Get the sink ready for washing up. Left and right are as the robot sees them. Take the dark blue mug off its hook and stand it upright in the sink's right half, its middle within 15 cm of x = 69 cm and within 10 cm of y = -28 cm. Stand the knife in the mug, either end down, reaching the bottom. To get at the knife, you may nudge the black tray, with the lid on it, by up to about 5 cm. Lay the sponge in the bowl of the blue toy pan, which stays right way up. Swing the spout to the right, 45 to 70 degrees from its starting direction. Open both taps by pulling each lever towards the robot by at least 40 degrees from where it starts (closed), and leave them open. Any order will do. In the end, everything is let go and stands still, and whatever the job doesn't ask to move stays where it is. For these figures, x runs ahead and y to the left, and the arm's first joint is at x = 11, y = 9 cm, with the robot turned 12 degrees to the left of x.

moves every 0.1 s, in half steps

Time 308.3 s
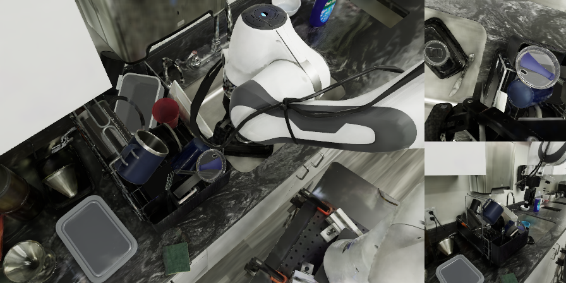C563 R514680347493600497442493419088e602572273

R489506473502508502500
R477512447506514502500
R466516422508522504500
R472510429508518504500
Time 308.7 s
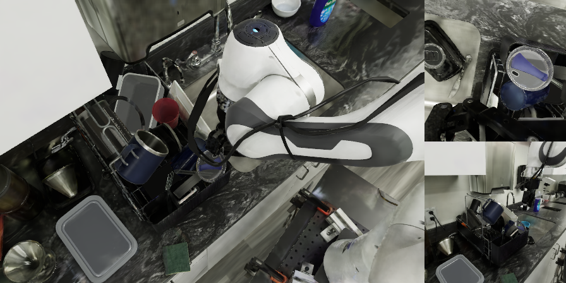C563 R510683341493600500438495422088e602572272

R476506425508520506500
R478504423510522507500
R473506415510526507500
R482504429508522506500
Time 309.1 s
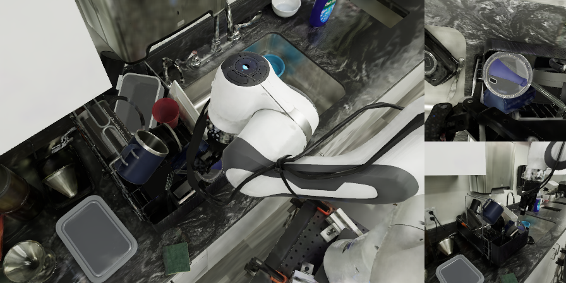C563 R505685331492600505431498428088e604573268

R480506427508522506500
R478508427508524508500
R474512417510526507500
R480510433508520506500
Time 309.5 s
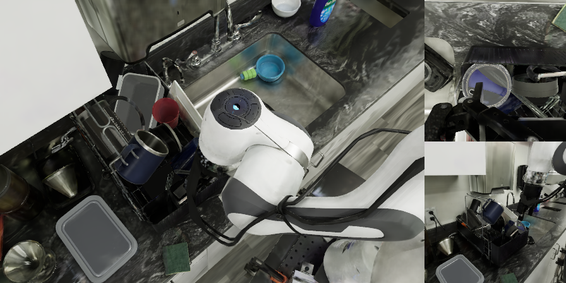C563 R501687320491599510424499435088e604573265

R480514433508520506500
R478516433508524506500
R474522425510526505500
R483516443508520506500
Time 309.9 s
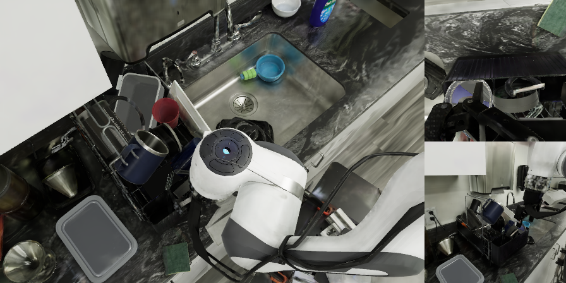C563 R496690309490598514418500443088e603574262

R481524443508520506500
R477530445508522504500
R471538435510524503500
R476532453508518502500
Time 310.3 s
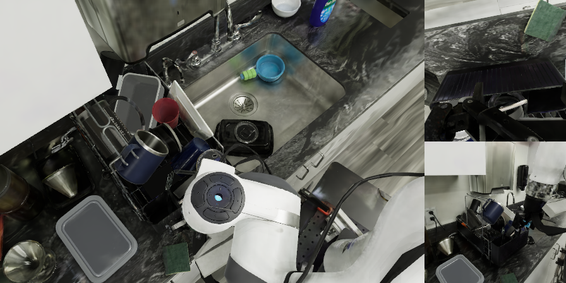C563 R493694299490598519412500452088e601574260

R474536455508520502500
R470540456508522504500
R463548446510524503500
R468538456506518502500
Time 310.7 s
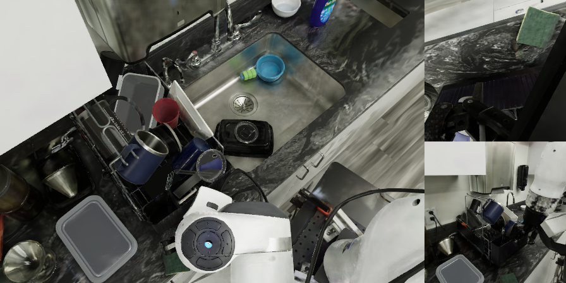C563 R491700292490597524409501459088e596574260

R464542454504518502500
R459544452504520504500
R455550446506522504500
R461544452502518504500
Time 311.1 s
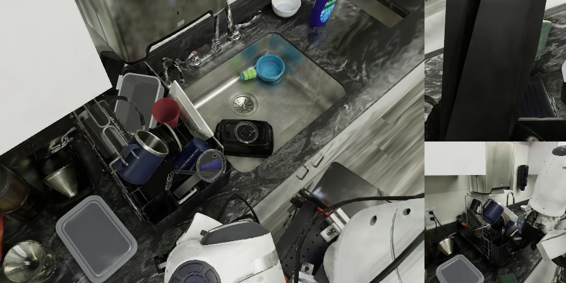C563 R487707283491595530405501468088e587574263

R462540454500516502500
R466532462500516502500
R468528468500516502500
R474524471500514500500
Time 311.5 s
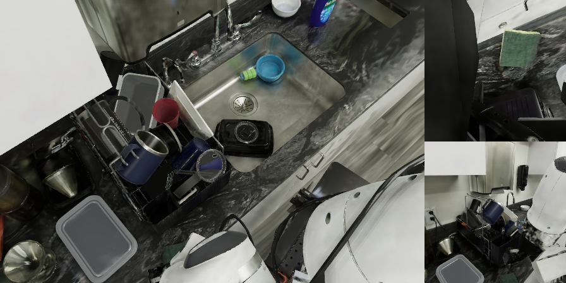C563 R484713277491594532403500474088e578574271

R477520477500512498500
R479516481502510498500
R481512485502510498500
R483510485502508500500
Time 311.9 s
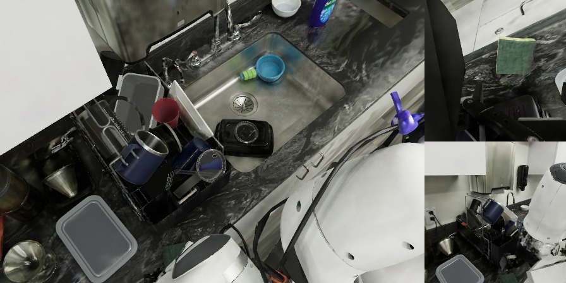C563 R482716275493594532402500478088e571575278

R485510483502508500500
R487508483504508500500
R487504489504506500500
R490502495
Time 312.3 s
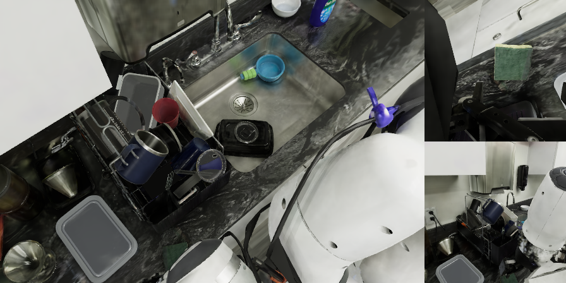C563 R481717272493595532402500481088e568576282

R490498503
R492496506
R492496506
R492496506
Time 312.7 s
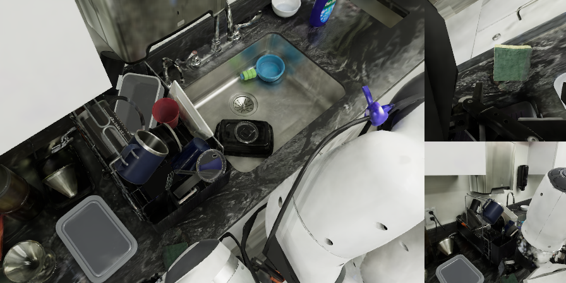C563 R481718272493594532402500481088e567577283

R494496504
R496498500
hold
hold
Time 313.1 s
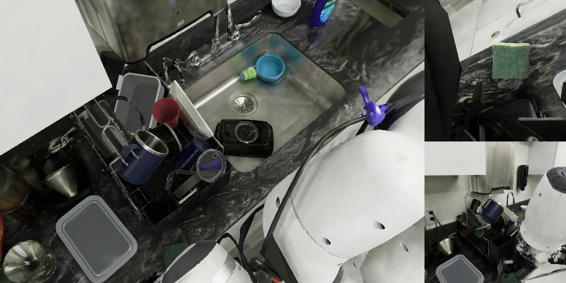C563 R480717272494594534402500482088e567577283

hold
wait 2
R499528512
R495556522500502500500
R495580528
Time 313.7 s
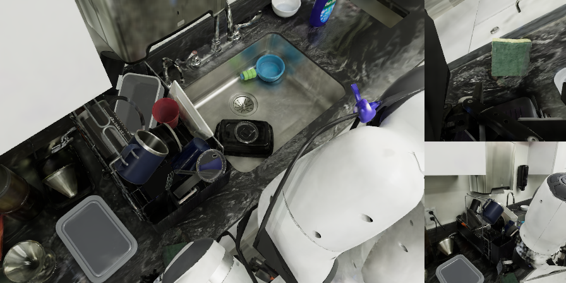C563 R479719274492593536402499482088e565578284

R495598526496506496500
R491602522494506496500
R489596519494504496500
R489582513494504498500
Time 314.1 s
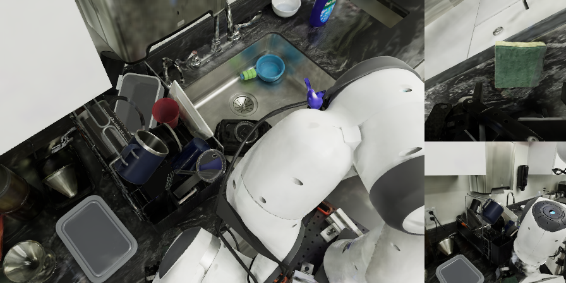C563 R479734281494593536401500484088e553585295

R490568509
R490552505
R492536498
R492528496
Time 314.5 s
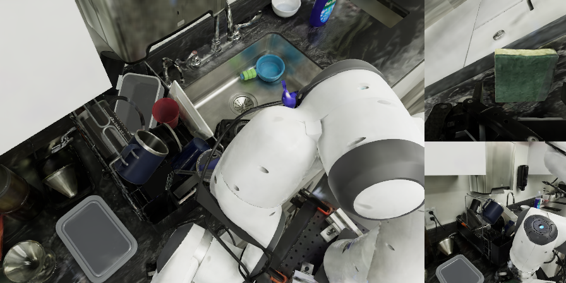C563 R479742283496594535401501485088e547591299

R494522496
R496520496
R496518498
R496518496
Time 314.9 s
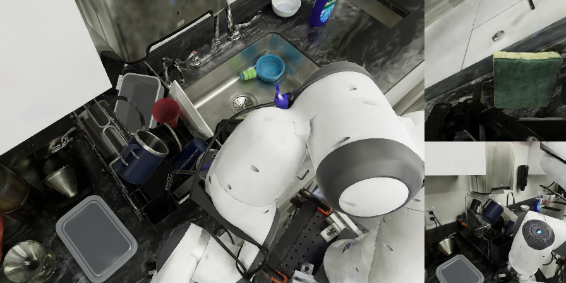C563 R478745284495593535401501485088e545593300

R496518496
R498518494
R498512492
R497506490
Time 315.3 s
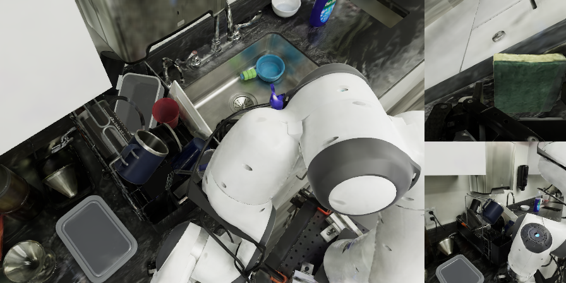C563 R478748285496593536401501485088e543595301

R497502490
R497500490
R497500490
R499500490
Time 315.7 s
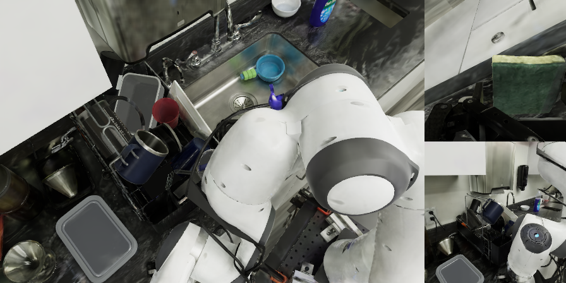C563 R478748285495594535401501485088e543595301

R500500492
R502500496
hold
hold
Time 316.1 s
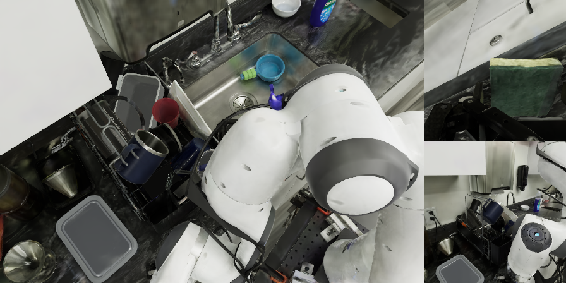C563 R477748284495594534401500485088e543595301

hold
R504498500
R504498500
R504498500
hold
hold
hold
R500496502
R500496502
R500496502
R500496502
R500496502
R500496502
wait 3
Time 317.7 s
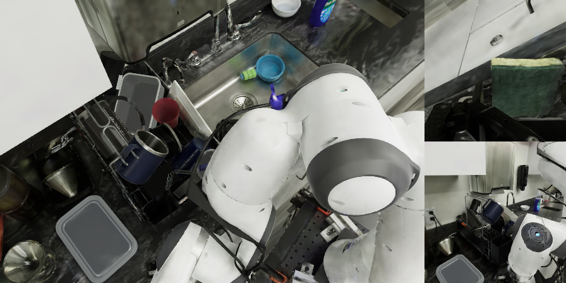C563 R478748284495594534401500485088e543595301

hold
hold
hold
R500500500500500500460
R500500500500500500460
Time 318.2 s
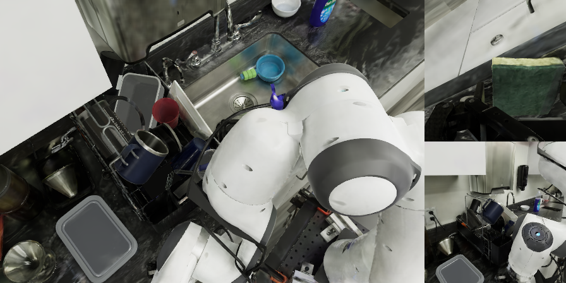C563 R478748284495594534401500485086e543595301

R500500500500500500460
R500500500500500500460
R500500500500500500460
R500500500500500500460
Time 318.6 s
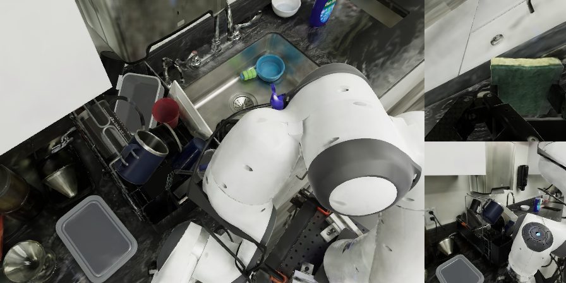C563 R478748284495594534401500485058e543595301

R500502500500500498460
R500502500500500498460
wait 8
R501456482
R504410466
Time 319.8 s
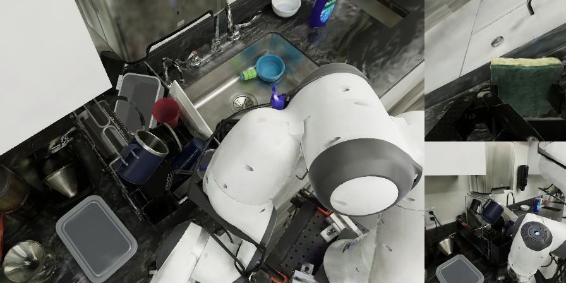C563 R478746282496595532401501486058e545593300

R506368460
R512340463506496504490
R530336490508496504490
R543342516508498504490
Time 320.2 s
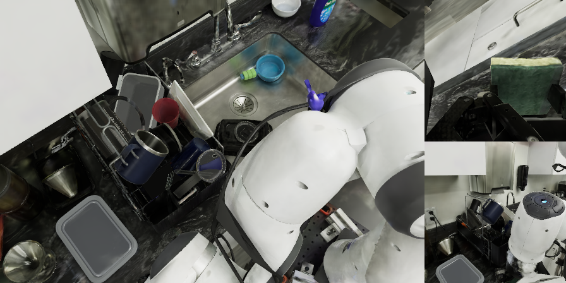C563 R477727273497596528401501486058e557583290

R557354553506500502490
R560364579502500504490
R566372607502500506490
R566376621503500510490
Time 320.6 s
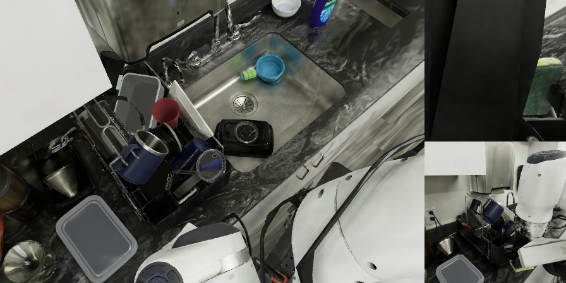C563 R485711278502597523401505488058e577574273

R549406596507498512490
R544424580505498510490
R544440568502500506490
R546448570498500502490
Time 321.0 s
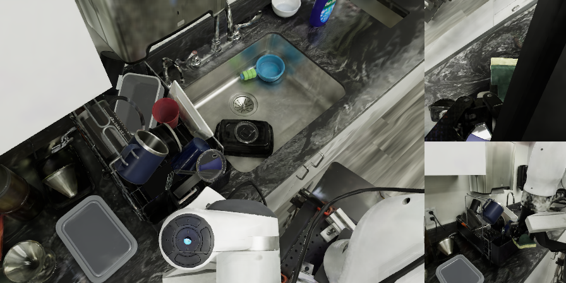C563 R492698294497597524401500489058e594574259

R548452578
R550458581498500500490
R550462579498500498490
R550472579
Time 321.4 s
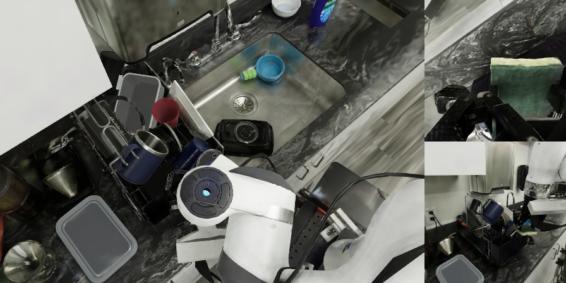C563 R497693305497598522401500490058e599574258

R548478582500502498490
R549484586
R537488564
R536492568
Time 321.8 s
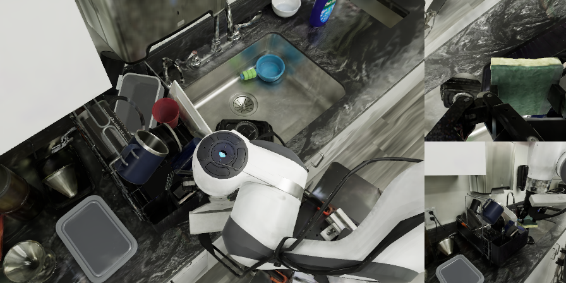C563 R503691316498598520400500491058e601574258

R536496576
R539500590
R532500580
R530502583506498500490
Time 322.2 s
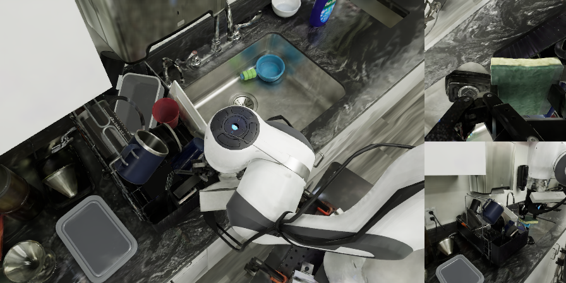C563 R508691328498598520400500492058e601574259

R530506585506498500490
R533510594506498500490
R526510581
R526514583
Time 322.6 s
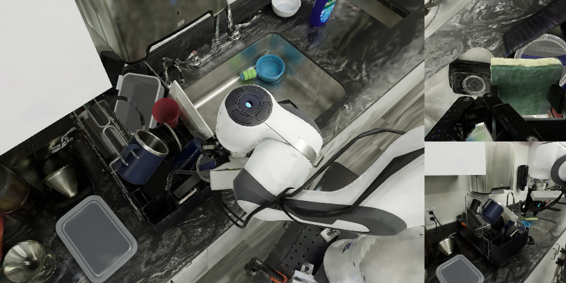C563 R513692338498598521400499493058e599574261

R527514587
R529514597504498498490
R522510583
R521510587
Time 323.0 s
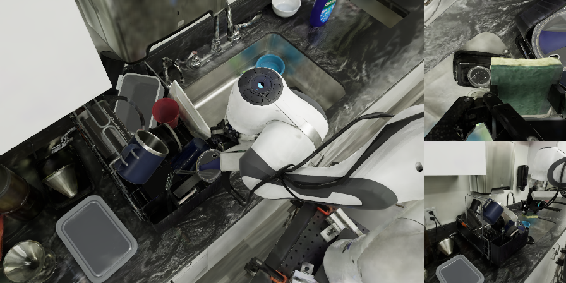C563 R518693349498598522400499493058e597573265

R519508591
R523510601504498498490
R519510587
R519514589
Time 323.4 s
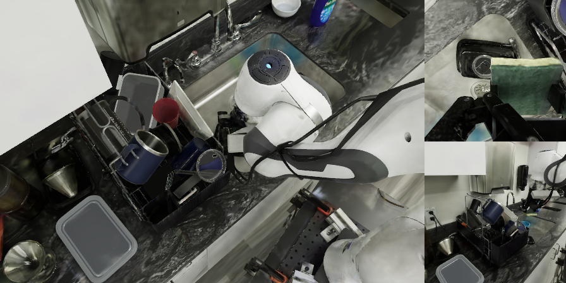C563 R522694360497597522400499494058e594572270

R519516593504498498490
R523516603
R519516587
R521520589
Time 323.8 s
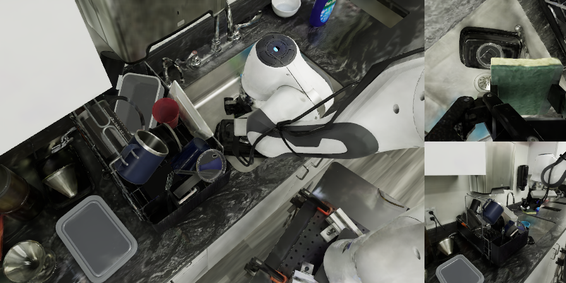C563 R526696371497597523400498495058e591572277

R521522593504498496490
R525524603506498496490
R519522587504498496490
R521528589504498496490
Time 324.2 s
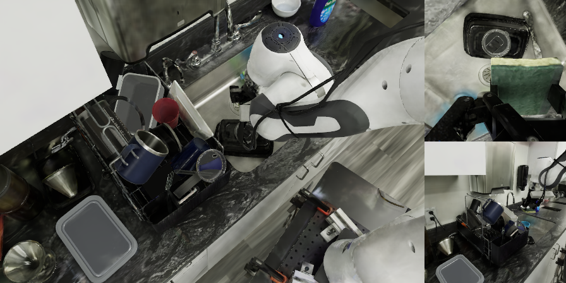C563 R530698382498597524400499496058e588572285

R521530593504498496490
R525534603506496496490
R521530587506496496490
R521534589506496496490
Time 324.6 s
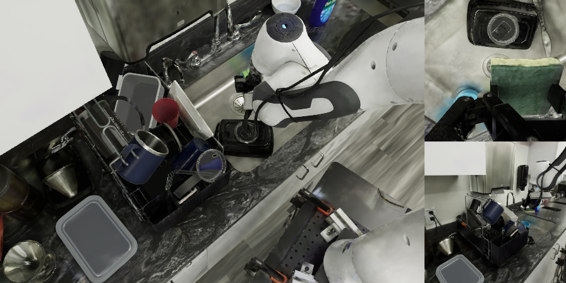C563 R534701392498597525400499496058e586574292

R521538591506496496490
R523540599506498496490
R519536585506498496490
R521540587506496496490
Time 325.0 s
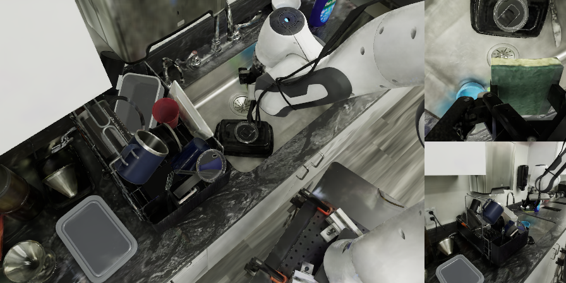C563 R537705403499596527400500497058e584576302

R521544591506496496490
R525548599506496496490
R521542585506496496490
R521546587506496496490
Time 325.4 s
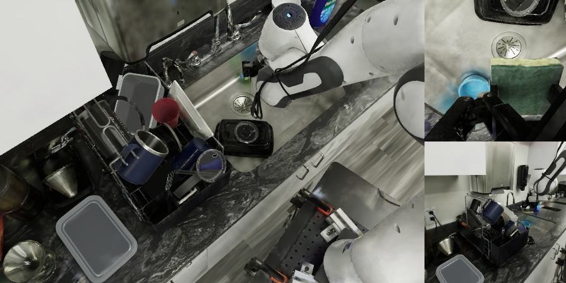C563 R541710413499596529400500497058e582580310

R521548591508496496490
R523550599508496496490
R520544583506496496490
R523548587506496496490
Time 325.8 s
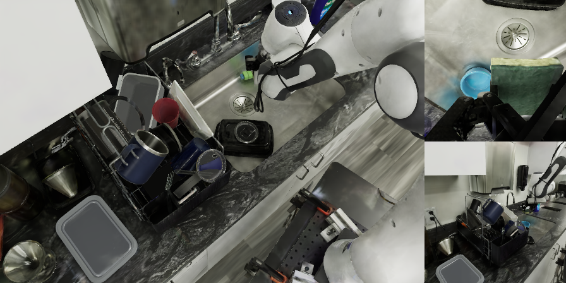C563 R544715424500595531400501497058e581585319

R523550591508496496490
R525552599508496496490
R520546583508496496490
R521550585508496496490
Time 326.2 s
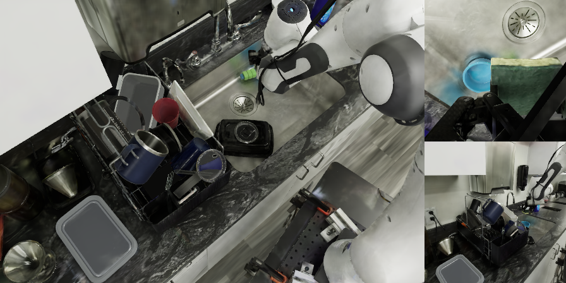C563 R548720434500594533400501498058e580591327

R523550589508496496490
R525554597508494496490
R522548583506494496490
R523550587506496496490
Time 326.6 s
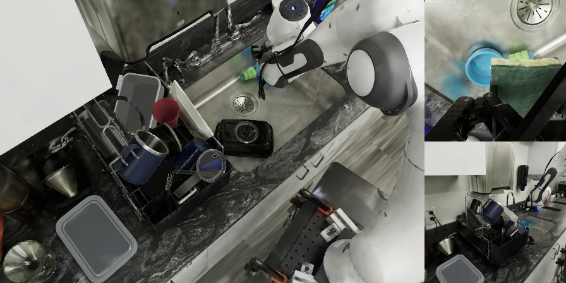C563 R551725445501593536400502497058e579597334

R521554589506496496490
R521556597508496496490
R516550581506496496490
R518558581506496498490
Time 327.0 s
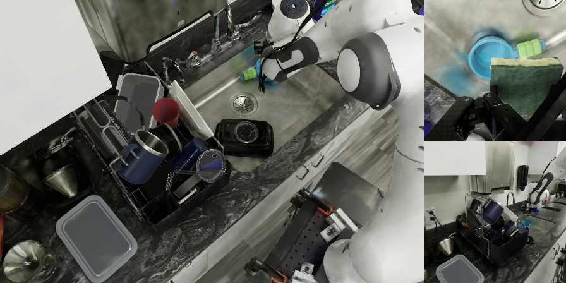C563 R555730455502593538400503497058e580605341

R518564581506496498490
R521572587506498498490
R514562571
R512572567
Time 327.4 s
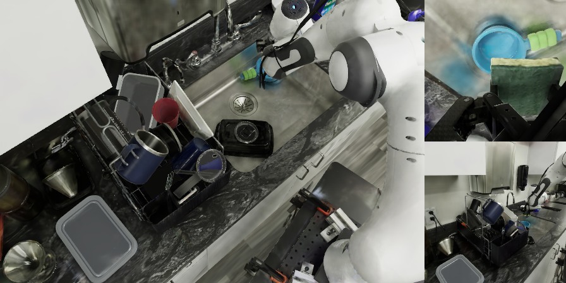C563 R558737464503592539400504498058e580614347

R509580566
R512586567
R509576558
R507574552
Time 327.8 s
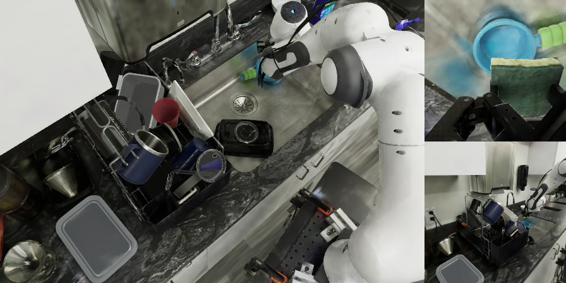C563 R560746471503592540400504498058e580624352

R504566544
R502560538
R502556532
R503550526
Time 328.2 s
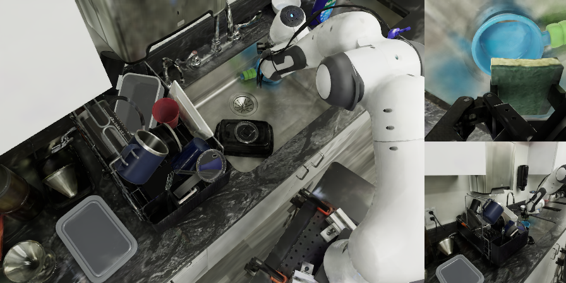C563 R561752475502591541400504497058e581631354

R503546522
R503540518
R503538516
R501538514
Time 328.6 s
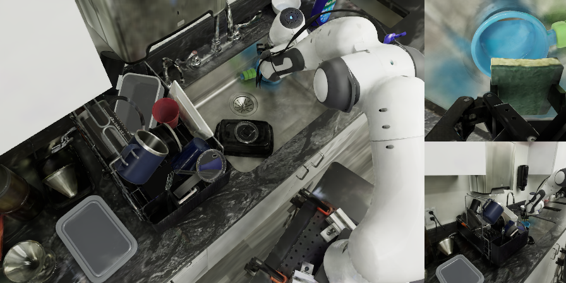C563 R562756478502591541400504497058e581637356

R503538514
R501534510
R500528508
R500524504
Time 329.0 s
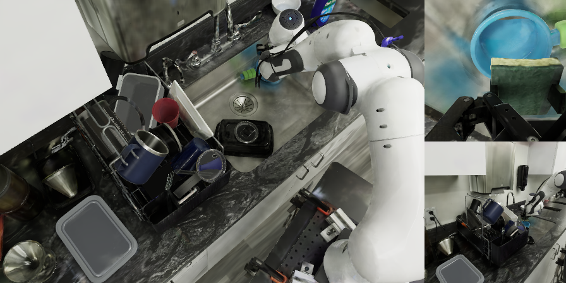C563 R562758479502591541400504497058e581639356

R500520502
R500520500
R500520500
R500518500
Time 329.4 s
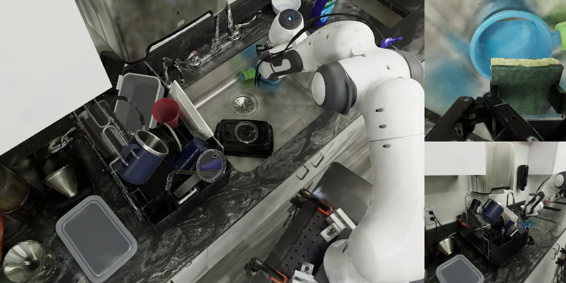C563 R562759479502591540400504497058e581641357

R502514502
R502508502
hold
hold
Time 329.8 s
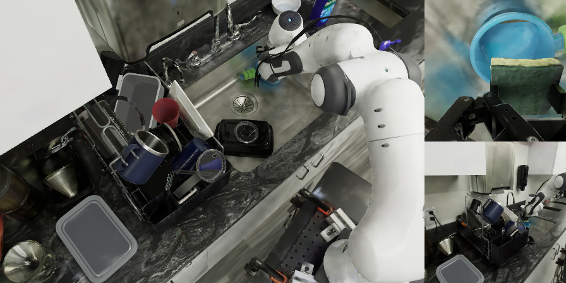C563 R562761479502592540400504496058e582643357

R498496500
R498496498
hold
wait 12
R506518498
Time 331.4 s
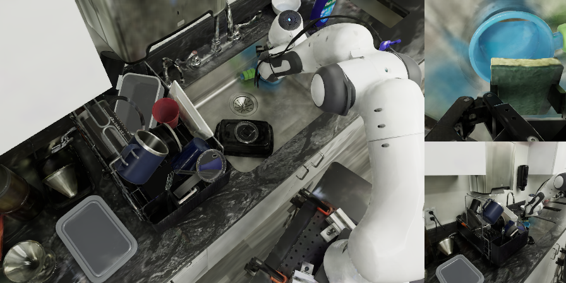C563 R562761480502592540400504496058e582643357

R510536499
R510534501
R510538505
R511540511
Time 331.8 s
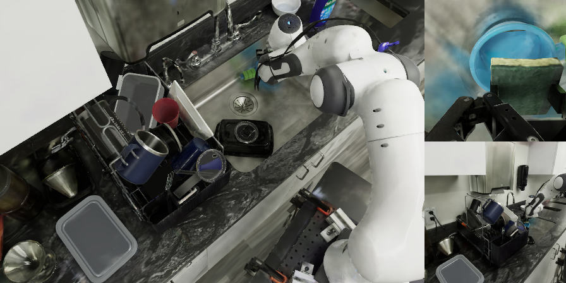C563 R562764477503592538400504496058e582644357

R509540516
R507540522506498500490
R507538524506498502490
R505534526508498502490
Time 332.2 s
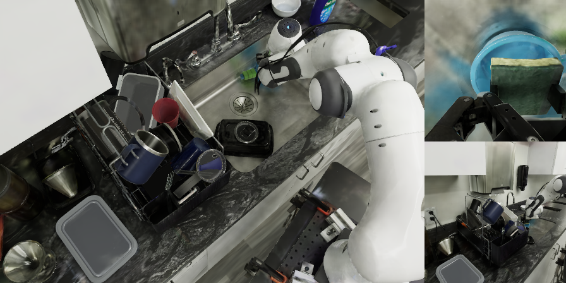C563 R563769476503593537400505496058e582647357

R503530528508500502490
R503526528508500502490
R501526528508500502490
R501522526508500502490
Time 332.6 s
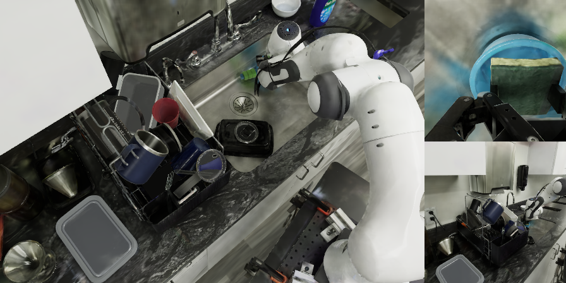C563 R563772477503593538400505496058e582650358

R501520526508500502490
R503518524508500502490
R503514524508500502490
R501512524508500502490
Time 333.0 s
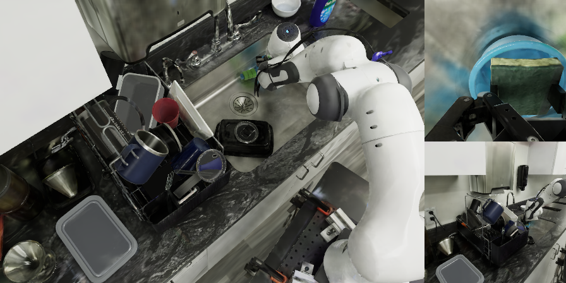C563 R563773477503593538400505496058e582652358

R501510522506500502490
R501510522506500502490
R501508520506500502490
R501506516
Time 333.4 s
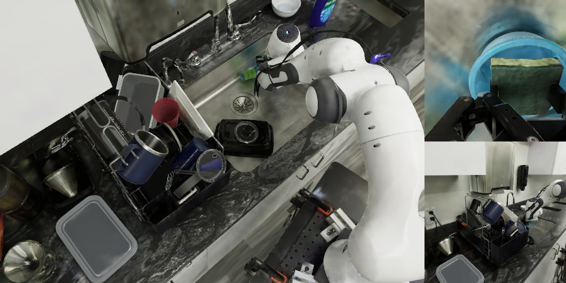C563 R564774479503592539400505496058e582654358

R501504510
R498500506
hold
R500496500
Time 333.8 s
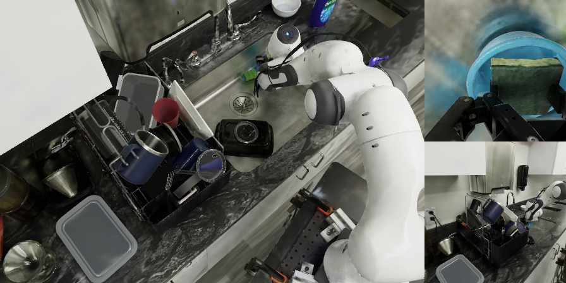C563 R564775480503591541400505496058e582656358

R500496498
R500498496
R500498496
R500498496
R500498496
R500498496
R500498496
R500498496
R500498496
R500498496
R500498496
R500498496
R500498496
R500498496
R500498496
R500498496
R500498496
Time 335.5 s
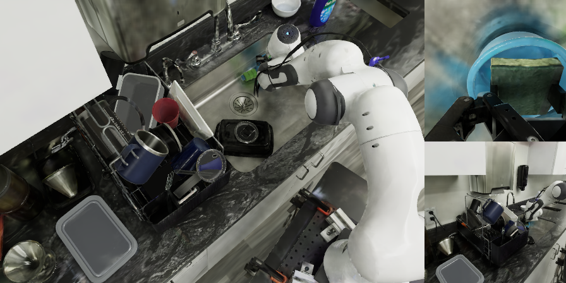C563 R564774480503591541400505496058e582656358

hold
hold
hold
hold
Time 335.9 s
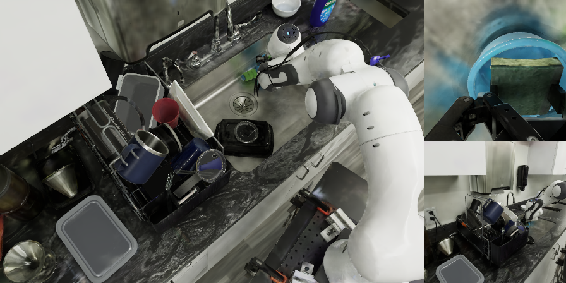C563 R564774480503591540400505496058e582655358

R500502500500500500525
R500502500500500500525
R500502500500500500525
R500500500500500500518
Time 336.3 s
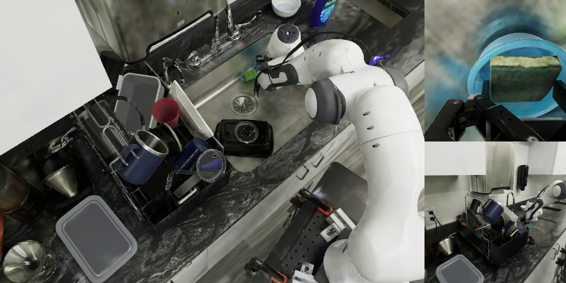C563 R564774480503591540400505496078e582655358

R500500500500500500509
hold
hold
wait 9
R502454498
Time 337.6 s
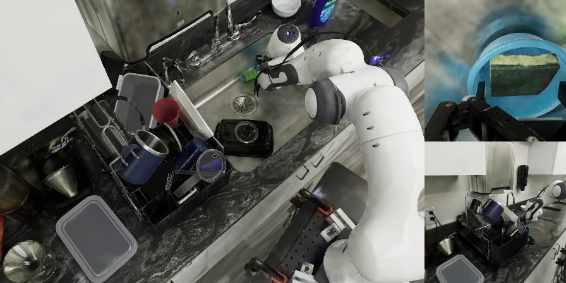C563 R564774480503591540400505496083e582654358

R504410496
R504368496500500500460
R504344492500500500460
R499342488500496500460
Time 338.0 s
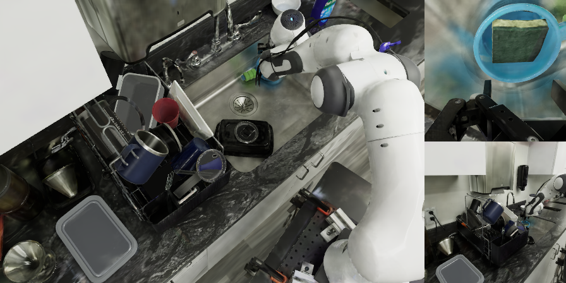C563 R563756483502590543400504496066e582642357

R497352482498494502460
R489374485502486504460
R485390491508478506460
R480406499514472507460
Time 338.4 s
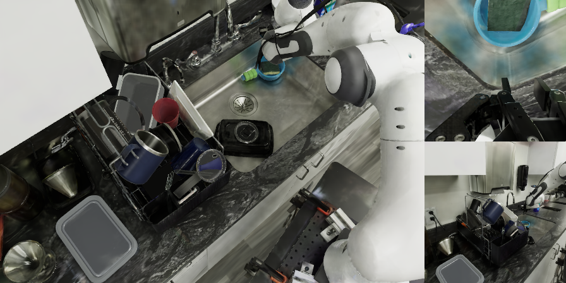C563 R560736483497589546401503489029e585627353

R476414509520466509467
R475420515527462511476
R473422521529460513485
R473422525531460512495
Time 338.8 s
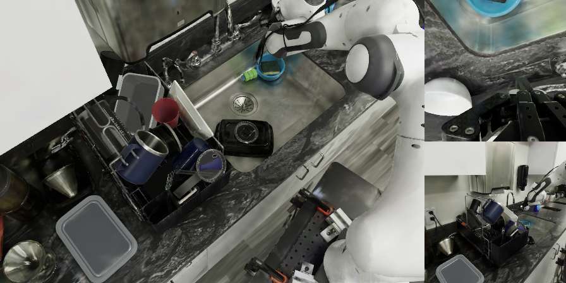C563 R555725485484583553404500472000e591622352

R476418529531460510500
R489442523524472507500
R501468520516486503500
R509492516510494501500
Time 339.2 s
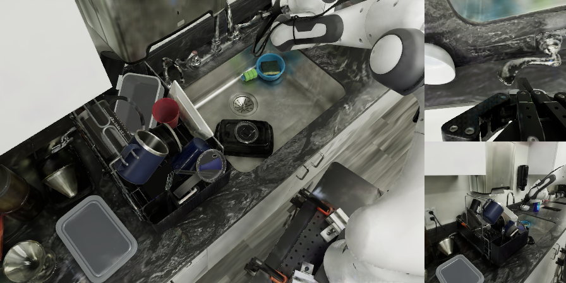C563 R550714487471576558410499456000e601620351

R509502514506498502500
R509504516
R515504517506502502500
R515504517
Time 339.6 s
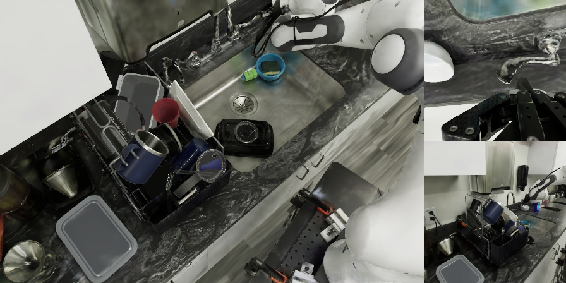C563 R551714487470575559411500455000e601621352

R511504515
R505502512
R499498510
R496496508
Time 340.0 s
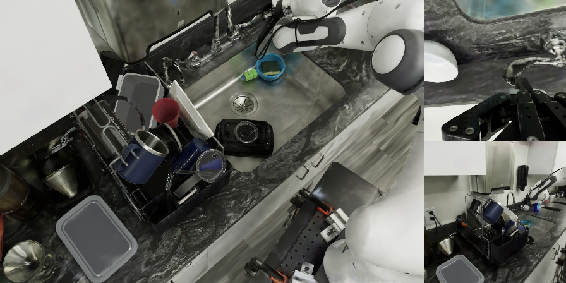C563 R552715488470574560411500455000e602622352

R496496504
hold
hold
hold
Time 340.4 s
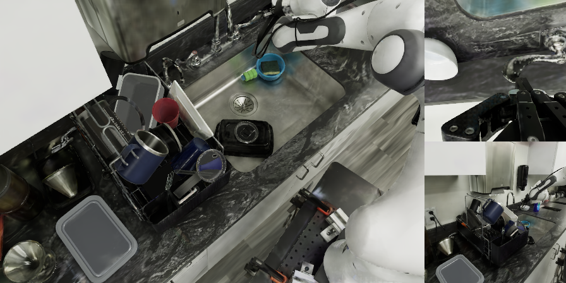C563 R552714489470574560410500456000e602622352

hold
R483500525
R471500552498504498500
R463500564498506498500
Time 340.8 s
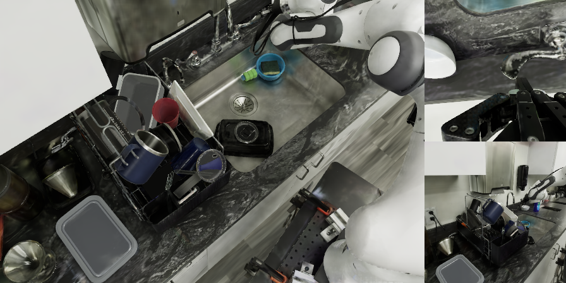C563 R550714491470574560410499456000e601624353

R458504578500508498500
R454508587500508498500
R466512576500506500500
R473528565500506500500
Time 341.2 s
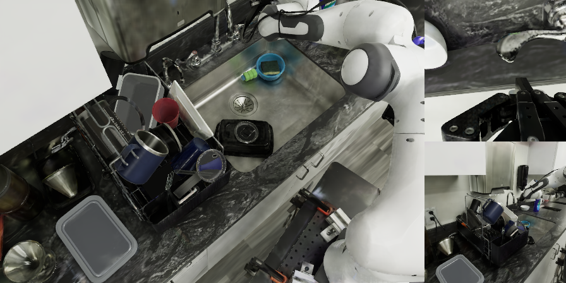C563 R543713500472575561409501458000e593634356

R481542557
R488558547
R490566537
R501558516502498502500
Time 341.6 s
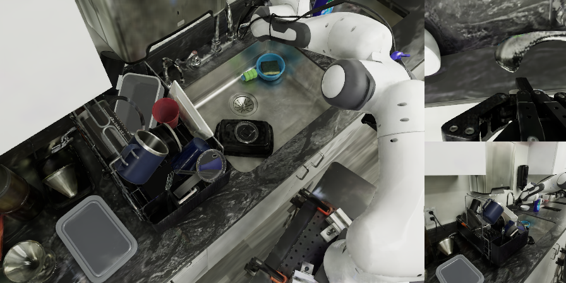C563 R540722506474575561408500460000e587648358

R512546499502494500500
R527524475502488500500
R534504456502484502500
R538504432498480500500
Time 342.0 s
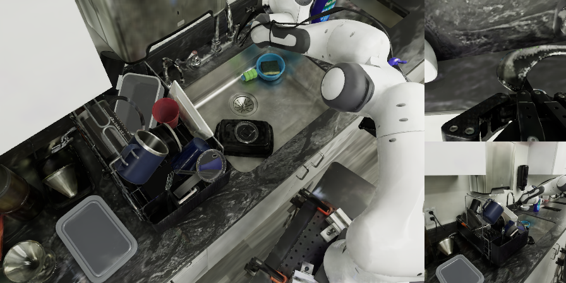C563 R540725506471573563409500458000e588651358

R541506412494478498500
R535508400492478494500
R527510398492480494500
R515508403494482494500
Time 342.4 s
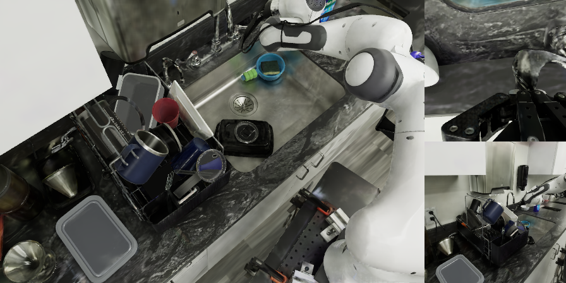C563 R543725498465572560413499451000e597641358

R512508421494484494500
R510508429494486492500
R511508437496488492500
R513508441496488492500
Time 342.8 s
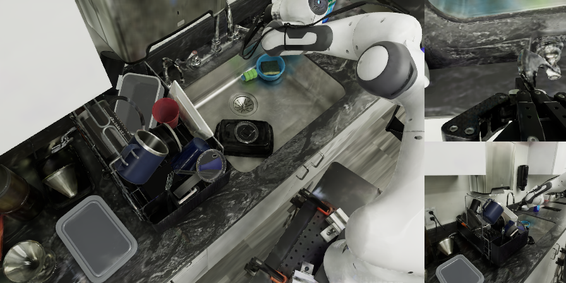C563 R542725492463572558415499447000e601636357

R513506445496490494500
R513506445496490494500
R515506447498490494500
R515508449498490494500
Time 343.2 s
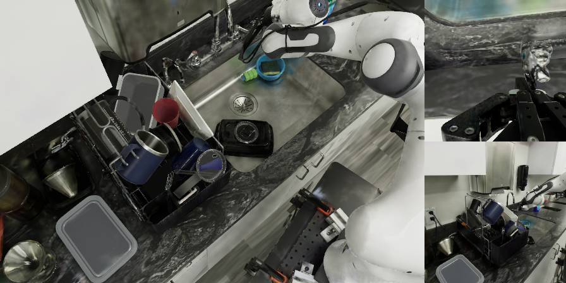C563 R541725489461572557416498445000e602634356

R520508455498490492500
R522508461496492492500
R524508465496494492500
R524508467496494492500
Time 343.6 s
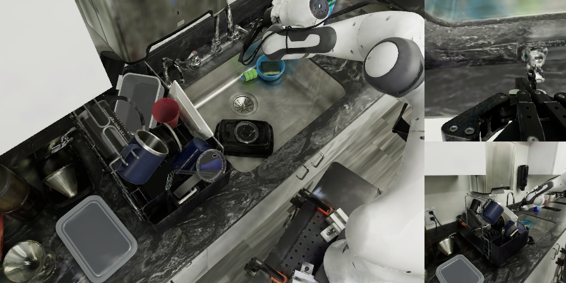C563 R540725487461572557417498444000e603633356

R524508467496494492500
R524508469496494492500
R522510469496496494500
R514512469496496494500
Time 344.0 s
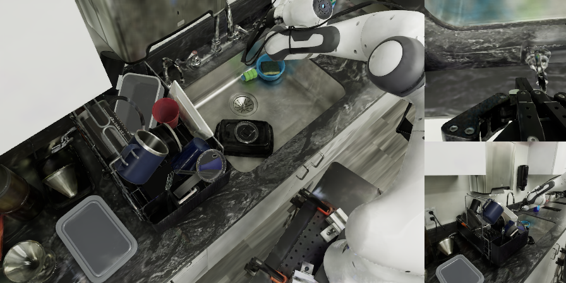C563 R543725486461573556417499444000e604632355

R503508472496496496500
R497502478498496496500
R495496486
R496496494
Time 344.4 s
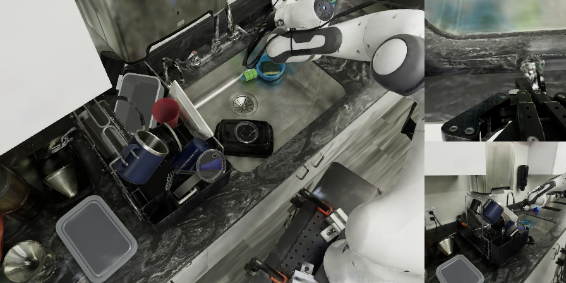C563 R543726483461574555418500442000e605630355

hold
hold
R498500506
R498502506
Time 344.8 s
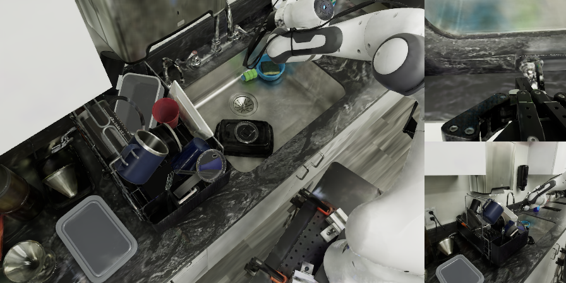C563 R543726482462575554419501442000e605629354

R498500506
R498500506
R498500506
R498498506
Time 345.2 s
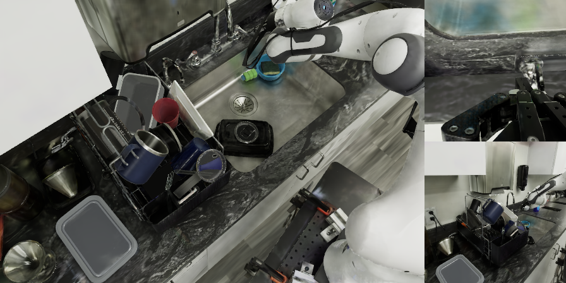C563 R543726482462575554418500442000e605629354

R498498506
R498498506
R498500506
R500500504
hold
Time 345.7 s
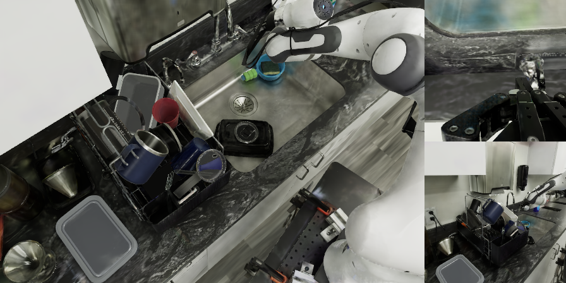C563 R543726483462574555418500442000e604629354

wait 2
R525476475
R549450447
R549432413500500502500
R540420382500498502500
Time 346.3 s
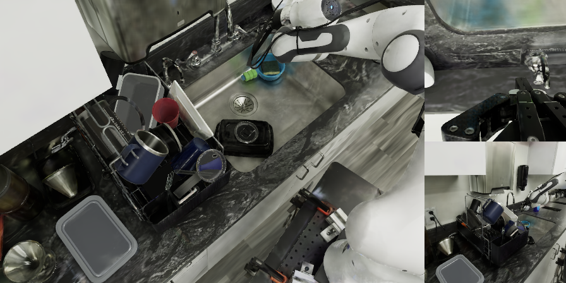C563 R548720481462572557417501444000e608624352

R507430367500498502500
R481444361500498502500
R461456364500498504500
R468470394
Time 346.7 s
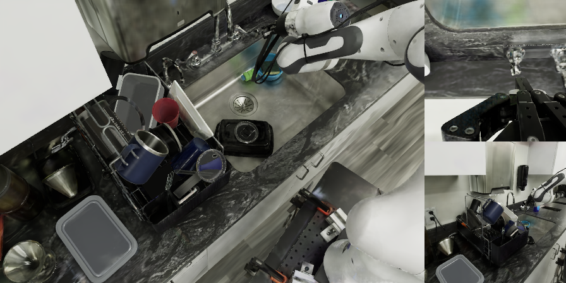C563 R547713469460570559418502443000e611612346

R471470399498502504500
R471466401
R462462396500504504500
R467466414
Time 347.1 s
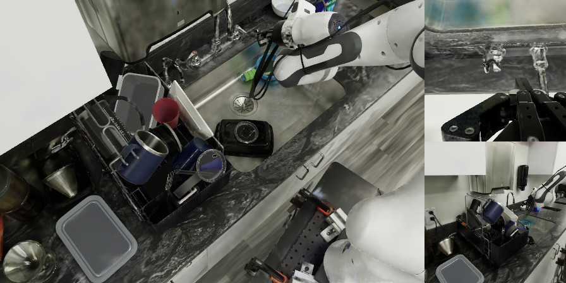C563 R541709456458568560418501442000e608605341

R461468414500502502500
R456468416
R447466411500504502500
R435466413
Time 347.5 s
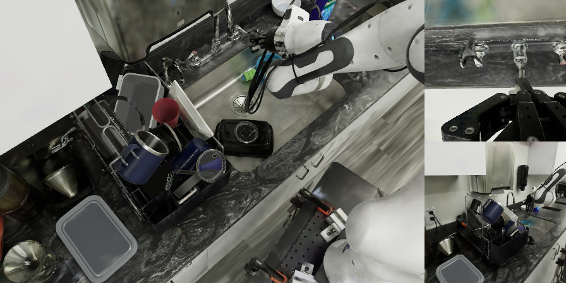C563 R535706449458567562418501443000e603600338

R427466416
R424466420
R447474439
R443476447
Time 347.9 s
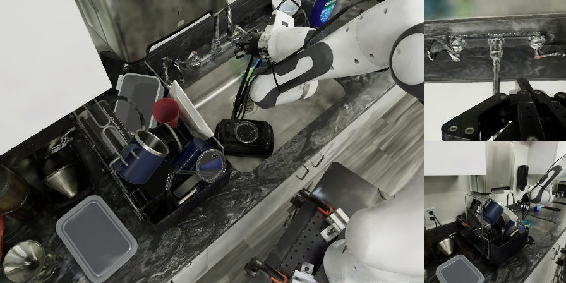C563 R523703440458566562418501443000e593594333

R442478455
R434480457
R446484463
R451486477
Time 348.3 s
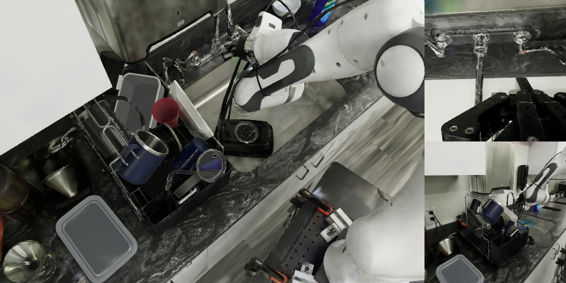C563 R513700435459566562417501444000e584592330

R460490492
R462492502
R462496504
R464500504
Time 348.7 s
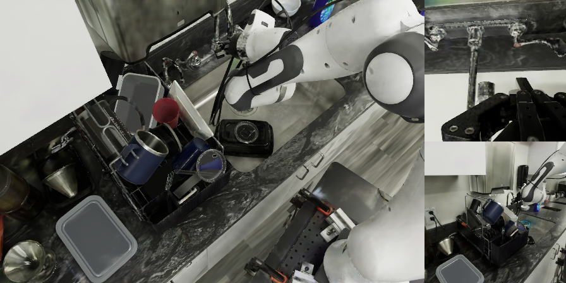C563 R509698436459566563417501445000e580592329

R468504502
R470508502494498500500
R472510501494496500500
R472514501494496500500
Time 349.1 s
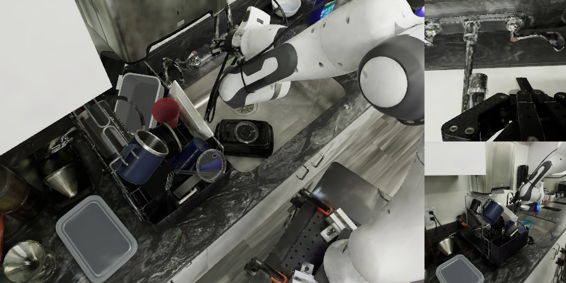C563 R505696437459565564417501445000e578592328

R472516501494496498500
R476518499494498498500
R480518497
R484518495
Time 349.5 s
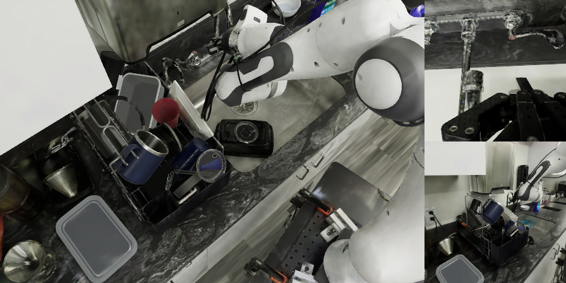C563 R503696438459565564416501445000e577592328

R488518495496496498500
R490518495496496498500
R490514497
R492510496
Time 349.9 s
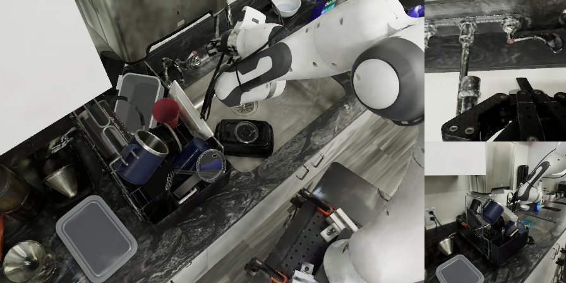C563 R503698438459567562417501444000e576593329

R492504498
R494500498
R496498498
hold
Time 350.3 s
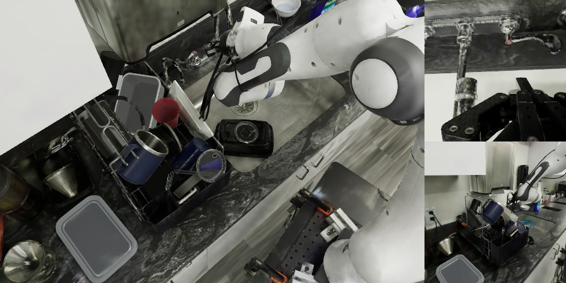C563 R502698437459567562417501444000e576593329

hold
hold
hold
hold
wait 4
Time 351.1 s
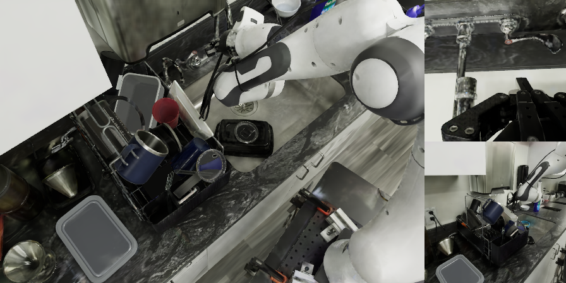C563 R502698437458567562417500444000e576593329

hold
hold
hold
R515498521
R532494544498498500500
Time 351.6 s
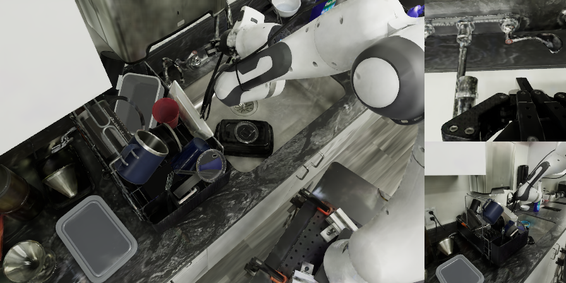C563 R502698438458567561418501443000e578593330

R557494551498492500500
R575496552496484500500
R585500548496480500500
R589504547496476500500
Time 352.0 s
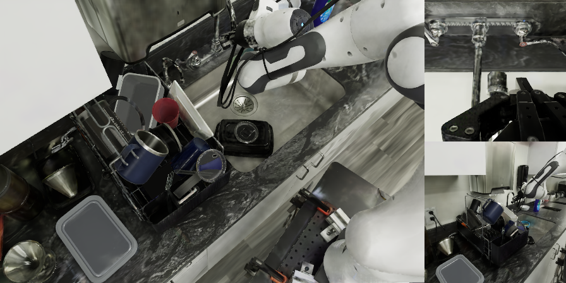C563 R513697443454569556424501436000e593595333

R585502556498474500500
R577504562498472502500
R562502567498474502500
R548502568498476504500
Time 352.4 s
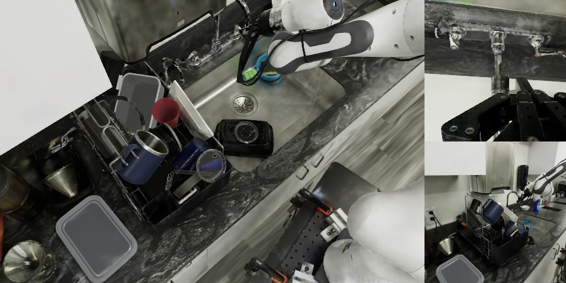C563 R527697450449572547433502425000e613601337

R531502564498480504500
R513502547498486506500
R504502542500488504500
R500504538500490504500
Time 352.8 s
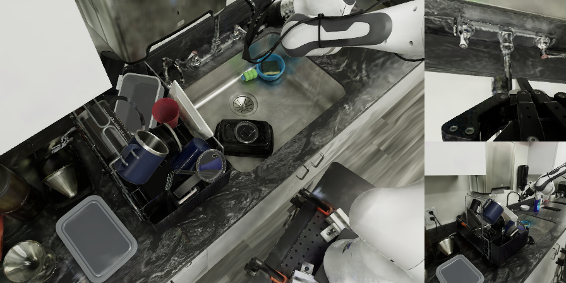C563 R532697456445572542440501420000e622608339

R500502536500490502500
R502502536500492502500
R504502534500494502500
R504502532500494502500
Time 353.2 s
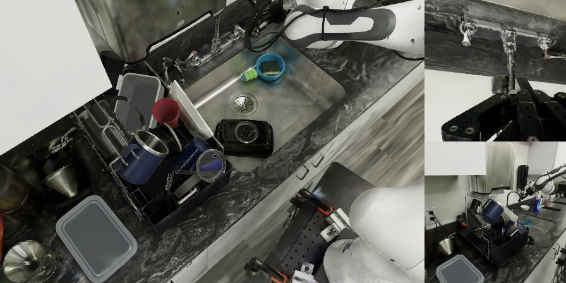C563 R533697459443572539443500418000e624612341

R504502530500494502500
R506504530500494502500
R501504526
R499504520
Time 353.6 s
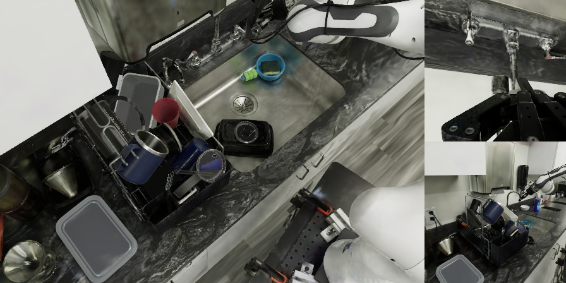C563 R534697461442572538446500416000e625615342

R499504516
R497504512
R497504510
R497504510
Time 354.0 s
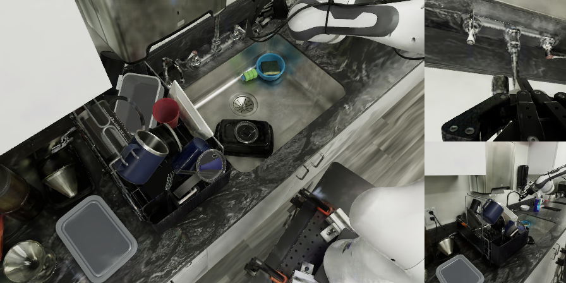C563 R534697462442572538446500416000e626615342

R494504508
R494504506
R494504504
R496502502
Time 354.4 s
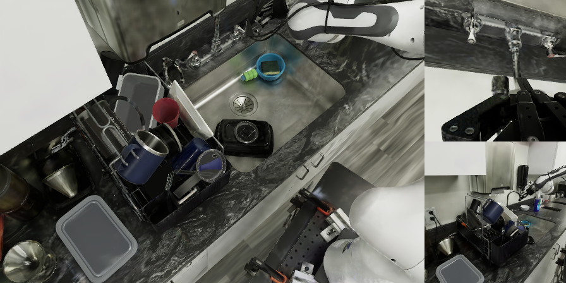C563 R534697463441571538446500416000e626616343

hold
hold
hold
hold
R502504498
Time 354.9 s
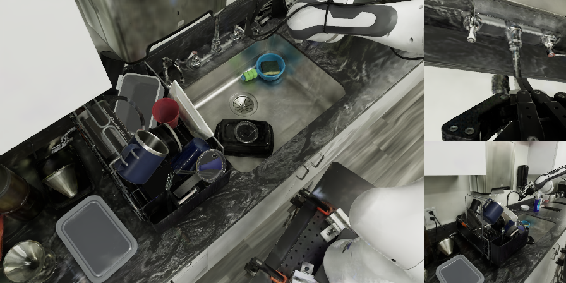C563 R533697463441571538446500416000e625617343

hold
hold
hold
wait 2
R481506479
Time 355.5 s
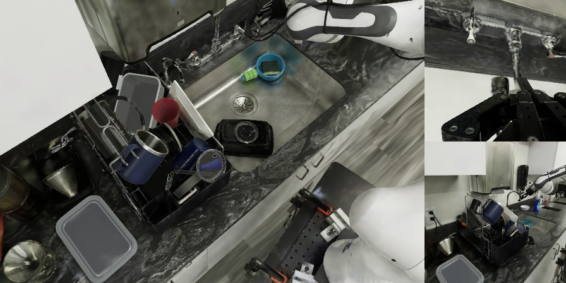C563 R533698463441572537446500416000e625617343

R460514458
R445518445502498500500
R433526441506494502500
R431532444508488502500
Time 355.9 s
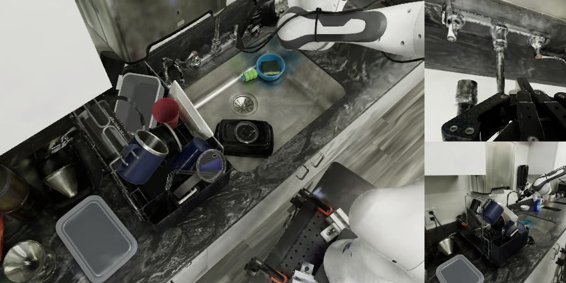C563 R526700458439571536449500414000e623617344

R444530455510488503500
R440534463514482505500
R432538472519476509500
R435536477517478511500
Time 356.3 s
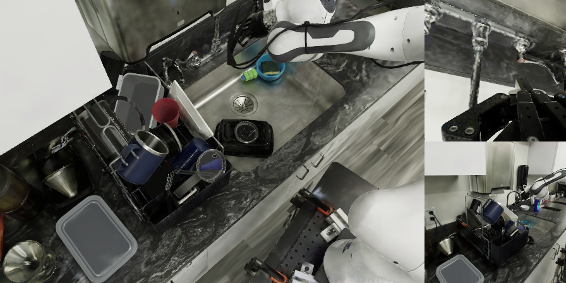C563 R516706451437570533459506409000e621620347

R425540482517476515500
R417538486519474517500
R424526494517478517500
R416522502517482517500
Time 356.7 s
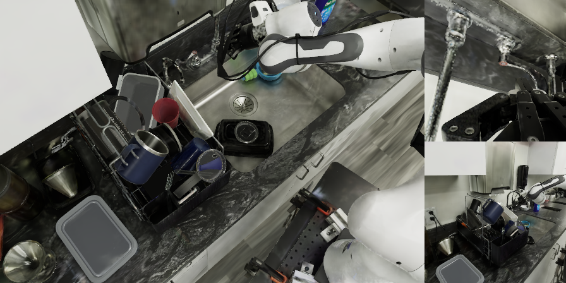C563 R506714447431566529472512405000e620629351

R410520509515484517500
R414516511513488515500
R407512519509492514500
R405512525507496512500
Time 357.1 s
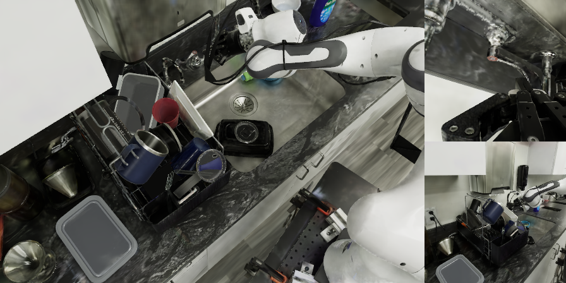C563 R494719447426563526479516403000e615638355

R406510531505500512500
R406514531505502510500
R416518532502502508500
R428520532502504506500
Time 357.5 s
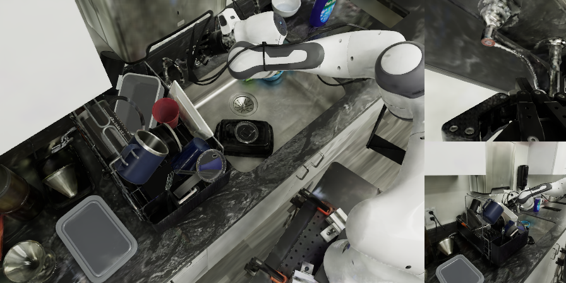C563 R480721449425561526481517403000e605644357

R441518529500504506500
R463514524500506506500
R473518519498506506500
R483520515498506504500
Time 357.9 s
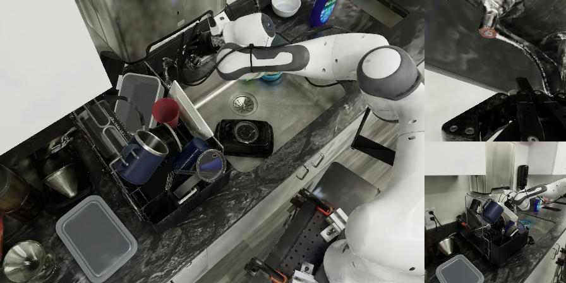C563 R473723450425560526481518404000e598648358

R485522513498506504500
R484522509496504506500
R484520509496504506500
R484520509496504506500
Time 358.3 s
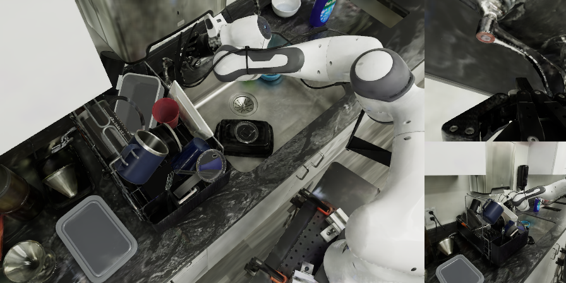C563 R471725451425560526481518404000e595650359

R484518507498504506500
R486518507498504506500
R490514507498504506500
R494510508498504504500
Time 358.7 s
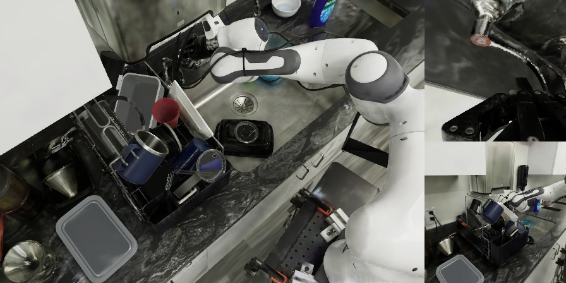C563 R469727451425560526481518404000e594652359

R498506508498504504500
R498504508498504504500
R498504506498504504500
R500504504498504504500
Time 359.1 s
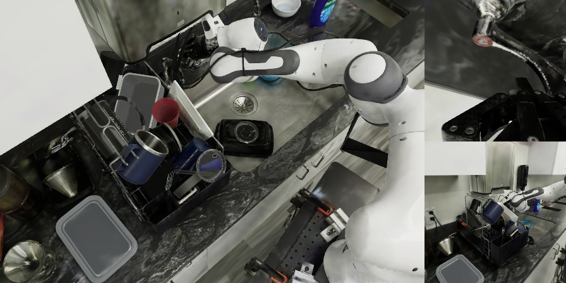C563 R469727451425560527481518404000e593652359

R500504504498504504500
R498504504498504504500
hold
hold
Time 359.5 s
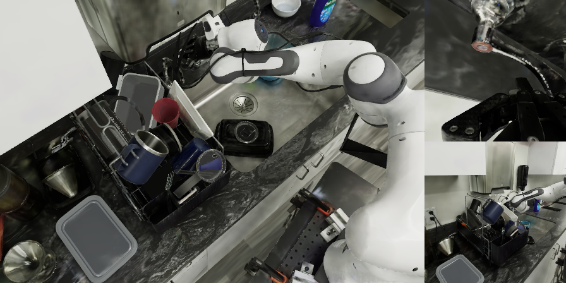C563 R469728452424560527479517404000e593653359

hold
hold
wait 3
R509510487
R517524475
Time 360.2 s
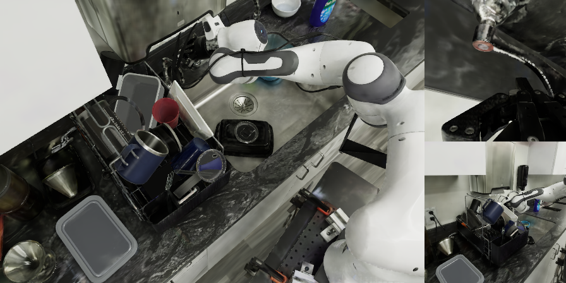C563 R469728452424559528478517404000e593653359

R532526466
R546526458
R560518457
R570514456
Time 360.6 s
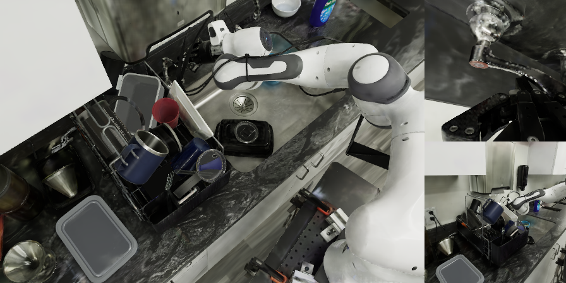C563 R473731451424558530476518405000e596654359

R570508458498494498500
R566508460496494496500
R558508461496494494500
R542508462498492494500
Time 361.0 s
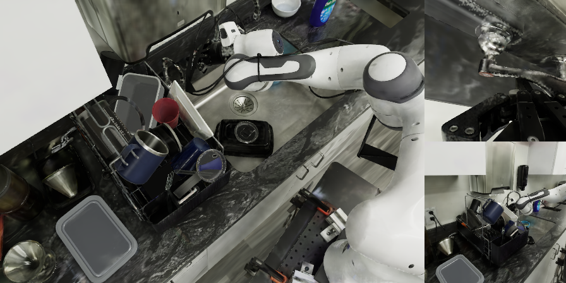C563 R481730450423556530475517405000e604653358

R538510464498492492500
R538512468498492492500
R541514472498494492500
R545514474496494492500
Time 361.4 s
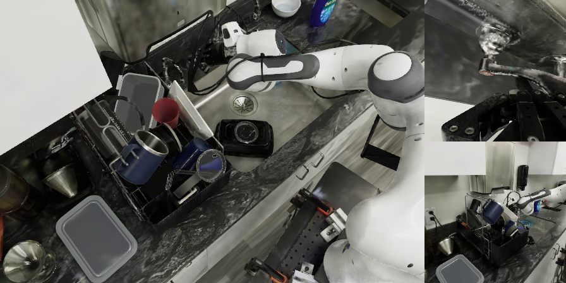C563 R483730449423556530475517405000e606653358

R547516476496494492500
R551518477496494492500
R547518477495494490500
R541520478495494490500
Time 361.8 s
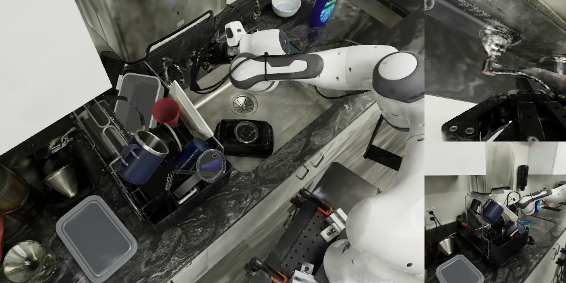C563 R485729449422555530475517405000e608652358

R535522476497494490500
R533522476497492490500
R533522476497492490500
R531522476495494490500
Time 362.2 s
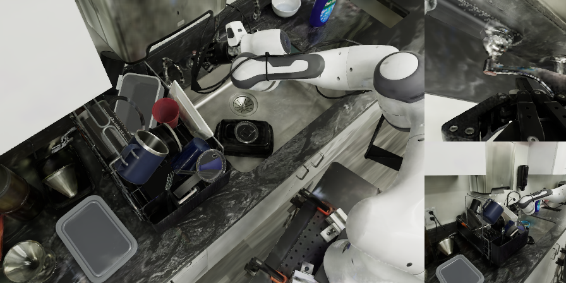C563 R485729450422555530475517405000e609652357

R531522476495494490500
R531524476495494490500
R531524476495494490500
R552482467495494490500
R574442460495494490500
R590418429495494490500
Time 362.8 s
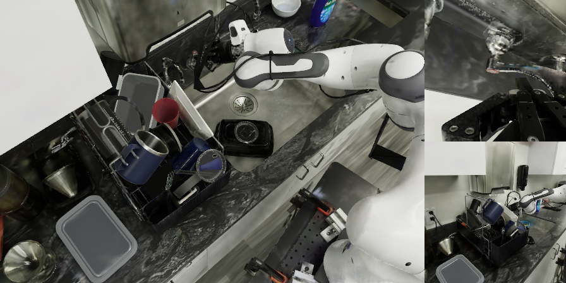C563 R489726449422555531475518405000e612650356

R593400399495494490500
R571428400493492490500
R562438385489498487500
R556442377485504483500
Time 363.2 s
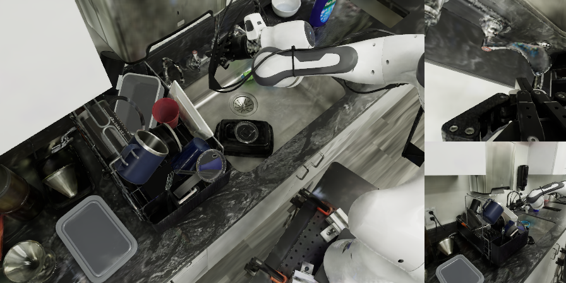C563 R498714440422556529476517404000e623636351

R553438373477510477500
R555434373470516472500
R562434379464522466500
R566440382462526460500
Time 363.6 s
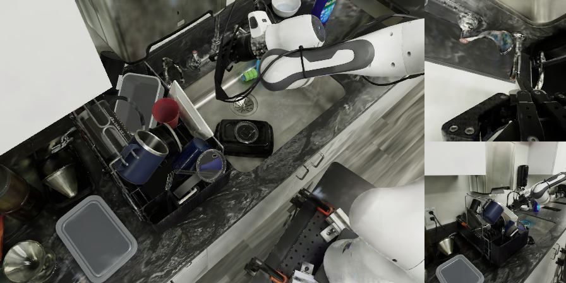C563 R501705429426561527472508404000e625620345

R566448380458526456500
R566452380456524456500
R562456379452522458530
R558460379452520462530
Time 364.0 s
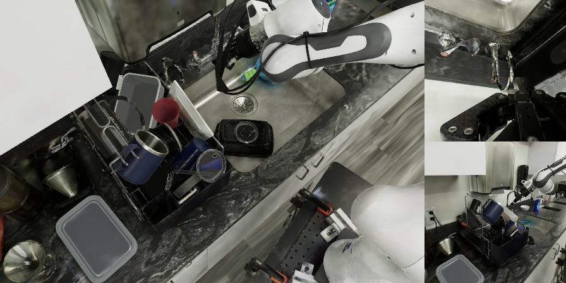C563 R504692413438576517463490408007e620598330

R548462379450518467527
R540464380448514471518
R528464378447510475510
R520462381447508479500
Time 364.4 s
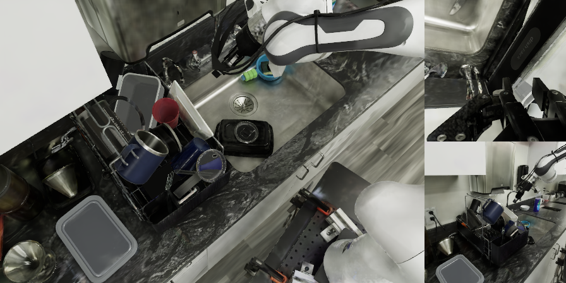C563 R505684396445583498458470414030e620589320

R510464389449508485500
R503466400451506487500
R504476422461506488500
R494480424462504492500
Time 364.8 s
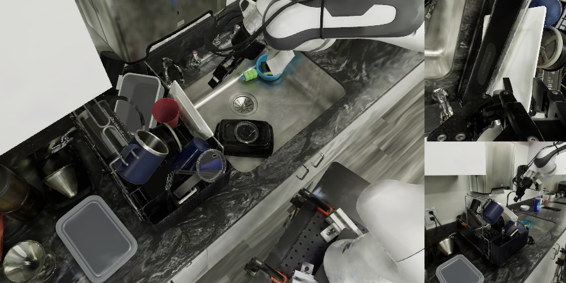C563 R503678384446582481457454422030e621587318

R484480421458504494500
R484484429462504496500
R472486427462502498500
R464490424460502500500
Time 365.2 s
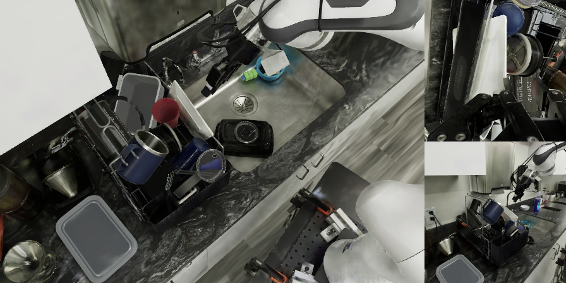C563 R499675374445577468457441432030e620588319

R464494430462502500500
R458500430462502502500
R456502432462502502500
R456504434462500502500
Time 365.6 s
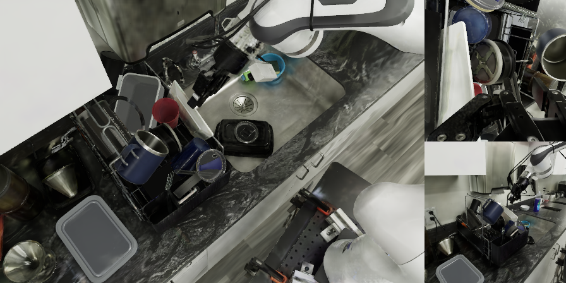C563 R489674363441567455460427444030e620592324

R471504449470500500500
R478504459474500499500
R482502465476500499500
R484504469478500499500
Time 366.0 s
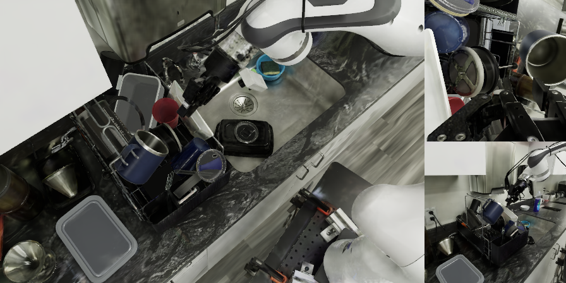C563 R484674356439559447463420453030e619596329

R486504471480500497500
R489504475484500497500
R491504478486502495500
R493504480488502495500
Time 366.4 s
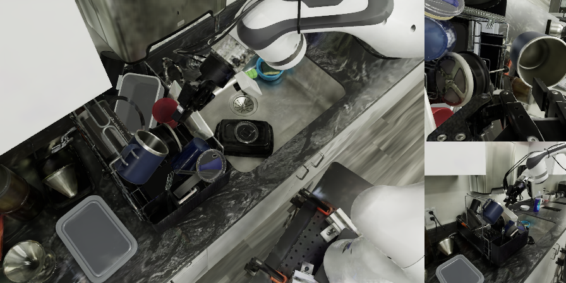C563 R481674353438555444465416458030e619598332

R493506482488502495500
R493506482488502495500
R495508486490502495500
R499508490492502494500
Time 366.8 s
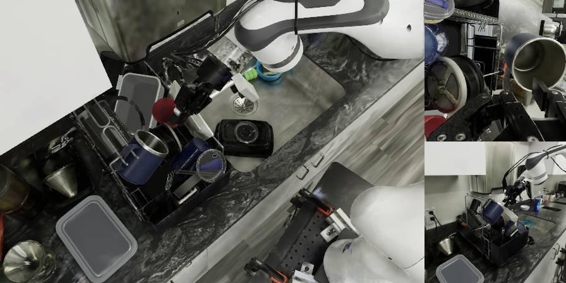C563 R479674351437551441466414462030e618599334

R502506494496502494500
R504506496496502492500
R506506498498502492500
R506506498498502492500
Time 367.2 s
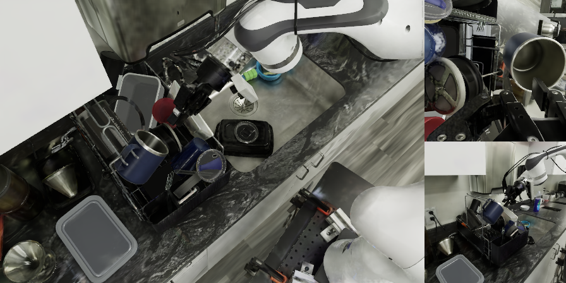C563 R478674351437550441466414463030e618600334

R506508498498502492500
R506508498498500492500
R506508498500500494500
R506506498
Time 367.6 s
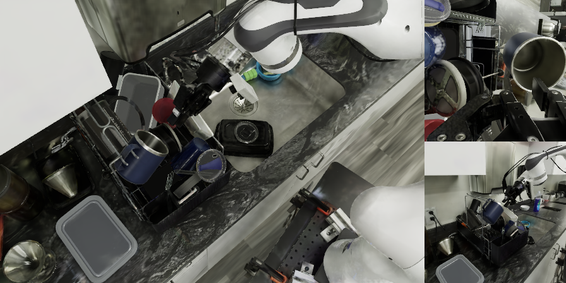C563 R478674350437550441464414465030e618600334

R506506498
R506506500
R506506500
R506504500
R506504498
R506504498
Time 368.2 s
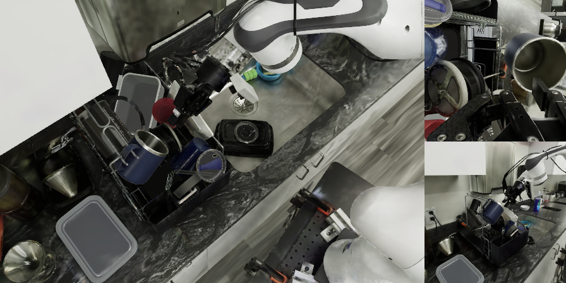C563 R479675350438551441463414464030e618600334

R504502498
hold
hold
hold
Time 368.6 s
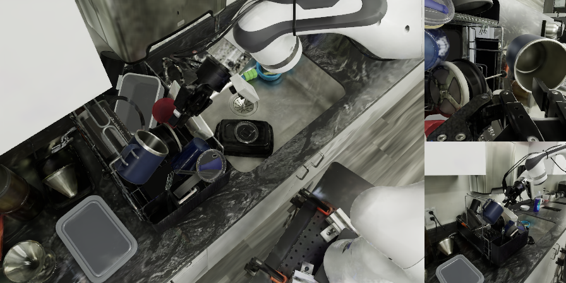C563 R479675350439552441463415464030e617599334

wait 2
R483514481502500498500
R468526464506502494500
R458534454508504492500
R454540454508504494500
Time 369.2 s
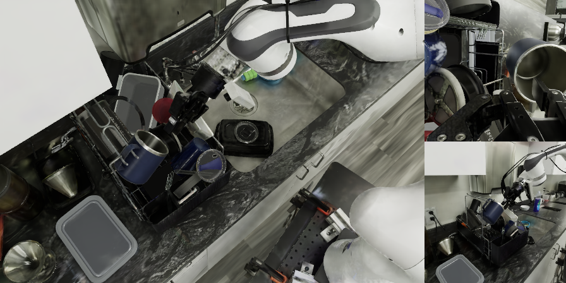C563 R476678345440554441461416463030e615599334

R458538464508504494500
R465532474506506496500
R473524485504506498500
R477520489502506500500
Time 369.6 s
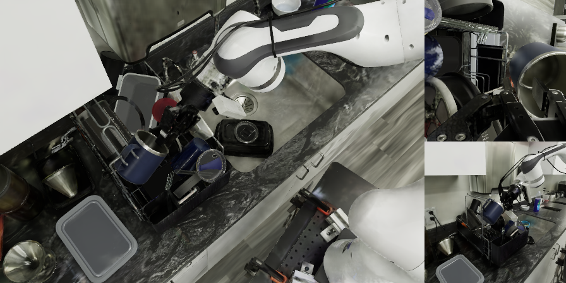C563 R471682340442557442459418460030e610598334

R480516493502506502500
R480516493500506502500
R478514491500506502500
R477514489
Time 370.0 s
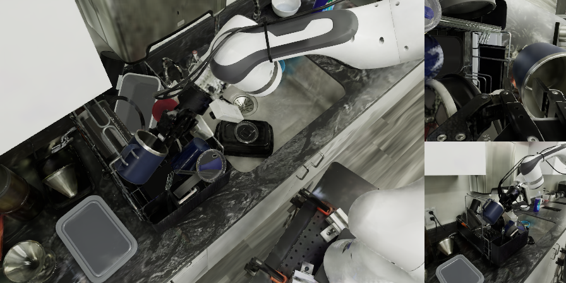C563 R470684339442558443458419460030e609598335

R477512487500506502500
R479510489498506504500
R484506493498506504500
R486504497498506504500
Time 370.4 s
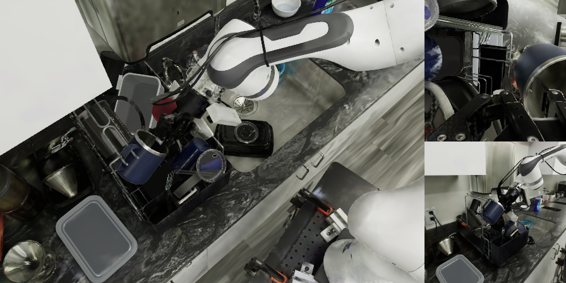C563 R469685338442559443458419459030e608598335

R488500499498506504500
R488500499498504504500
R488500497498504504500
R490500497
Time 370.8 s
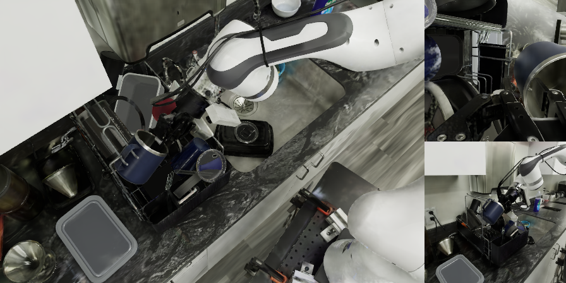C563 R468685338441558444457419460030e608598335

R492500496
R496500498
hold
hold
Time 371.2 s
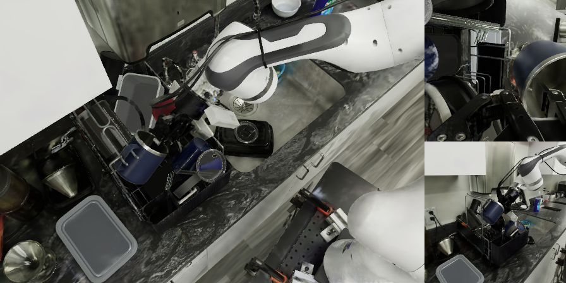C563 R467686338440558444458418461030e607598335

hold
hold
hold
hold
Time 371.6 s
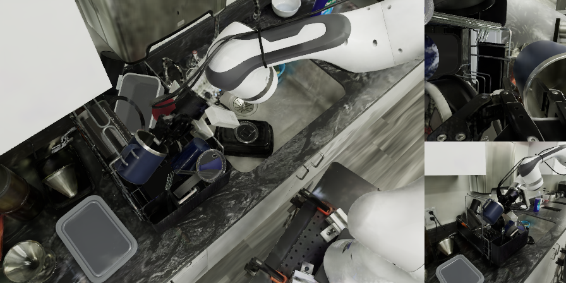C563 R467686338440558444458418460030e607598336

R498498500498500500470
R498498500498500500470
R498498500498500500473
R498498500498500500482
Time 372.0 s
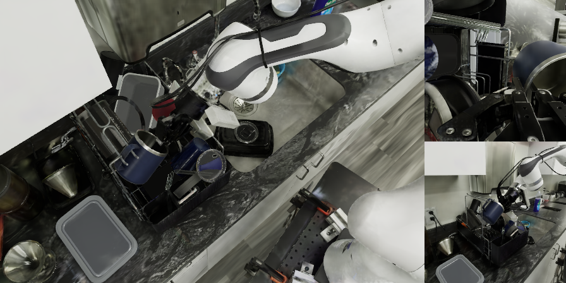C563 R467686338440557444458418460009e607598336

R500498500500500500491
R500500502500500500494
R500500502500500500494
R500500502500500500494
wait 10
R508490502
R514480505
R530478490
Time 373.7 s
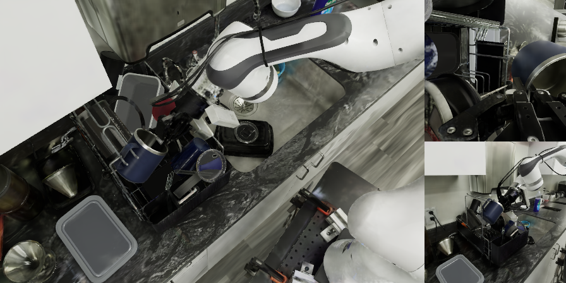C563 R467685338439557444459418461006e608598336

R545476472
R556478453
R561480441
R565476442502498496495
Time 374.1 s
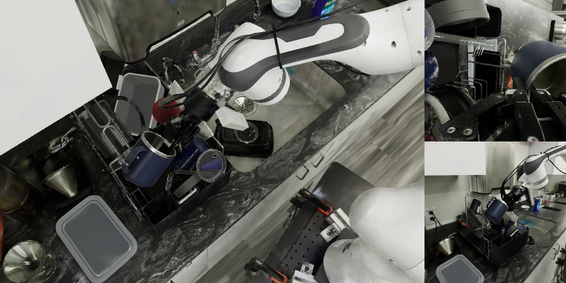C563 R473682334439556444460417462006e615597332

R565472448504500494495
R577444478513500483495
R584418504519502475495
R590428531522506469495
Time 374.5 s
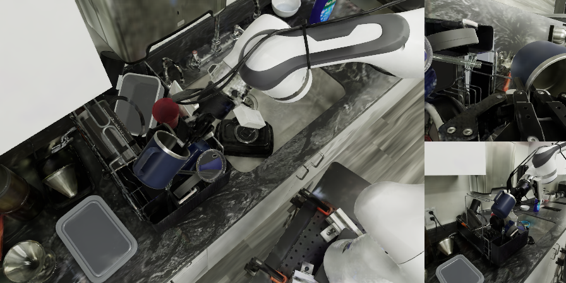C563 R482672332440559446458419458006e623592322

R591458549524510465495
R581486550520510467495
R575506554516512469495
R571516560515514471495
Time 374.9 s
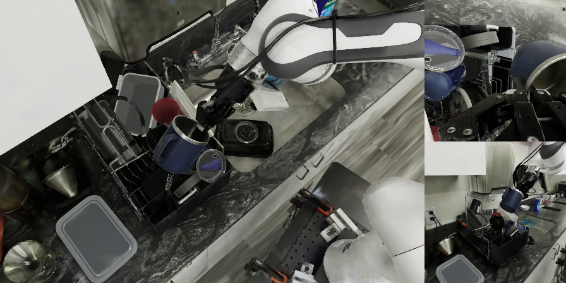C563 R494669340446571455447430453006e627586310

R572518566515516473495
R557512553511514477495
R557512553511514477495
R559512557513514477495
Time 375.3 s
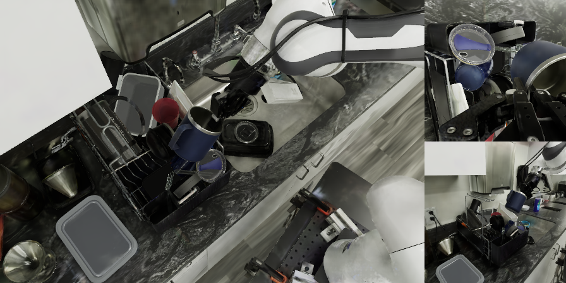C563 R503672348449577462438436454006e629585305

R567514565515516475495
R555508553511514479495
R557510555511514479495
R559512559511514477495
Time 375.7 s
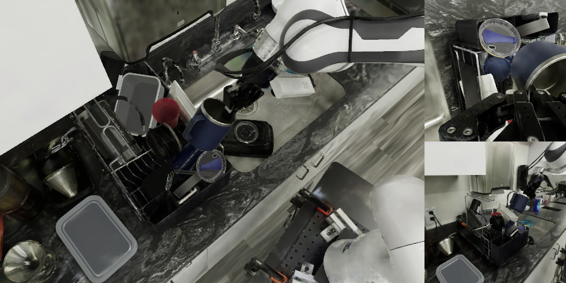C563 R511675356453582469431443455006e629584302

R566516569513514475495
R553510557511512479495
R555514559511512479495
R557520563511512477495
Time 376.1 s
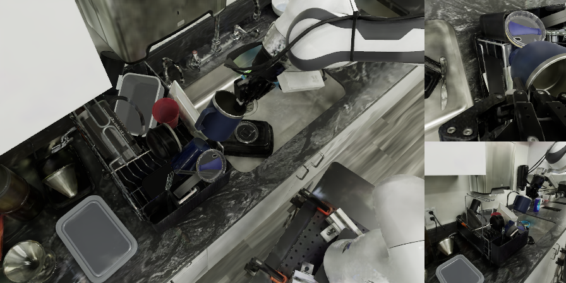C563 R519678364457587475425450456006e627582300

R566526573511512477495
R553518561509510481495
R553522563509510481495
R554524567511508481495
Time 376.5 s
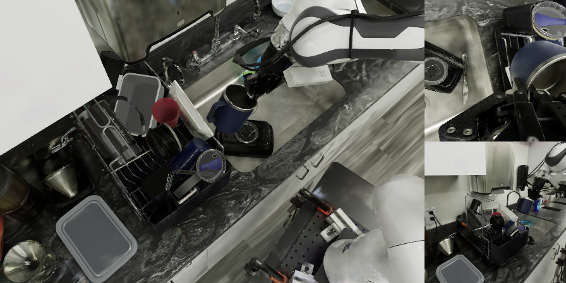C563 R527682372462590479420457459006e625581300

R560532577511508479495
R545524564511504483495
R542528568511502485495
R542532572511500485495
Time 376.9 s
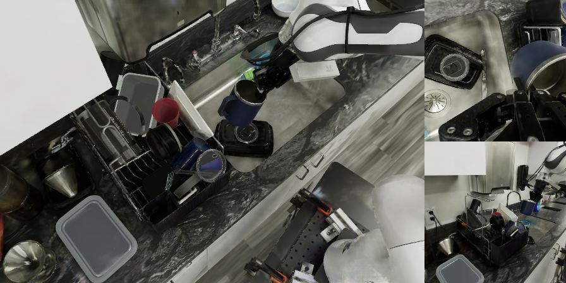C563 R534687380466592482416462461006e621580301

R546538580513500483495
R538530566511500485495
R538530566511500485495
R540534570511500485495
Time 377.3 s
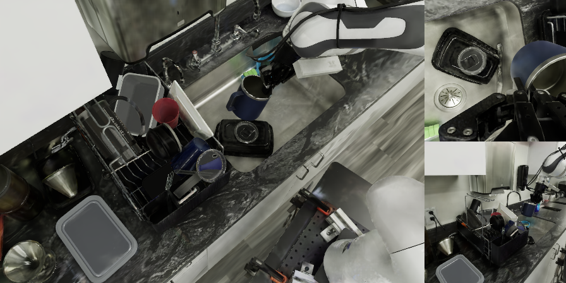C563 R540693388470594485414467461006e616580305

R546540576511498485495
R539530562509498487495
R539530562509498487495
R541534564509498487495
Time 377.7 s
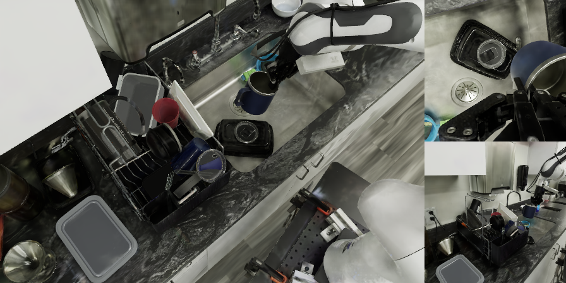C563 R546699396475596487413472460006e613581310

R544542570509498487495
R529534555506498492495
R527538555504500494495
R527544559504502494495
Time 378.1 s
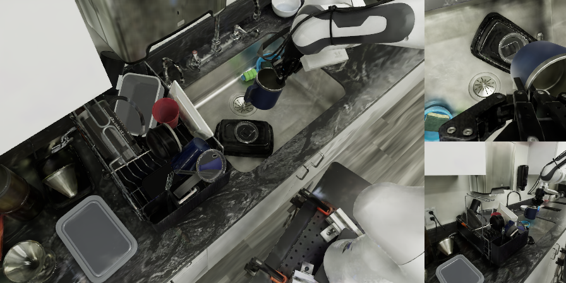C563 R554705406481598491412479457006e613585317

R534550566504502494495
R521542555
R521544557504502496495
R525548561504504494495
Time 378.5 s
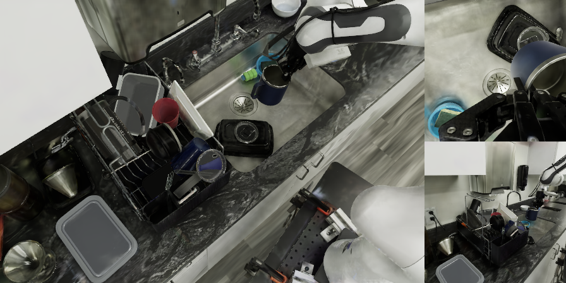C563 R560711414485599492411483457006e615589323

R532552566504504492495
R521544553504504494495
R521546555504502494495
R525550559504502494495
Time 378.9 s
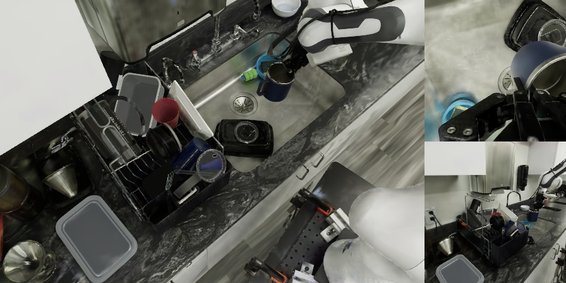C563 R566717421488599494411486457006e616594329

R532554566504502492495
R523546555504504494495
R523550557504504494495
R525554559504504494495
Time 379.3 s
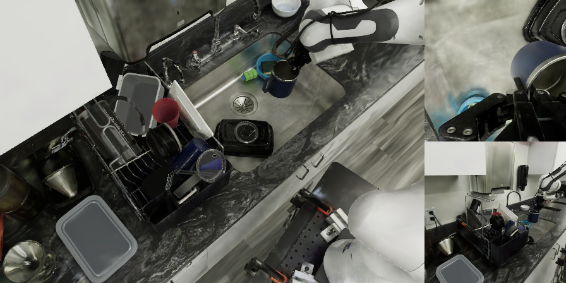C563 R572724430492600496410491456006e616600335

R531560564504502492495
R521550551504502494495
R519558549
R521568549502502496495
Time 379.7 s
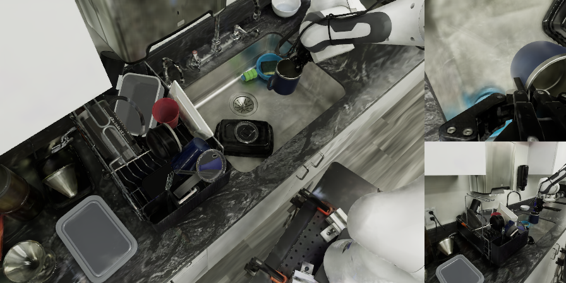C563 R578730438495600498410494457006e616607341

R523572551504502494495
R520588545
R514598539
R508596532
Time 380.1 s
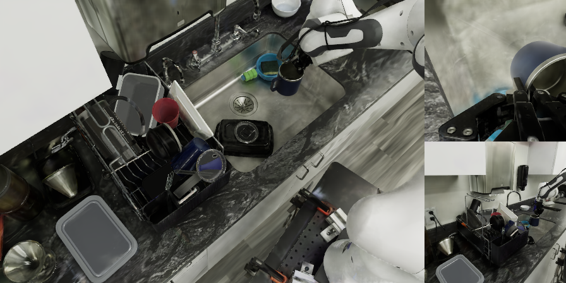C563 R582739443498600499409497458006e615614345

R503602524
R501598520
R499592514
R497578512
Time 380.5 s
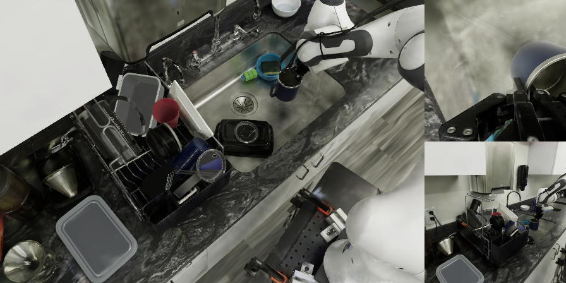C563 R584754446498600498409497459006e614624350

R495566510
R492554508
R492546506
R492540502
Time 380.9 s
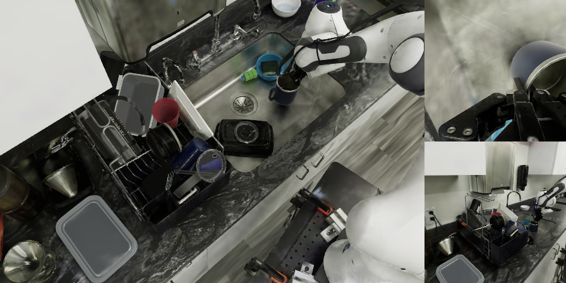C563 R584760447497600499409497459006e614629352

R492536500
R492534500
R494534498
R494536498
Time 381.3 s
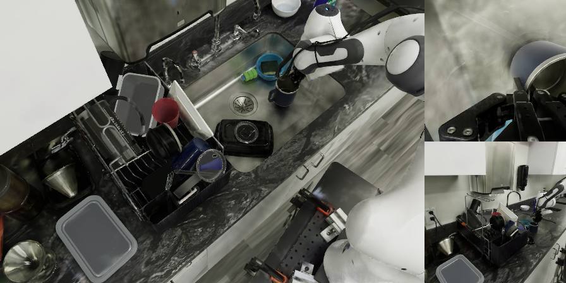C563 R584763447498600499409497459006e613631353

R492534498
R492528498
R492522498
R492518498
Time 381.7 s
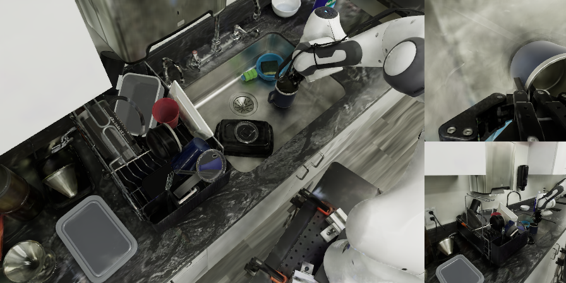C563 R584765447498600499409497458006e613633354

R492516496
R492514496
R494510496
R498504498
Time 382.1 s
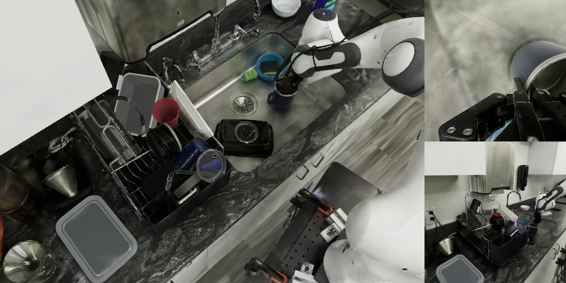C563 R583767447498600499410498457006e613633354

hold
hold
R498504498500500498520
R498504498500500498520
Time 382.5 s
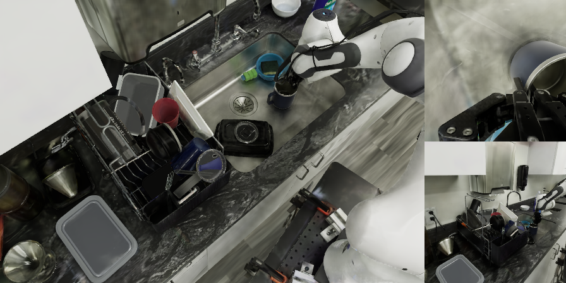C563 R583767447498600499410498457011e613633354

R498504498500500500519
R500502498500502500509
hold
hold
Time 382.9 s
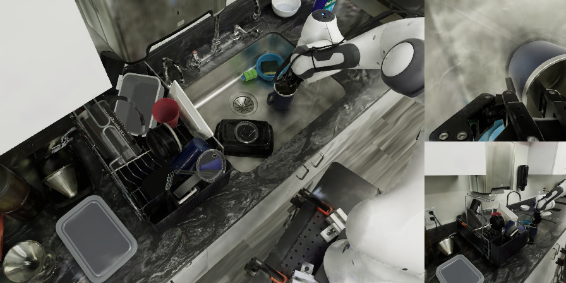C563 R583767447498600499410498457025e613634354

R504498500
R504498500
hold
hold
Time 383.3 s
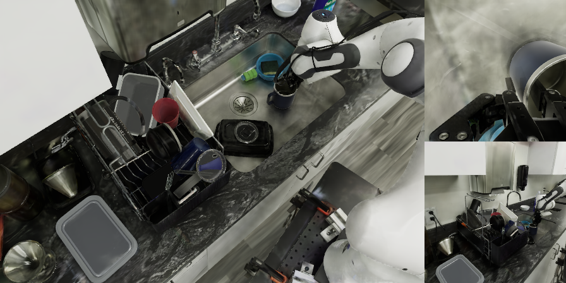C563 R583767447498600499410498457025e613633354

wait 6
R498454496
R496410494
R471402478
R449406451
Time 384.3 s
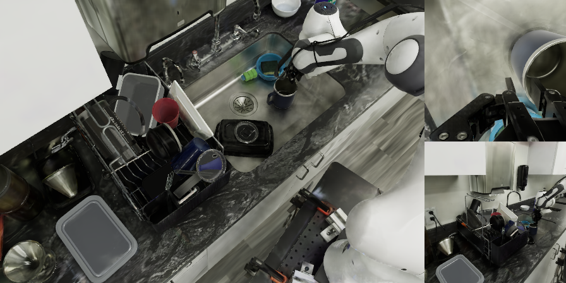C563 R582759450498600503410499457025e612629353

R440430433492500500500
R432454419490500501500
R427470416492500498500
R419476414492500500500
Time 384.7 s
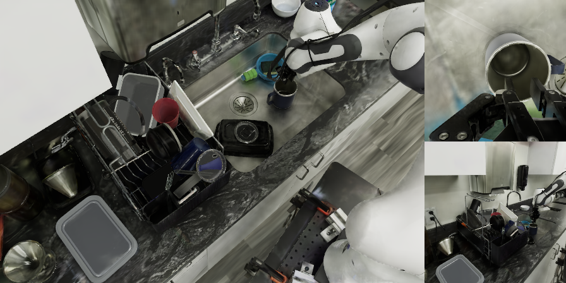C563 R572753442499600501410499457025e610621350

R436480431
R436478435
R435478435
R426478430
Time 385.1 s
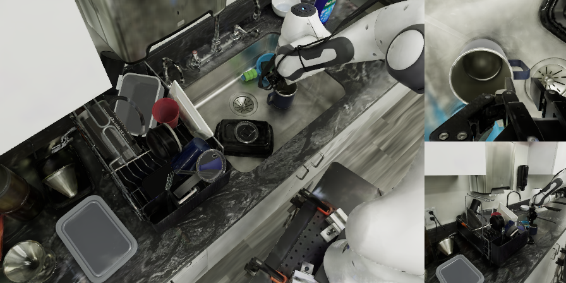C563 R562752435498600500410499456025e606617349

R441480439
R437480437
R435482437
R426484432
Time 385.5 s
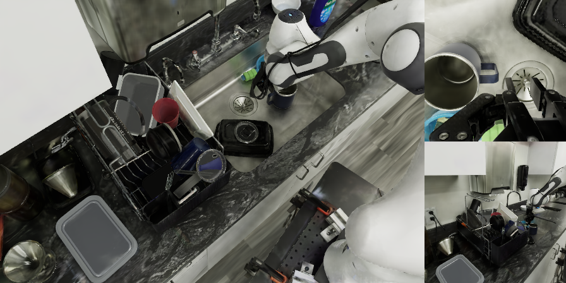C563 R552751428498600500410498456025e601614348

R443486443
R443488441496502502500
R441490441
R433494435496502504500
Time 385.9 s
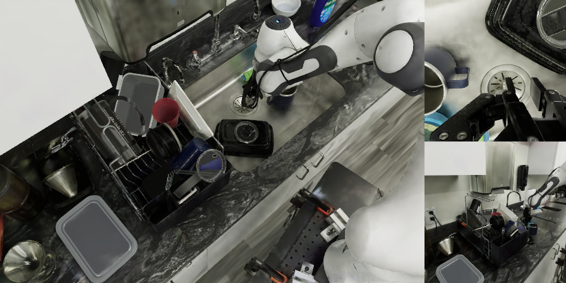C563 R542752422497600499410497456025e597612347

R447494445
R443496443
R441500443496502504500
R431502438496502504500
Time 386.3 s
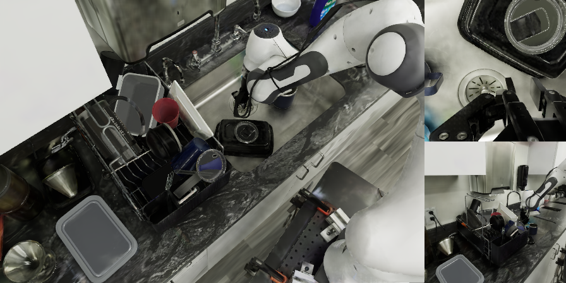C563 R532753415495600498410495456025e593612347

R447500449
R445504447496502504500
R441508447496502504500
R437512443496502506500
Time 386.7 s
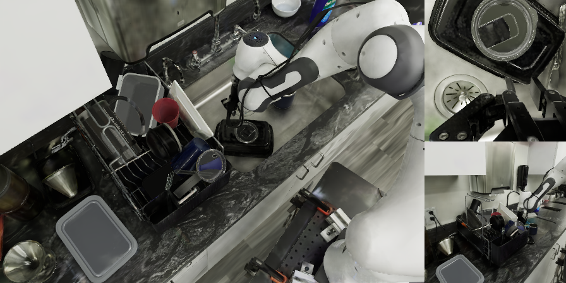C563 R524754409493600497410493456025e590612347

R445512451496502504500
R450512457496502504500
R456512462496502504500
R460514466496504504500
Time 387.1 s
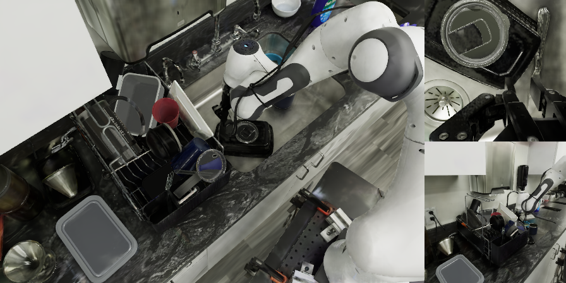C563 R516756403491600497411491456025e585612347

R464514468496504504500
R468512472
R473510475
R477510479
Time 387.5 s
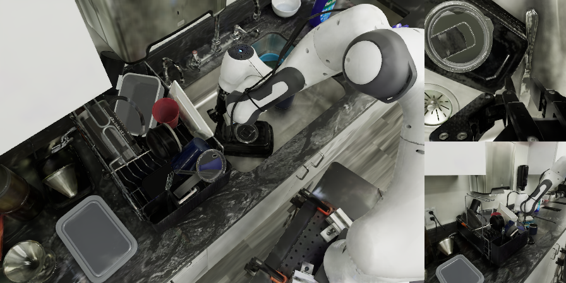C563 R512757400490599497410490457025e583613347

R479508479
R479508479496502502500
R479508479
R481508483
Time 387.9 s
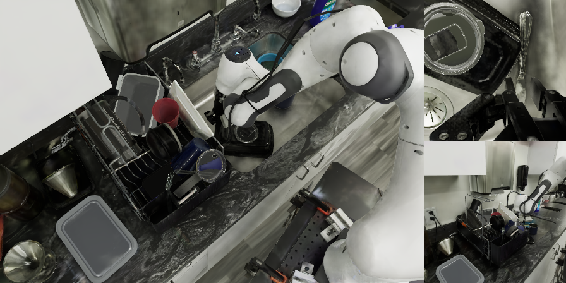C563 R510758398490599496410490457025e582613347

R487506487
R489506489
R491504490
R492504492
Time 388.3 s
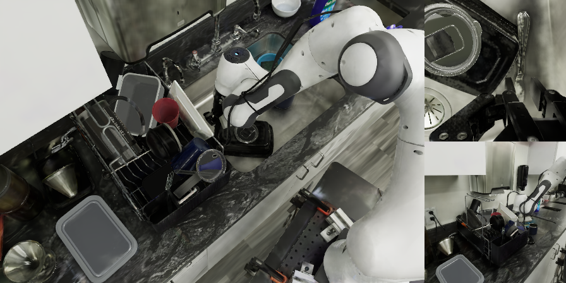C563 R509758398490599496410489457025e581613347

R491504490
R494504492
R496502494
hold
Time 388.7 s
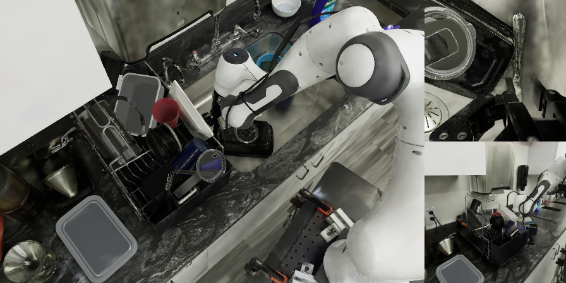C563 R508758397490599495410489459025e580613347

hold
hold
hold
hold
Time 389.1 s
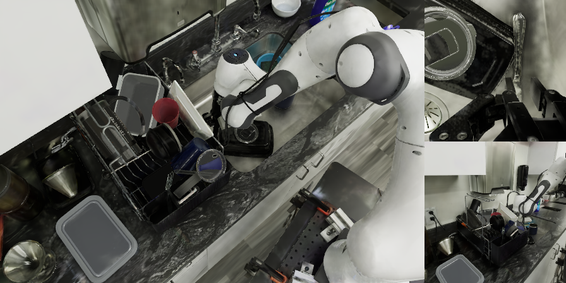C563 R508759397490599495410488459025e580613347

hold
hold
hold
R487522515498500504500
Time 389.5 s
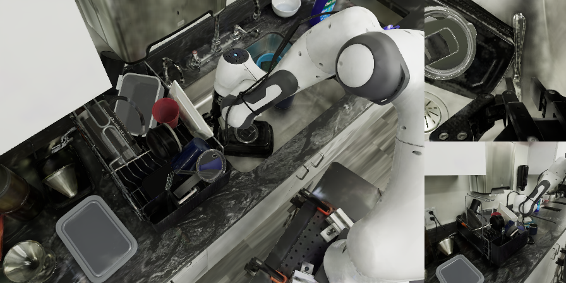C563 R508759397489599495410488458025e580614347

R472542532
R466552540
R456570546498500504500
R450582549496500504500
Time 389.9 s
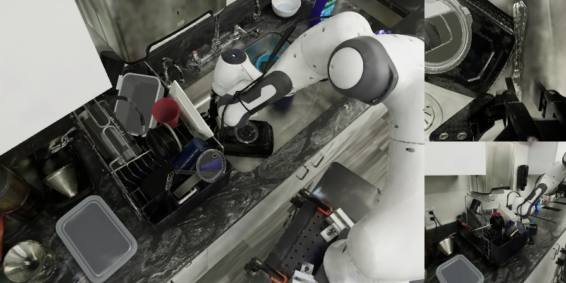C563 R505763400488599494410486458025e579619349

R456572542
R468576534
R479578523
R503558524
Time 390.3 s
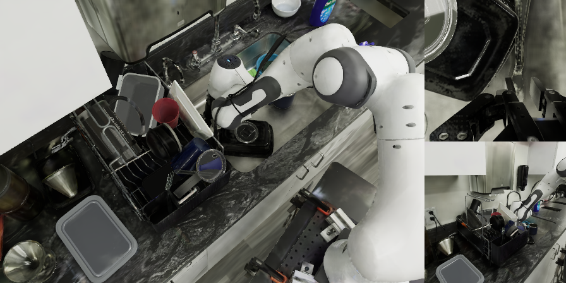C563 R501775404486599493411484458025e576630353

R520538529
R534518536
R542506540
R540502532
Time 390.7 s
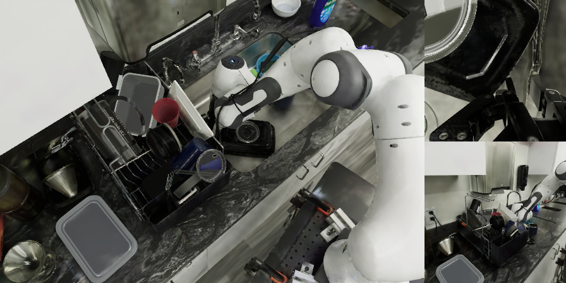C563 R504778407486599494411485458025e576633354

R535502524
R510504499500498498500
R489506481500496496500
R476506467500494494500
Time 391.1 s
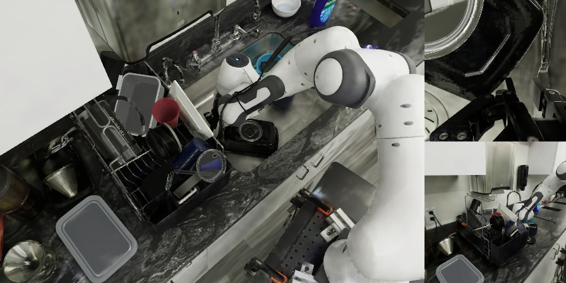C563 R507778408486599494411485457025e577633354

R474506465502494494500
R480506469502496494500
R487504477504498494500
R493500482504502494500
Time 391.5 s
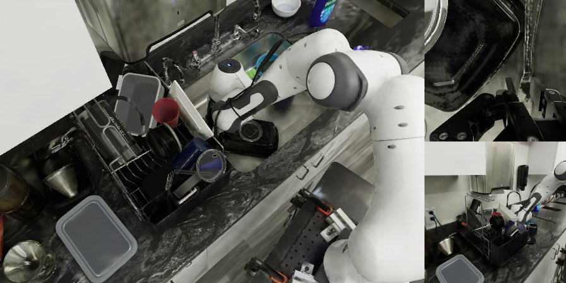C563 R503779404487599493413486453025e574634353

R497498484504502494500
R497496484504502494500
R497496484504502492500
R501494488504502492500
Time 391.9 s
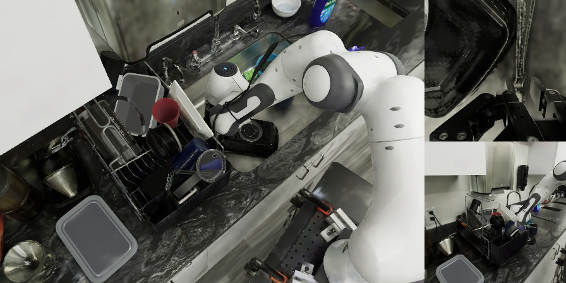C563 R501780402488599493413486452025e572634353

R504492492504504494500
R508490498504504494500
R512490499504504494500
R512490499502504494500
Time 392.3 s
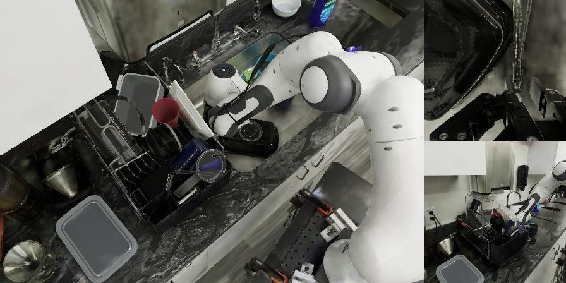C563 R500781401489599494413487452025e571634352

R512488499502504494500
R510490497
R508492496
R506496496
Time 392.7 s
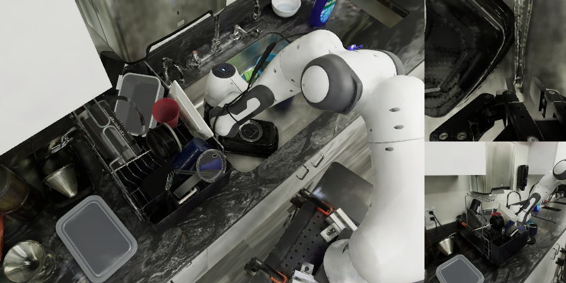C563 R501779401490599495412489453025e571632352

R504498496
hold
hold
hold
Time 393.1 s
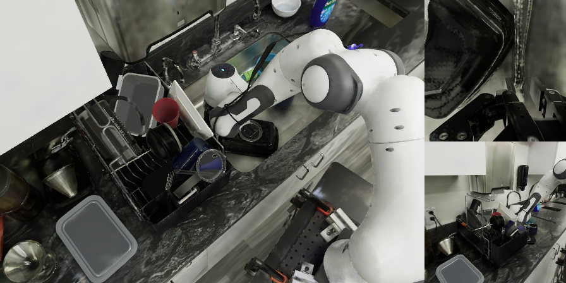C563 R502779401491599495412490453025e570632352

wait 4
R498506500
R496512498
R496512498
R496518498
R494522498
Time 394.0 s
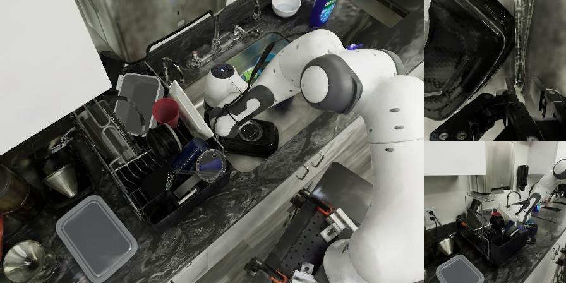C563 R502779400492600495412490453025e570632352

R494526498
R492528498
R492530500
R490530503
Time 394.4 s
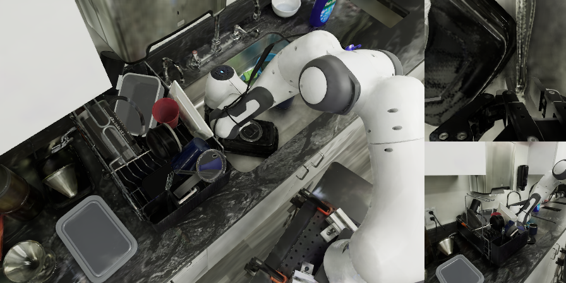C563 R502781400493600494412491453025e570632352

R488530505
R486530507
R484530509
R484530509
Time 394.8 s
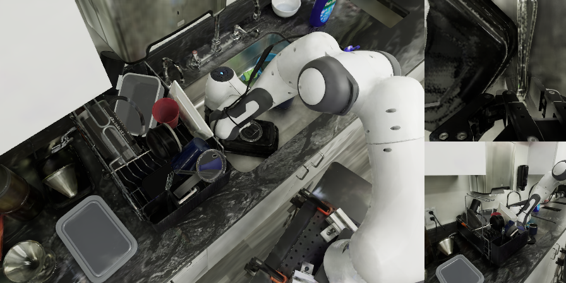C563 R503782399493600494412491453025e569633352

R484530509
R484530509
R484530509
R486530509502500506500
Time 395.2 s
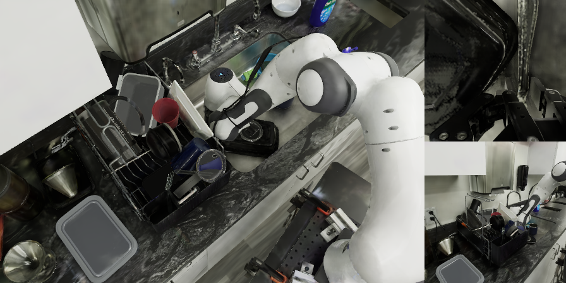C563 R502783399493600494412491453025e569634352

R486530509502500506500
R486532509502500506500
R484530509502500506475
R484528509502500506475
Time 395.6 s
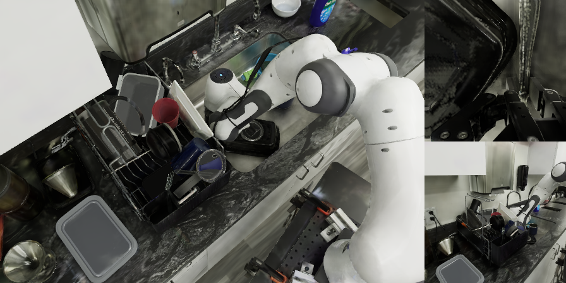C563 R503784399493600494412491453017e569635352

R484528509502500506478
R484528507502500506488
R484528507502500506489
R486528505502500506489
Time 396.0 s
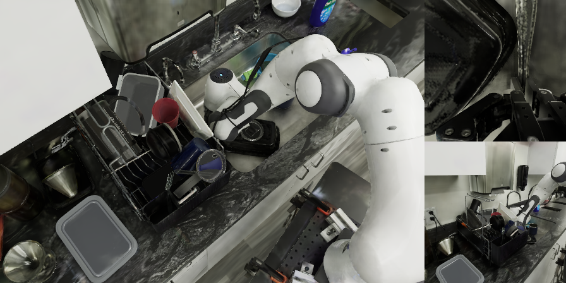C563 R502784400493600495412491453011e569635352

R500500500500500500489
R500500500
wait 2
R506452508
R511404515
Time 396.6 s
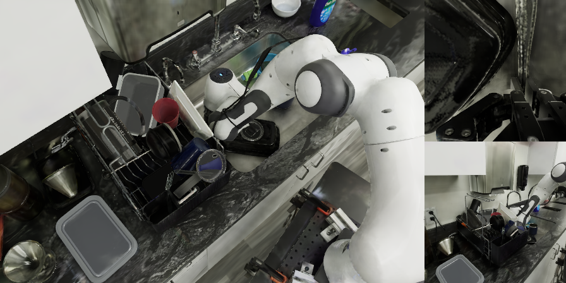C563 R502783401492600495412491453011e569634352

R525362525504506500490
R541330524504510500490
R542360506502510500490
R562370499506518500490
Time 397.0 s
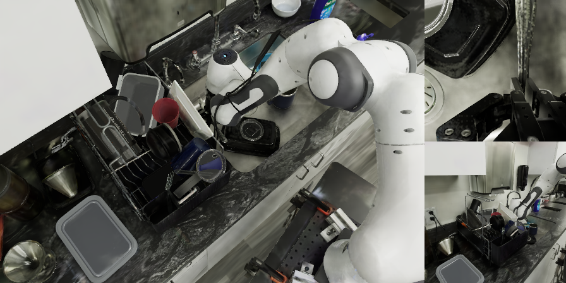C563 R503768409491600501411493455011e572624350

R576380496510528501490
R590392503516538501490
R601398511522542499490
R605412512524544497490
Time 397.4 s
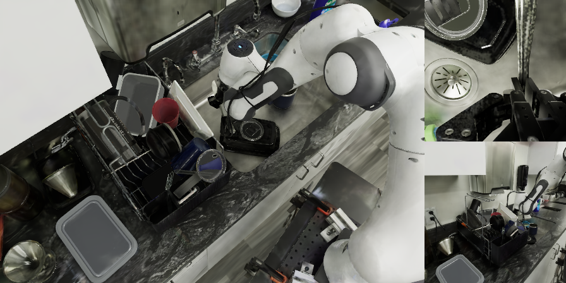C563 R513754413492599510405495468011e575611344

R599422513526544497490
R572440502520532497490
R570448502522532497490
R575452508524534495490
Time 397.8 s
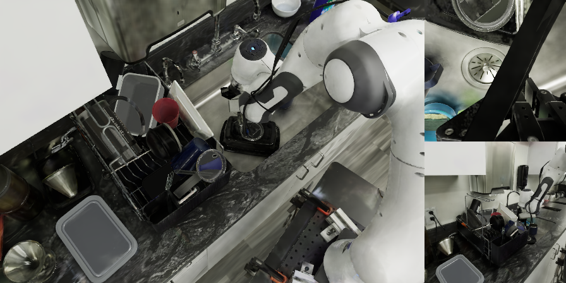C563 R527746419498597525401501489011e571603336

R562460503518528497490
R566460507520530497490
R571458510522534497490
R560464505518528497490
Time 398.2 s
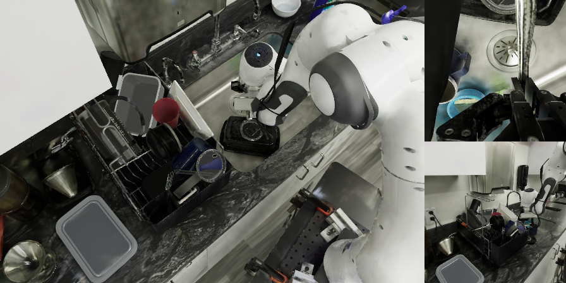C563 R537742424506593536400505505011e565600331

R564464507518530497490
R571464510520534499490
R560470505518528499490
R565474509520530499490
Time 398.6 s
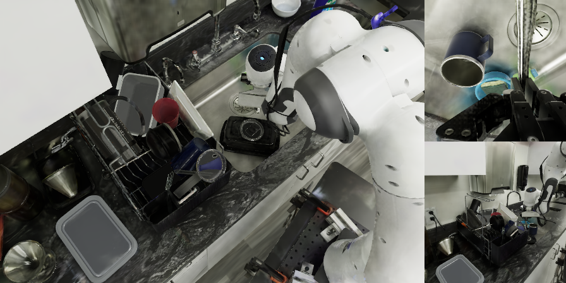C563 R546737428515588545402506521011e557600325

R571482514520534497490
R559492511516526497490
R559494513516526497490
R561496515516526499490
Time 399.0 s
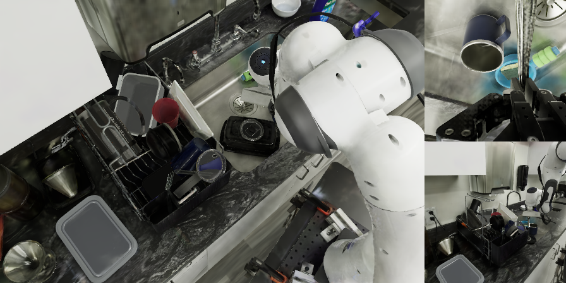C563 R554733431524583551407505535011e550601321

R563494515516528497490
R546500508512520499490
R540502504510518499490
R536504502508516500490
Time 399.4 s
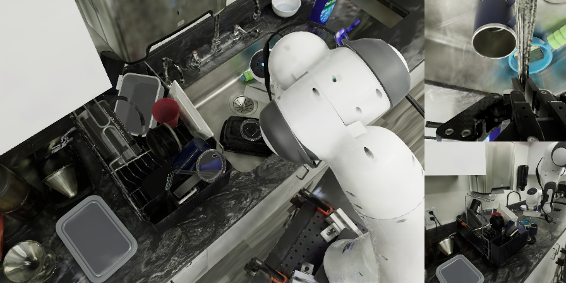C563 R560730434530578554411503545011e544605319

R538504502508516500490
R534506502506516502490
R532506500506514502490
R530508500504512502490
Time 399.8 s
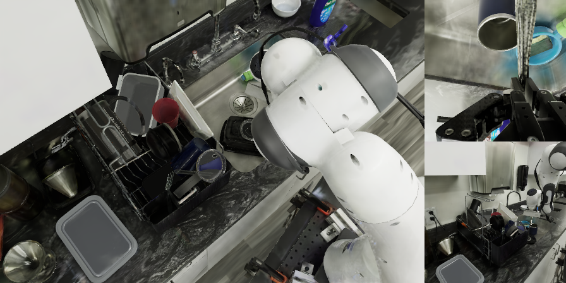C563 R564729436534576556414502550011e541607318

R530506500504512502490
R528506501504512502490
R526508499502510500490
R520510497502508500490
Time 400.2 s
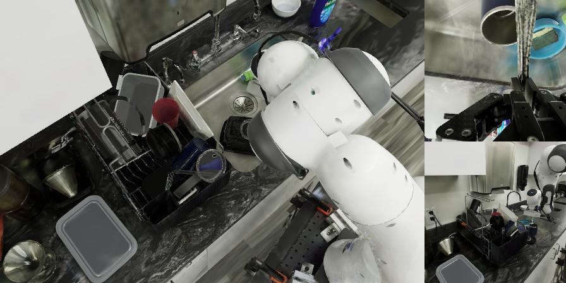C563 R566729437537574556416501554011e540608317

R516510495
R514510493
R512512493
R512512493
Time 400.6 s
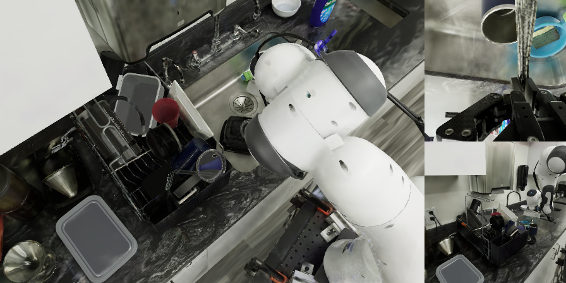C563 R567729437537573557416500554011e539609317

R514512493
R512510493
R510508493
R506506494
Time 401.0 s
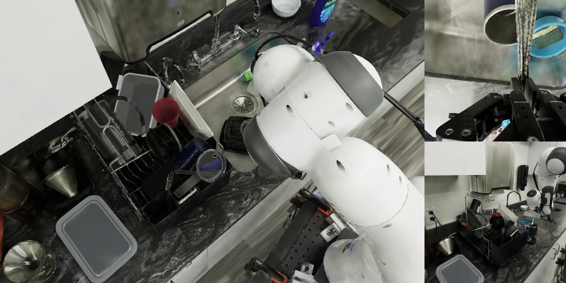C563 R568730437538573556417500556011e538610317

R502504496
hold
hold
hold
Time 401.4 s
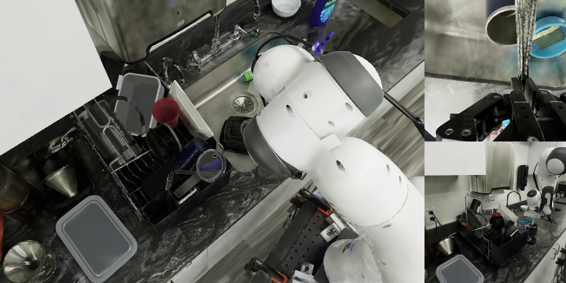C563 R569730436539573556417500556011e538610317

hold
hold
hold
hold
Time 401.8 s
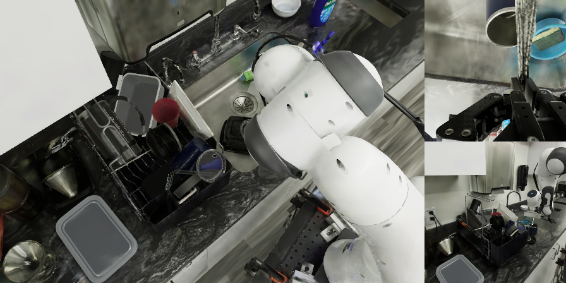C563 R569730436538574556417501556011e539610317

R498496498
R498496500
R519502521508510494490
R538508544515520487490
R542510546515520485490
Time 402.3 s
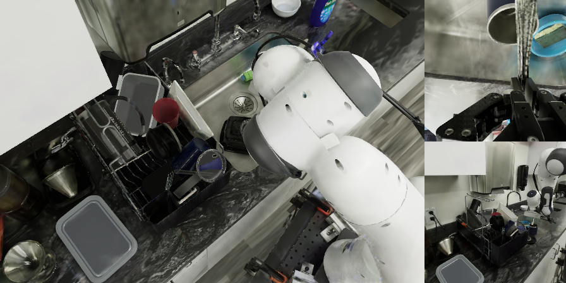C563 R571730438541573555419500559011e538612318

R551516563523524479490
R558520577529528474490
R550516569527524477490
R540532568525522477490
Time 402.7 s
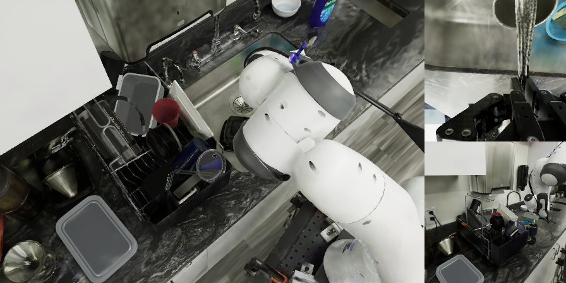C563 R577733443551566555426501568011e534620320

R535546562525520477490
R523568549521514481490
R510586536517508487490
R501586524513504489490
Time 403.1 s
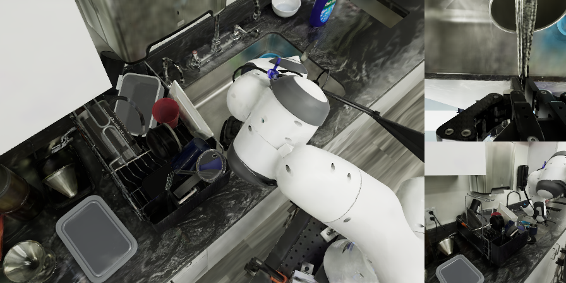C563 R581742448560559554432502573011e530635323

R499578520512504491490
R497564518510502493490
R495552518508502494490
R497542516508502496490
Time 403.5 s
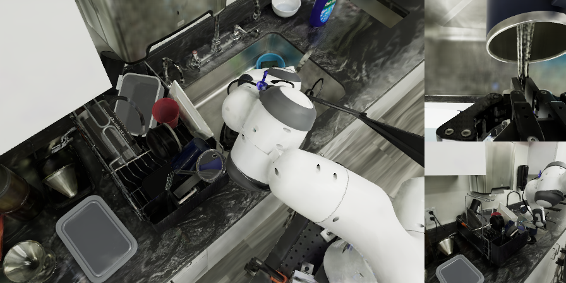C563 R581751448561558555432502573011e529644324

R499528516508502496490
R501524514508502496490
R501522512508502496490
R501524510508504496490
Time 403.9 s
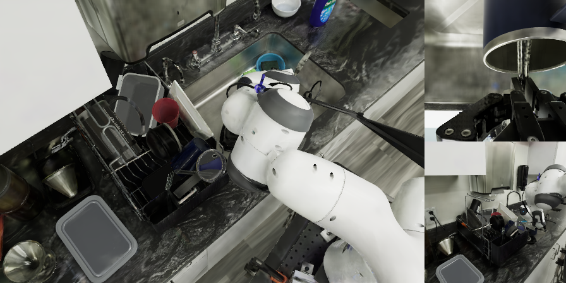C563 R581755449561557555432502573011e529647325

R501526510508504496490
R500526508508502496490
R501526510508502496490
R503522510508502496490
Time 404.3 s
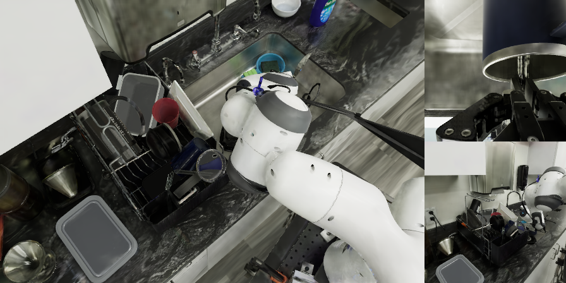C563 R580758448561557555432501573011e529649325

R503516510506502496490
R503510510506502496490
R503508510506502496490
R503506510506502496490
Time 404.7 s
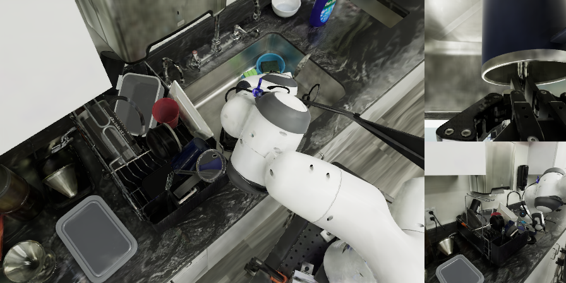C563 R580759449561557555432501573011e529650325

R502506508506502496490
R502506508506502496490
R502504506
R500500506
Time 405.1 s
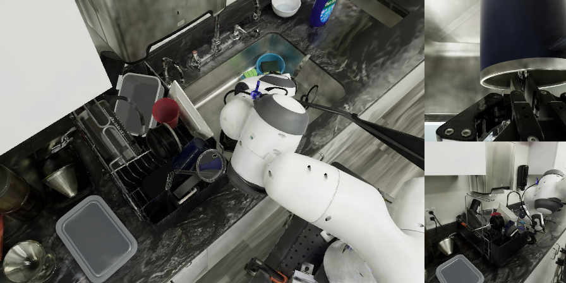C563 R580760449562555555433501574011e529653325

R500498504
hold
hold
hold
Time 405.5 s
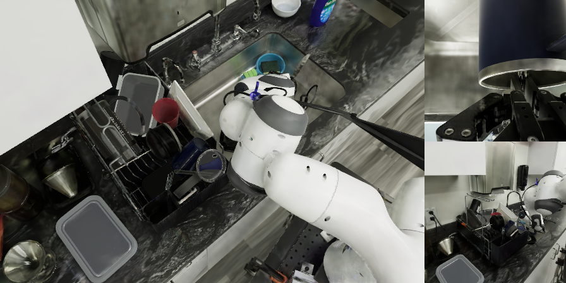C563 R580760450563554556433501574011e529653325

hold
hold
hold
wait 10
R500498498500500502519
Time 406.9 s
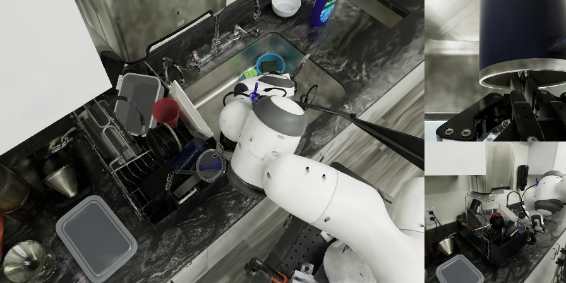C563 R581760450563554556433501574011e529654325

R500498498500500502519
R500498498500500502519
R498500498500500502510
hold
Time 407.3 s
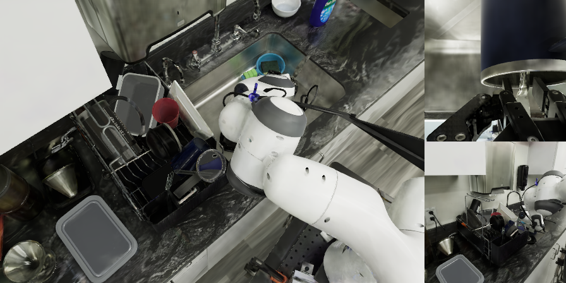C563 R581759450563554556433501574030e529654325

hold
hold
hold
hold
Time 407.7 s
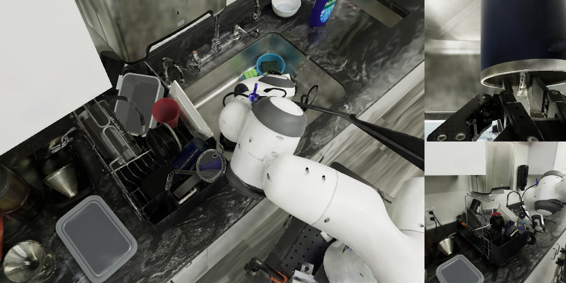C563 R581759450562554556433500574030e528653324

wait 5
R477478481
R456456460
R445422449498500500540
R443396443498500500540
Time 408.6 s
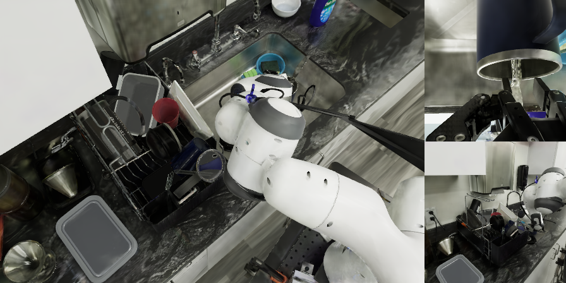C563 R575754447561554558432499573036e526649321

R451380443498502498540
R463374442496504496540
R479408453494504496539
R492444464492502496530
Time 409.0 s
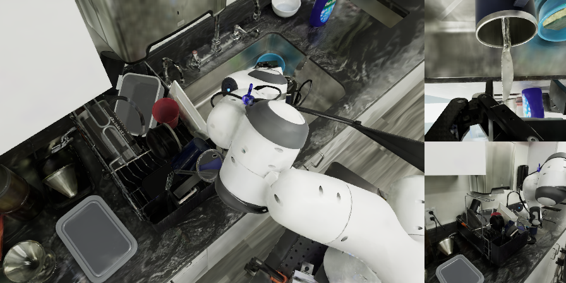C563 R568739441561554558432497574071e523637312

R503474478492502496521
R509488487494502494512
R508490494496500494500
R502490498496500494500
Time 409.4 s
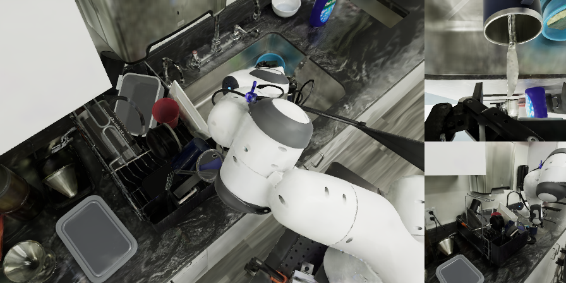C563 R569738439561555557433499574088e523634311

R498490498
R496490500
R494494500
R494496502
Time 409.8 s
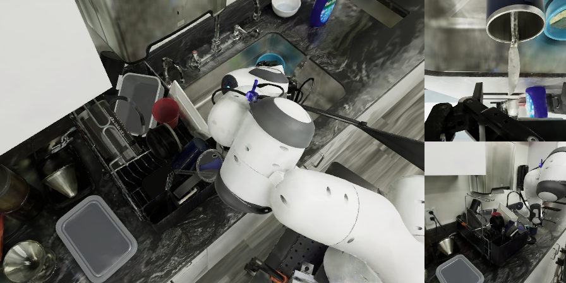C563 R569737439562555556433501574088e523633310

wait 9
R502504502
hold
hold
hold
hold
hold
hold
hold
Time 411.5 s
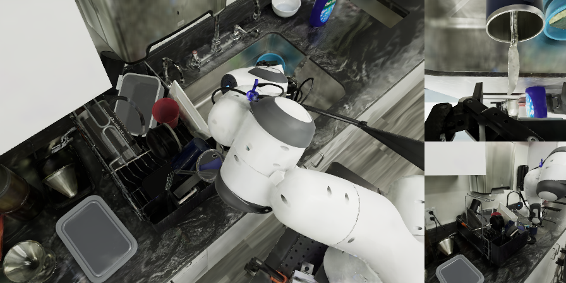C563 R569737439562555556433501574088e523633311

hold
hold
hold
hold
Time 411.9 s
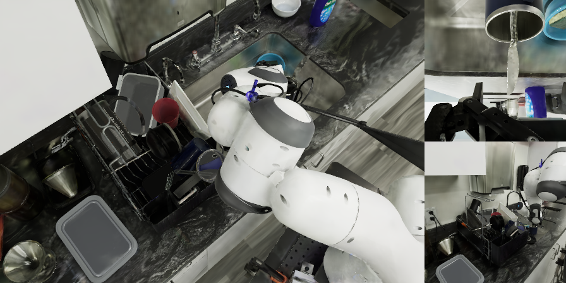C563 R569737439562555556433501574088e523633311

hold
hold
hold
hold
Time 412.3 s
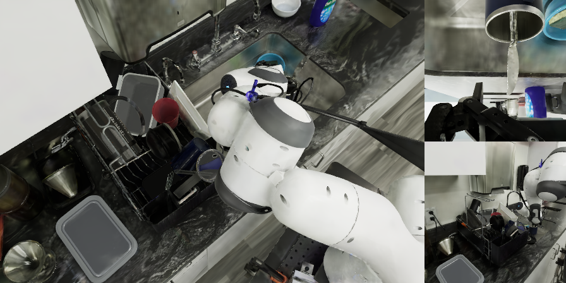C563 R569737439562555556433501574088e523633311

done
